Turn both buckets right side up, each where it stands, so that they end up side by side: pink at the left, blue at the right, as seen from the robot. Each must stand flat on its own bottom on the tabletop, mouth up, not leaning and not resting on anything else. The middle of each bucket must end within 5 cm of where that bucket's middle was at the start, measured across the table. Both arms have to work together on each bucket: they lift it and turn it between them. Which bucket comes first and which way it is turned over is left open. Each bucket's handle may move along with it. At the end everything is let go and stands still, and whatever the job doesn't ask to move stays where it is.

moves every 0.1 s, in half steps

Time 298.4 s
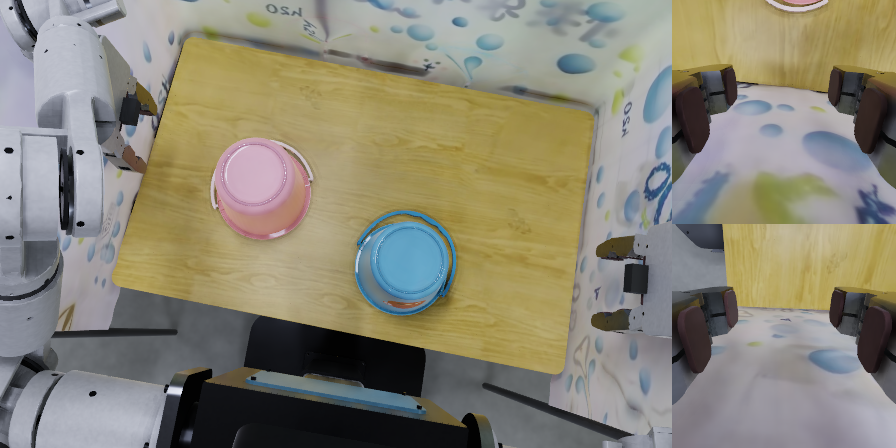C580 R614754267497600503517497599101e564607214 L407779340501600502484502401102e441627279

R491504500499498502460 L515498490497502496478
R480508498496496503460 L524492486499504493478
R463516500493494505463 L553488468495508484509
R449522501492492507460 L579482453493510475500e451460486
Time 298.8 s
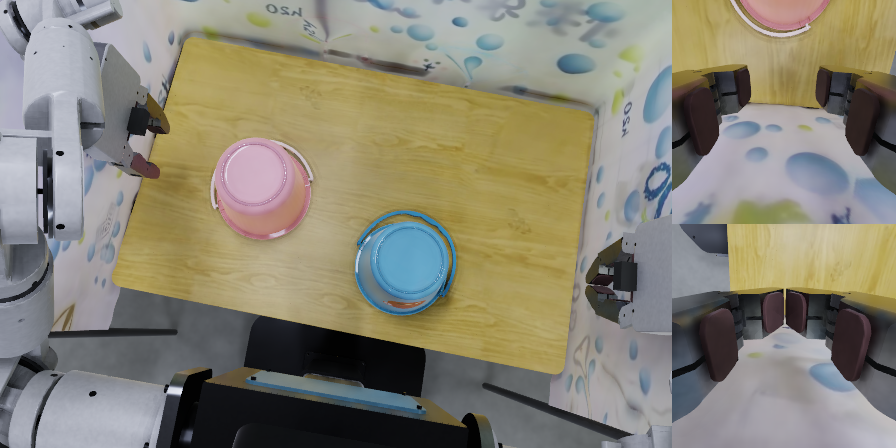C580 R609757267494600500515501599018e565608218 L417778333510599497480499402079e437624277

R444526501490492510505e522498526 L592480446492508473500e446458486
R443526500490492510494e529498530 L598480445493508471500
R443526500489492512509 L599482446493508471500
R444526498490492513500 L601482447492506473500
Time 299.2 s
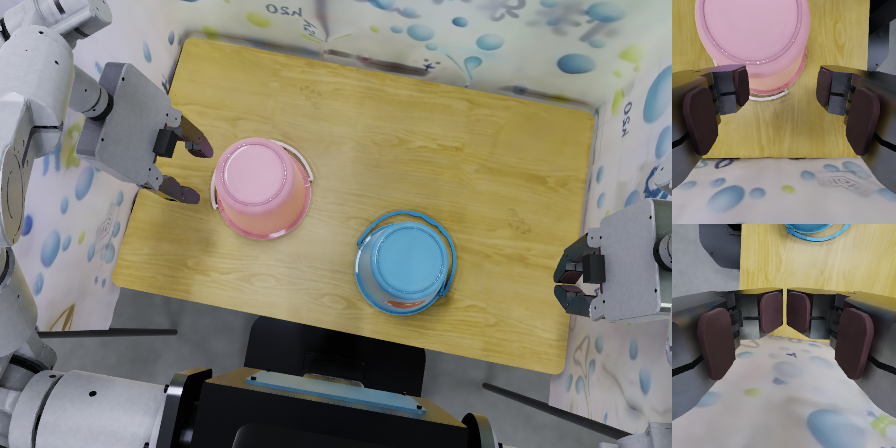C580 R597763268486599493509509599014e570609225 L438774320530595489473498404080e428617275

R446526497490492513500 L604484450492504473500
R446524497489492515500 L604486453492504473500
R449524497489492515500 L603490455491502475500
R449524497491492516500 L605494456491502475500
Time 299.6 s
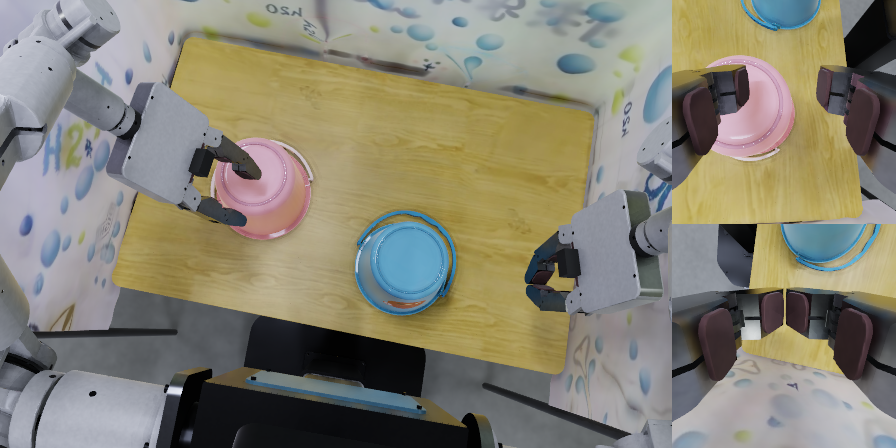C580 R588768268478597486504515599014e574611233 L458771310546587483471497404080e422616276

R449524497491492516500 L608498460491502475500
R450524495491492516500 L609502461492500477500
R450526495491492516500 L610508463491500479500
R450526495491494516500 L608512462491500479500
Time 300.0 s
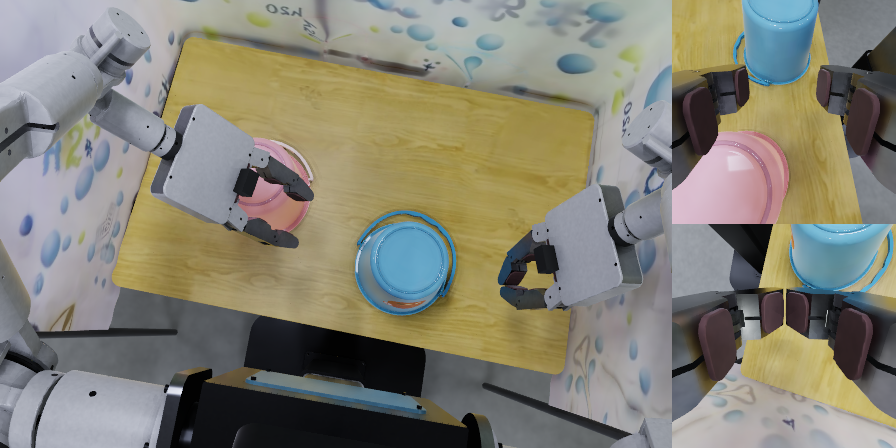C580 R576774268467592478497522598014e581615244 L486771299563574476469495405080e419620283

R450526495492494514500 L605518468492500482500
R451526493492494514500 L603522468493500484500
R464518494494494510500 L574520479495500488500
R478510494497496505500 L544516488497500494500
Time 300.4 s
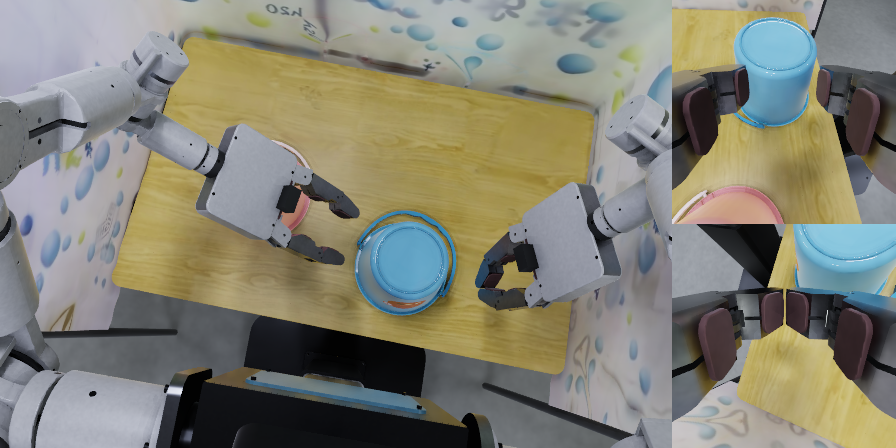C580 R569779267461588473492526596014e585620252 L503773292570566472468494406080e420627290

R489504496 L518510501
R495500497 L502506505
R497498496 L498506508
R497496496 L498506508
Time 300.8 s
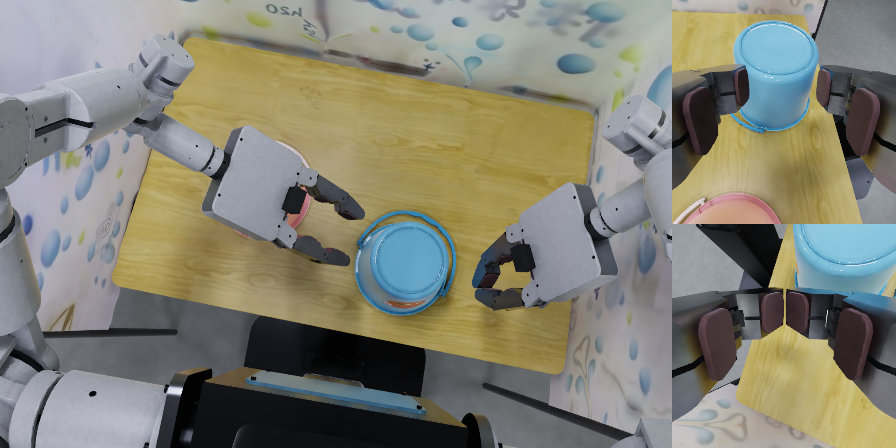C580 R567780267460587473492526596014e585621252 L506774291571565472468494406080e421629291

R498496499 L497502505
hold
hold
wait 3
R496512500 L504512500501502498500
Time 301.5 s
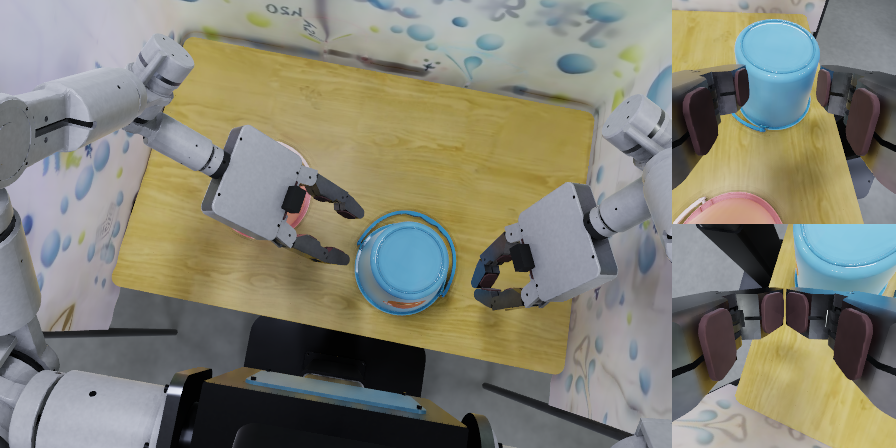C580 R567779267460587473491526596014e585621252 L506774292571565472468494405080e421629291

R494526503 L509526500
R488554505499502502500 L515554502497504496500
R483576506 L520576502498506495500
R480584503496500503500 L520592497498506495500
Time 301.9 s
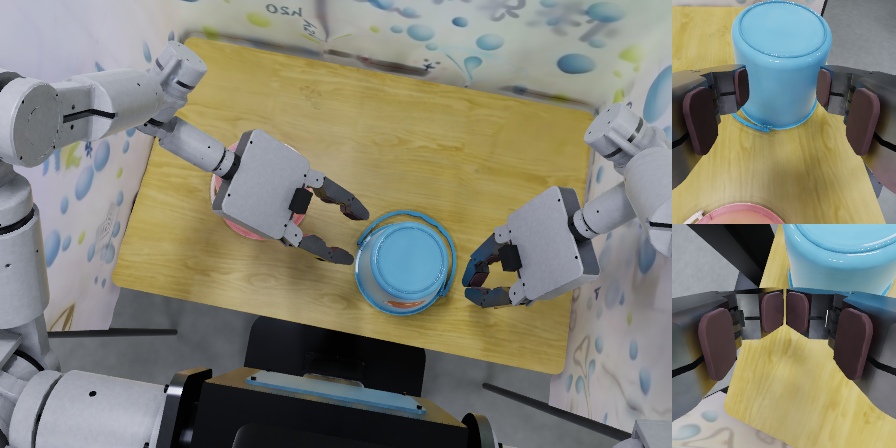C580 R564792268459587473492526596014e586628259 L509787293572563470464496407080e422641300

R478584502 L521596496498506495500
R478568502 L520578493498504495500
R481550501499502502500e516536529 L518558492
R482532504e517522519 L518536492498502499500
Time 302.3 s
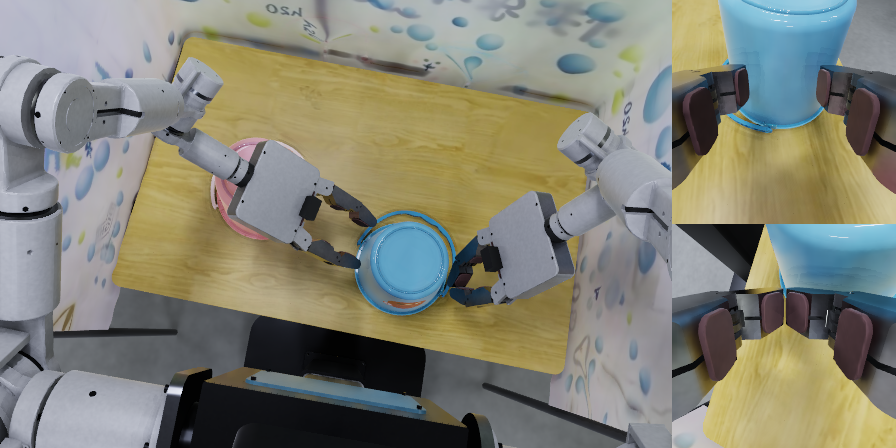C580 R560805269458586472491527596014e588637267 L513801293573560468462497408080e424656308

R482520504 L518524492
R484510505 L516514493
R485506506 L513508493
R489502503 L511502497
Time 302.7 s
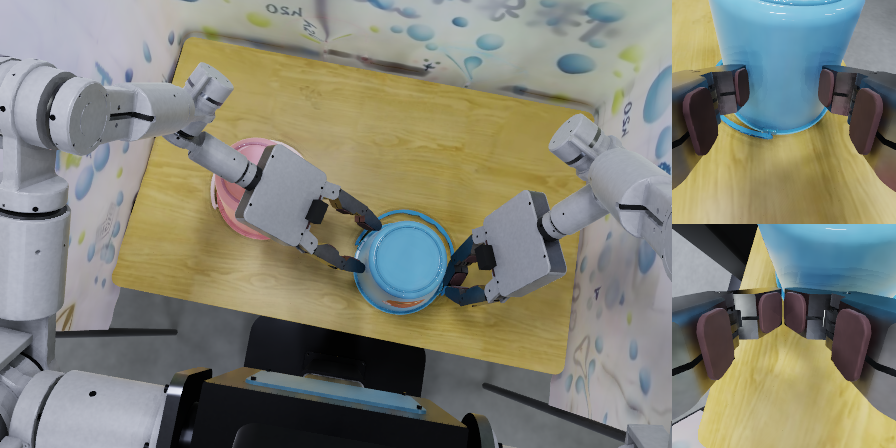C580 R558807270458587473492527596014e588639268 L515804292572561467461497408080e426659308

R490500501 L509500496e491504504
R495500502e508502502 L507498499e491504504
Re510502503 L503496499
R495498502
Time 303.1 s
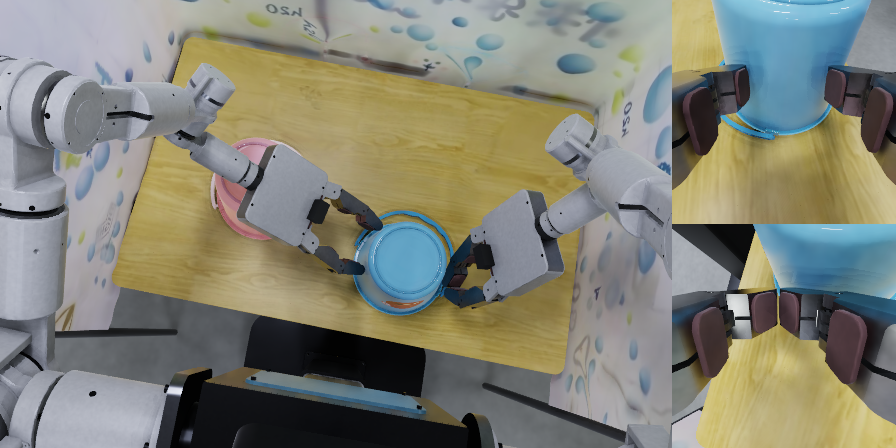C580 R558807270459587472492527596014e588639268 L516804292572561467461497408080e425659308

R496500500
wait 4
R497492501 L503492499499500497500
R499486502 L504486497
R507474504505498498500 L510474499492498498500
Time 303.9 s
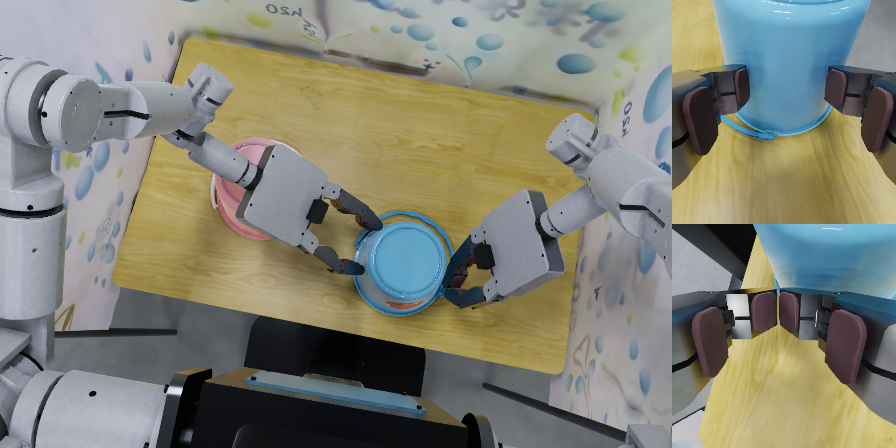C580 R558806270459587473492526596014e588637267 L516803291573560467461496408080e424660309

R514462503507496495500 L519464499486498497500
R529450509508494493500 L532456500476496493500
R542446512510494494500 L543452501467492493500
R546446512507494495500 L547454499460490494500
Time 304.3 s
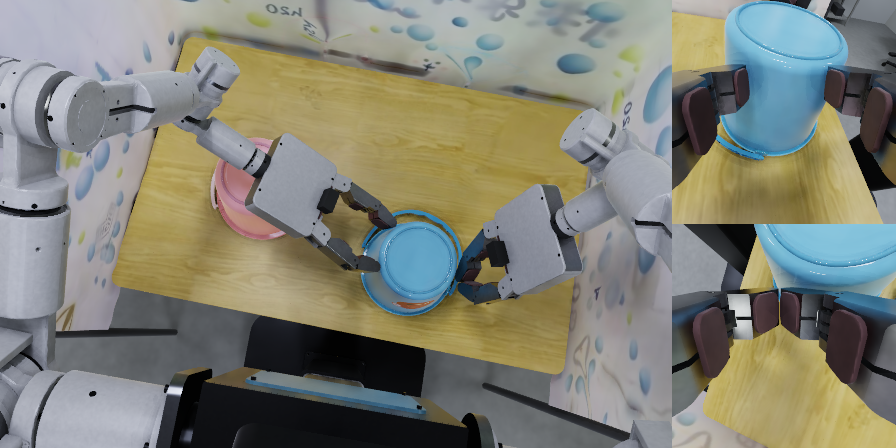C580 R564795272463590476489521597014e586628259 L524792291577549459465478409080e424664310

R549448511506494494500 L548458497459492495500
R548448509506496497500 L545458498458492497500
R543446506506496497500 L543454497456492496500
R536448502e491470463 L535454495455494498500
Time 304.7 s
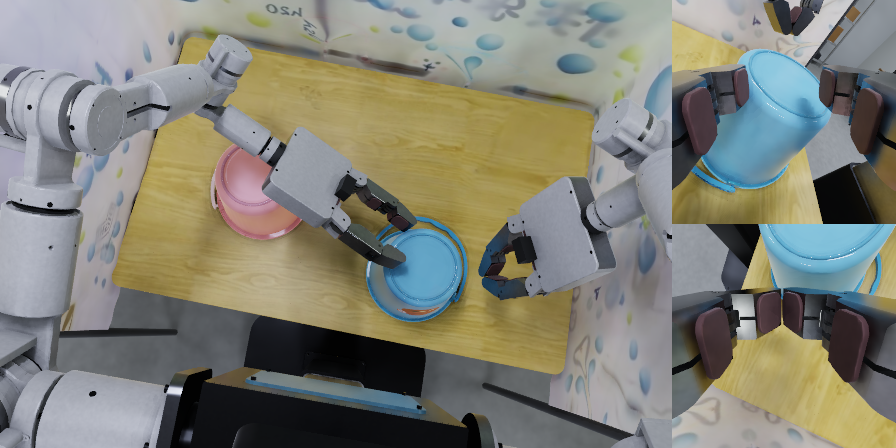C580 R573784273466592479486518597014e587620252 L533782291581532450470450419080e425675312

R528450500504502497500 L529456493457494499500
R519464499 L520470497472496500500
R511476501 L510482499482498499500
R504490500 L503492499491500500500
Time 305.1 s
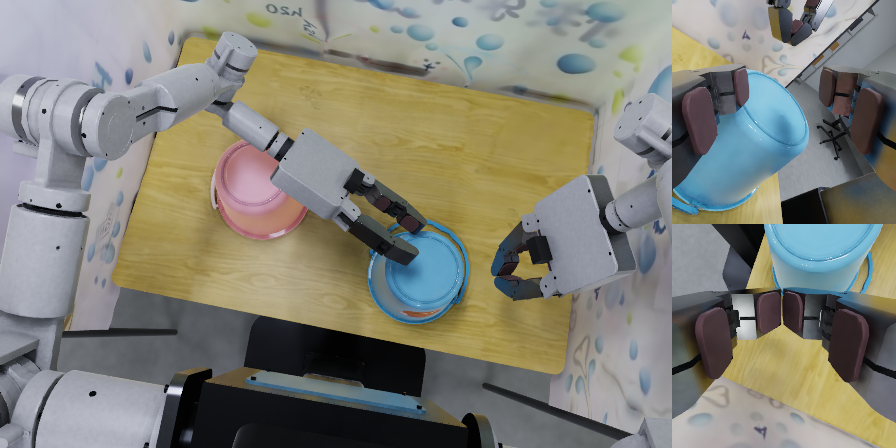C580 R576778273467592480487516598014e585617247 L537776290582522447471436429080e425683313

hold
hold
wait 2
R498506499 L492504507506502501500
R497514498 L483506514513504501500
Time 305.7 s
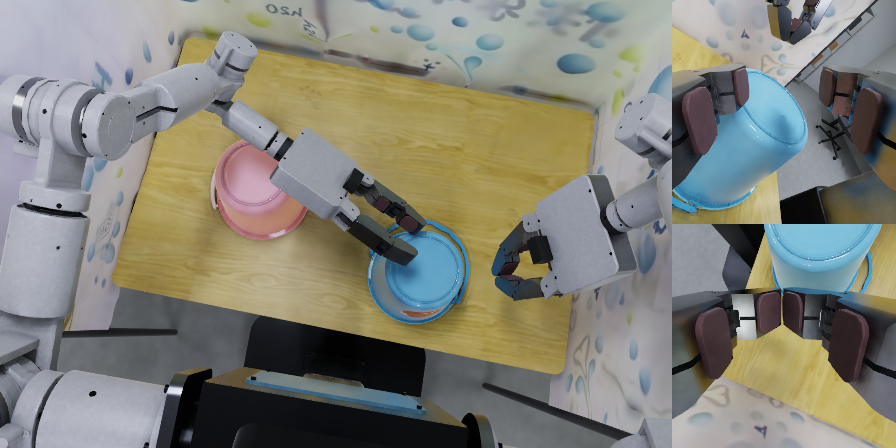C580 R576778273467592480487516598014e586617248 L536776291581523447471437428080e425682313

R490532494499504502500 L467518525529506502500
R484546491 L455530532542508503500
R481556485497504501500e493526528 L452540524548510504500
R481562480497506501500e497528530 L455548511547510506500
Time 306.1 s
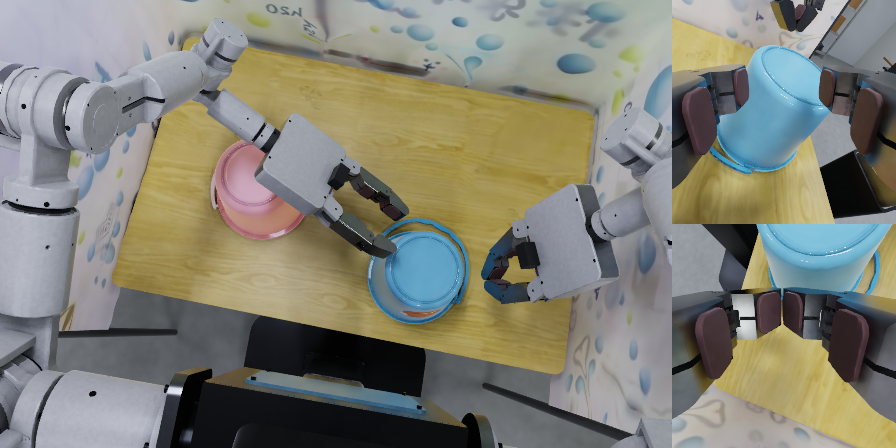C580 R573788272465592481491517598014e586621253 L527784296578540452467461414080e425671312

R481568476499506502500 L464556496545508505500
R480568475499504502500 L471562482544508504500
R480558475497504501500 L483558470535508503500
R480550478 L492552466528506504500
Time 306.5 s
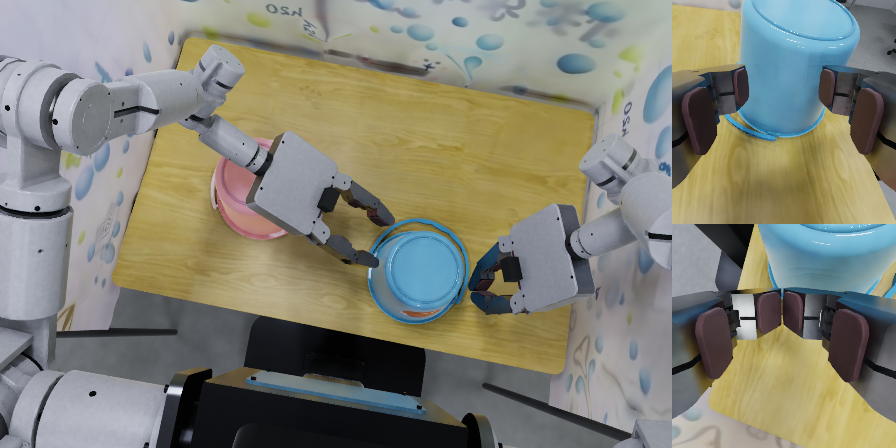C580 R570800268464592482494517598014e587627258 L522796293574555461463485408080e426661309

R483536486500502500500 L502538469520504502500
R483526490e516510512 L506526473513504501500
R486516497e518506508 L508516482507502499500
R485508498 L508510486504500500500e492500502
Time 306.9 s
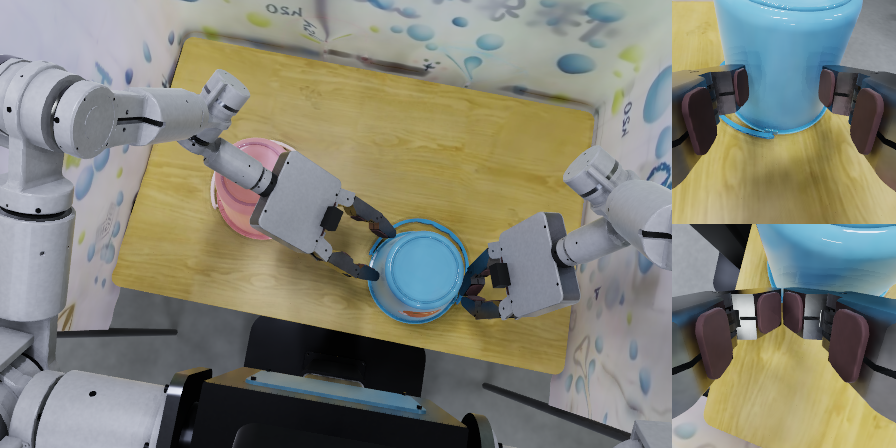C580 R566806266464592482494517598014e589629261 L523803287573560466461496408080e428659307

R489504503 L509506492
R493504505 L511500492
R494502506 L507500495
R494500506 L506500497
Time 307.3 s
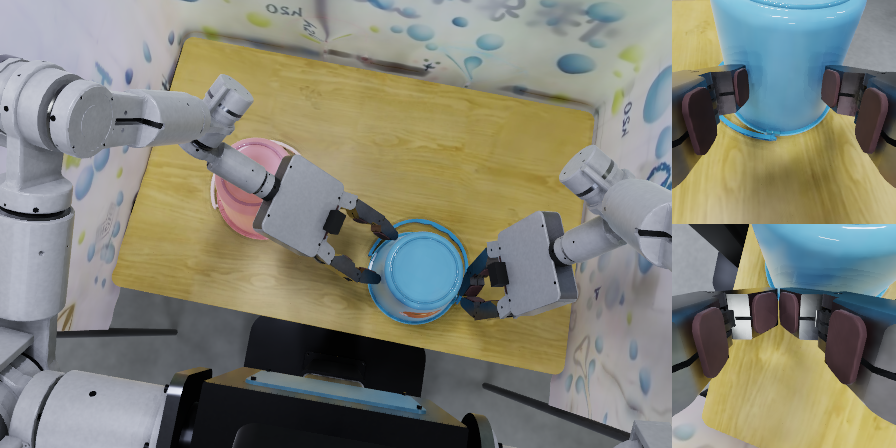C580 R566807266465592482495518598014e588630262 L524804287573560467461497408080e427659307

R495500504 L504500497
R496500503e511500501
R496500500e511500501
R494498499
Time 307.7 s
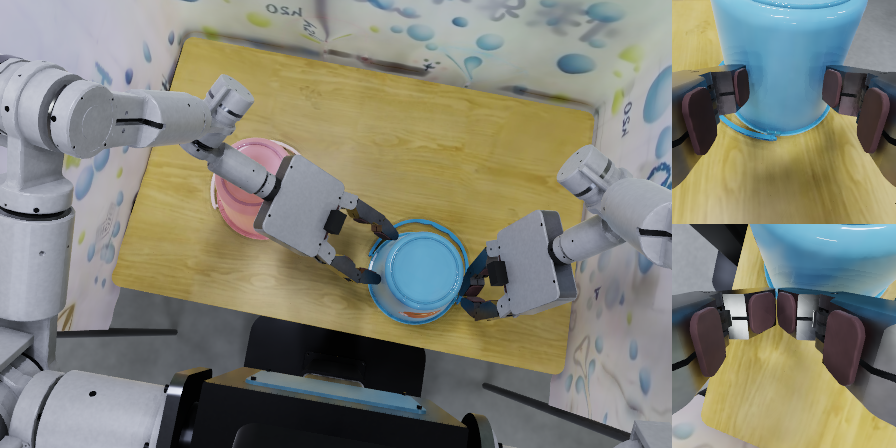C580 R566807267465592482494518598014e589630262 L524804287573560467461497408080e427659307

hold
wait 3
R497496501 L503494499
R497492501 L501490498
R497484501502500501500 L503484499498500499500
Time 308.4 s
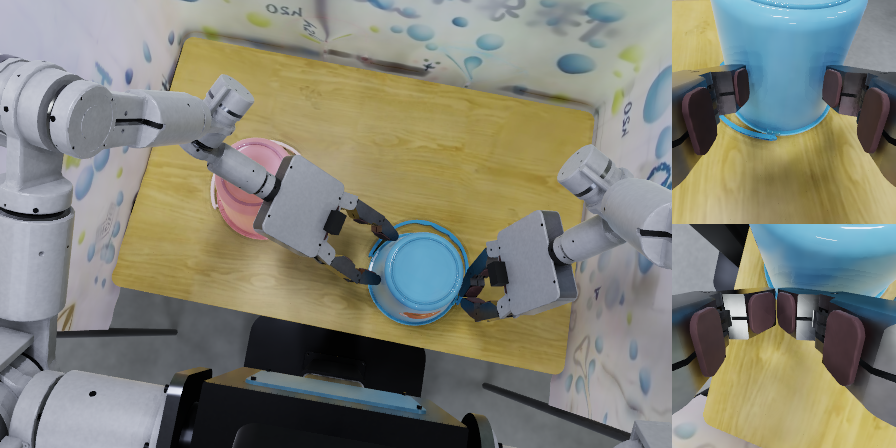C580 R566806266465592481495518598014e589629261 L524803286572560467461497408080e427658307

R498478499503500499500 L503478499497500496500
R501468503504500497500 L504472500496500495500e479496504
R502462505506500497500 L506466501493498496500
R506462506507496495500 L511464501490496494500
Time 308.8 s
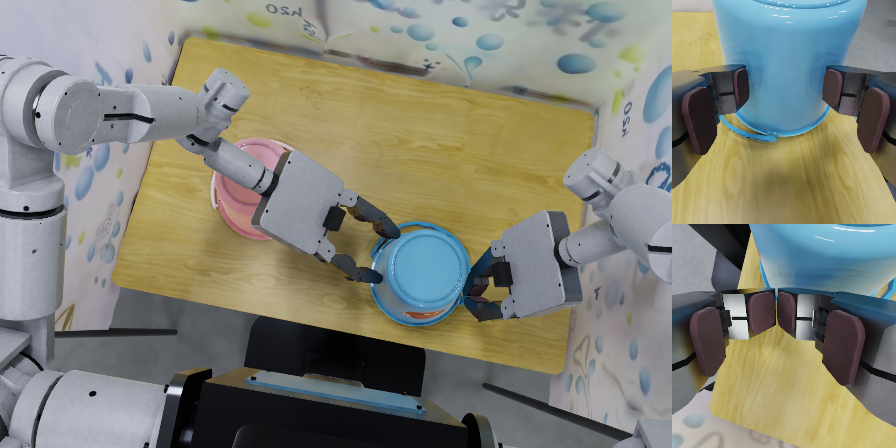C580 R567800266466593484496515599014e587624256 L524798286574558465461495408080e425657308

R509462508506496494500 L513466501487496495500
R508470507505496496500 L511476501489498496500
R506480506 L511484501490498497500
R501490503 L507492499494498499500
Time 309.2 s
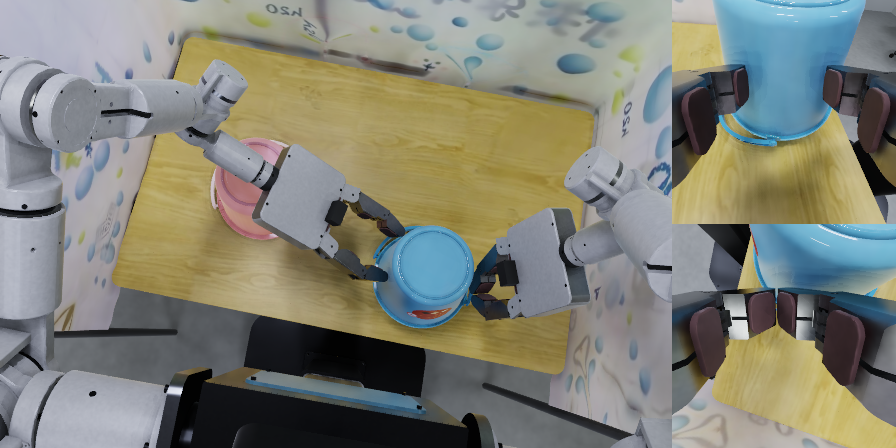C580 R569794267470594486493513599014e583619249 L526793287576552462462488408080e423659309

R499496502
hold
R496500503
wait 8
R499494502501500498500 L503494499498500499500
R502490501 L504492500494498499500
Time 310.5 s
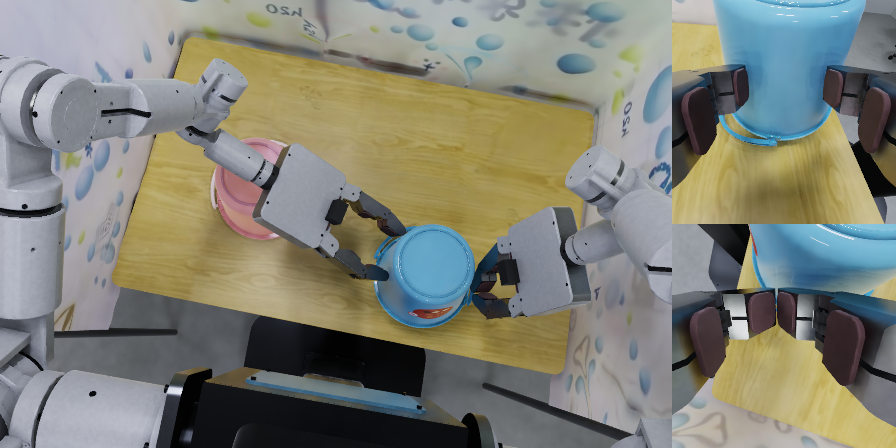C580 R569793268471595486493512599014e582618248 L527792287577552462463487408080e423659309

R509482505502496497500 L512486500488496498500
R514476508503494495500 L516482500483496497500
R516476512503494495500 L519484504480496498500
R515478511503496495500 L518486501479496497500
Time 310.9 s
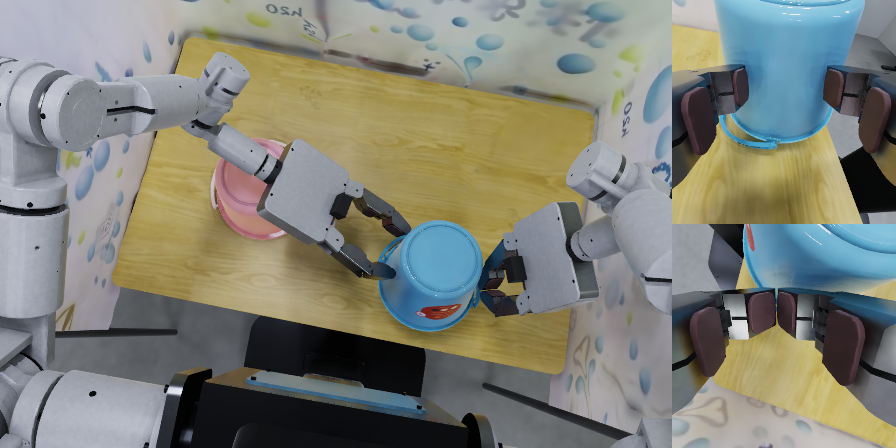C580 R573789269474596487491511599014e579616245 L530789287579545458465476409080e423664310

R513482510503496495500 L514488499483496497500
R514482508502496497500 L515490502482498499500
R514482508502496497500 L520486502478498499500
R514484508504496497500 L518488501480496498500
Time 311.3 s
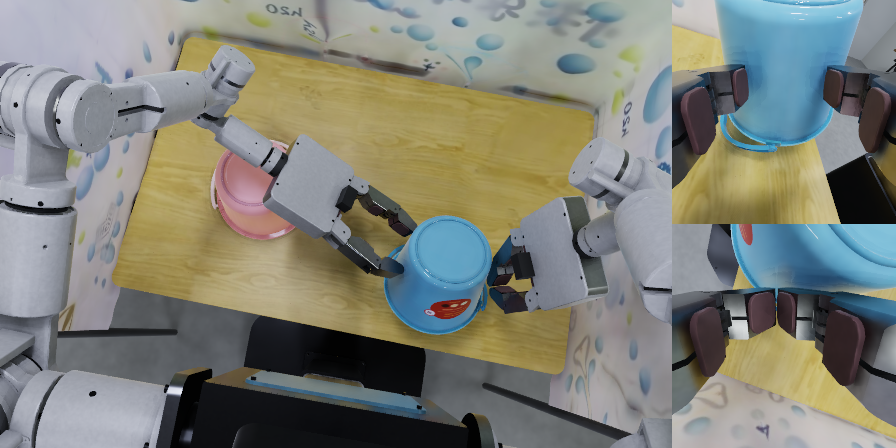C580 R576786270477597487489510599014e577614242 L532786288580539454467465412080e424670312

R516478509 L520484502479496497500
R517474510503498499500 L522476501471496498500
R517474510e495490481 L521474503473496499500
R515474506503500502500e496490482 L519474504476496498500
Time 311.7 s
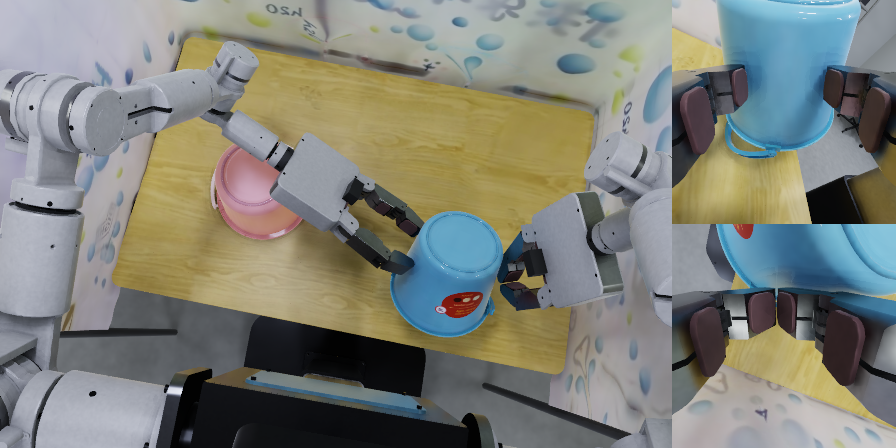C580 R580780272478597489488509599014e578612238 L537781288582528450469448420080e424679313

R511476504 L517474503476498498500
R509476505503502502500 L515474502477498501500
R508476502503504504500 L514474503478498502500
R506478501502504505500 L514472503477498501500
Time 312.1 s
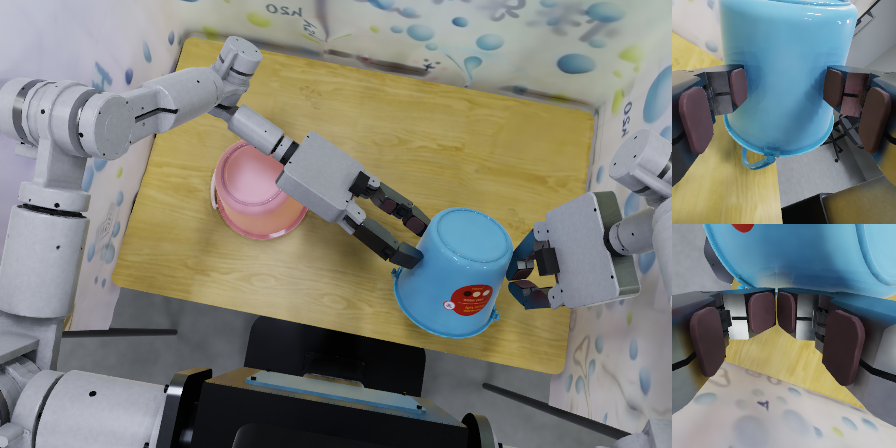C580 R582776272477597491489507599014e579610235 L539776289582521447471437428080e424684314

R504480500502504505500 L511476504476496502500
R504480500503504504500 L510476503476496502500
R504480500503506504500e497496489 L511476504475496504500
R504480500500506504500e496498491 L511478504472498505500
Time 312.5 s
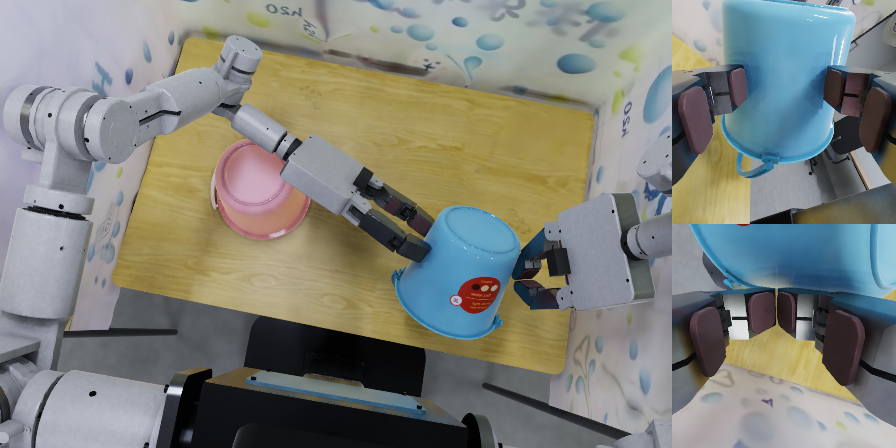C580 R583771272473596493494506600014e581608232 L542770290583512446474422443080e424690314

R505482498499508502500 L510480506471496507500
R504484497499506502500 L510484506470496508500
R504484497499506502500 L509482505469496510500
R503486499499506502500 L510486503469496510500
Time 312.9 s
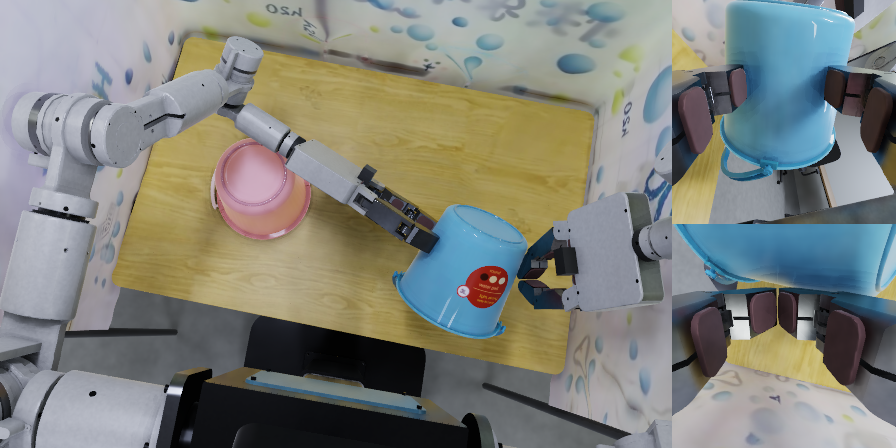C580 R585768272472596494500507600014e581608231 L544766291584505447481410461080e424694314

R503488499499506502500 L509490505468496512500
R501488498497506501500 L508492507470494513500
R501490498498506499500e488502498 L508492507470496513500
R501494498498506499500 L507494504469496515500
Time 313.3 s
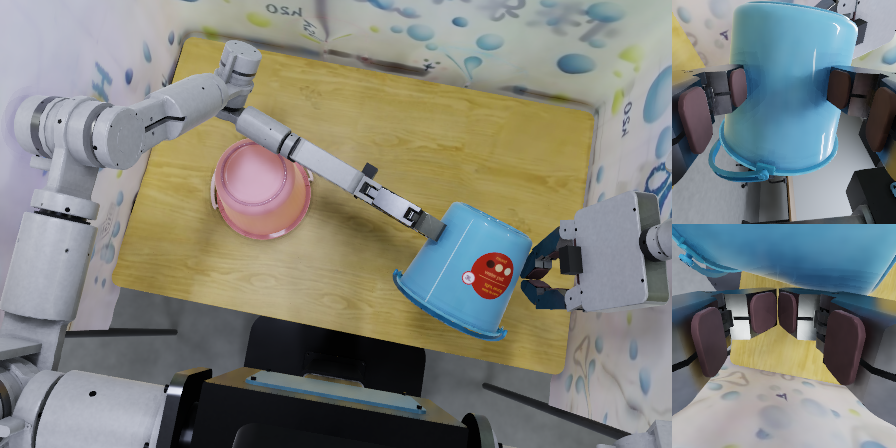C580 R585766272471595494505508600014e581607230 L545765292586502448490402480080e424696313

R501496498 L507498504474498513500
R499496497497502501500 L505498503478498511500
L505500503482498508500
R499498502500500500500 L502500501487498507500
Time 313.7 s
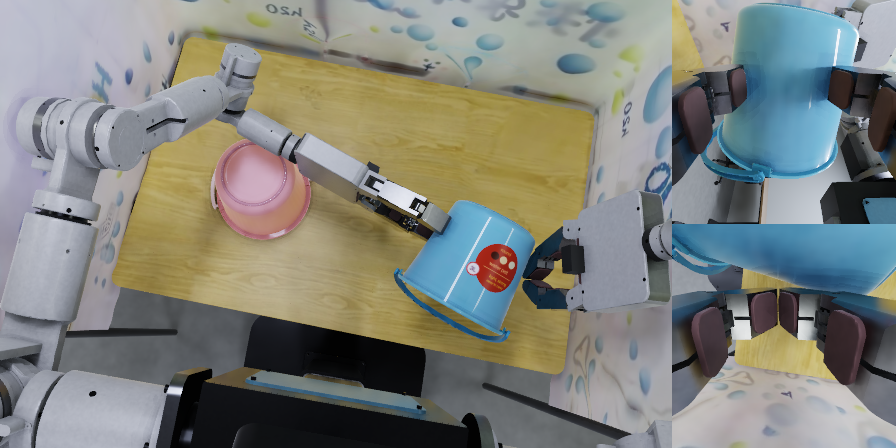C580 R586765271471595493509510599014e580607230 L546764293586500450499400497080e424697313

hold
hold
hold
hold
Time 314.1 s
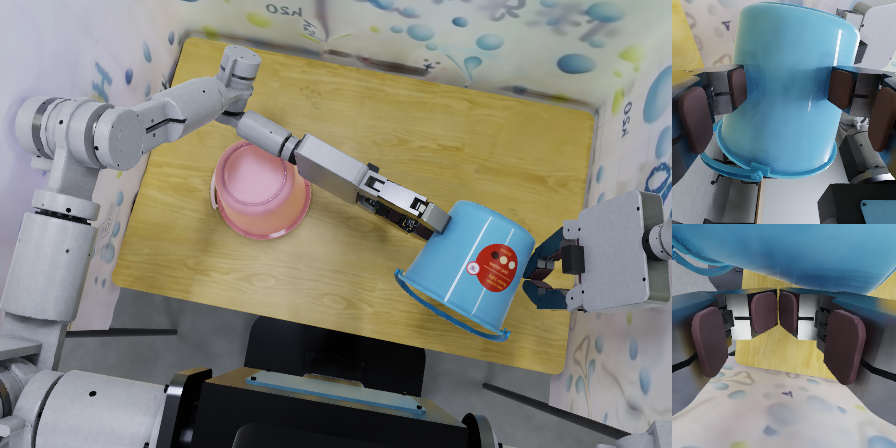C580 R586765271471595493509510599014e580608230 L546765293587500450500400499080e424697313

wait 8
R496500500500500500500 L503500502494500503500
L503500502487500507500
R498500499497502501500 L505502503479498513500
R498500499496504500500 L504502505472496517500
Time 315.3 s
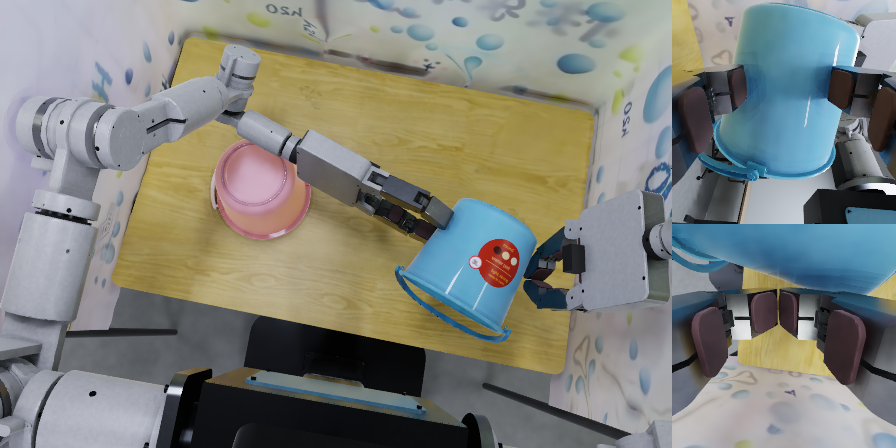C580 R586765271472596492512512599014e580608230 L546765294587500451506401510080e424697313

R497504501 L504504505470496517500
R496506500497500501500 L503508506470498517500
R497508501495502502500 L502510505470498520500
R496510503 L502512505472496521500
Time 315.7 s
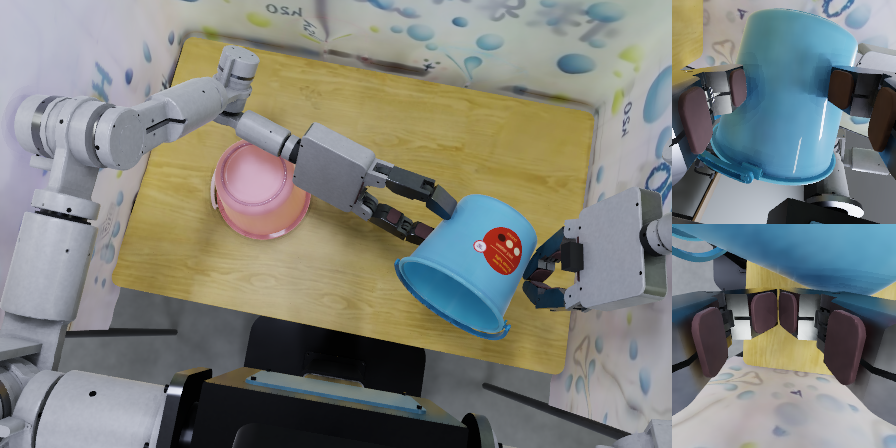C580 R586767271472595489515515598014e580610234 L547766295588502453520407532080e424695313

R495514504497498501500 L500514504474496522500
R495516504497498501500 L498516503474496522500
R493518505496498503500 L498518503474496522500
R493520505496498503500 L495520504474494522500
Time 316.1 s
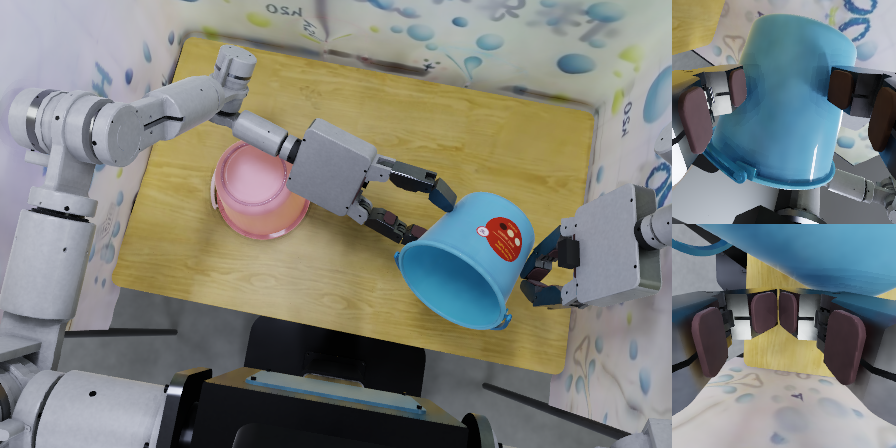C580 R586770271471595487515518597014e581612238 L546770297589508455533420550080e425692314

R492524507496496503500 L493524505477494521500
R492528507496496503500 L494524503477494521500
R493518505 L496514503486496513500
R494516503498496503500 L496514500486498513500
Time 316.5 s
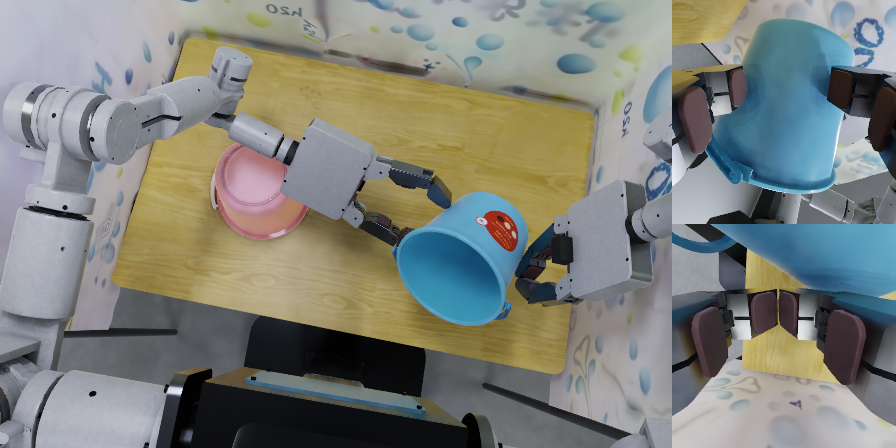C580 R585775272470594484514521597014e582615244 L545775298589513457540433562080e425689314

R492522507498494503500 L493520501481496517500
R492520507498494503500 L493518501488496514500
R491520504498494503500 L491518500488496514500
R490524506498494503500 L489520499484496516500
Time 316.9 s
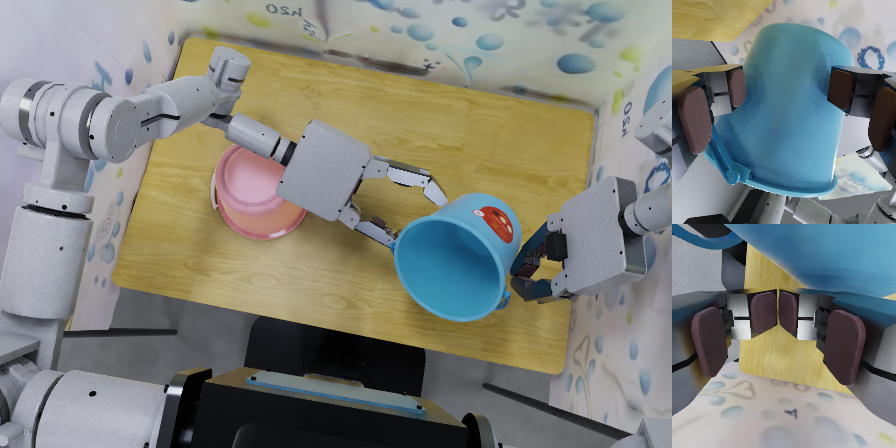C580 R584779273469593481511523597014e584619249 L543779298589519458545446571080e426686313

R488524505498496503500 L489520499485496514500
R488524505498494503500 L490520497485496514500
R488526505498492503500 L489522496484496516500
R486526504498494503500 L489520496485496514500
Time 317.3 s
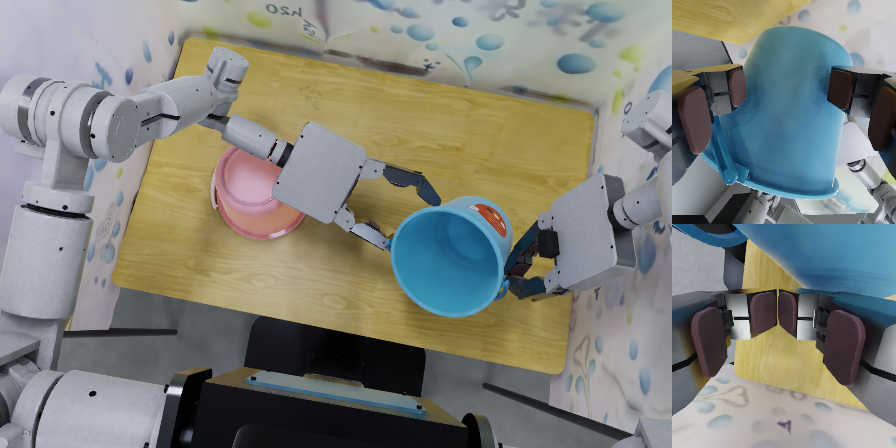C580 R583784274468592479507525597014e585623254 L541784298588524458548460578080e427684313

R486524501498494503500 L487520495485496514500
R485524503498492503500 L485520494487494515500
R485526503498492503500 L487520495487494515500
R490516501 L493510496491498508500
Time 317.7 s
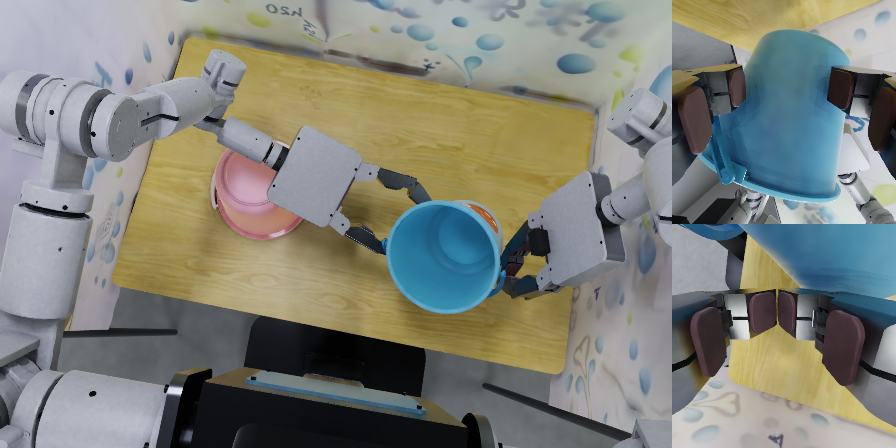C580 R581789275467591476504526596014e586627258 L538788297587529459548473583080e428681312

R488514500500496504500 L491510495491498508500
R486520501500494504500 L486516492489496512500e492492502
R484526500499492506500 L484520491486496513500e492492502
R487518499500494504500 L491510495491498508500
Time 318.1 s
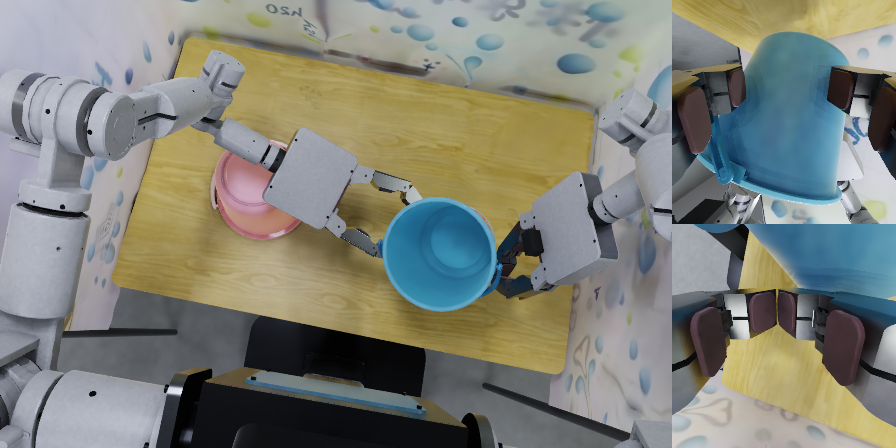C580 R578793275466590474499527596014e588630262 L535791296585533459548485586080e427680313

R487516499498496503500 L490512494491498508500
R484520500498494503500 L484516491489496512500
R482524499500494504500 L483518490488494514500
R485518498500494504500 L489512491490496510500
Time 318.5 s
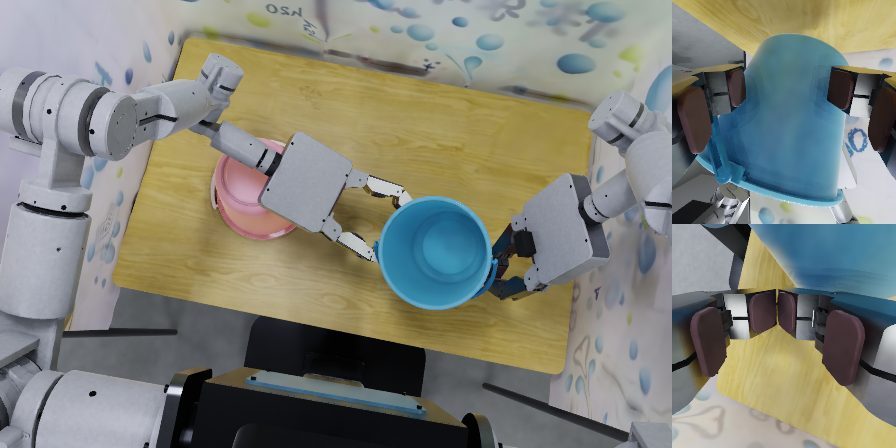C580 R576798274465589472495528596014e588634265 L532795295583537458546496589080e428679312

R485518498498494503500 L489512491490498510500
R483522497498494503500 L485518489489496512500
R480524495499494506500 L484518488489496512500e492498502
R483522497500494504500 L485514489490496510500e491498504
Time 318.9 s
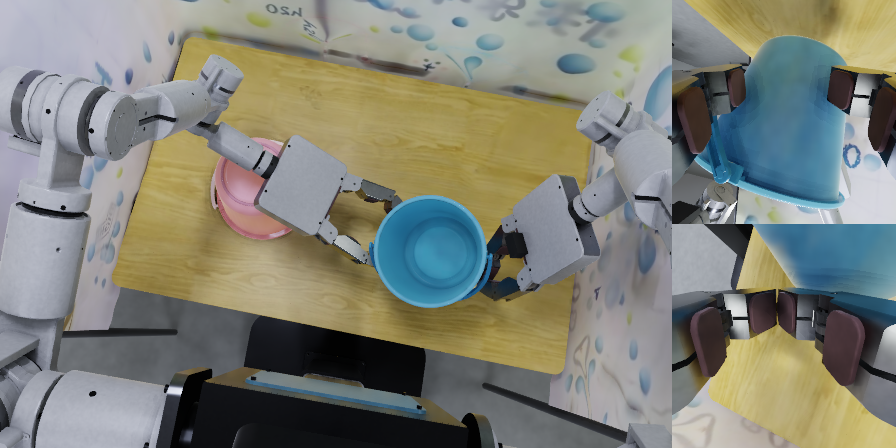C580 R573802274464588469491529595014e589638268 L529798293581540457544506590080e428678312

R483522497498494503500 L486512492490496510500
R481522496497494505500 L485516489489498512500
R481524496499494506500 L485520489490498513500
R481524496498494503500 L485518489491496511500
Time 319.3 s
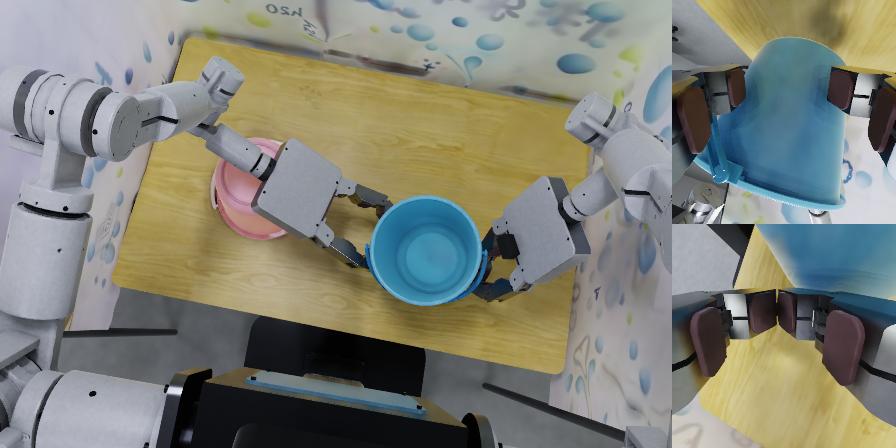C580 R570807273462586467487531594014e590644272 L525802291578544456540518590080e429677311

R488512498e491516508 L492508493494498506500e492500502
R489512499499498502500 L494508494497500505500
R489516499500496504500 L494510494496500507500
R488518498 L492514493495500509500
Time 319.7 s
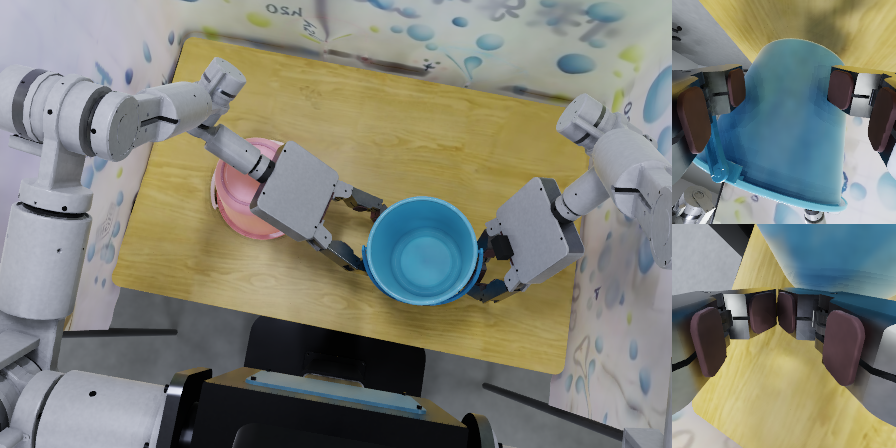C580 R569810273462586465484531594014e589647273 L523804290576547455538523590080e429677311

R489516499498498503500 L492512493495498509500
R490514497 L493510492496498507500
R489512499499496502500 L494510494496500507500e495500502
R491510500 L496508495e491502504
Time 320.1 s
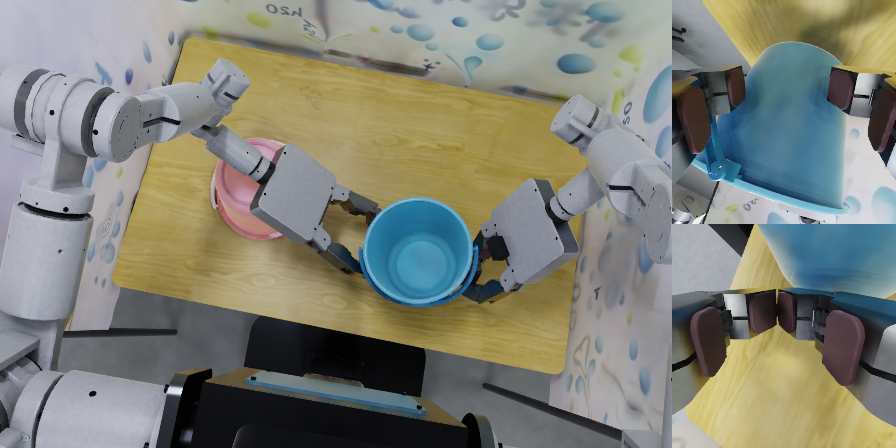C580 R567813272461585464482532593014e590651275 L521807289574550454536529589080e430676311

R493510501499498502500 L499504497498500503500
R494508499 L499506497
R494508499498500503500 L499508497500502504500
R494508499 L500506500
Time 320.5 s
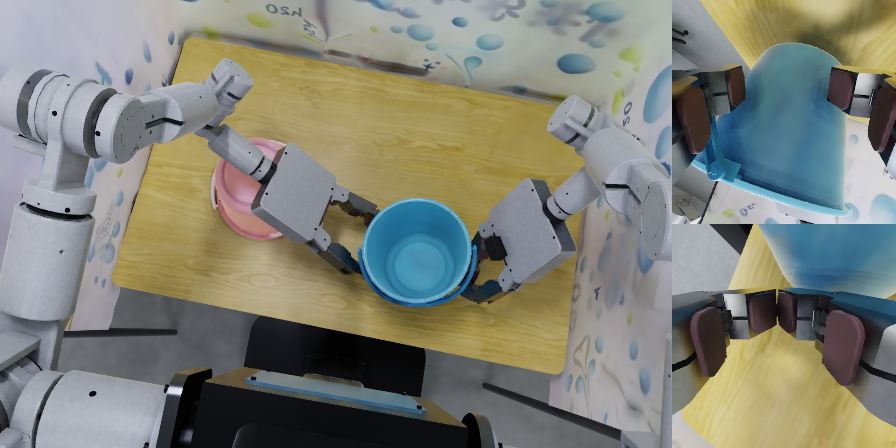C580 R567815272461584462482533593014e590653276 L521809288572551454535531589080e431676311

R493508501 L499506497500502504500e495494502
R495506502 L499504497e492494502
R496506500 L503502499501500503500
R496506500499498502500 L501504498
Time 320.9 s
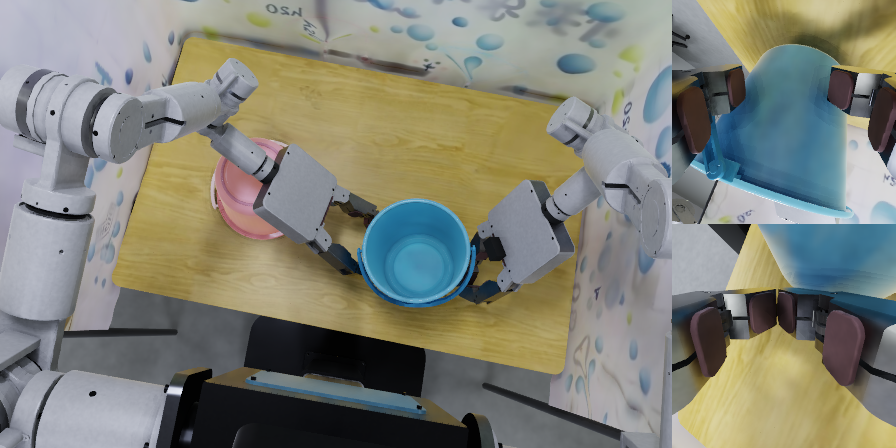C580 R566816272460583462482533592014e591655277 L520810288570554453534532588080e431676310

R495504502 L499502497
R495504502 L501502498501500503500
R496504500 L501502498
R496504500 L499502497499502502500e488500505
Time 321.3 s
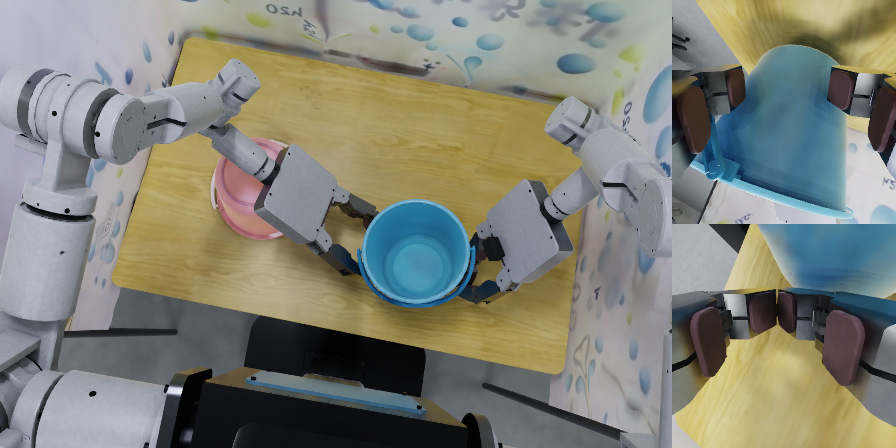C580 R566817272460583461481534592014e591656278 L520811288569555453534532588080e432675310

R496504500 L500502500e483502506
R495504502 L503502499502500501500
R495504502 L503502499
R496504500499498502500 L502502497501502503500
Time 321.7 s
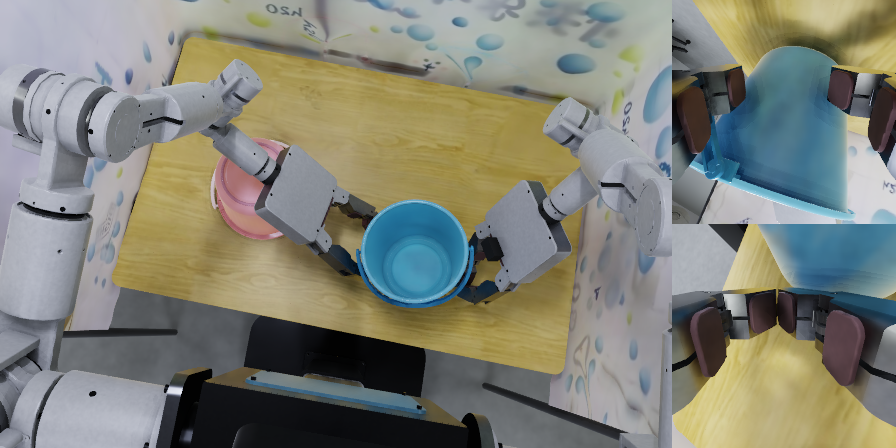C580 R566818272460583461481534592014e591657278 L520812288568557453533533588080e430675310

R496504500 L503502499
R496504500 L503502499501502503500e492500502
R497504501 L503502499e488500505
L503498499
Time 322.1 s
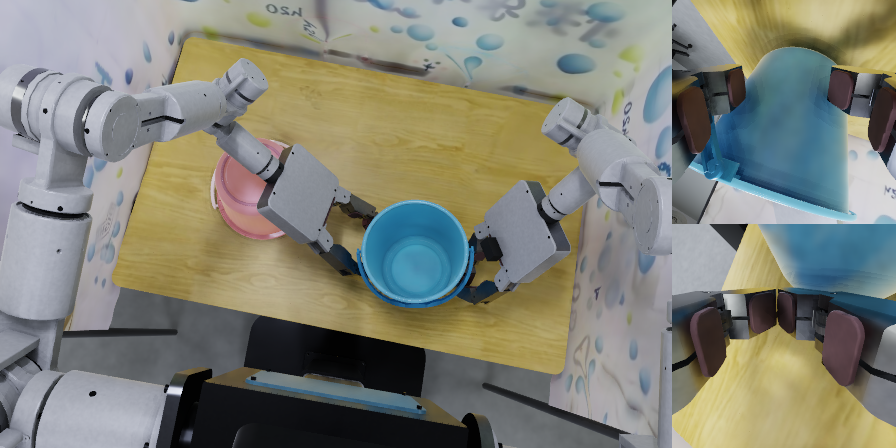C580 R566819272460583461480534592014e591658278 L520813288566558453534533588080e430674311

R496500503
R495498502
R496498500 L504498497
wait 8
R499498502 L497496501
R499496502 L495494502
R511492504502496501500 L488486505
R528488507503494502500 L483478506502502501500
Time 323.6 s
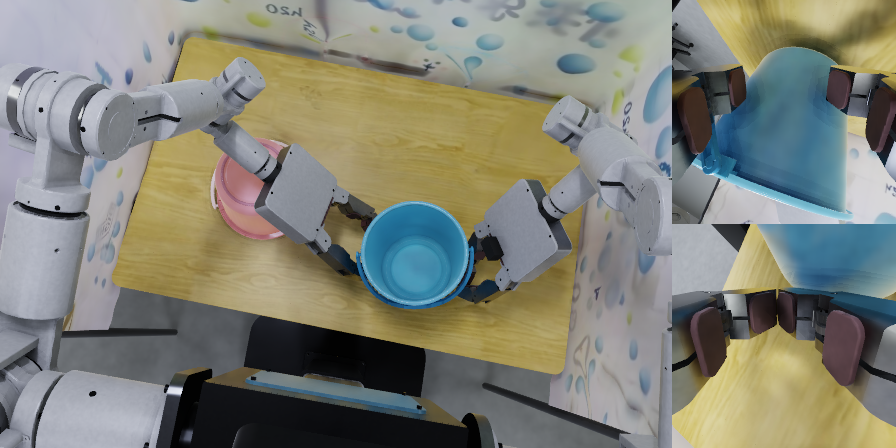C580 R566818272460583461478533592014e591657278 L519811287567557452534533588080e428672310

R545470523509486505500 L470462513505504503500
R556454536513478505500e506476490 L459450520508504502500
R545438559520466509500e492472486 L446438527510504503500e473422487
R530430577525458512500 L439428527510506506500
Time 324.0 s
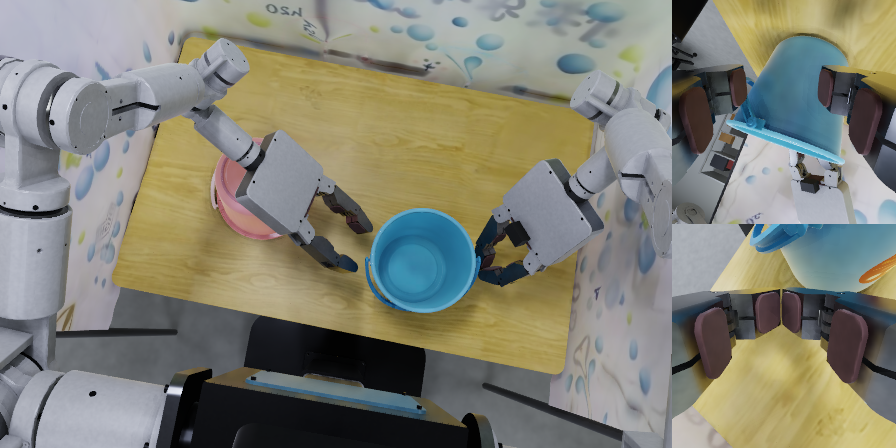C580 R576807281462585462458520588014e593653276 L509800291564561453537529588080e425659308

R515434587529452514500 L436424533514508508500
R504440587531448518500 L433426533516508509500
R489448585534444521500e485492494 L431430532516506509500
R476452583536444522500e479498497 L431434532516504509500
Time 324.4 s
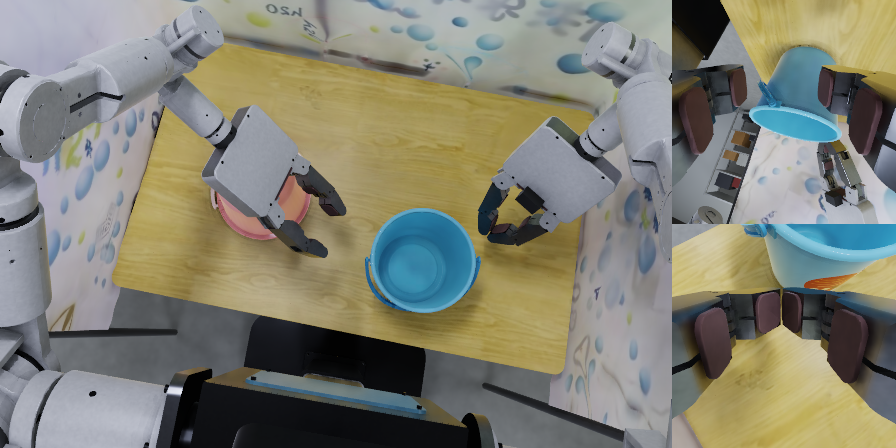C580 R575795299464588469425492566014e592649275 L495785297557570457540522589080e422640300

R461462574535442524500 L430440531515504511500
R447468569534442526500 L430444531514504512500
R433474559534444529500 L429454529515502513500
R425480552533444530500 L429462529515502513500
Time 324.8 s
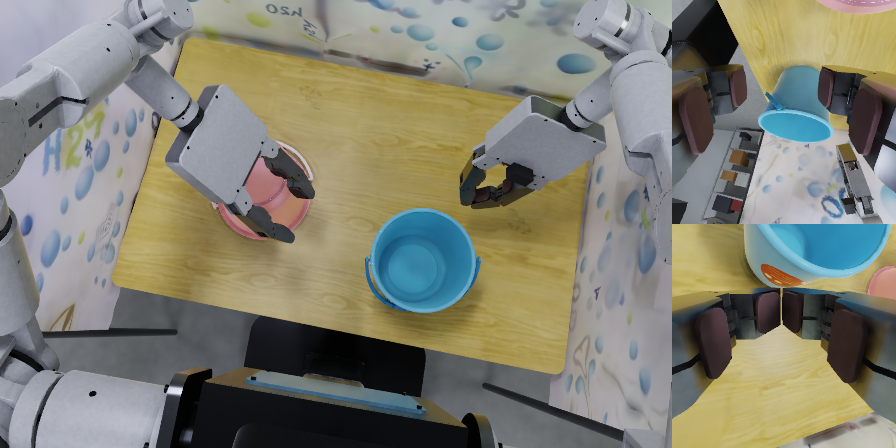C580 R563788313458587475410463522014e591649275 L480775303549579463540517590080e421627290

R420484544533444530500e490522510 L428474526514502512500e513460452
R416488540534444533500e487526511 L428482526513502514500e517468457
R415494533535446531500 L425490522514500517500
R413498529537448532500 L425492522514500515500
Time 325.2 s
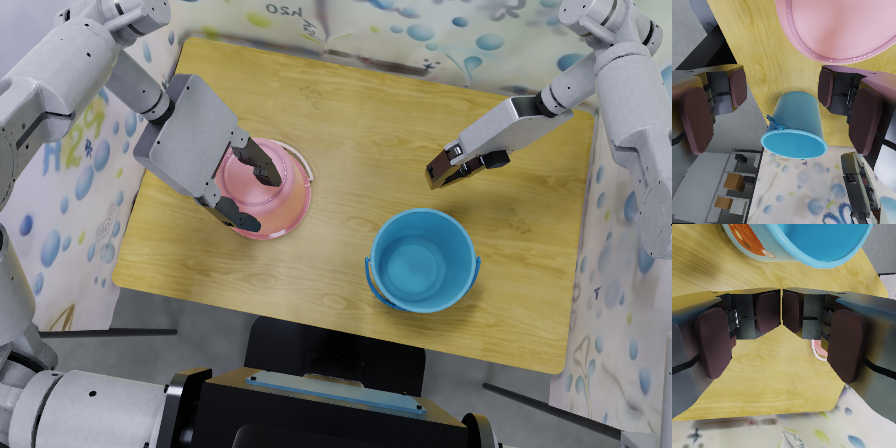C580 R546786321448582478422443473014e591654277 L464772308540587471540512591080e423620281

R408496524538450535500 L424498521512500516500
R408496521538452535500 L424500521512500516500e527490472
R406494520540454534500 L423504519512500516500e532494472
R403492517540456534500 L419508518511500518500
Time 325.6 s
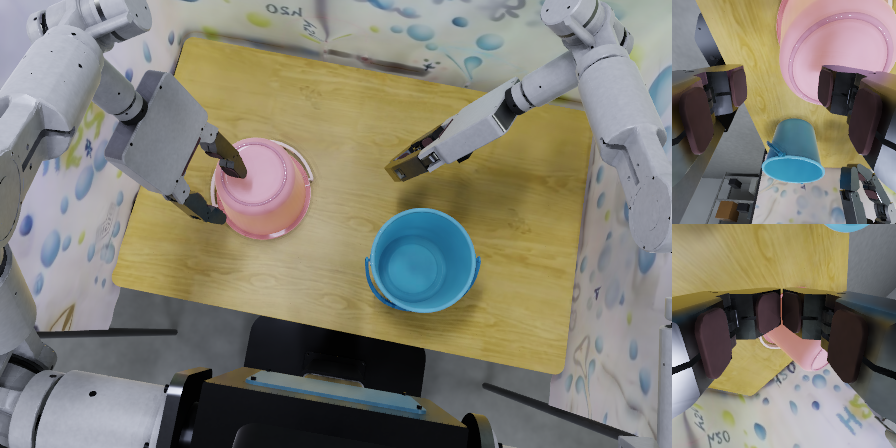C580 R526785326435574480456442431014e592660279 L448773312529593479539509592080e428617275

R403486514542458535500 L419512517508500518500
R401484513544460536500 L420516515508500518500
R404480512542466535500 L423518514508502518500
R409476511540470534500 L424518512506502517500
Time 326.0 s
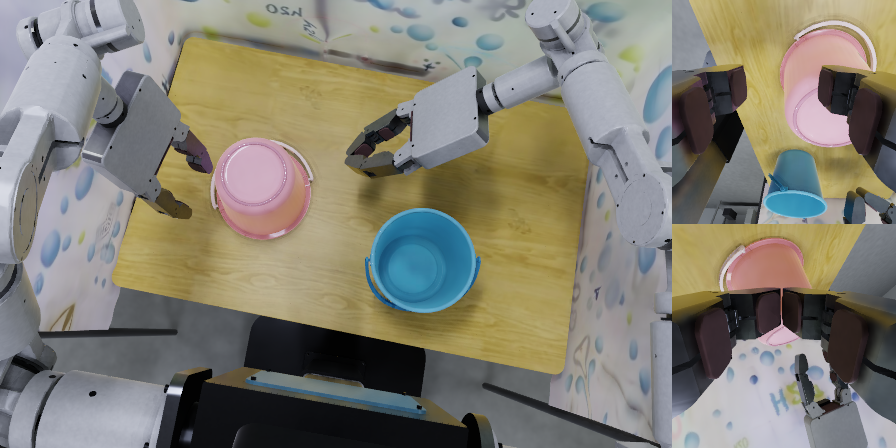C580 R506781329423561482492463408014e592667282 L431776315517597484538509592080e432617272

R434480507530480524500 L444512510505500512500e529512498
R458488506521488516500 L463506504502500508500e526512499
R480494503511494509500 L480504503
R494500499 L496502500
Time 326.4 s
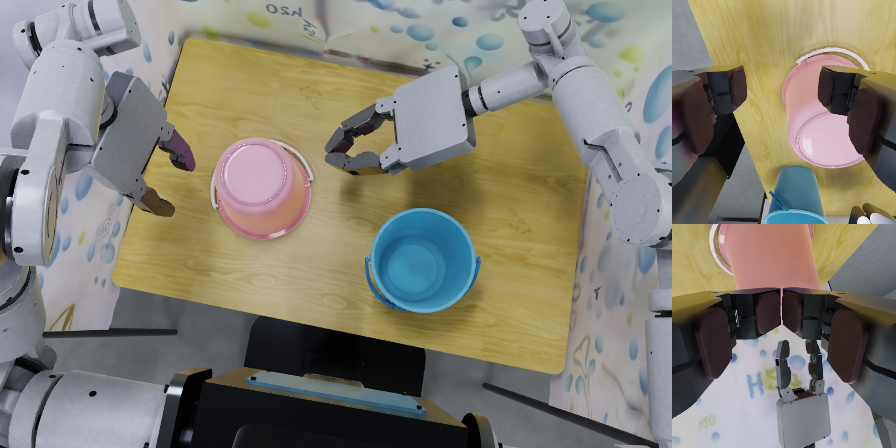C580 R498779330418555483503475403014e592670283 L425777316512598486538509592080e435619272

hold
hold
hold
R496510503503498502540 L505508498501498498460
R493520505507498504540 L512518500500498496460
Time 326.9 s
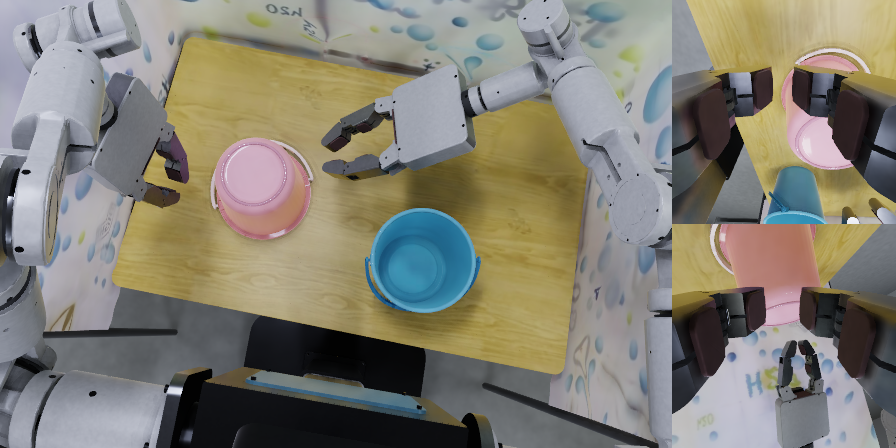C580 R498779330418555483503476403040e592671283 L425778316512598486537509592027e436619272

R482546504512498507540 L521542500500496491486
R473566503520496509526 L527562501501494489475
R467576493519496511509 L520574502500492488500
R465576489517496510500 L512578507500492488500
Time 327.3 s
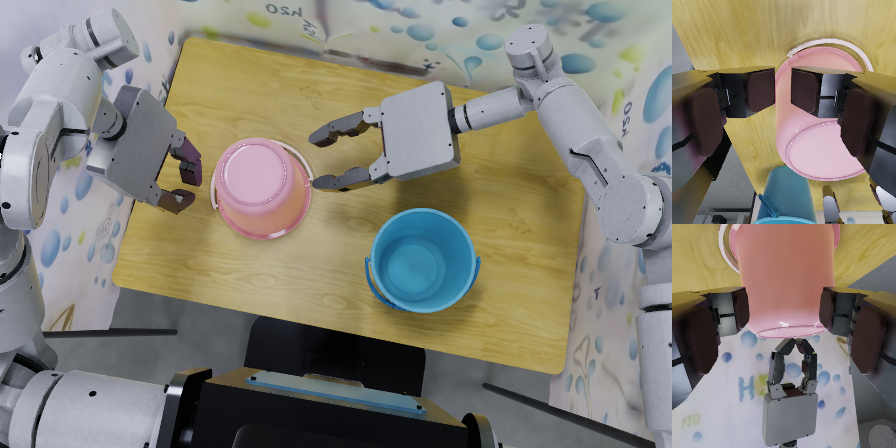C580 R491793331415551489508492401080e593681284 L429792318520597488534504594015e430623281

R464566487512498507500 L509572505500494491500
R465554485510498506500 L508560507499496493500
R469536485507498504500 L509542505
R475524488503498502500 L509528505499498497500
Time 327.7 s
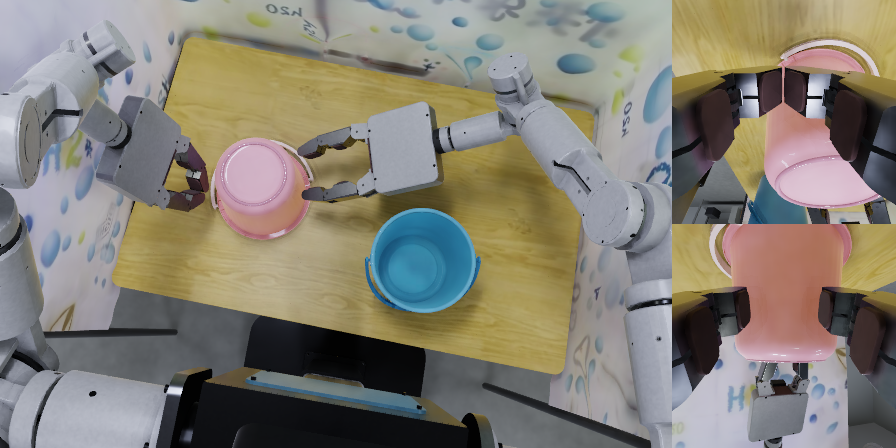C580 R485803328413549491509499400079e592689284 L431803319525596489531503595014e425629290

R481512494 L510516503
R484508496 L510510503
R487504495 L509504505
R489502496e506502501 L508502507
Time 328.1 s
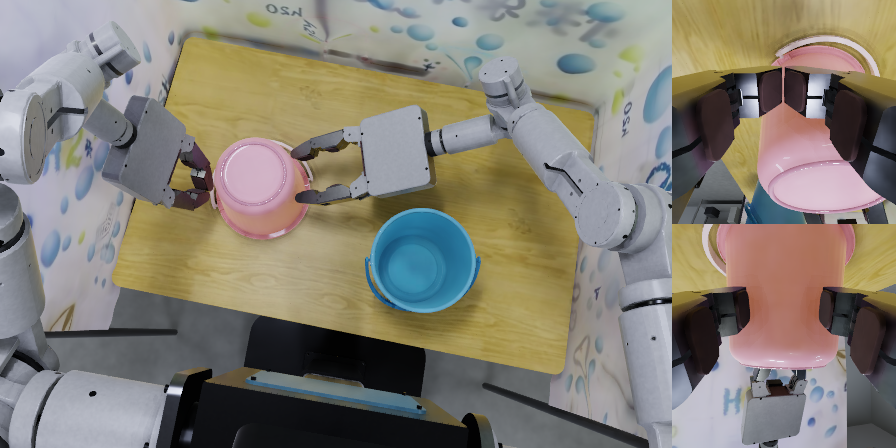C580 R482804328413549491510500400080e590690284 L433804320525596489531503595014e425630292

R492500498e509502500 L505502507
R491496500 L504502505
L503500502
hold
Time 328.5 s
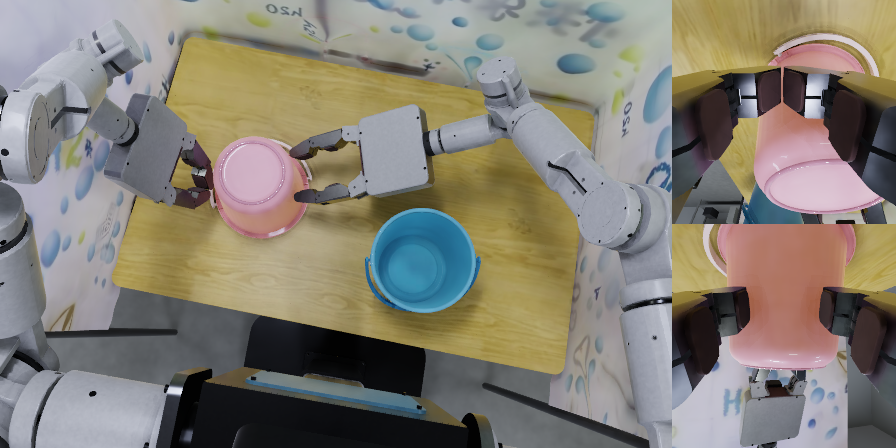C580 R482805328413549492510500400080e591690285 L433805321525596489531503595014e426631292

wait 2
L503500499
R496500500 L504500500
R494496499501500503500 L504496500
R496492500 L504492500
R497488498498500503500 L504486500
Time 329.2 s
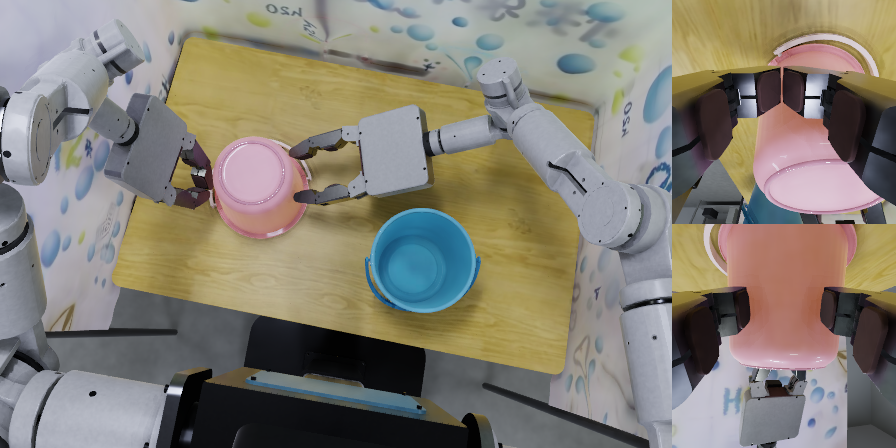C580 R482804328413548492510501400080e591691285 L433804321524596489531504595014e426631291

R497484498497502505500 L502482501
R492478498494504506500 L499474502498502499500
R489472496491504508500 L495470502497502501500
R487472495488504509500 L494468503499504502500
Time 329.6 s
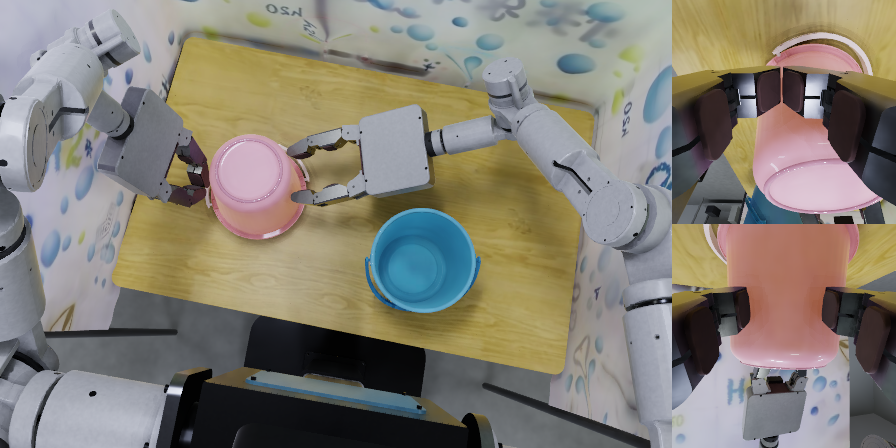C580 R480800328410544492508497400080e593691285 L432799321524596487532505595014e427629289

R486476497488504509500 L492470502499506502500
R489482496490504506500 L494478503
R490488497493504505500 L496484503499504502500
R493492496 L500492500
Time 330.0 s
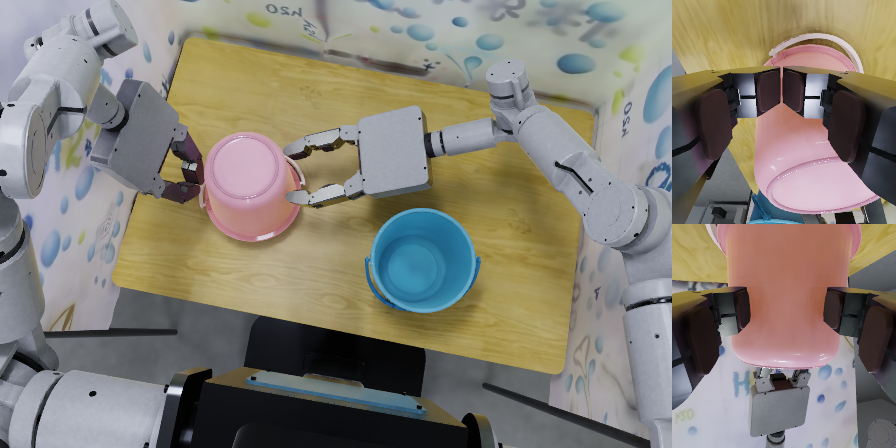C580 R478797327409539491506491401080e594692285 L430794321522596485534506594014e427627288

R496496500 L502498501
hold
L504498500
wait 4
R495494497495500502500 L500496500
R493492496494502503500 L497490501499502502500
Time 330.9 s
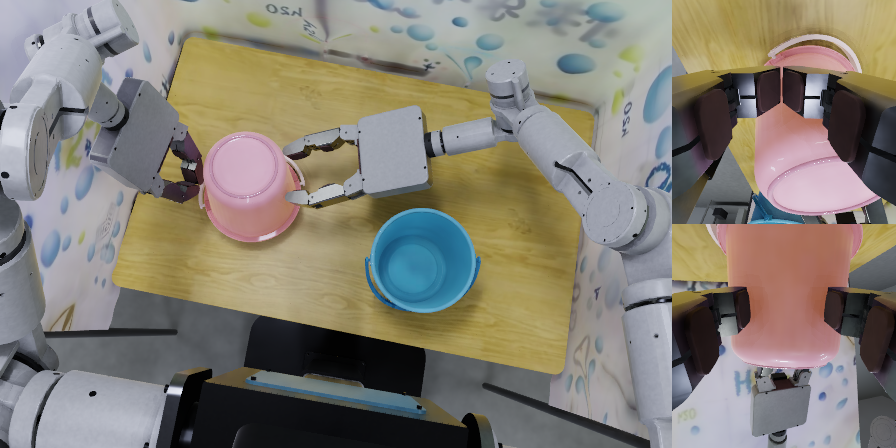C580 R478796327408538491505489401080e594693285 L429794321521597485534507594014e428627287

R486486492487504507500 L494480503498504503500
R481478489481506510500 L488472505498508503500
R477476487478508511500 L484468505498508503500
R476476486475508511500 L484466505497508505500
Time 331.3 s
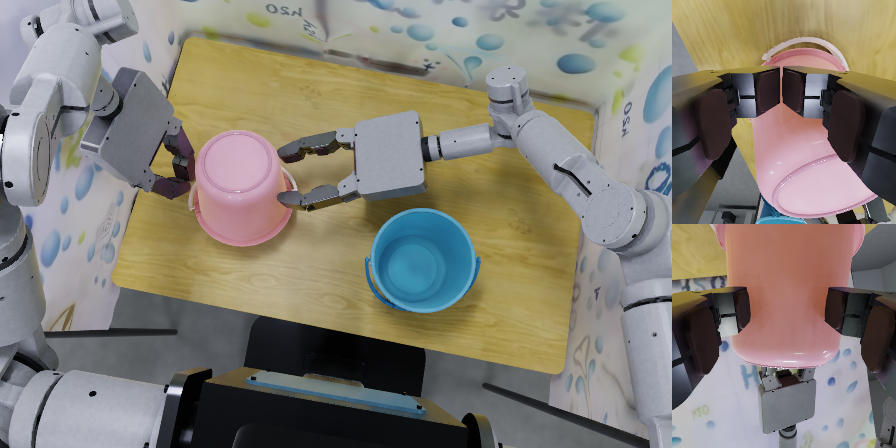C580 R475793325406532491502479402080e595695285 L426789322518597483538510592014e429626286

R474474485472508514500 L484464505497510505500e525504489
R474474485472508514500 L483464506499510506500e527504488
R475474484470508513500 L483464506499508506500
R474472485470508513500 L485464506498508503500
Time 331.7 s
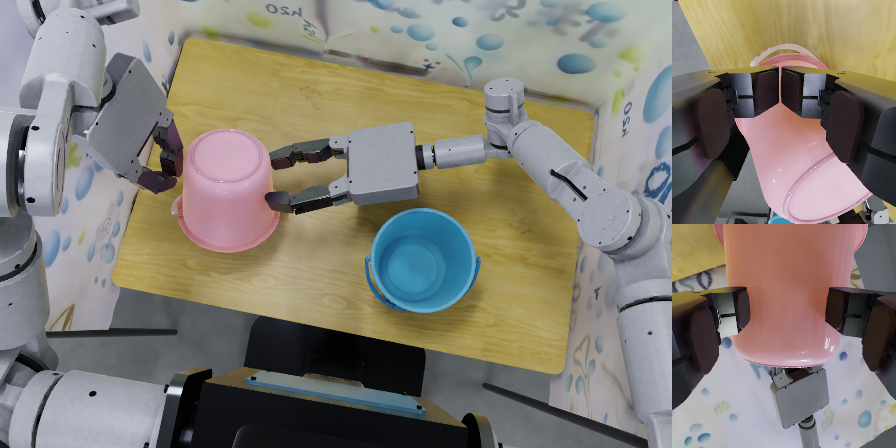C580 R469787322402520491499456410080e595701284 L421780322511597479544514589014e433626283

R476470486469506515500 L486462504498508503500
R478468486467506514500 L487462502498508503500e520500488
R482466487468506512500 L490460501498508503500e523502488
R484462488468504512500 L490460501498506503500
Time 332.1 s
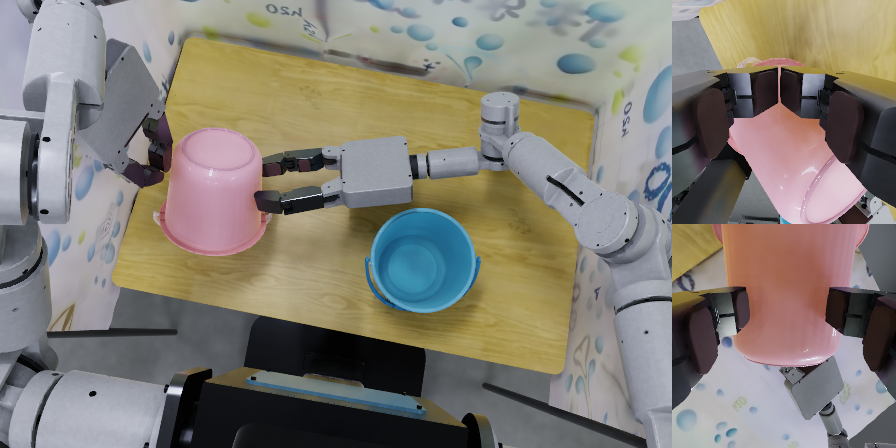C580 R465780319401509492500436423080e596706283 L418772323507597477548517586014e435626281

R484462491468502512500 L493460501
R486462492468502512500 L495460502499504502500
R487462495468502512500 L495462502e509500492
R490462497468502512500 L496464503497502501500e512502495
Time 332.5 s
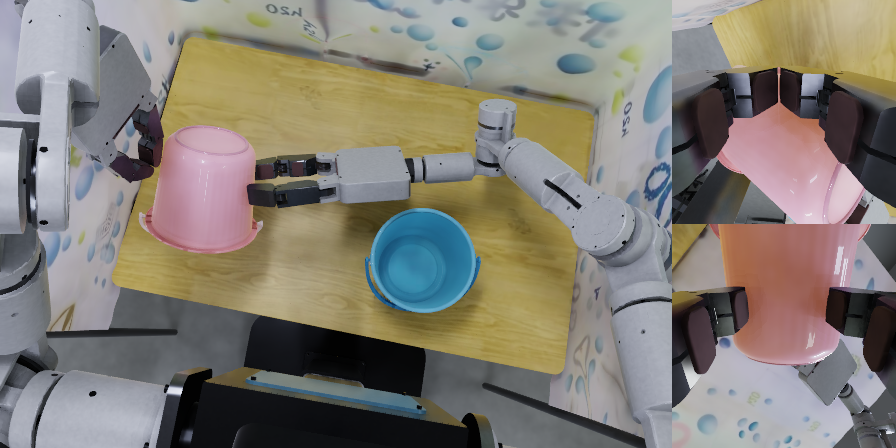C580 R463773318400500493505422438080e596708283 L416765323505597476549518585014e436624280

R492466498468502512500 L496466503
R493468501466500511500 L497468501499498502500
R492470502466500511500 L499470502
R493472505466500511500 L498472503498498499500
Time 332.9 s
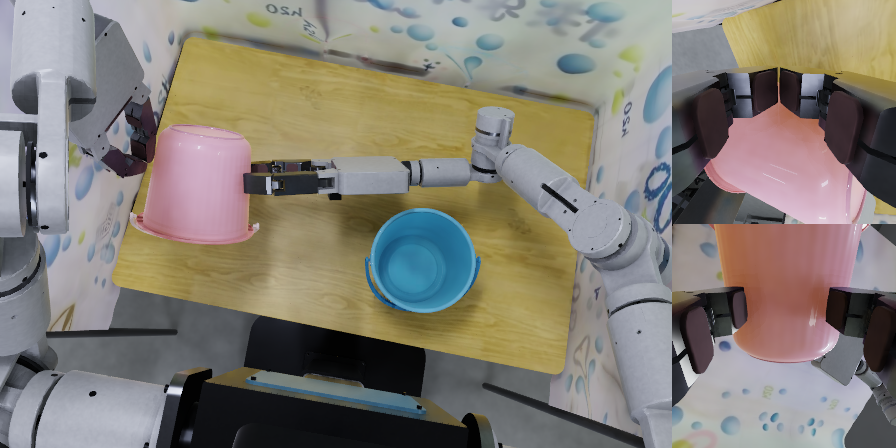C580 R461766318401489496512409461080e596712282 L415757323504597475548520585014e436624279

R494478506467500509500 L498478503497496501500e508510507
R493482508467502506500 L500482504497494501500e515514506
R494484510465502505500 L497486505499494502500
R496486511465500505500 L498488503499494502500
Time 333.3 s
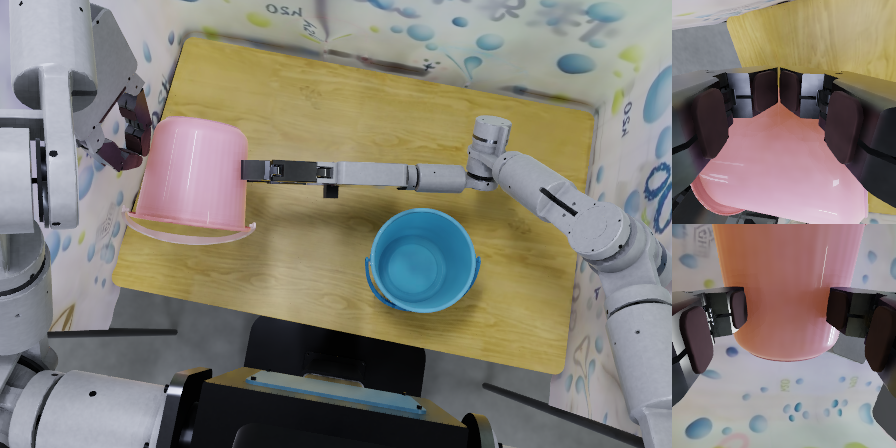C580 R460762319401483500517403486080e597714282 L414753325504596474544522587014e437626280

R497494510475500504500 L501492503
R496498507483500502500 L501498503499498502500
R497498505486500501500 L501500503
R499498506488500500500 L502498501499498502500
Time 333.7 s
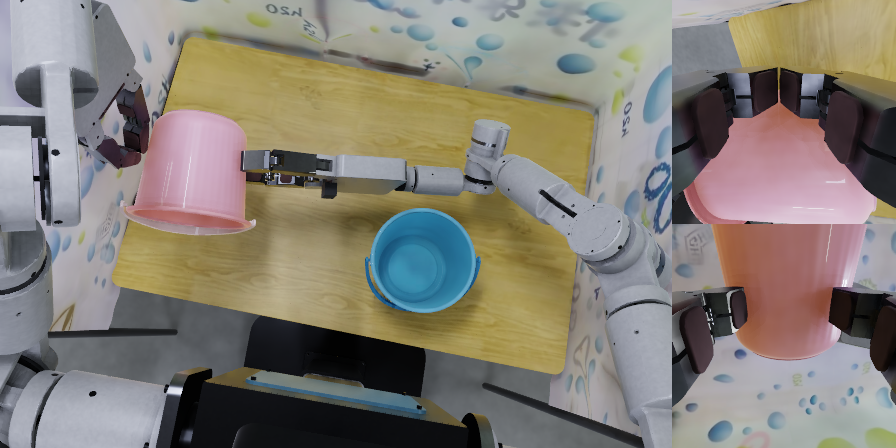C580 R460761321402482502518402497080e597715281 L414752325504596474542523588014e437626281

R499500506490500501500
R499500506490500501500 L502500501498498499500
R498500503490500501500 Le508510507
R498498503490500501500 L502500501500498500500e511512504
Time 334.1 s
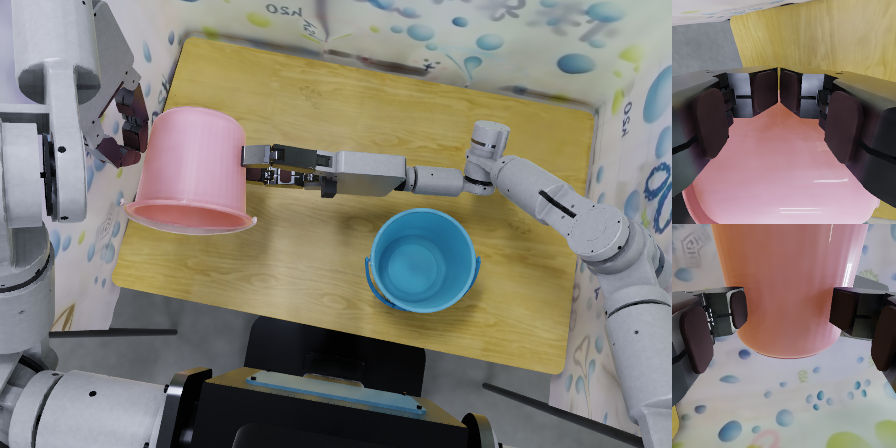C580 R460761322402481504519402504080e597716281 L414752326504596473540524589014e438627282

R498500503491500500500 L501500503
R498500503491500500500
R498500503490498501500e504510497 L502502501500498500500
R499502506492498502500e502512497
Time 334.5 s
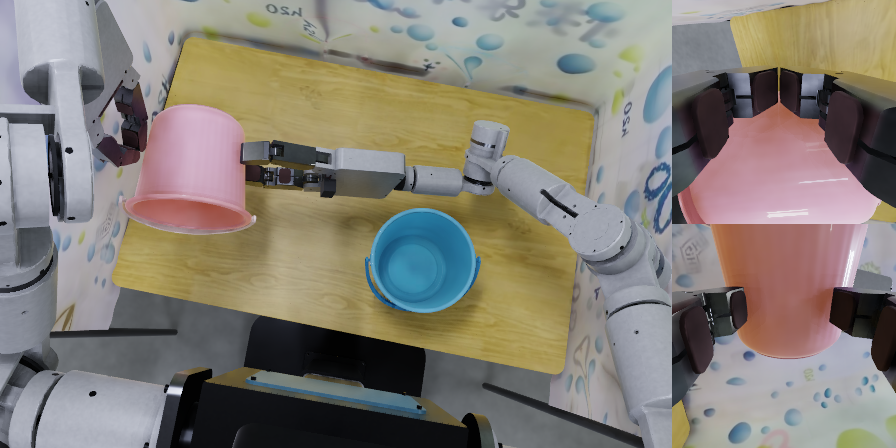C580 R459761322402481504519402511080e598716281 L413752326503596473538524589014e439628282

R498500508492500502500 L504500500497498501500
R497500505491500500500 L503500502
R499500502493500501500
hold
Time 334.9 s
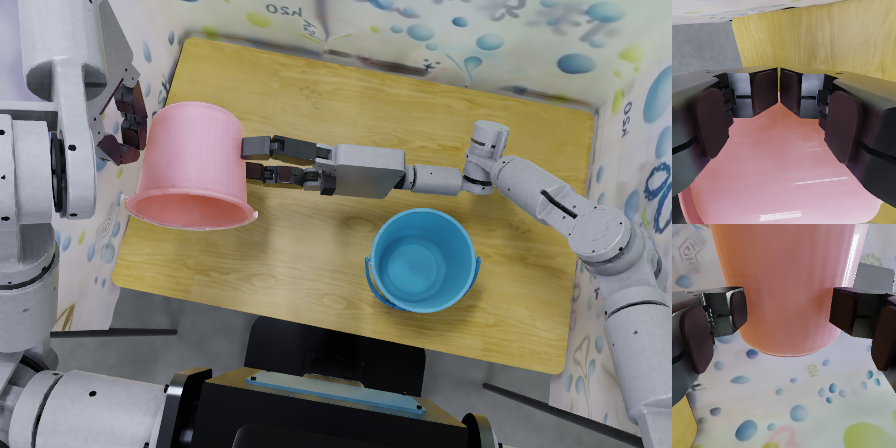C580 R459762324402481505520403515080e598717281 L413752326502596472537525590014e439629283

L504500497
L503500499
L503500499
L504502500
L504502500
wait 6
R497500505493500501500 L503500499500498500500
R497502510486500501500 L502502501
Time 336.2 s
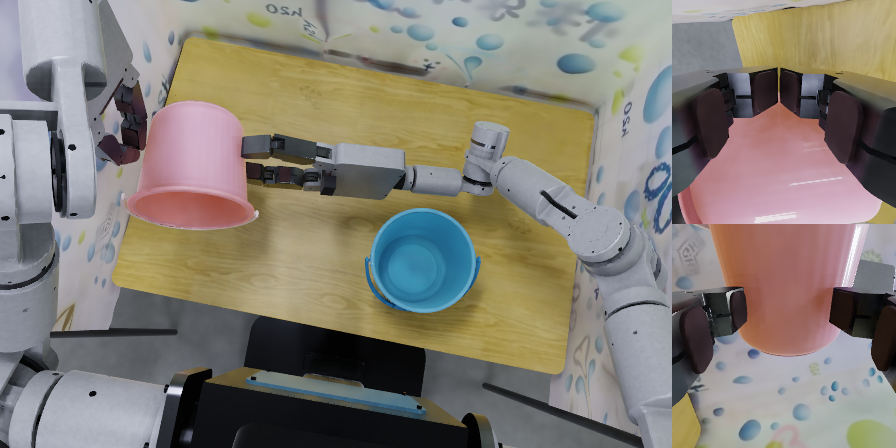C580 R459762324402481506520404519080e598717281 L413752326502596472536525590014e439629283

R497506514475500500500 L502506505499496502500
R496510519469498498500 L502508508498492503500
R498514520467498497500 L500512509498492503500
R497516521465498497500 L501514510498494503500
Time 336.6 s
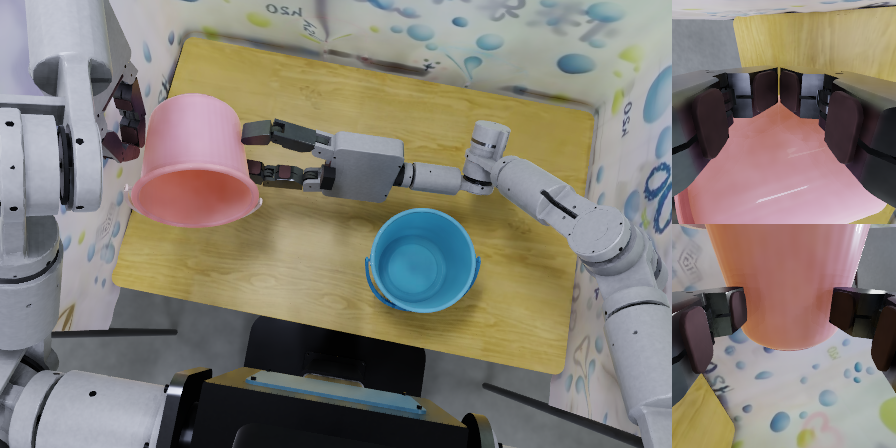C580 R459765329402484510519411541080e598717281 L412754328501596471529527592014e439632285

R498518520466498495500 L504518509498494503500
R498518520471500495500 L504518509497496501500
R499512511481500496500 L503512506
R500514509482498495500 L503514506500498500500
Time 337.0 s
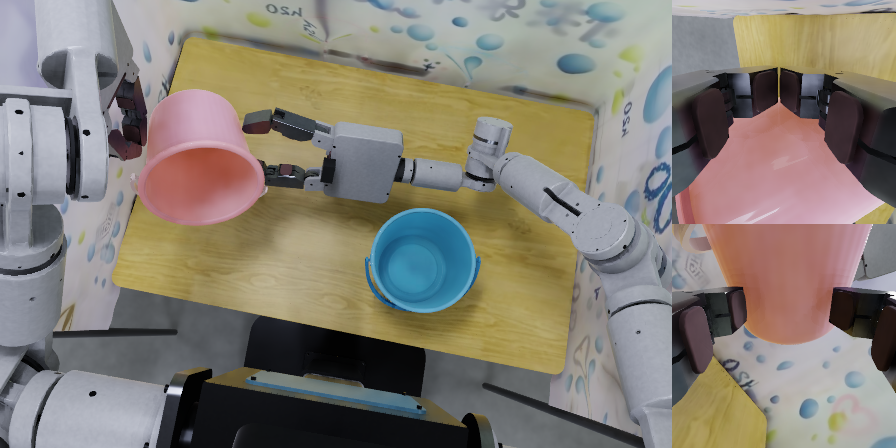C580 R459768332401488512516419556080e598715282 L412756329501595470526529592014e439634288

R501518514474498492500 L504520509499496502500e508522514
R499514513481500494500 L505518507e507522516
R500514509482500495500 L505520507497500501500
R500520512477500492500 L506522510
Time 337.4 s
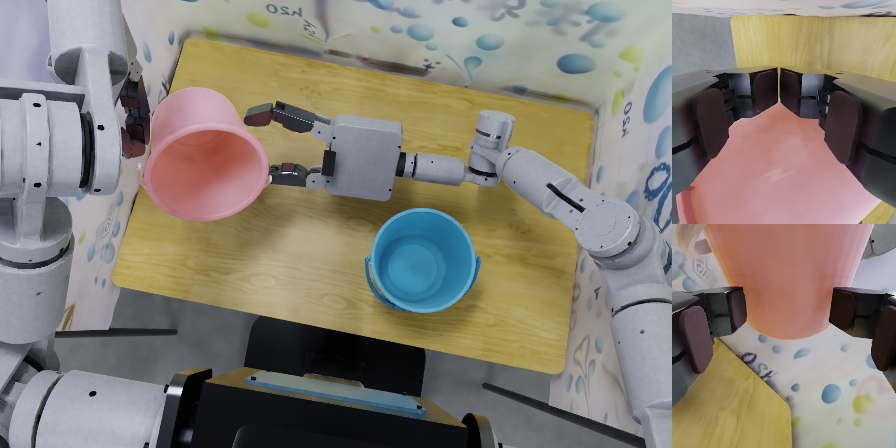C580 R460773336401497514512430570080e599711283 L412761331500595469523530592014e440639291

R502520513480500491500 L506522510498498499500
R503518511483500490500 L506522510
R504520509483500490500 L508526511
R504520509482500492500 L508528511498502499500
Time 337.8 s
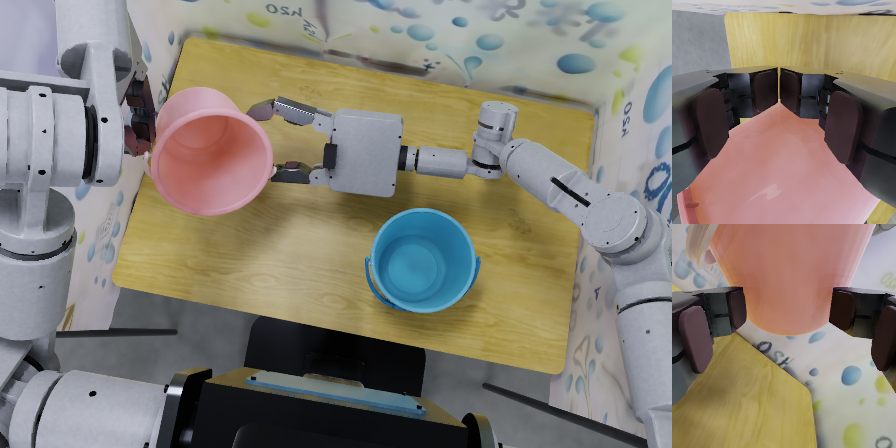C580 R461778339401506514508440579080e599706284 L413766334500595468522531592014e439642294

R502514505490500494500 L506518506
R501514503490500494500 L508518507
R503518504486502492500 L508524509499504497500
R505520507487502490500 L508528509
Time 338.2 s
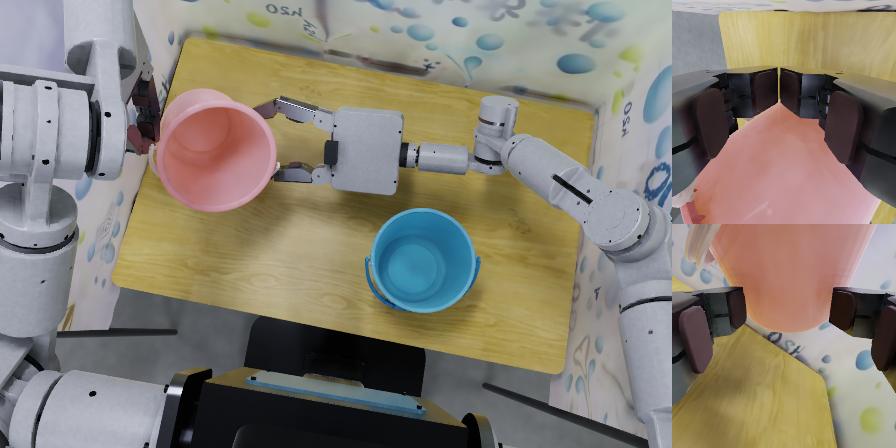C580 R462781340402511514506447584080e598703284 L414769335500595468523532592014e438645296

R504516505487502490500 L508524509e503526515
R503516502488502493500 L508524509499504497500e503528515
R504518500488502493500 L508526509497506496500
R506520501486502492500 L509528508497506496500
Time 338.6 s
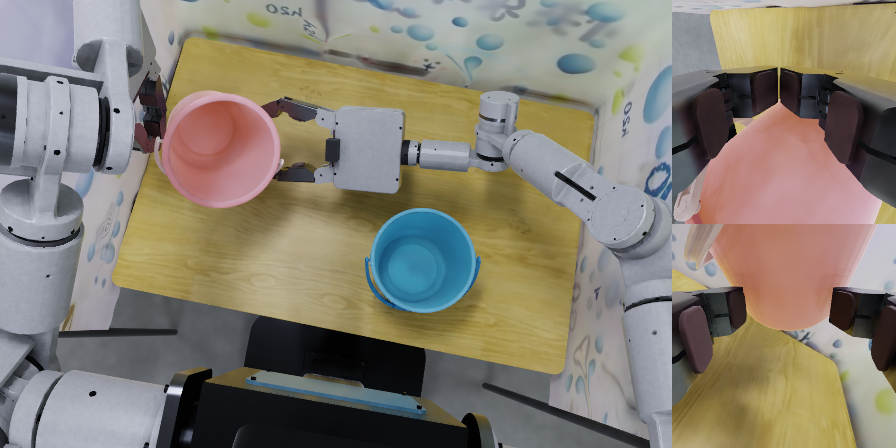C580 R464786341403520515505456590080e598699285 L415775338501594467526532591014e438650299

R506518501487502490500 L509528508499506497500
R503510499492502493500 L509516505
R503508499494502494500 L509516505499502497500
R508514498490502494500 L510524506498504495500
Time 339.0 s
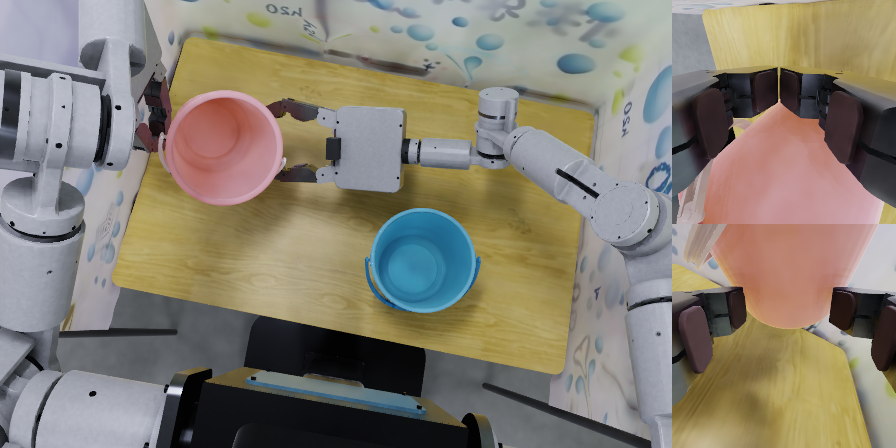C580 R465789341404525515504461592080e598695285 L416778339501594466528532590014e438653301

R508518498488502493500 L513528505498506495500
R506518497489504491500 L513528505498506495500
R504510497492502493500 L510518503499504497500
R506508494491502495500 L511518501497506496500
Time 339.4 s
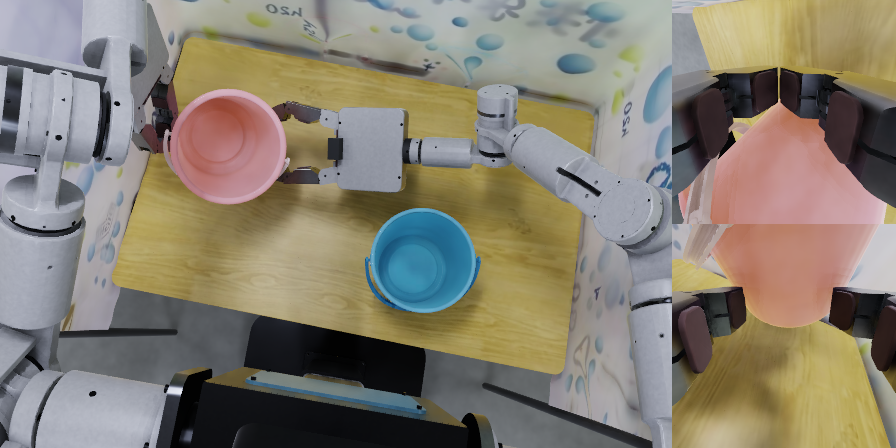C580 R467793341407532515504469595080e597691285 L418784340503594465533532589014e436656304

R508514493490504494500e506486501 L515524502498506495500
R509516492488504493500 L515528502499506493500
R508512493488504493500 L515526502498508495500
R506508494493502496500 L512518502497506496500e503522506
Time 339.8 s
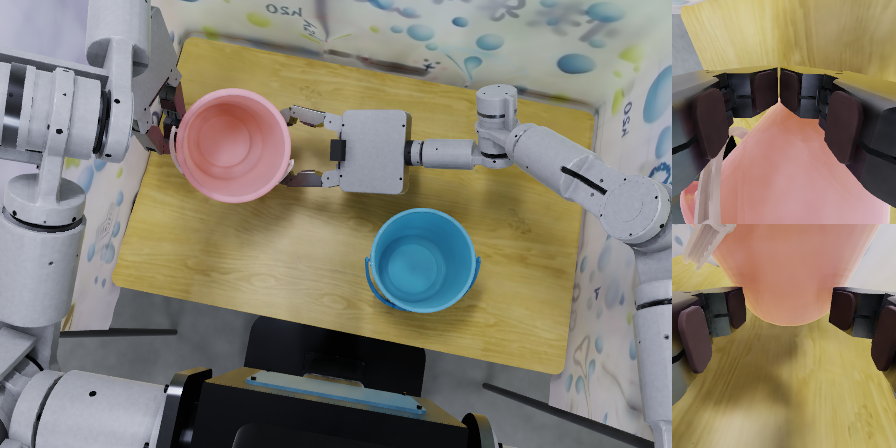C580 R470796340409538515506477597080e597688285 L420789341504593464538532587014e435660306

R507508492493502496500 L512518500498504495500
R509512489490504494500 L514522499499506493500
R510512487488504493500 L518526496499508493500
R511512488488504493500 L518526496497508494500
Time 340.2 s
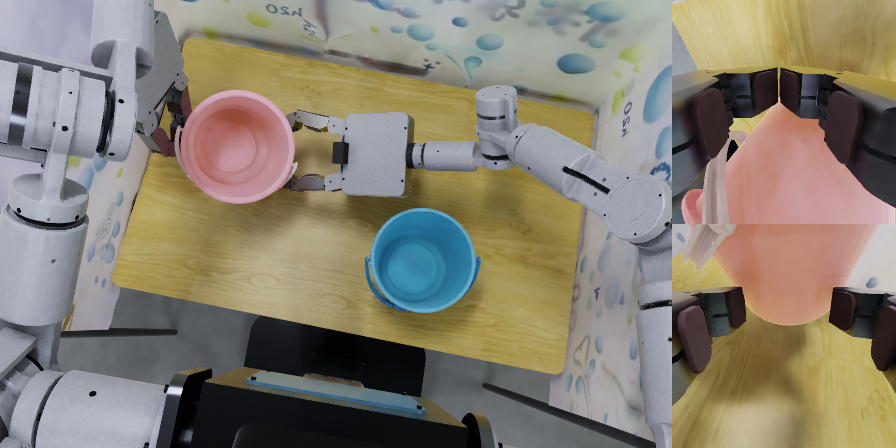C580 R472799338411543514508484598080e597684285 L422793341506593463543531585014e434663307

R507508492493502496500 L513516498498504495500
R507506492492502498500 L513518498498504495500
R510510487489504496500 L516522495498506495500
R512512484488504493500 L519526495498508492500
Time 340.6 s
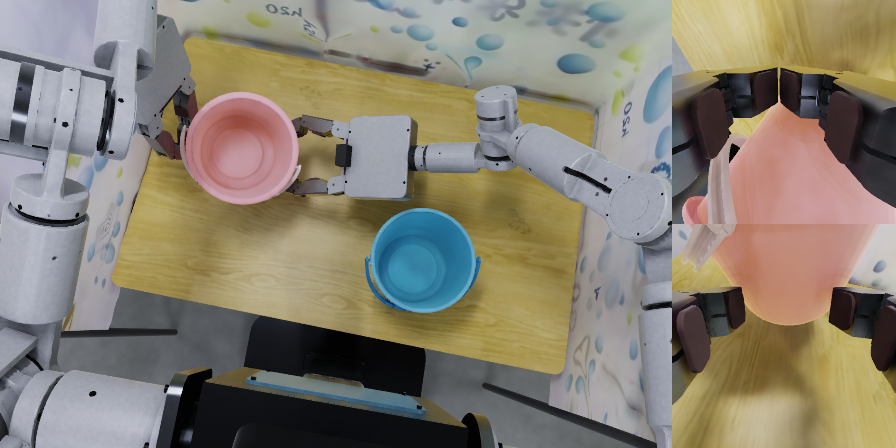C580 R474801336413547514510491599080e597682285 L425798340508592462547530583014e433667309

R512512484488504493500 L519524495498508492500
R506508490493502496500 L516518495498506495500
R507506488492504498500e507492499 L517518494498506495500
R509508484489506496500 L518520492498506492500
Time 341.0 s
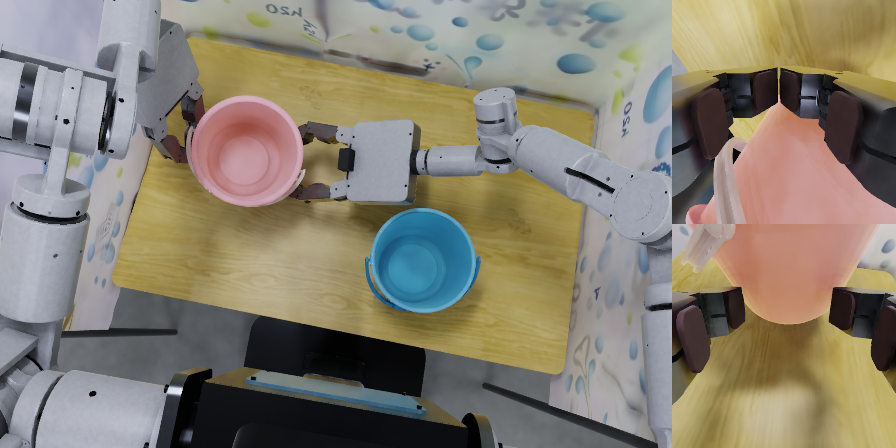C580 R477804333415551513513497599080e596679284 L427802339510591460551529581014e432670310

R512508484487504495500 L521522491498506492500
R512510484489504496500 L520524493497508494500e498530508
R508508486490504497500 L517520494497506494500e499528506
R509508484490504497500 L516520493497506494500
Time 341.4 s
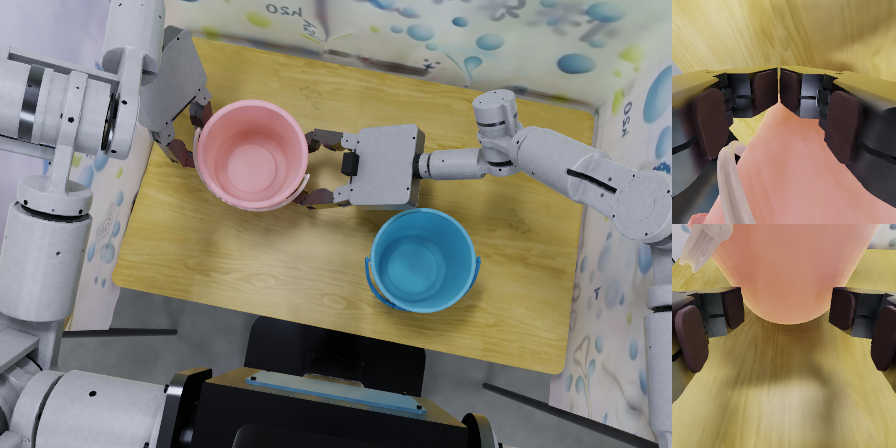C580 R480806330417554511516504599080e596676284 L430806338512590458555529578014e431675311

R509508484490504497500 L517520491497506494500
R510508483490504497500 L519520490498506492500
R509508484490504497500 L518518492498506492500
R508508486491504495500 L517518491497506494500
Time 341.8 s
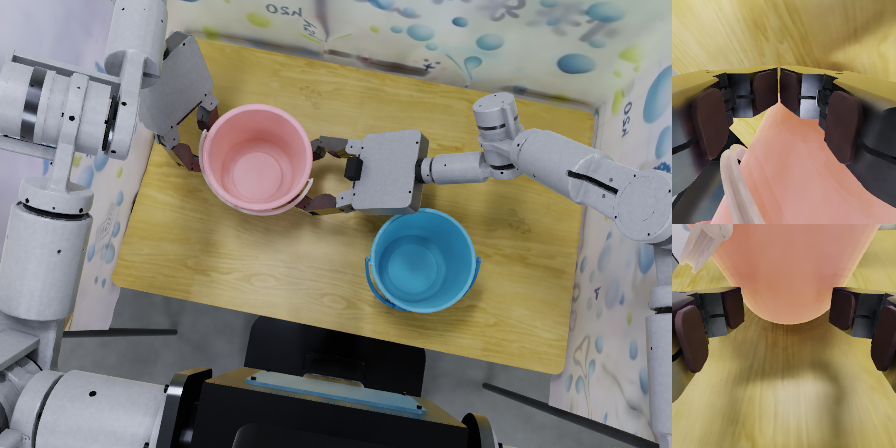C580 R482808327419558510520511597080e596674284 L433810336515588456560528575014e430679312

R505504491495502497500 L513512493497504496500
R502502492495502497500e509498500 L512510495499504497500
R503506490495502497500e507498499 L512512495497504496500
R500502491494504499500 L511512492498504495500
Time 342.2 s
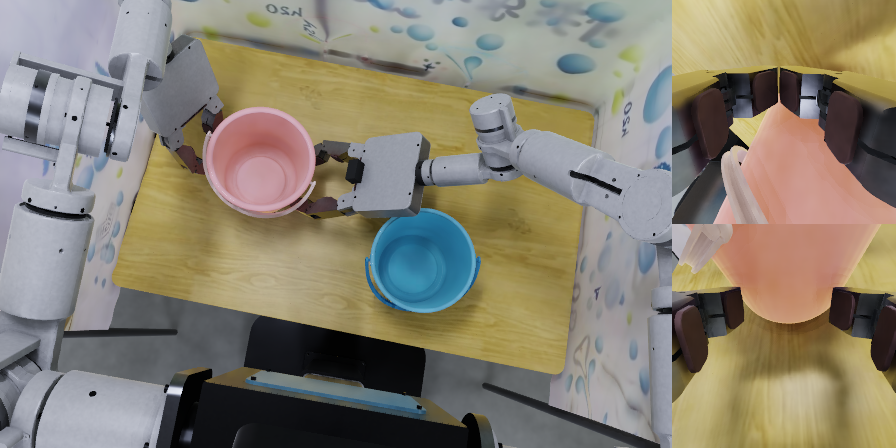C580 R483809325420560509522514597080e596672283 L435812336515588454562528573014e429683313

R503504490494502499500 L511512492
R502504492494502499500 L510510494497502496500
R503504495 L511508497e494524503
R500502491497500498500 L509510496497502496500
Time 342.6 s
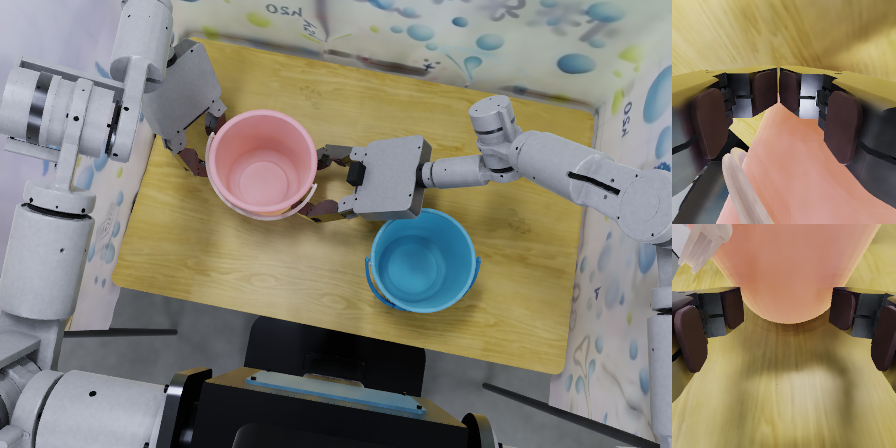C580 R485811323421561508524518595080e595672283 L436814335516587453564527572014e428685313

R501502494 L507508495
R500502496497502498500 L509508496499502497500
R500502496 L509504496
R500502496 L509504496499502497500
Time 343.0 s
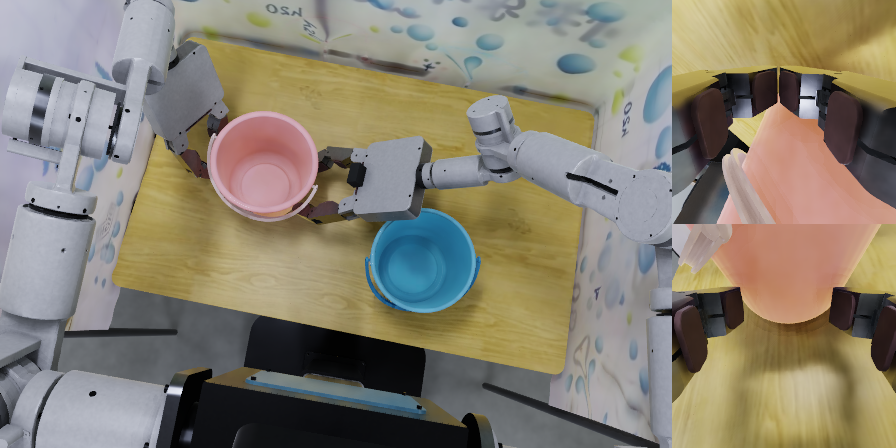C580 R485811323422562508525520595080e594671283 L437816334517586452565527571014e428687313

R500502496498500499500 L508504498
L505504498
R499500497498500499500e507500499 L506504497499502497500
R499502497e509500500 L505504498
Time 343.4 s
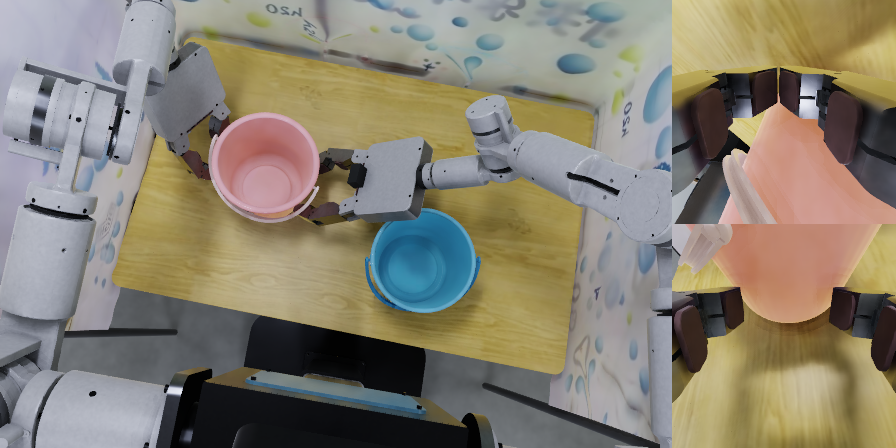C580 R486812322423563507525521595080e594670283 L437817334517586452566527571014e428689314

R497500498498500499500 L505504498
L506504497
R497500496499500497500 L505504498499502497500
R499502497 L505504498e495520502
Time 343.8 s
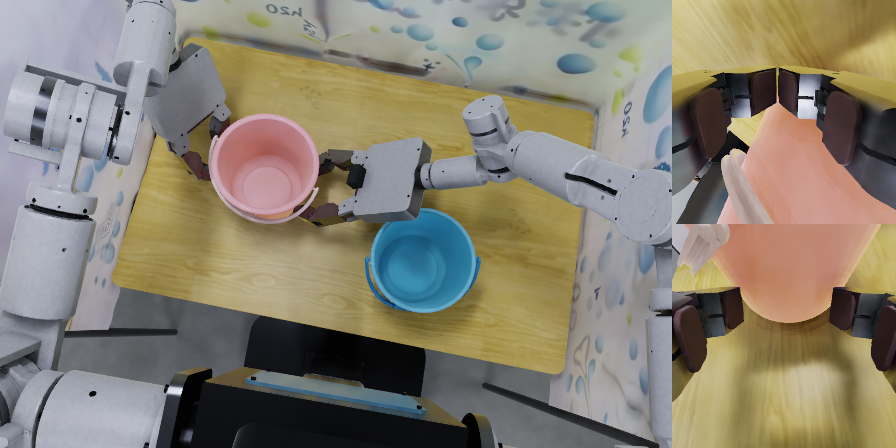C580 R486812322424564506526521594080e594670283 L438818334517586451566526570014e427690314

R499502497e504502500 L505504498
R499502497498500499500 L505504498498500499500
L506504497e492516502
R498502499498500499500 L506506497
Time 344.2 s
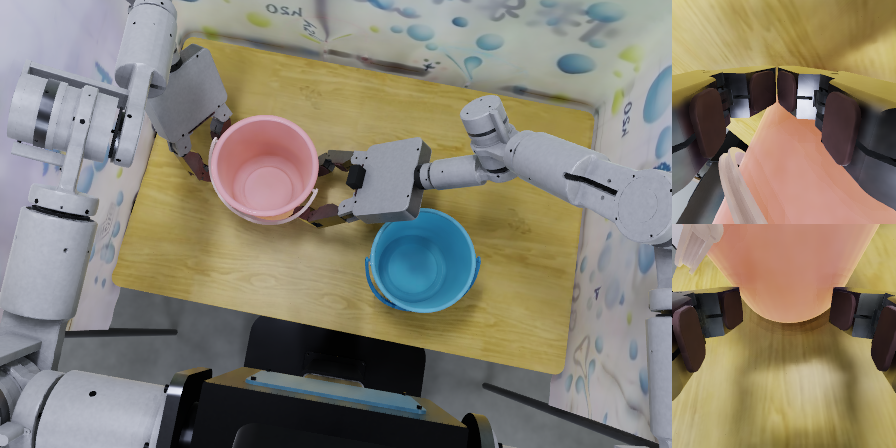C580 R486813321424565506526522594080e594670283 L438819333518585451566527570014e427692314

L505502498
L504500497
hold
L504500500e495508502
L504500500e495508502
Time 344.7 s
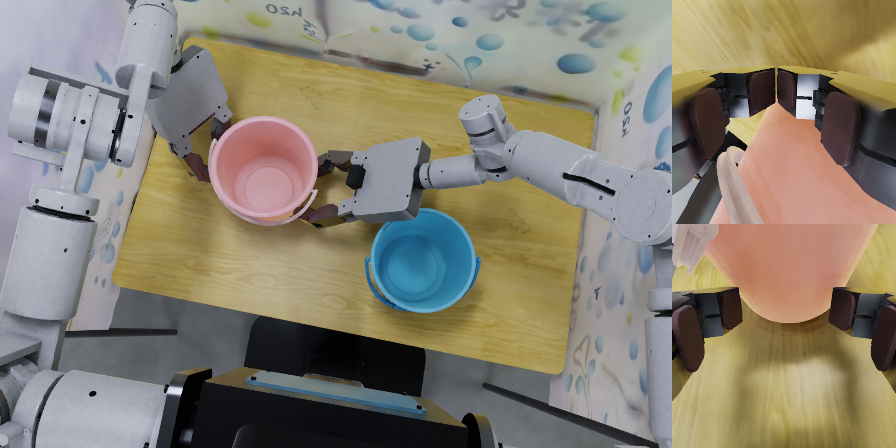C580 R486813321424565506526522594080e593670283 L438819333518585451566527570014e427693314

L504498500
L503500499
hold
L505500498
L504498500
hold
L504500500
R502498497 L500498500
R507496495 L495496502
R516490495 L486490508e486508504
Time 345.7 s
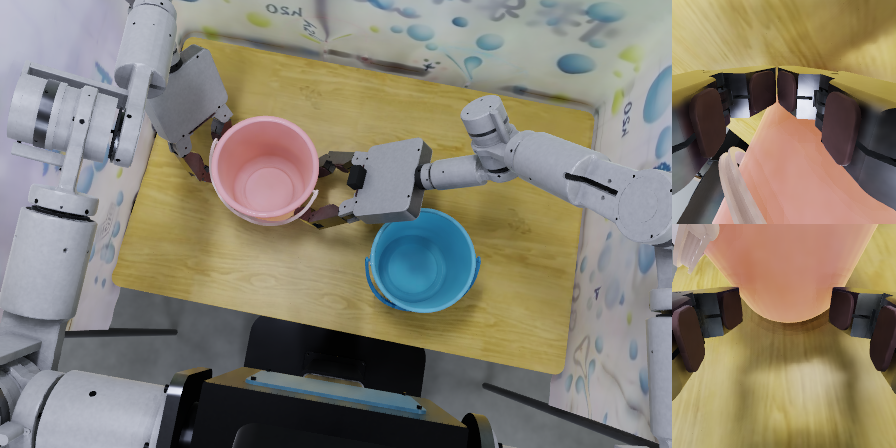C580 R486812320424565505526522594079e594669282 L439818333518585450567526570014e427692314

R522484494499500497500 L479484513499502502500e485508506
R535464490498498495500 L470464520502504508500
R546446487498496495500 L468448524504504509500
R554430485497494494500 L464424523506506515500
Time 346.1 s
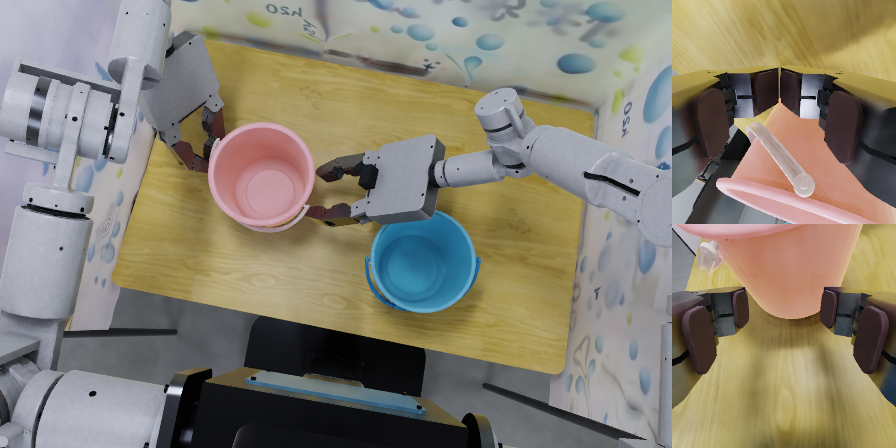C580 R493803317426567503524523594079e595658279 L433809337512586451567529568014e426689314

R557422480493492492500 L462412522506506517500
R552420481494492490500 L463404521508506518500
R546424480494492490500 L460404519507508520500
R538430478496492491500 L461406517507508520500e542460478
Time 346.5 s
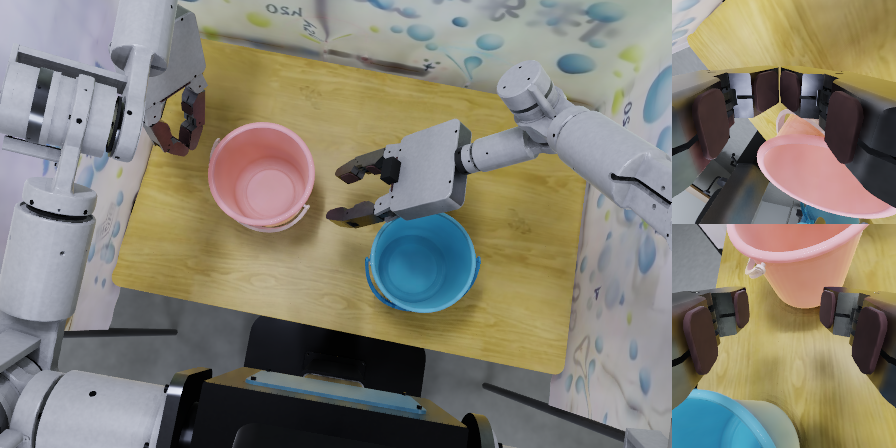C580 R504787313430572495521527594080e594643272 L424790340498589455566535566014e432678311

R531438478497492489500 L462414515510508519500e543466476
R518456485498494492500 L468436512507506516500
R509474492500496496500 L481458510504502509500
R505490496 L490482506
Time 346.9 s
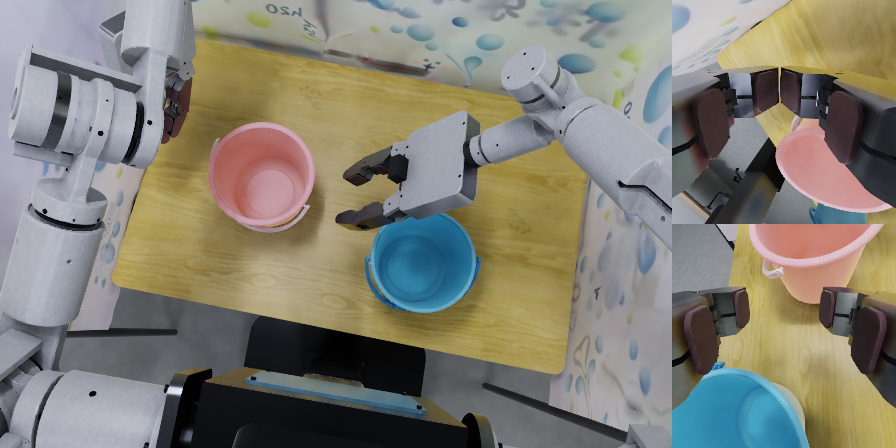C580 R507779310434575491518527595080e591636267 L419779342488590458566539565014e438673308

L496494503
hold
hold
hold
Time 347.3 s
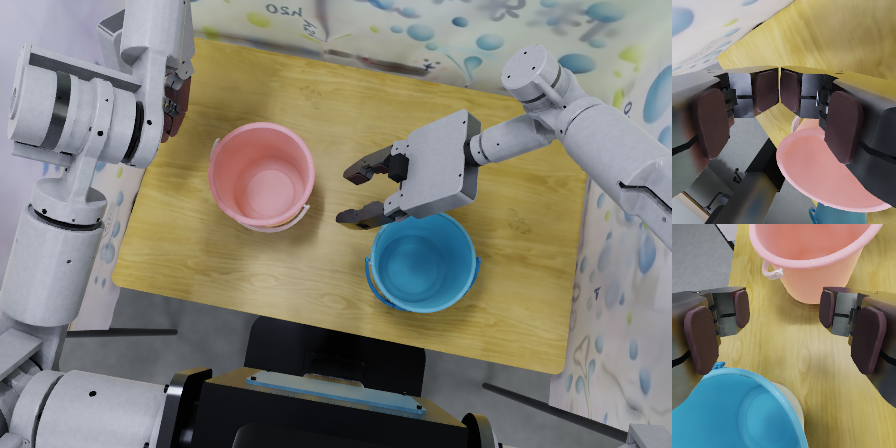C580 R507778310434575492518527595080e591635267 L418779343488590459565539565014e438673308

hold
hold
L500500500500500500540
L500500500500500500540
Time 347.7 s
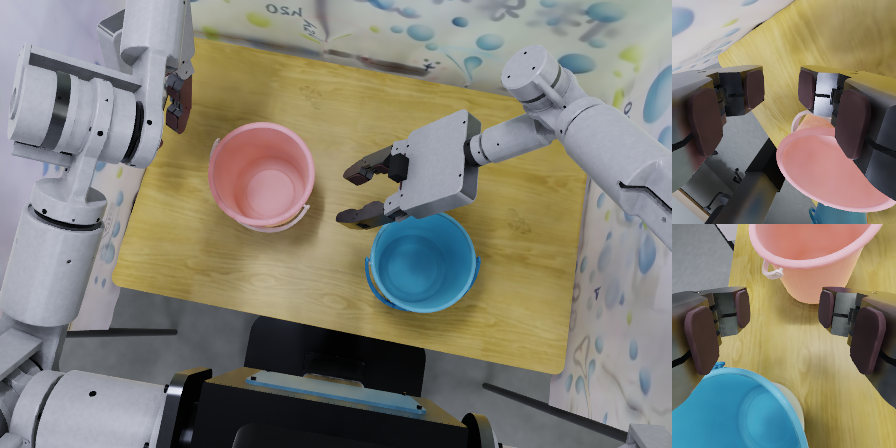C580 R507778310434575492518527595079e591635267 L418778343488590459565539565041e438673308

L500500500500500500540
L500500500499500502527
L500500500500500500511
hold
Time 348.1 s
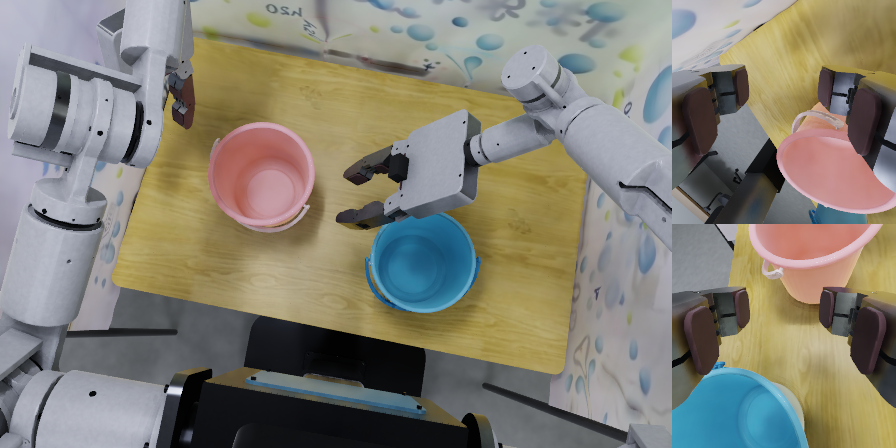C580 R507778310434575492518527595079e591635267 L418778343488590458565539565080e438673308

hold
hold
hold
hold
hold
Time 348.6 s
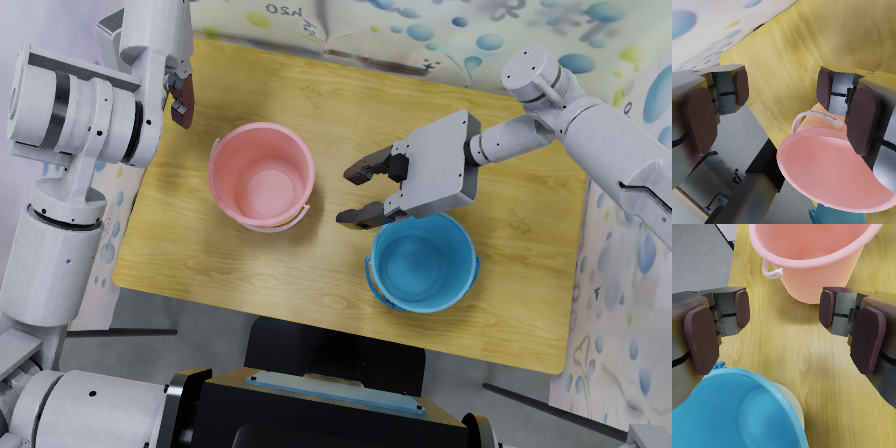C580 R507778310434575492518527595079e591635267 L418778343488590459565539565080e438673308

hold
hold
hold
hold
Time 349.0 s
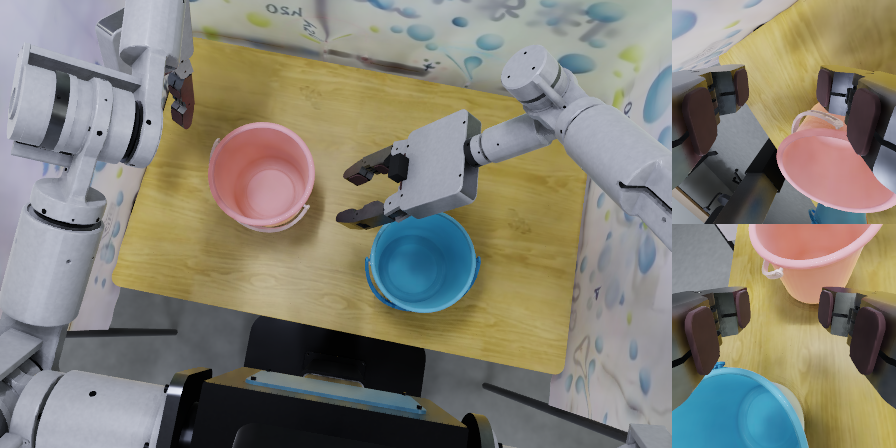C580 R507778310434575492518527595080e591635267 L418778343488590459565539565080e438673308

hold
hold
hold
hold
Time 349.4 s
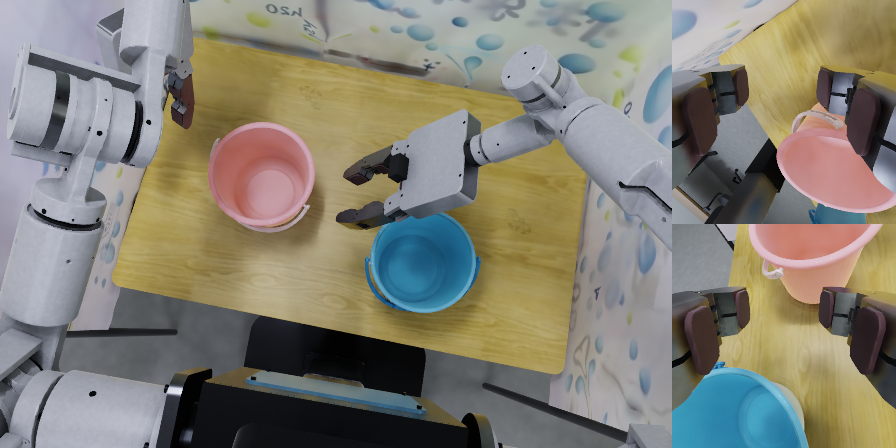C580 R507778310434575492518527595080e591635267 L418778343488590459565539565080e438673308

hold
hold
hold
hold
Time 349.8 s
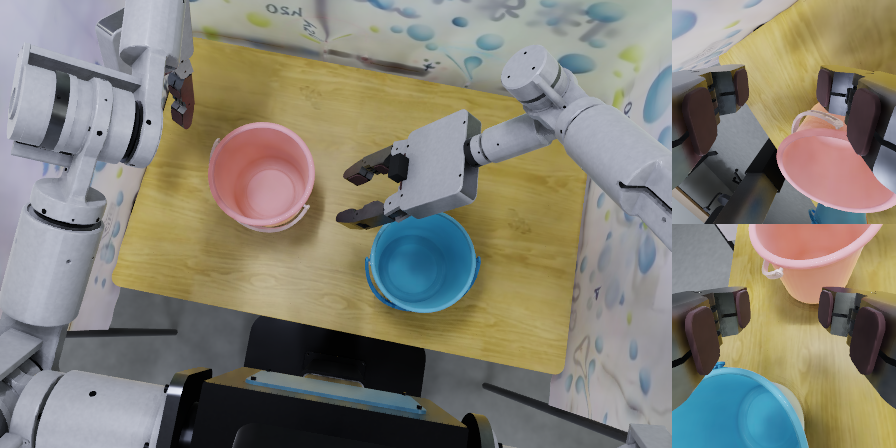C580 R507778310434575492518527595079e591635267 L418778343488590459565539565080e438673308

hold
hold
hold
hold
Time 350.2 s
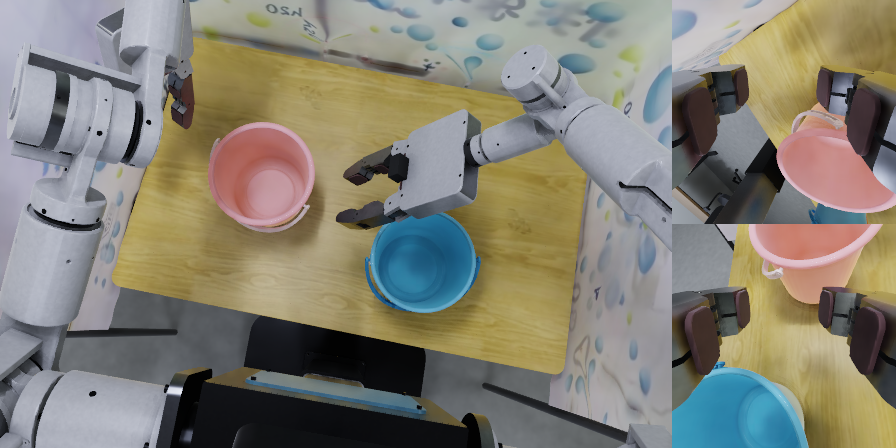C580 R507778310434575492518527595079e591635267 L418778343488590459565539565080e438673308

hold
hold
hold
hold
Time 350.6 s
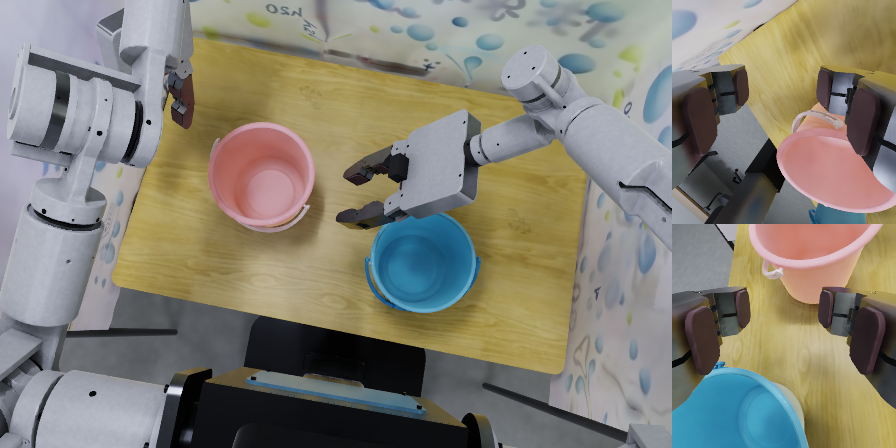C580 R507778310434575492518527595080e591635267 L418778343488590459565539565080e438673308

hold
hold
hold
hold
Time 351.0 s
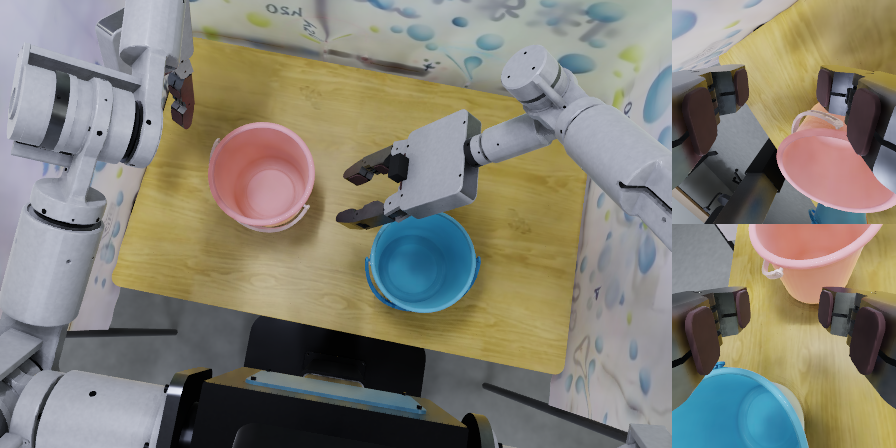C580 R507778310434575492518527595079e591635267 L418778343488590459565539565080e438673308

hold
hold
hold
hold
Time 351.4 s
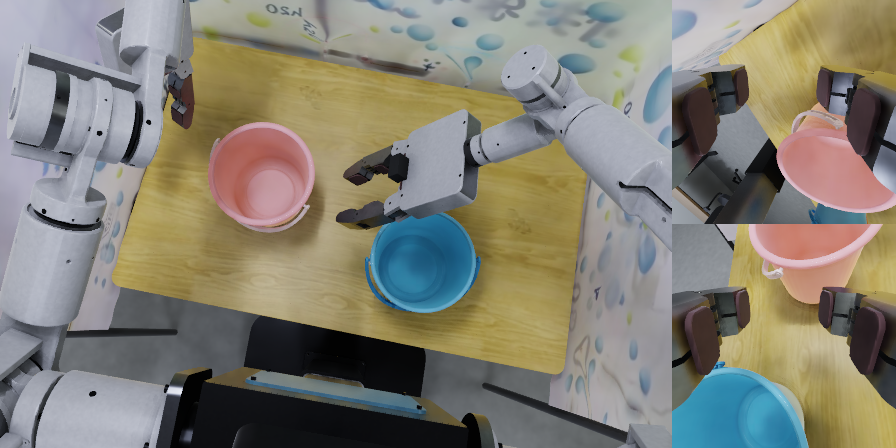C580 R507778310434575492518527595080e591635267 L418778343488590459565539565080e438673308

hold
hold
hold
hold
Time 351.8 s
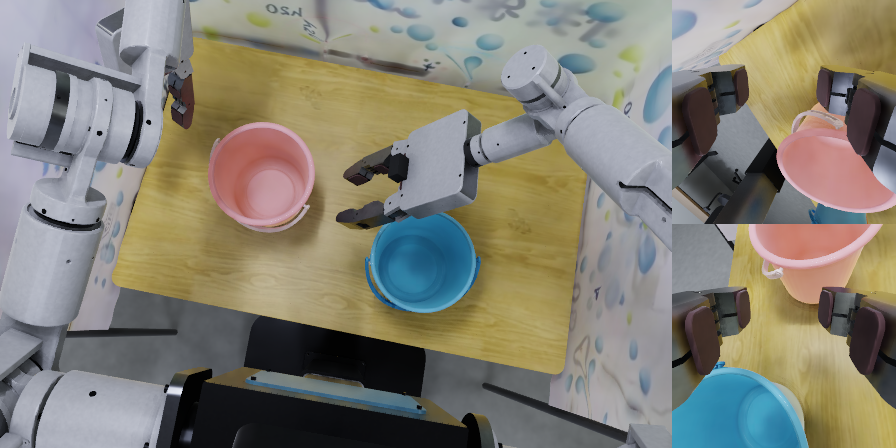C580 R507778310434575492518527595079e591635267 L418778343488590459565539565080e438673308

hold
hold
hold
hold
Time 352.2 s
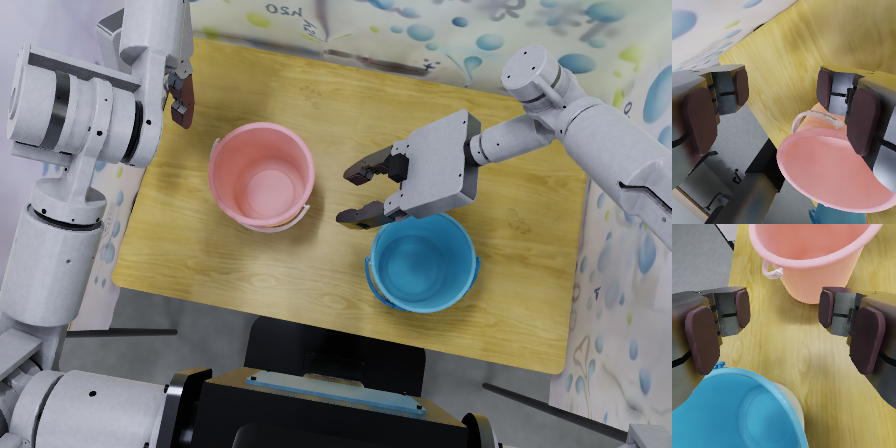C580 R507778310434575492518527595080e591635267 L418778343488590459565539565080e438673308

hold
hold
hold
hold
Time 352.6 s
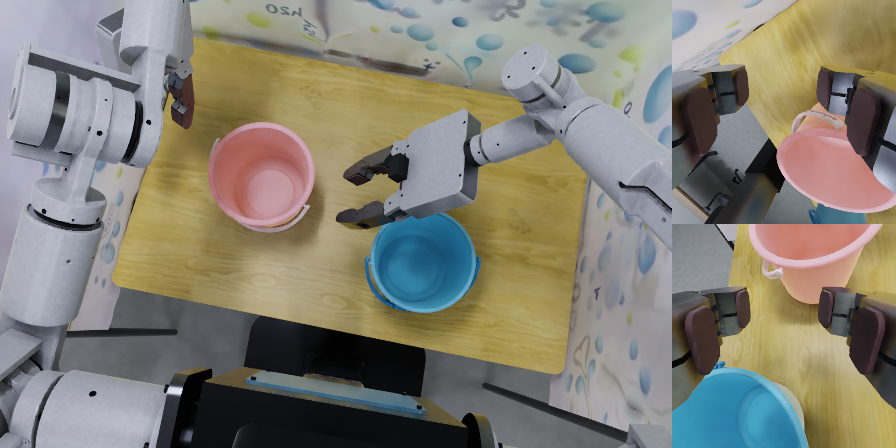C580 R507778310434575492518527595079e591635267 L418778343488590459565539565080e438673308

hold
hold
hold
hold
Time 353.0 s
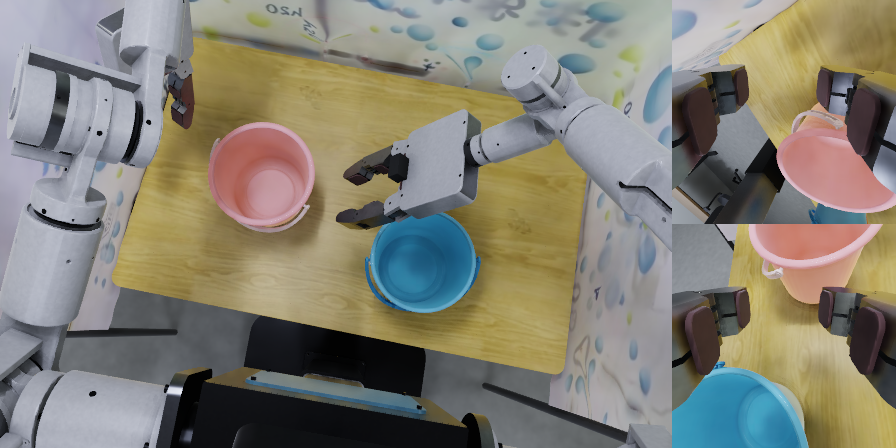C580 R507778310434575492518527595080e591635267 L418778343488590459565539565080e438673308

hold
hold
hold
hold
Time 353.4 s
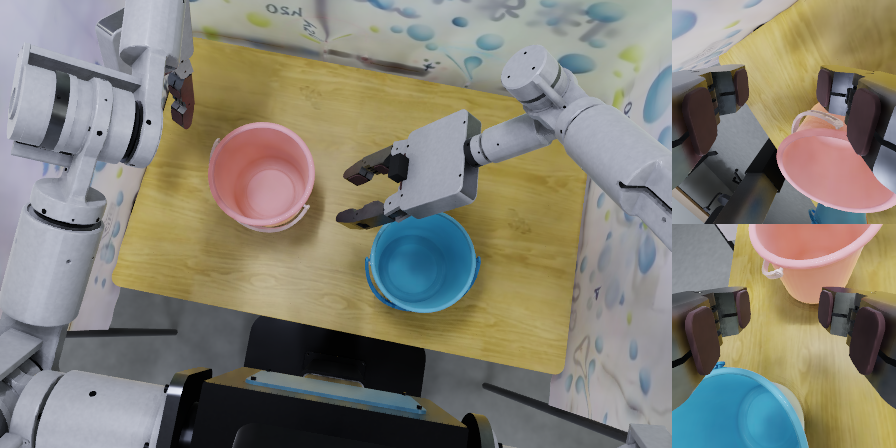C580 R507778310434575492518527595079e591635267 L418778343488590459565539565080e438673308

hold
hold
hold
hold
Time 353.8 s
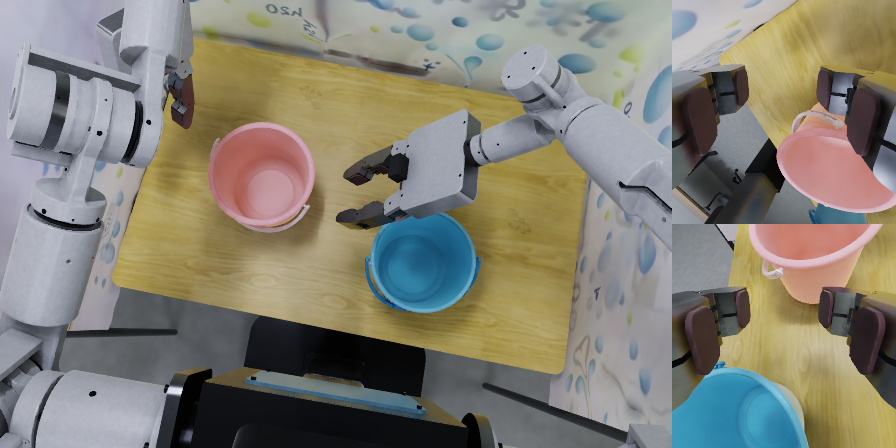C580 R507778310434575492518527595080e591635267 L418778343488590459565539565080e438673308

hold
hold
hold
hold
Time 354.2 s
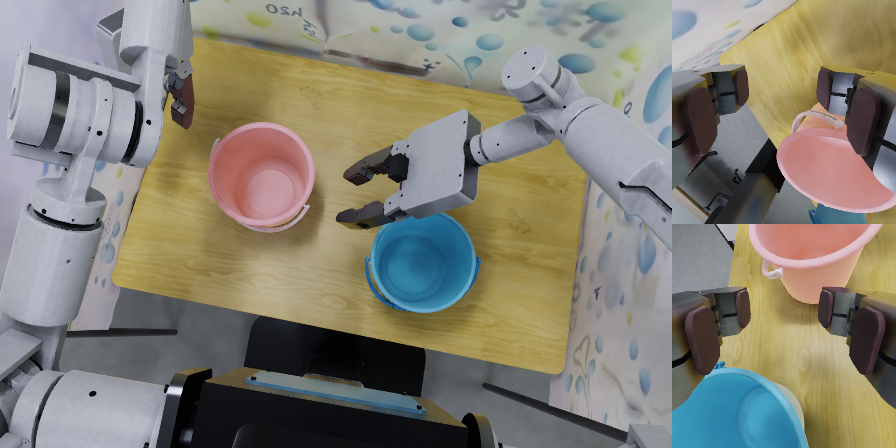C580 R507778310434575492518527595079e591635267 L418778343488590459565539565080e438673308

hold
hold
hold
hold
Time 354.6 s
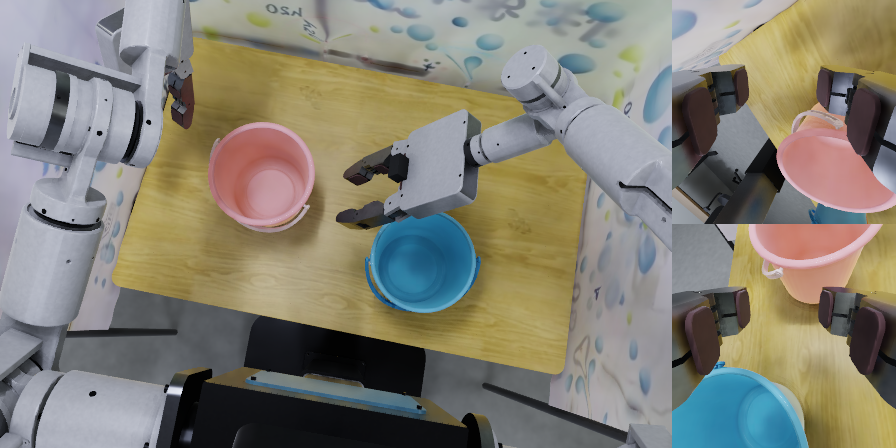C580 R507778310434575492518527595080e591635267 L418778343488590459565539565080e438673308

hold
hold
hold
hold
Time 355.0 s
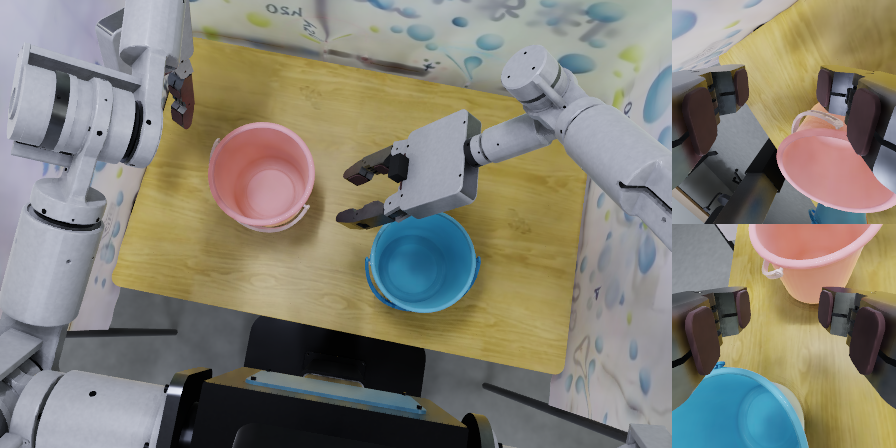C580 R507778310434575492518527595079e591635267 L418778343488590459565539565080e438673308

hold
hold
hold
hold
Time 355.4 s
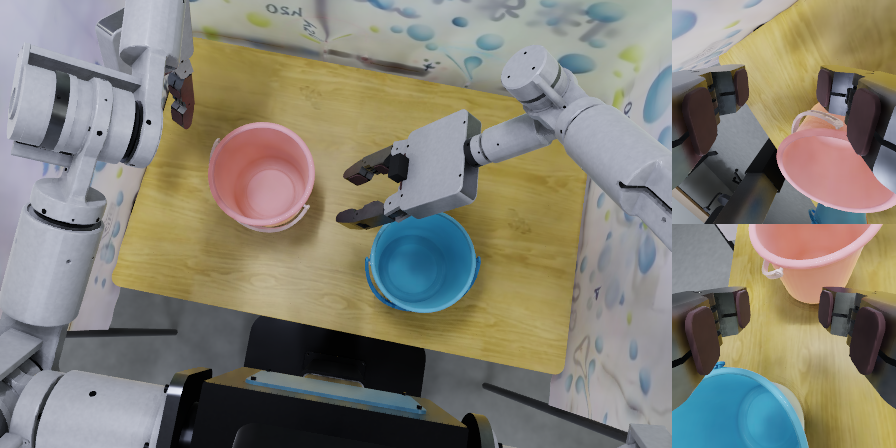C580 R507778310434575492518527595080e591635267 L418778343488590459565539565080e438673308

hold
hold
hold
hold
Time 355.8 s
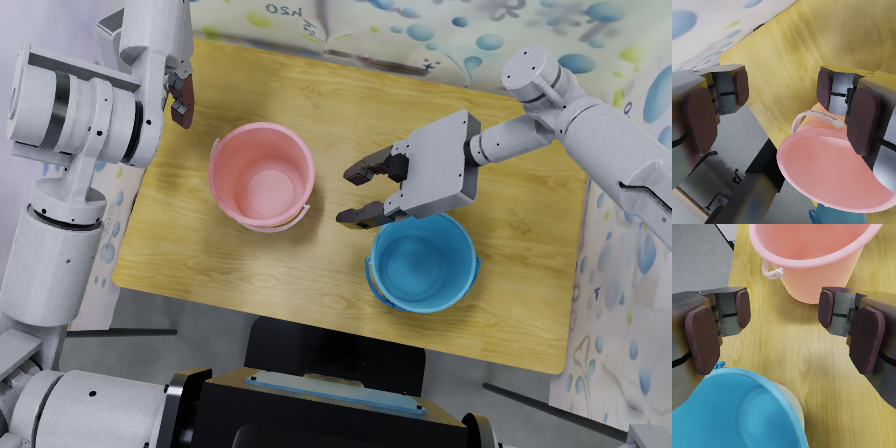C580 R507778310434575492518527595079e591635267 L418778343488590459565539565080e438673308

hold
hold
hold
hold
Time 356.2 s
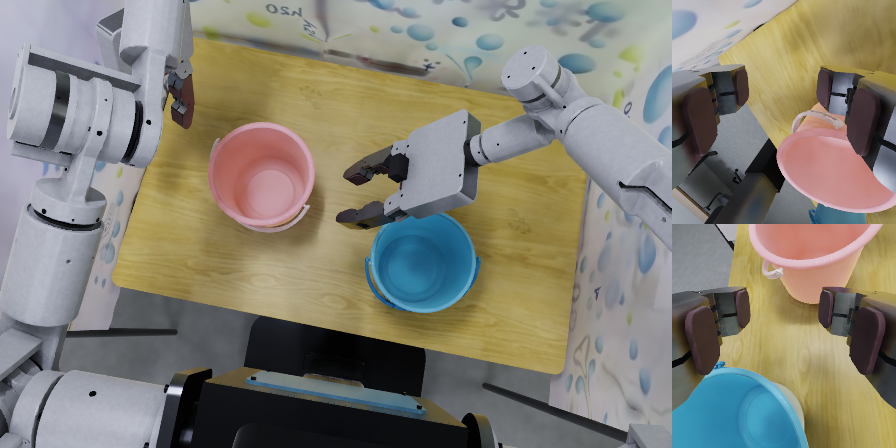C580 R507778310434575492518527595080e591635267 L418778343488590459565539565080e438673308

hold
hold
hold
hold
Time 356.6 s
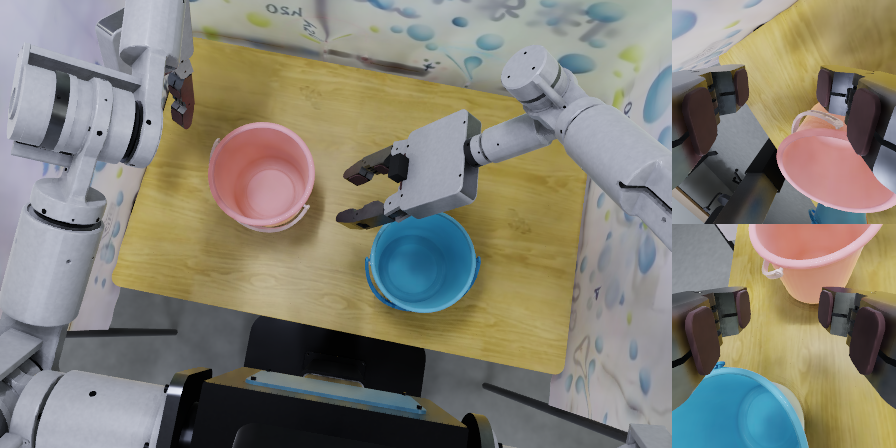C580 R507778310434575492518527595079e591635267 L418778343488590459565539565080e438673308

hold
hold
hold
hold
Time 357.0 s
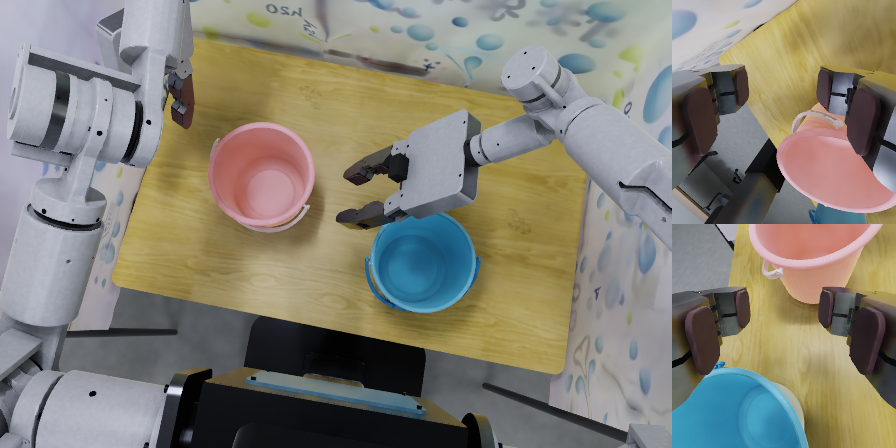C580 R507778310434575492518527595080e591635267 L418778343488590459565539565080e438673308

hold
hold
hold
hold
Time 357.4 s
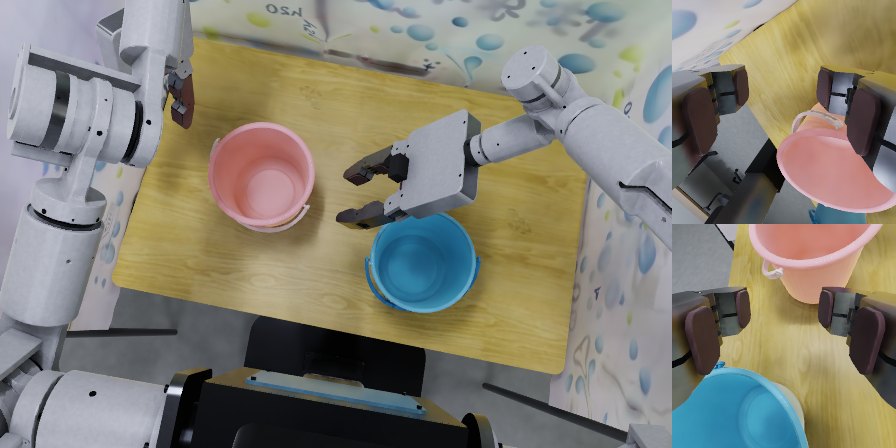C580 R507778310434575492518527595079e591635267 L418778343488590459565539565080e438673308

hold
hold
hold
hold
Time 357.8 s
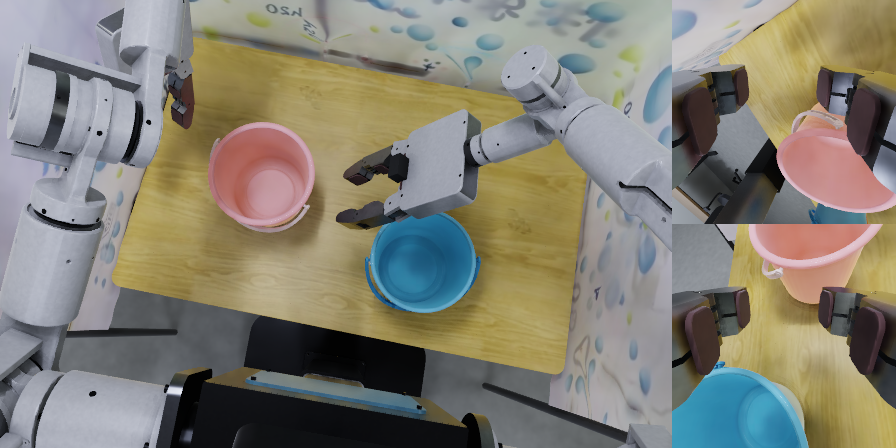C580 R507778310434575492518527595080e591635267 L418778343488590459565539565080e438673308

hold
hold
hold
hold
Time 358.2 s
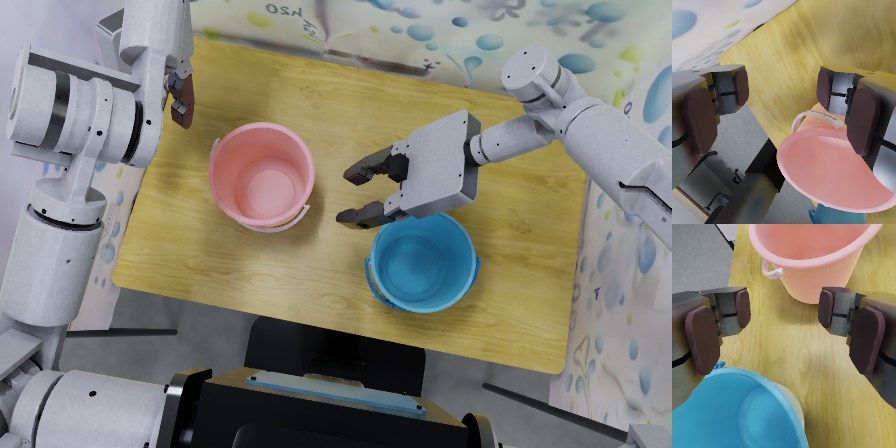C580 R507778310434575492518527595079e591635267 L418778343488590459565539565080e438673308

hold
hold
hold
hold
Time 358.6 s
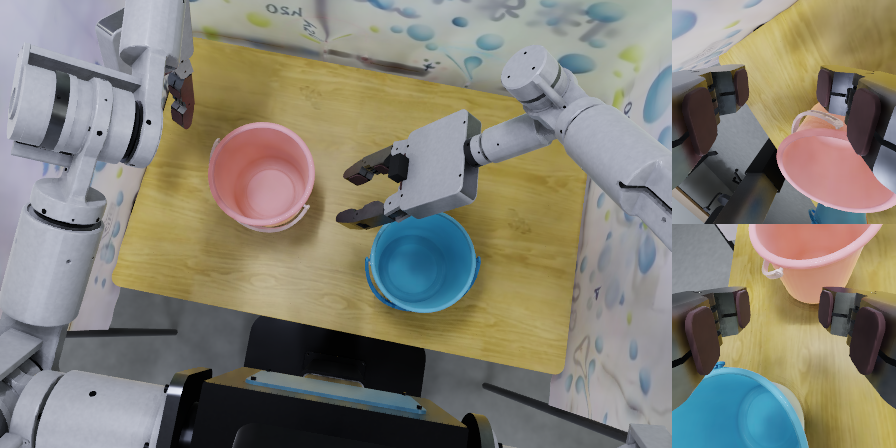C580 R507778310434575492518527595080e591635267 L418778343488590459565539565080e438673308

hold
hold
hold
hold
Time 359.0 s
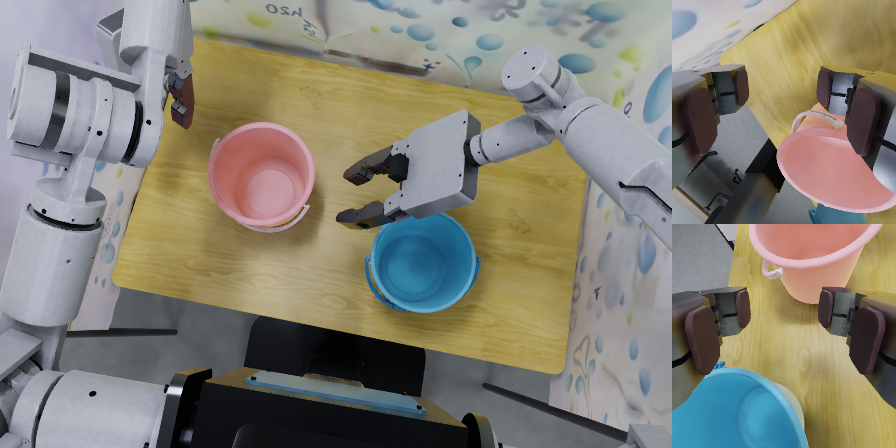C580 R507778310434575492518527595079e591635267 L418778343488590459565539565080e438673308

hold
hold
hold
hold
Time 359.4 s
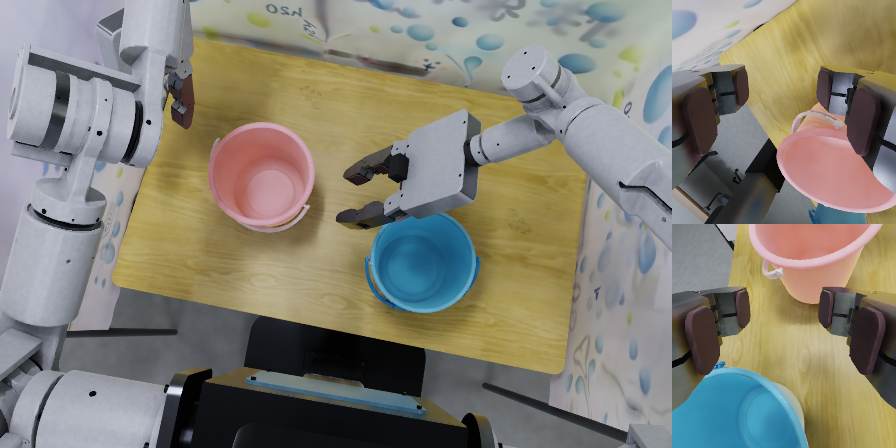C580 R507778310434575492518527595080e591635267 L418778343488590459565539565080e438673308

hold
hold
hold
hold
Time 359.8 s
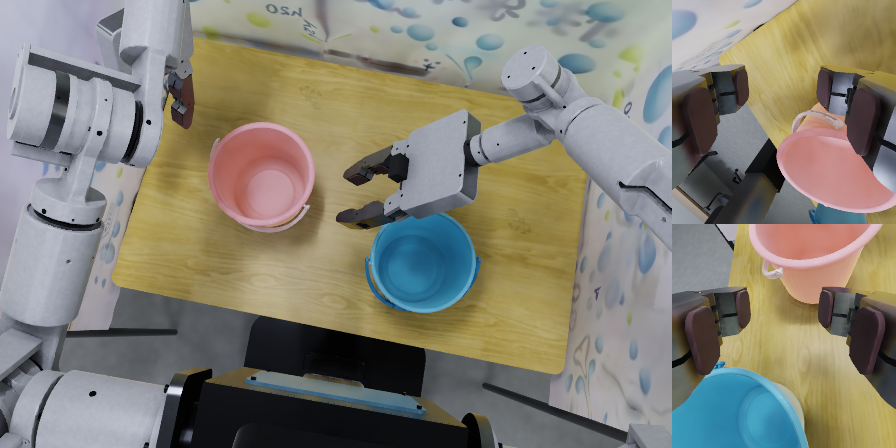C580 R507778310434575492518527595079e591635267 L418778343488590459565539565080e438673308

hold
hold
hold
hold
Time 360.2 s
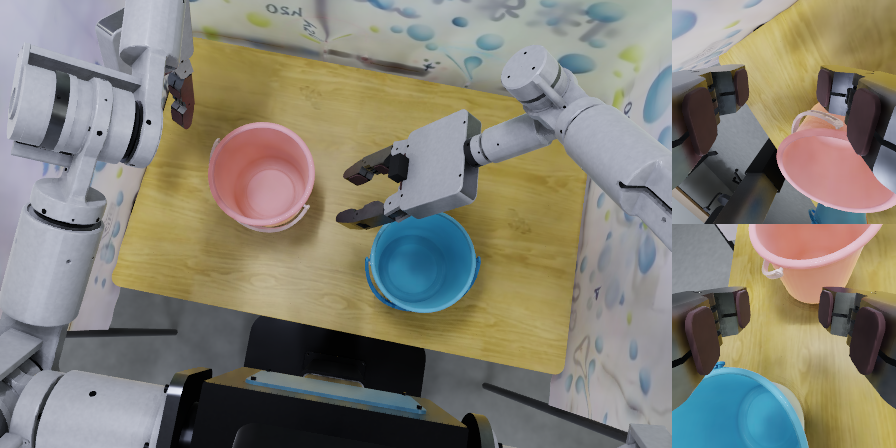C580 R507778310434575492518527595080e591635267 L418778343488590459565539565080e438673308

hold
hold
hold
hold
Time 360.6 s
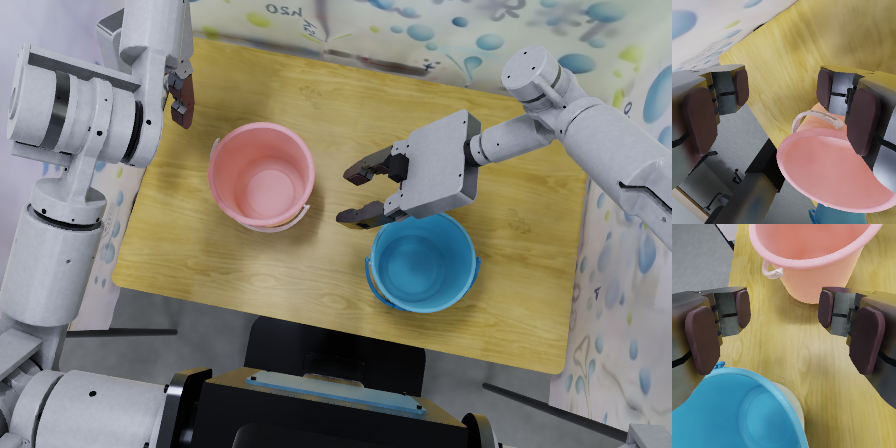C580 R507778310434575492518527595079e591635267 L418778343488590459565539565080e438673308

done
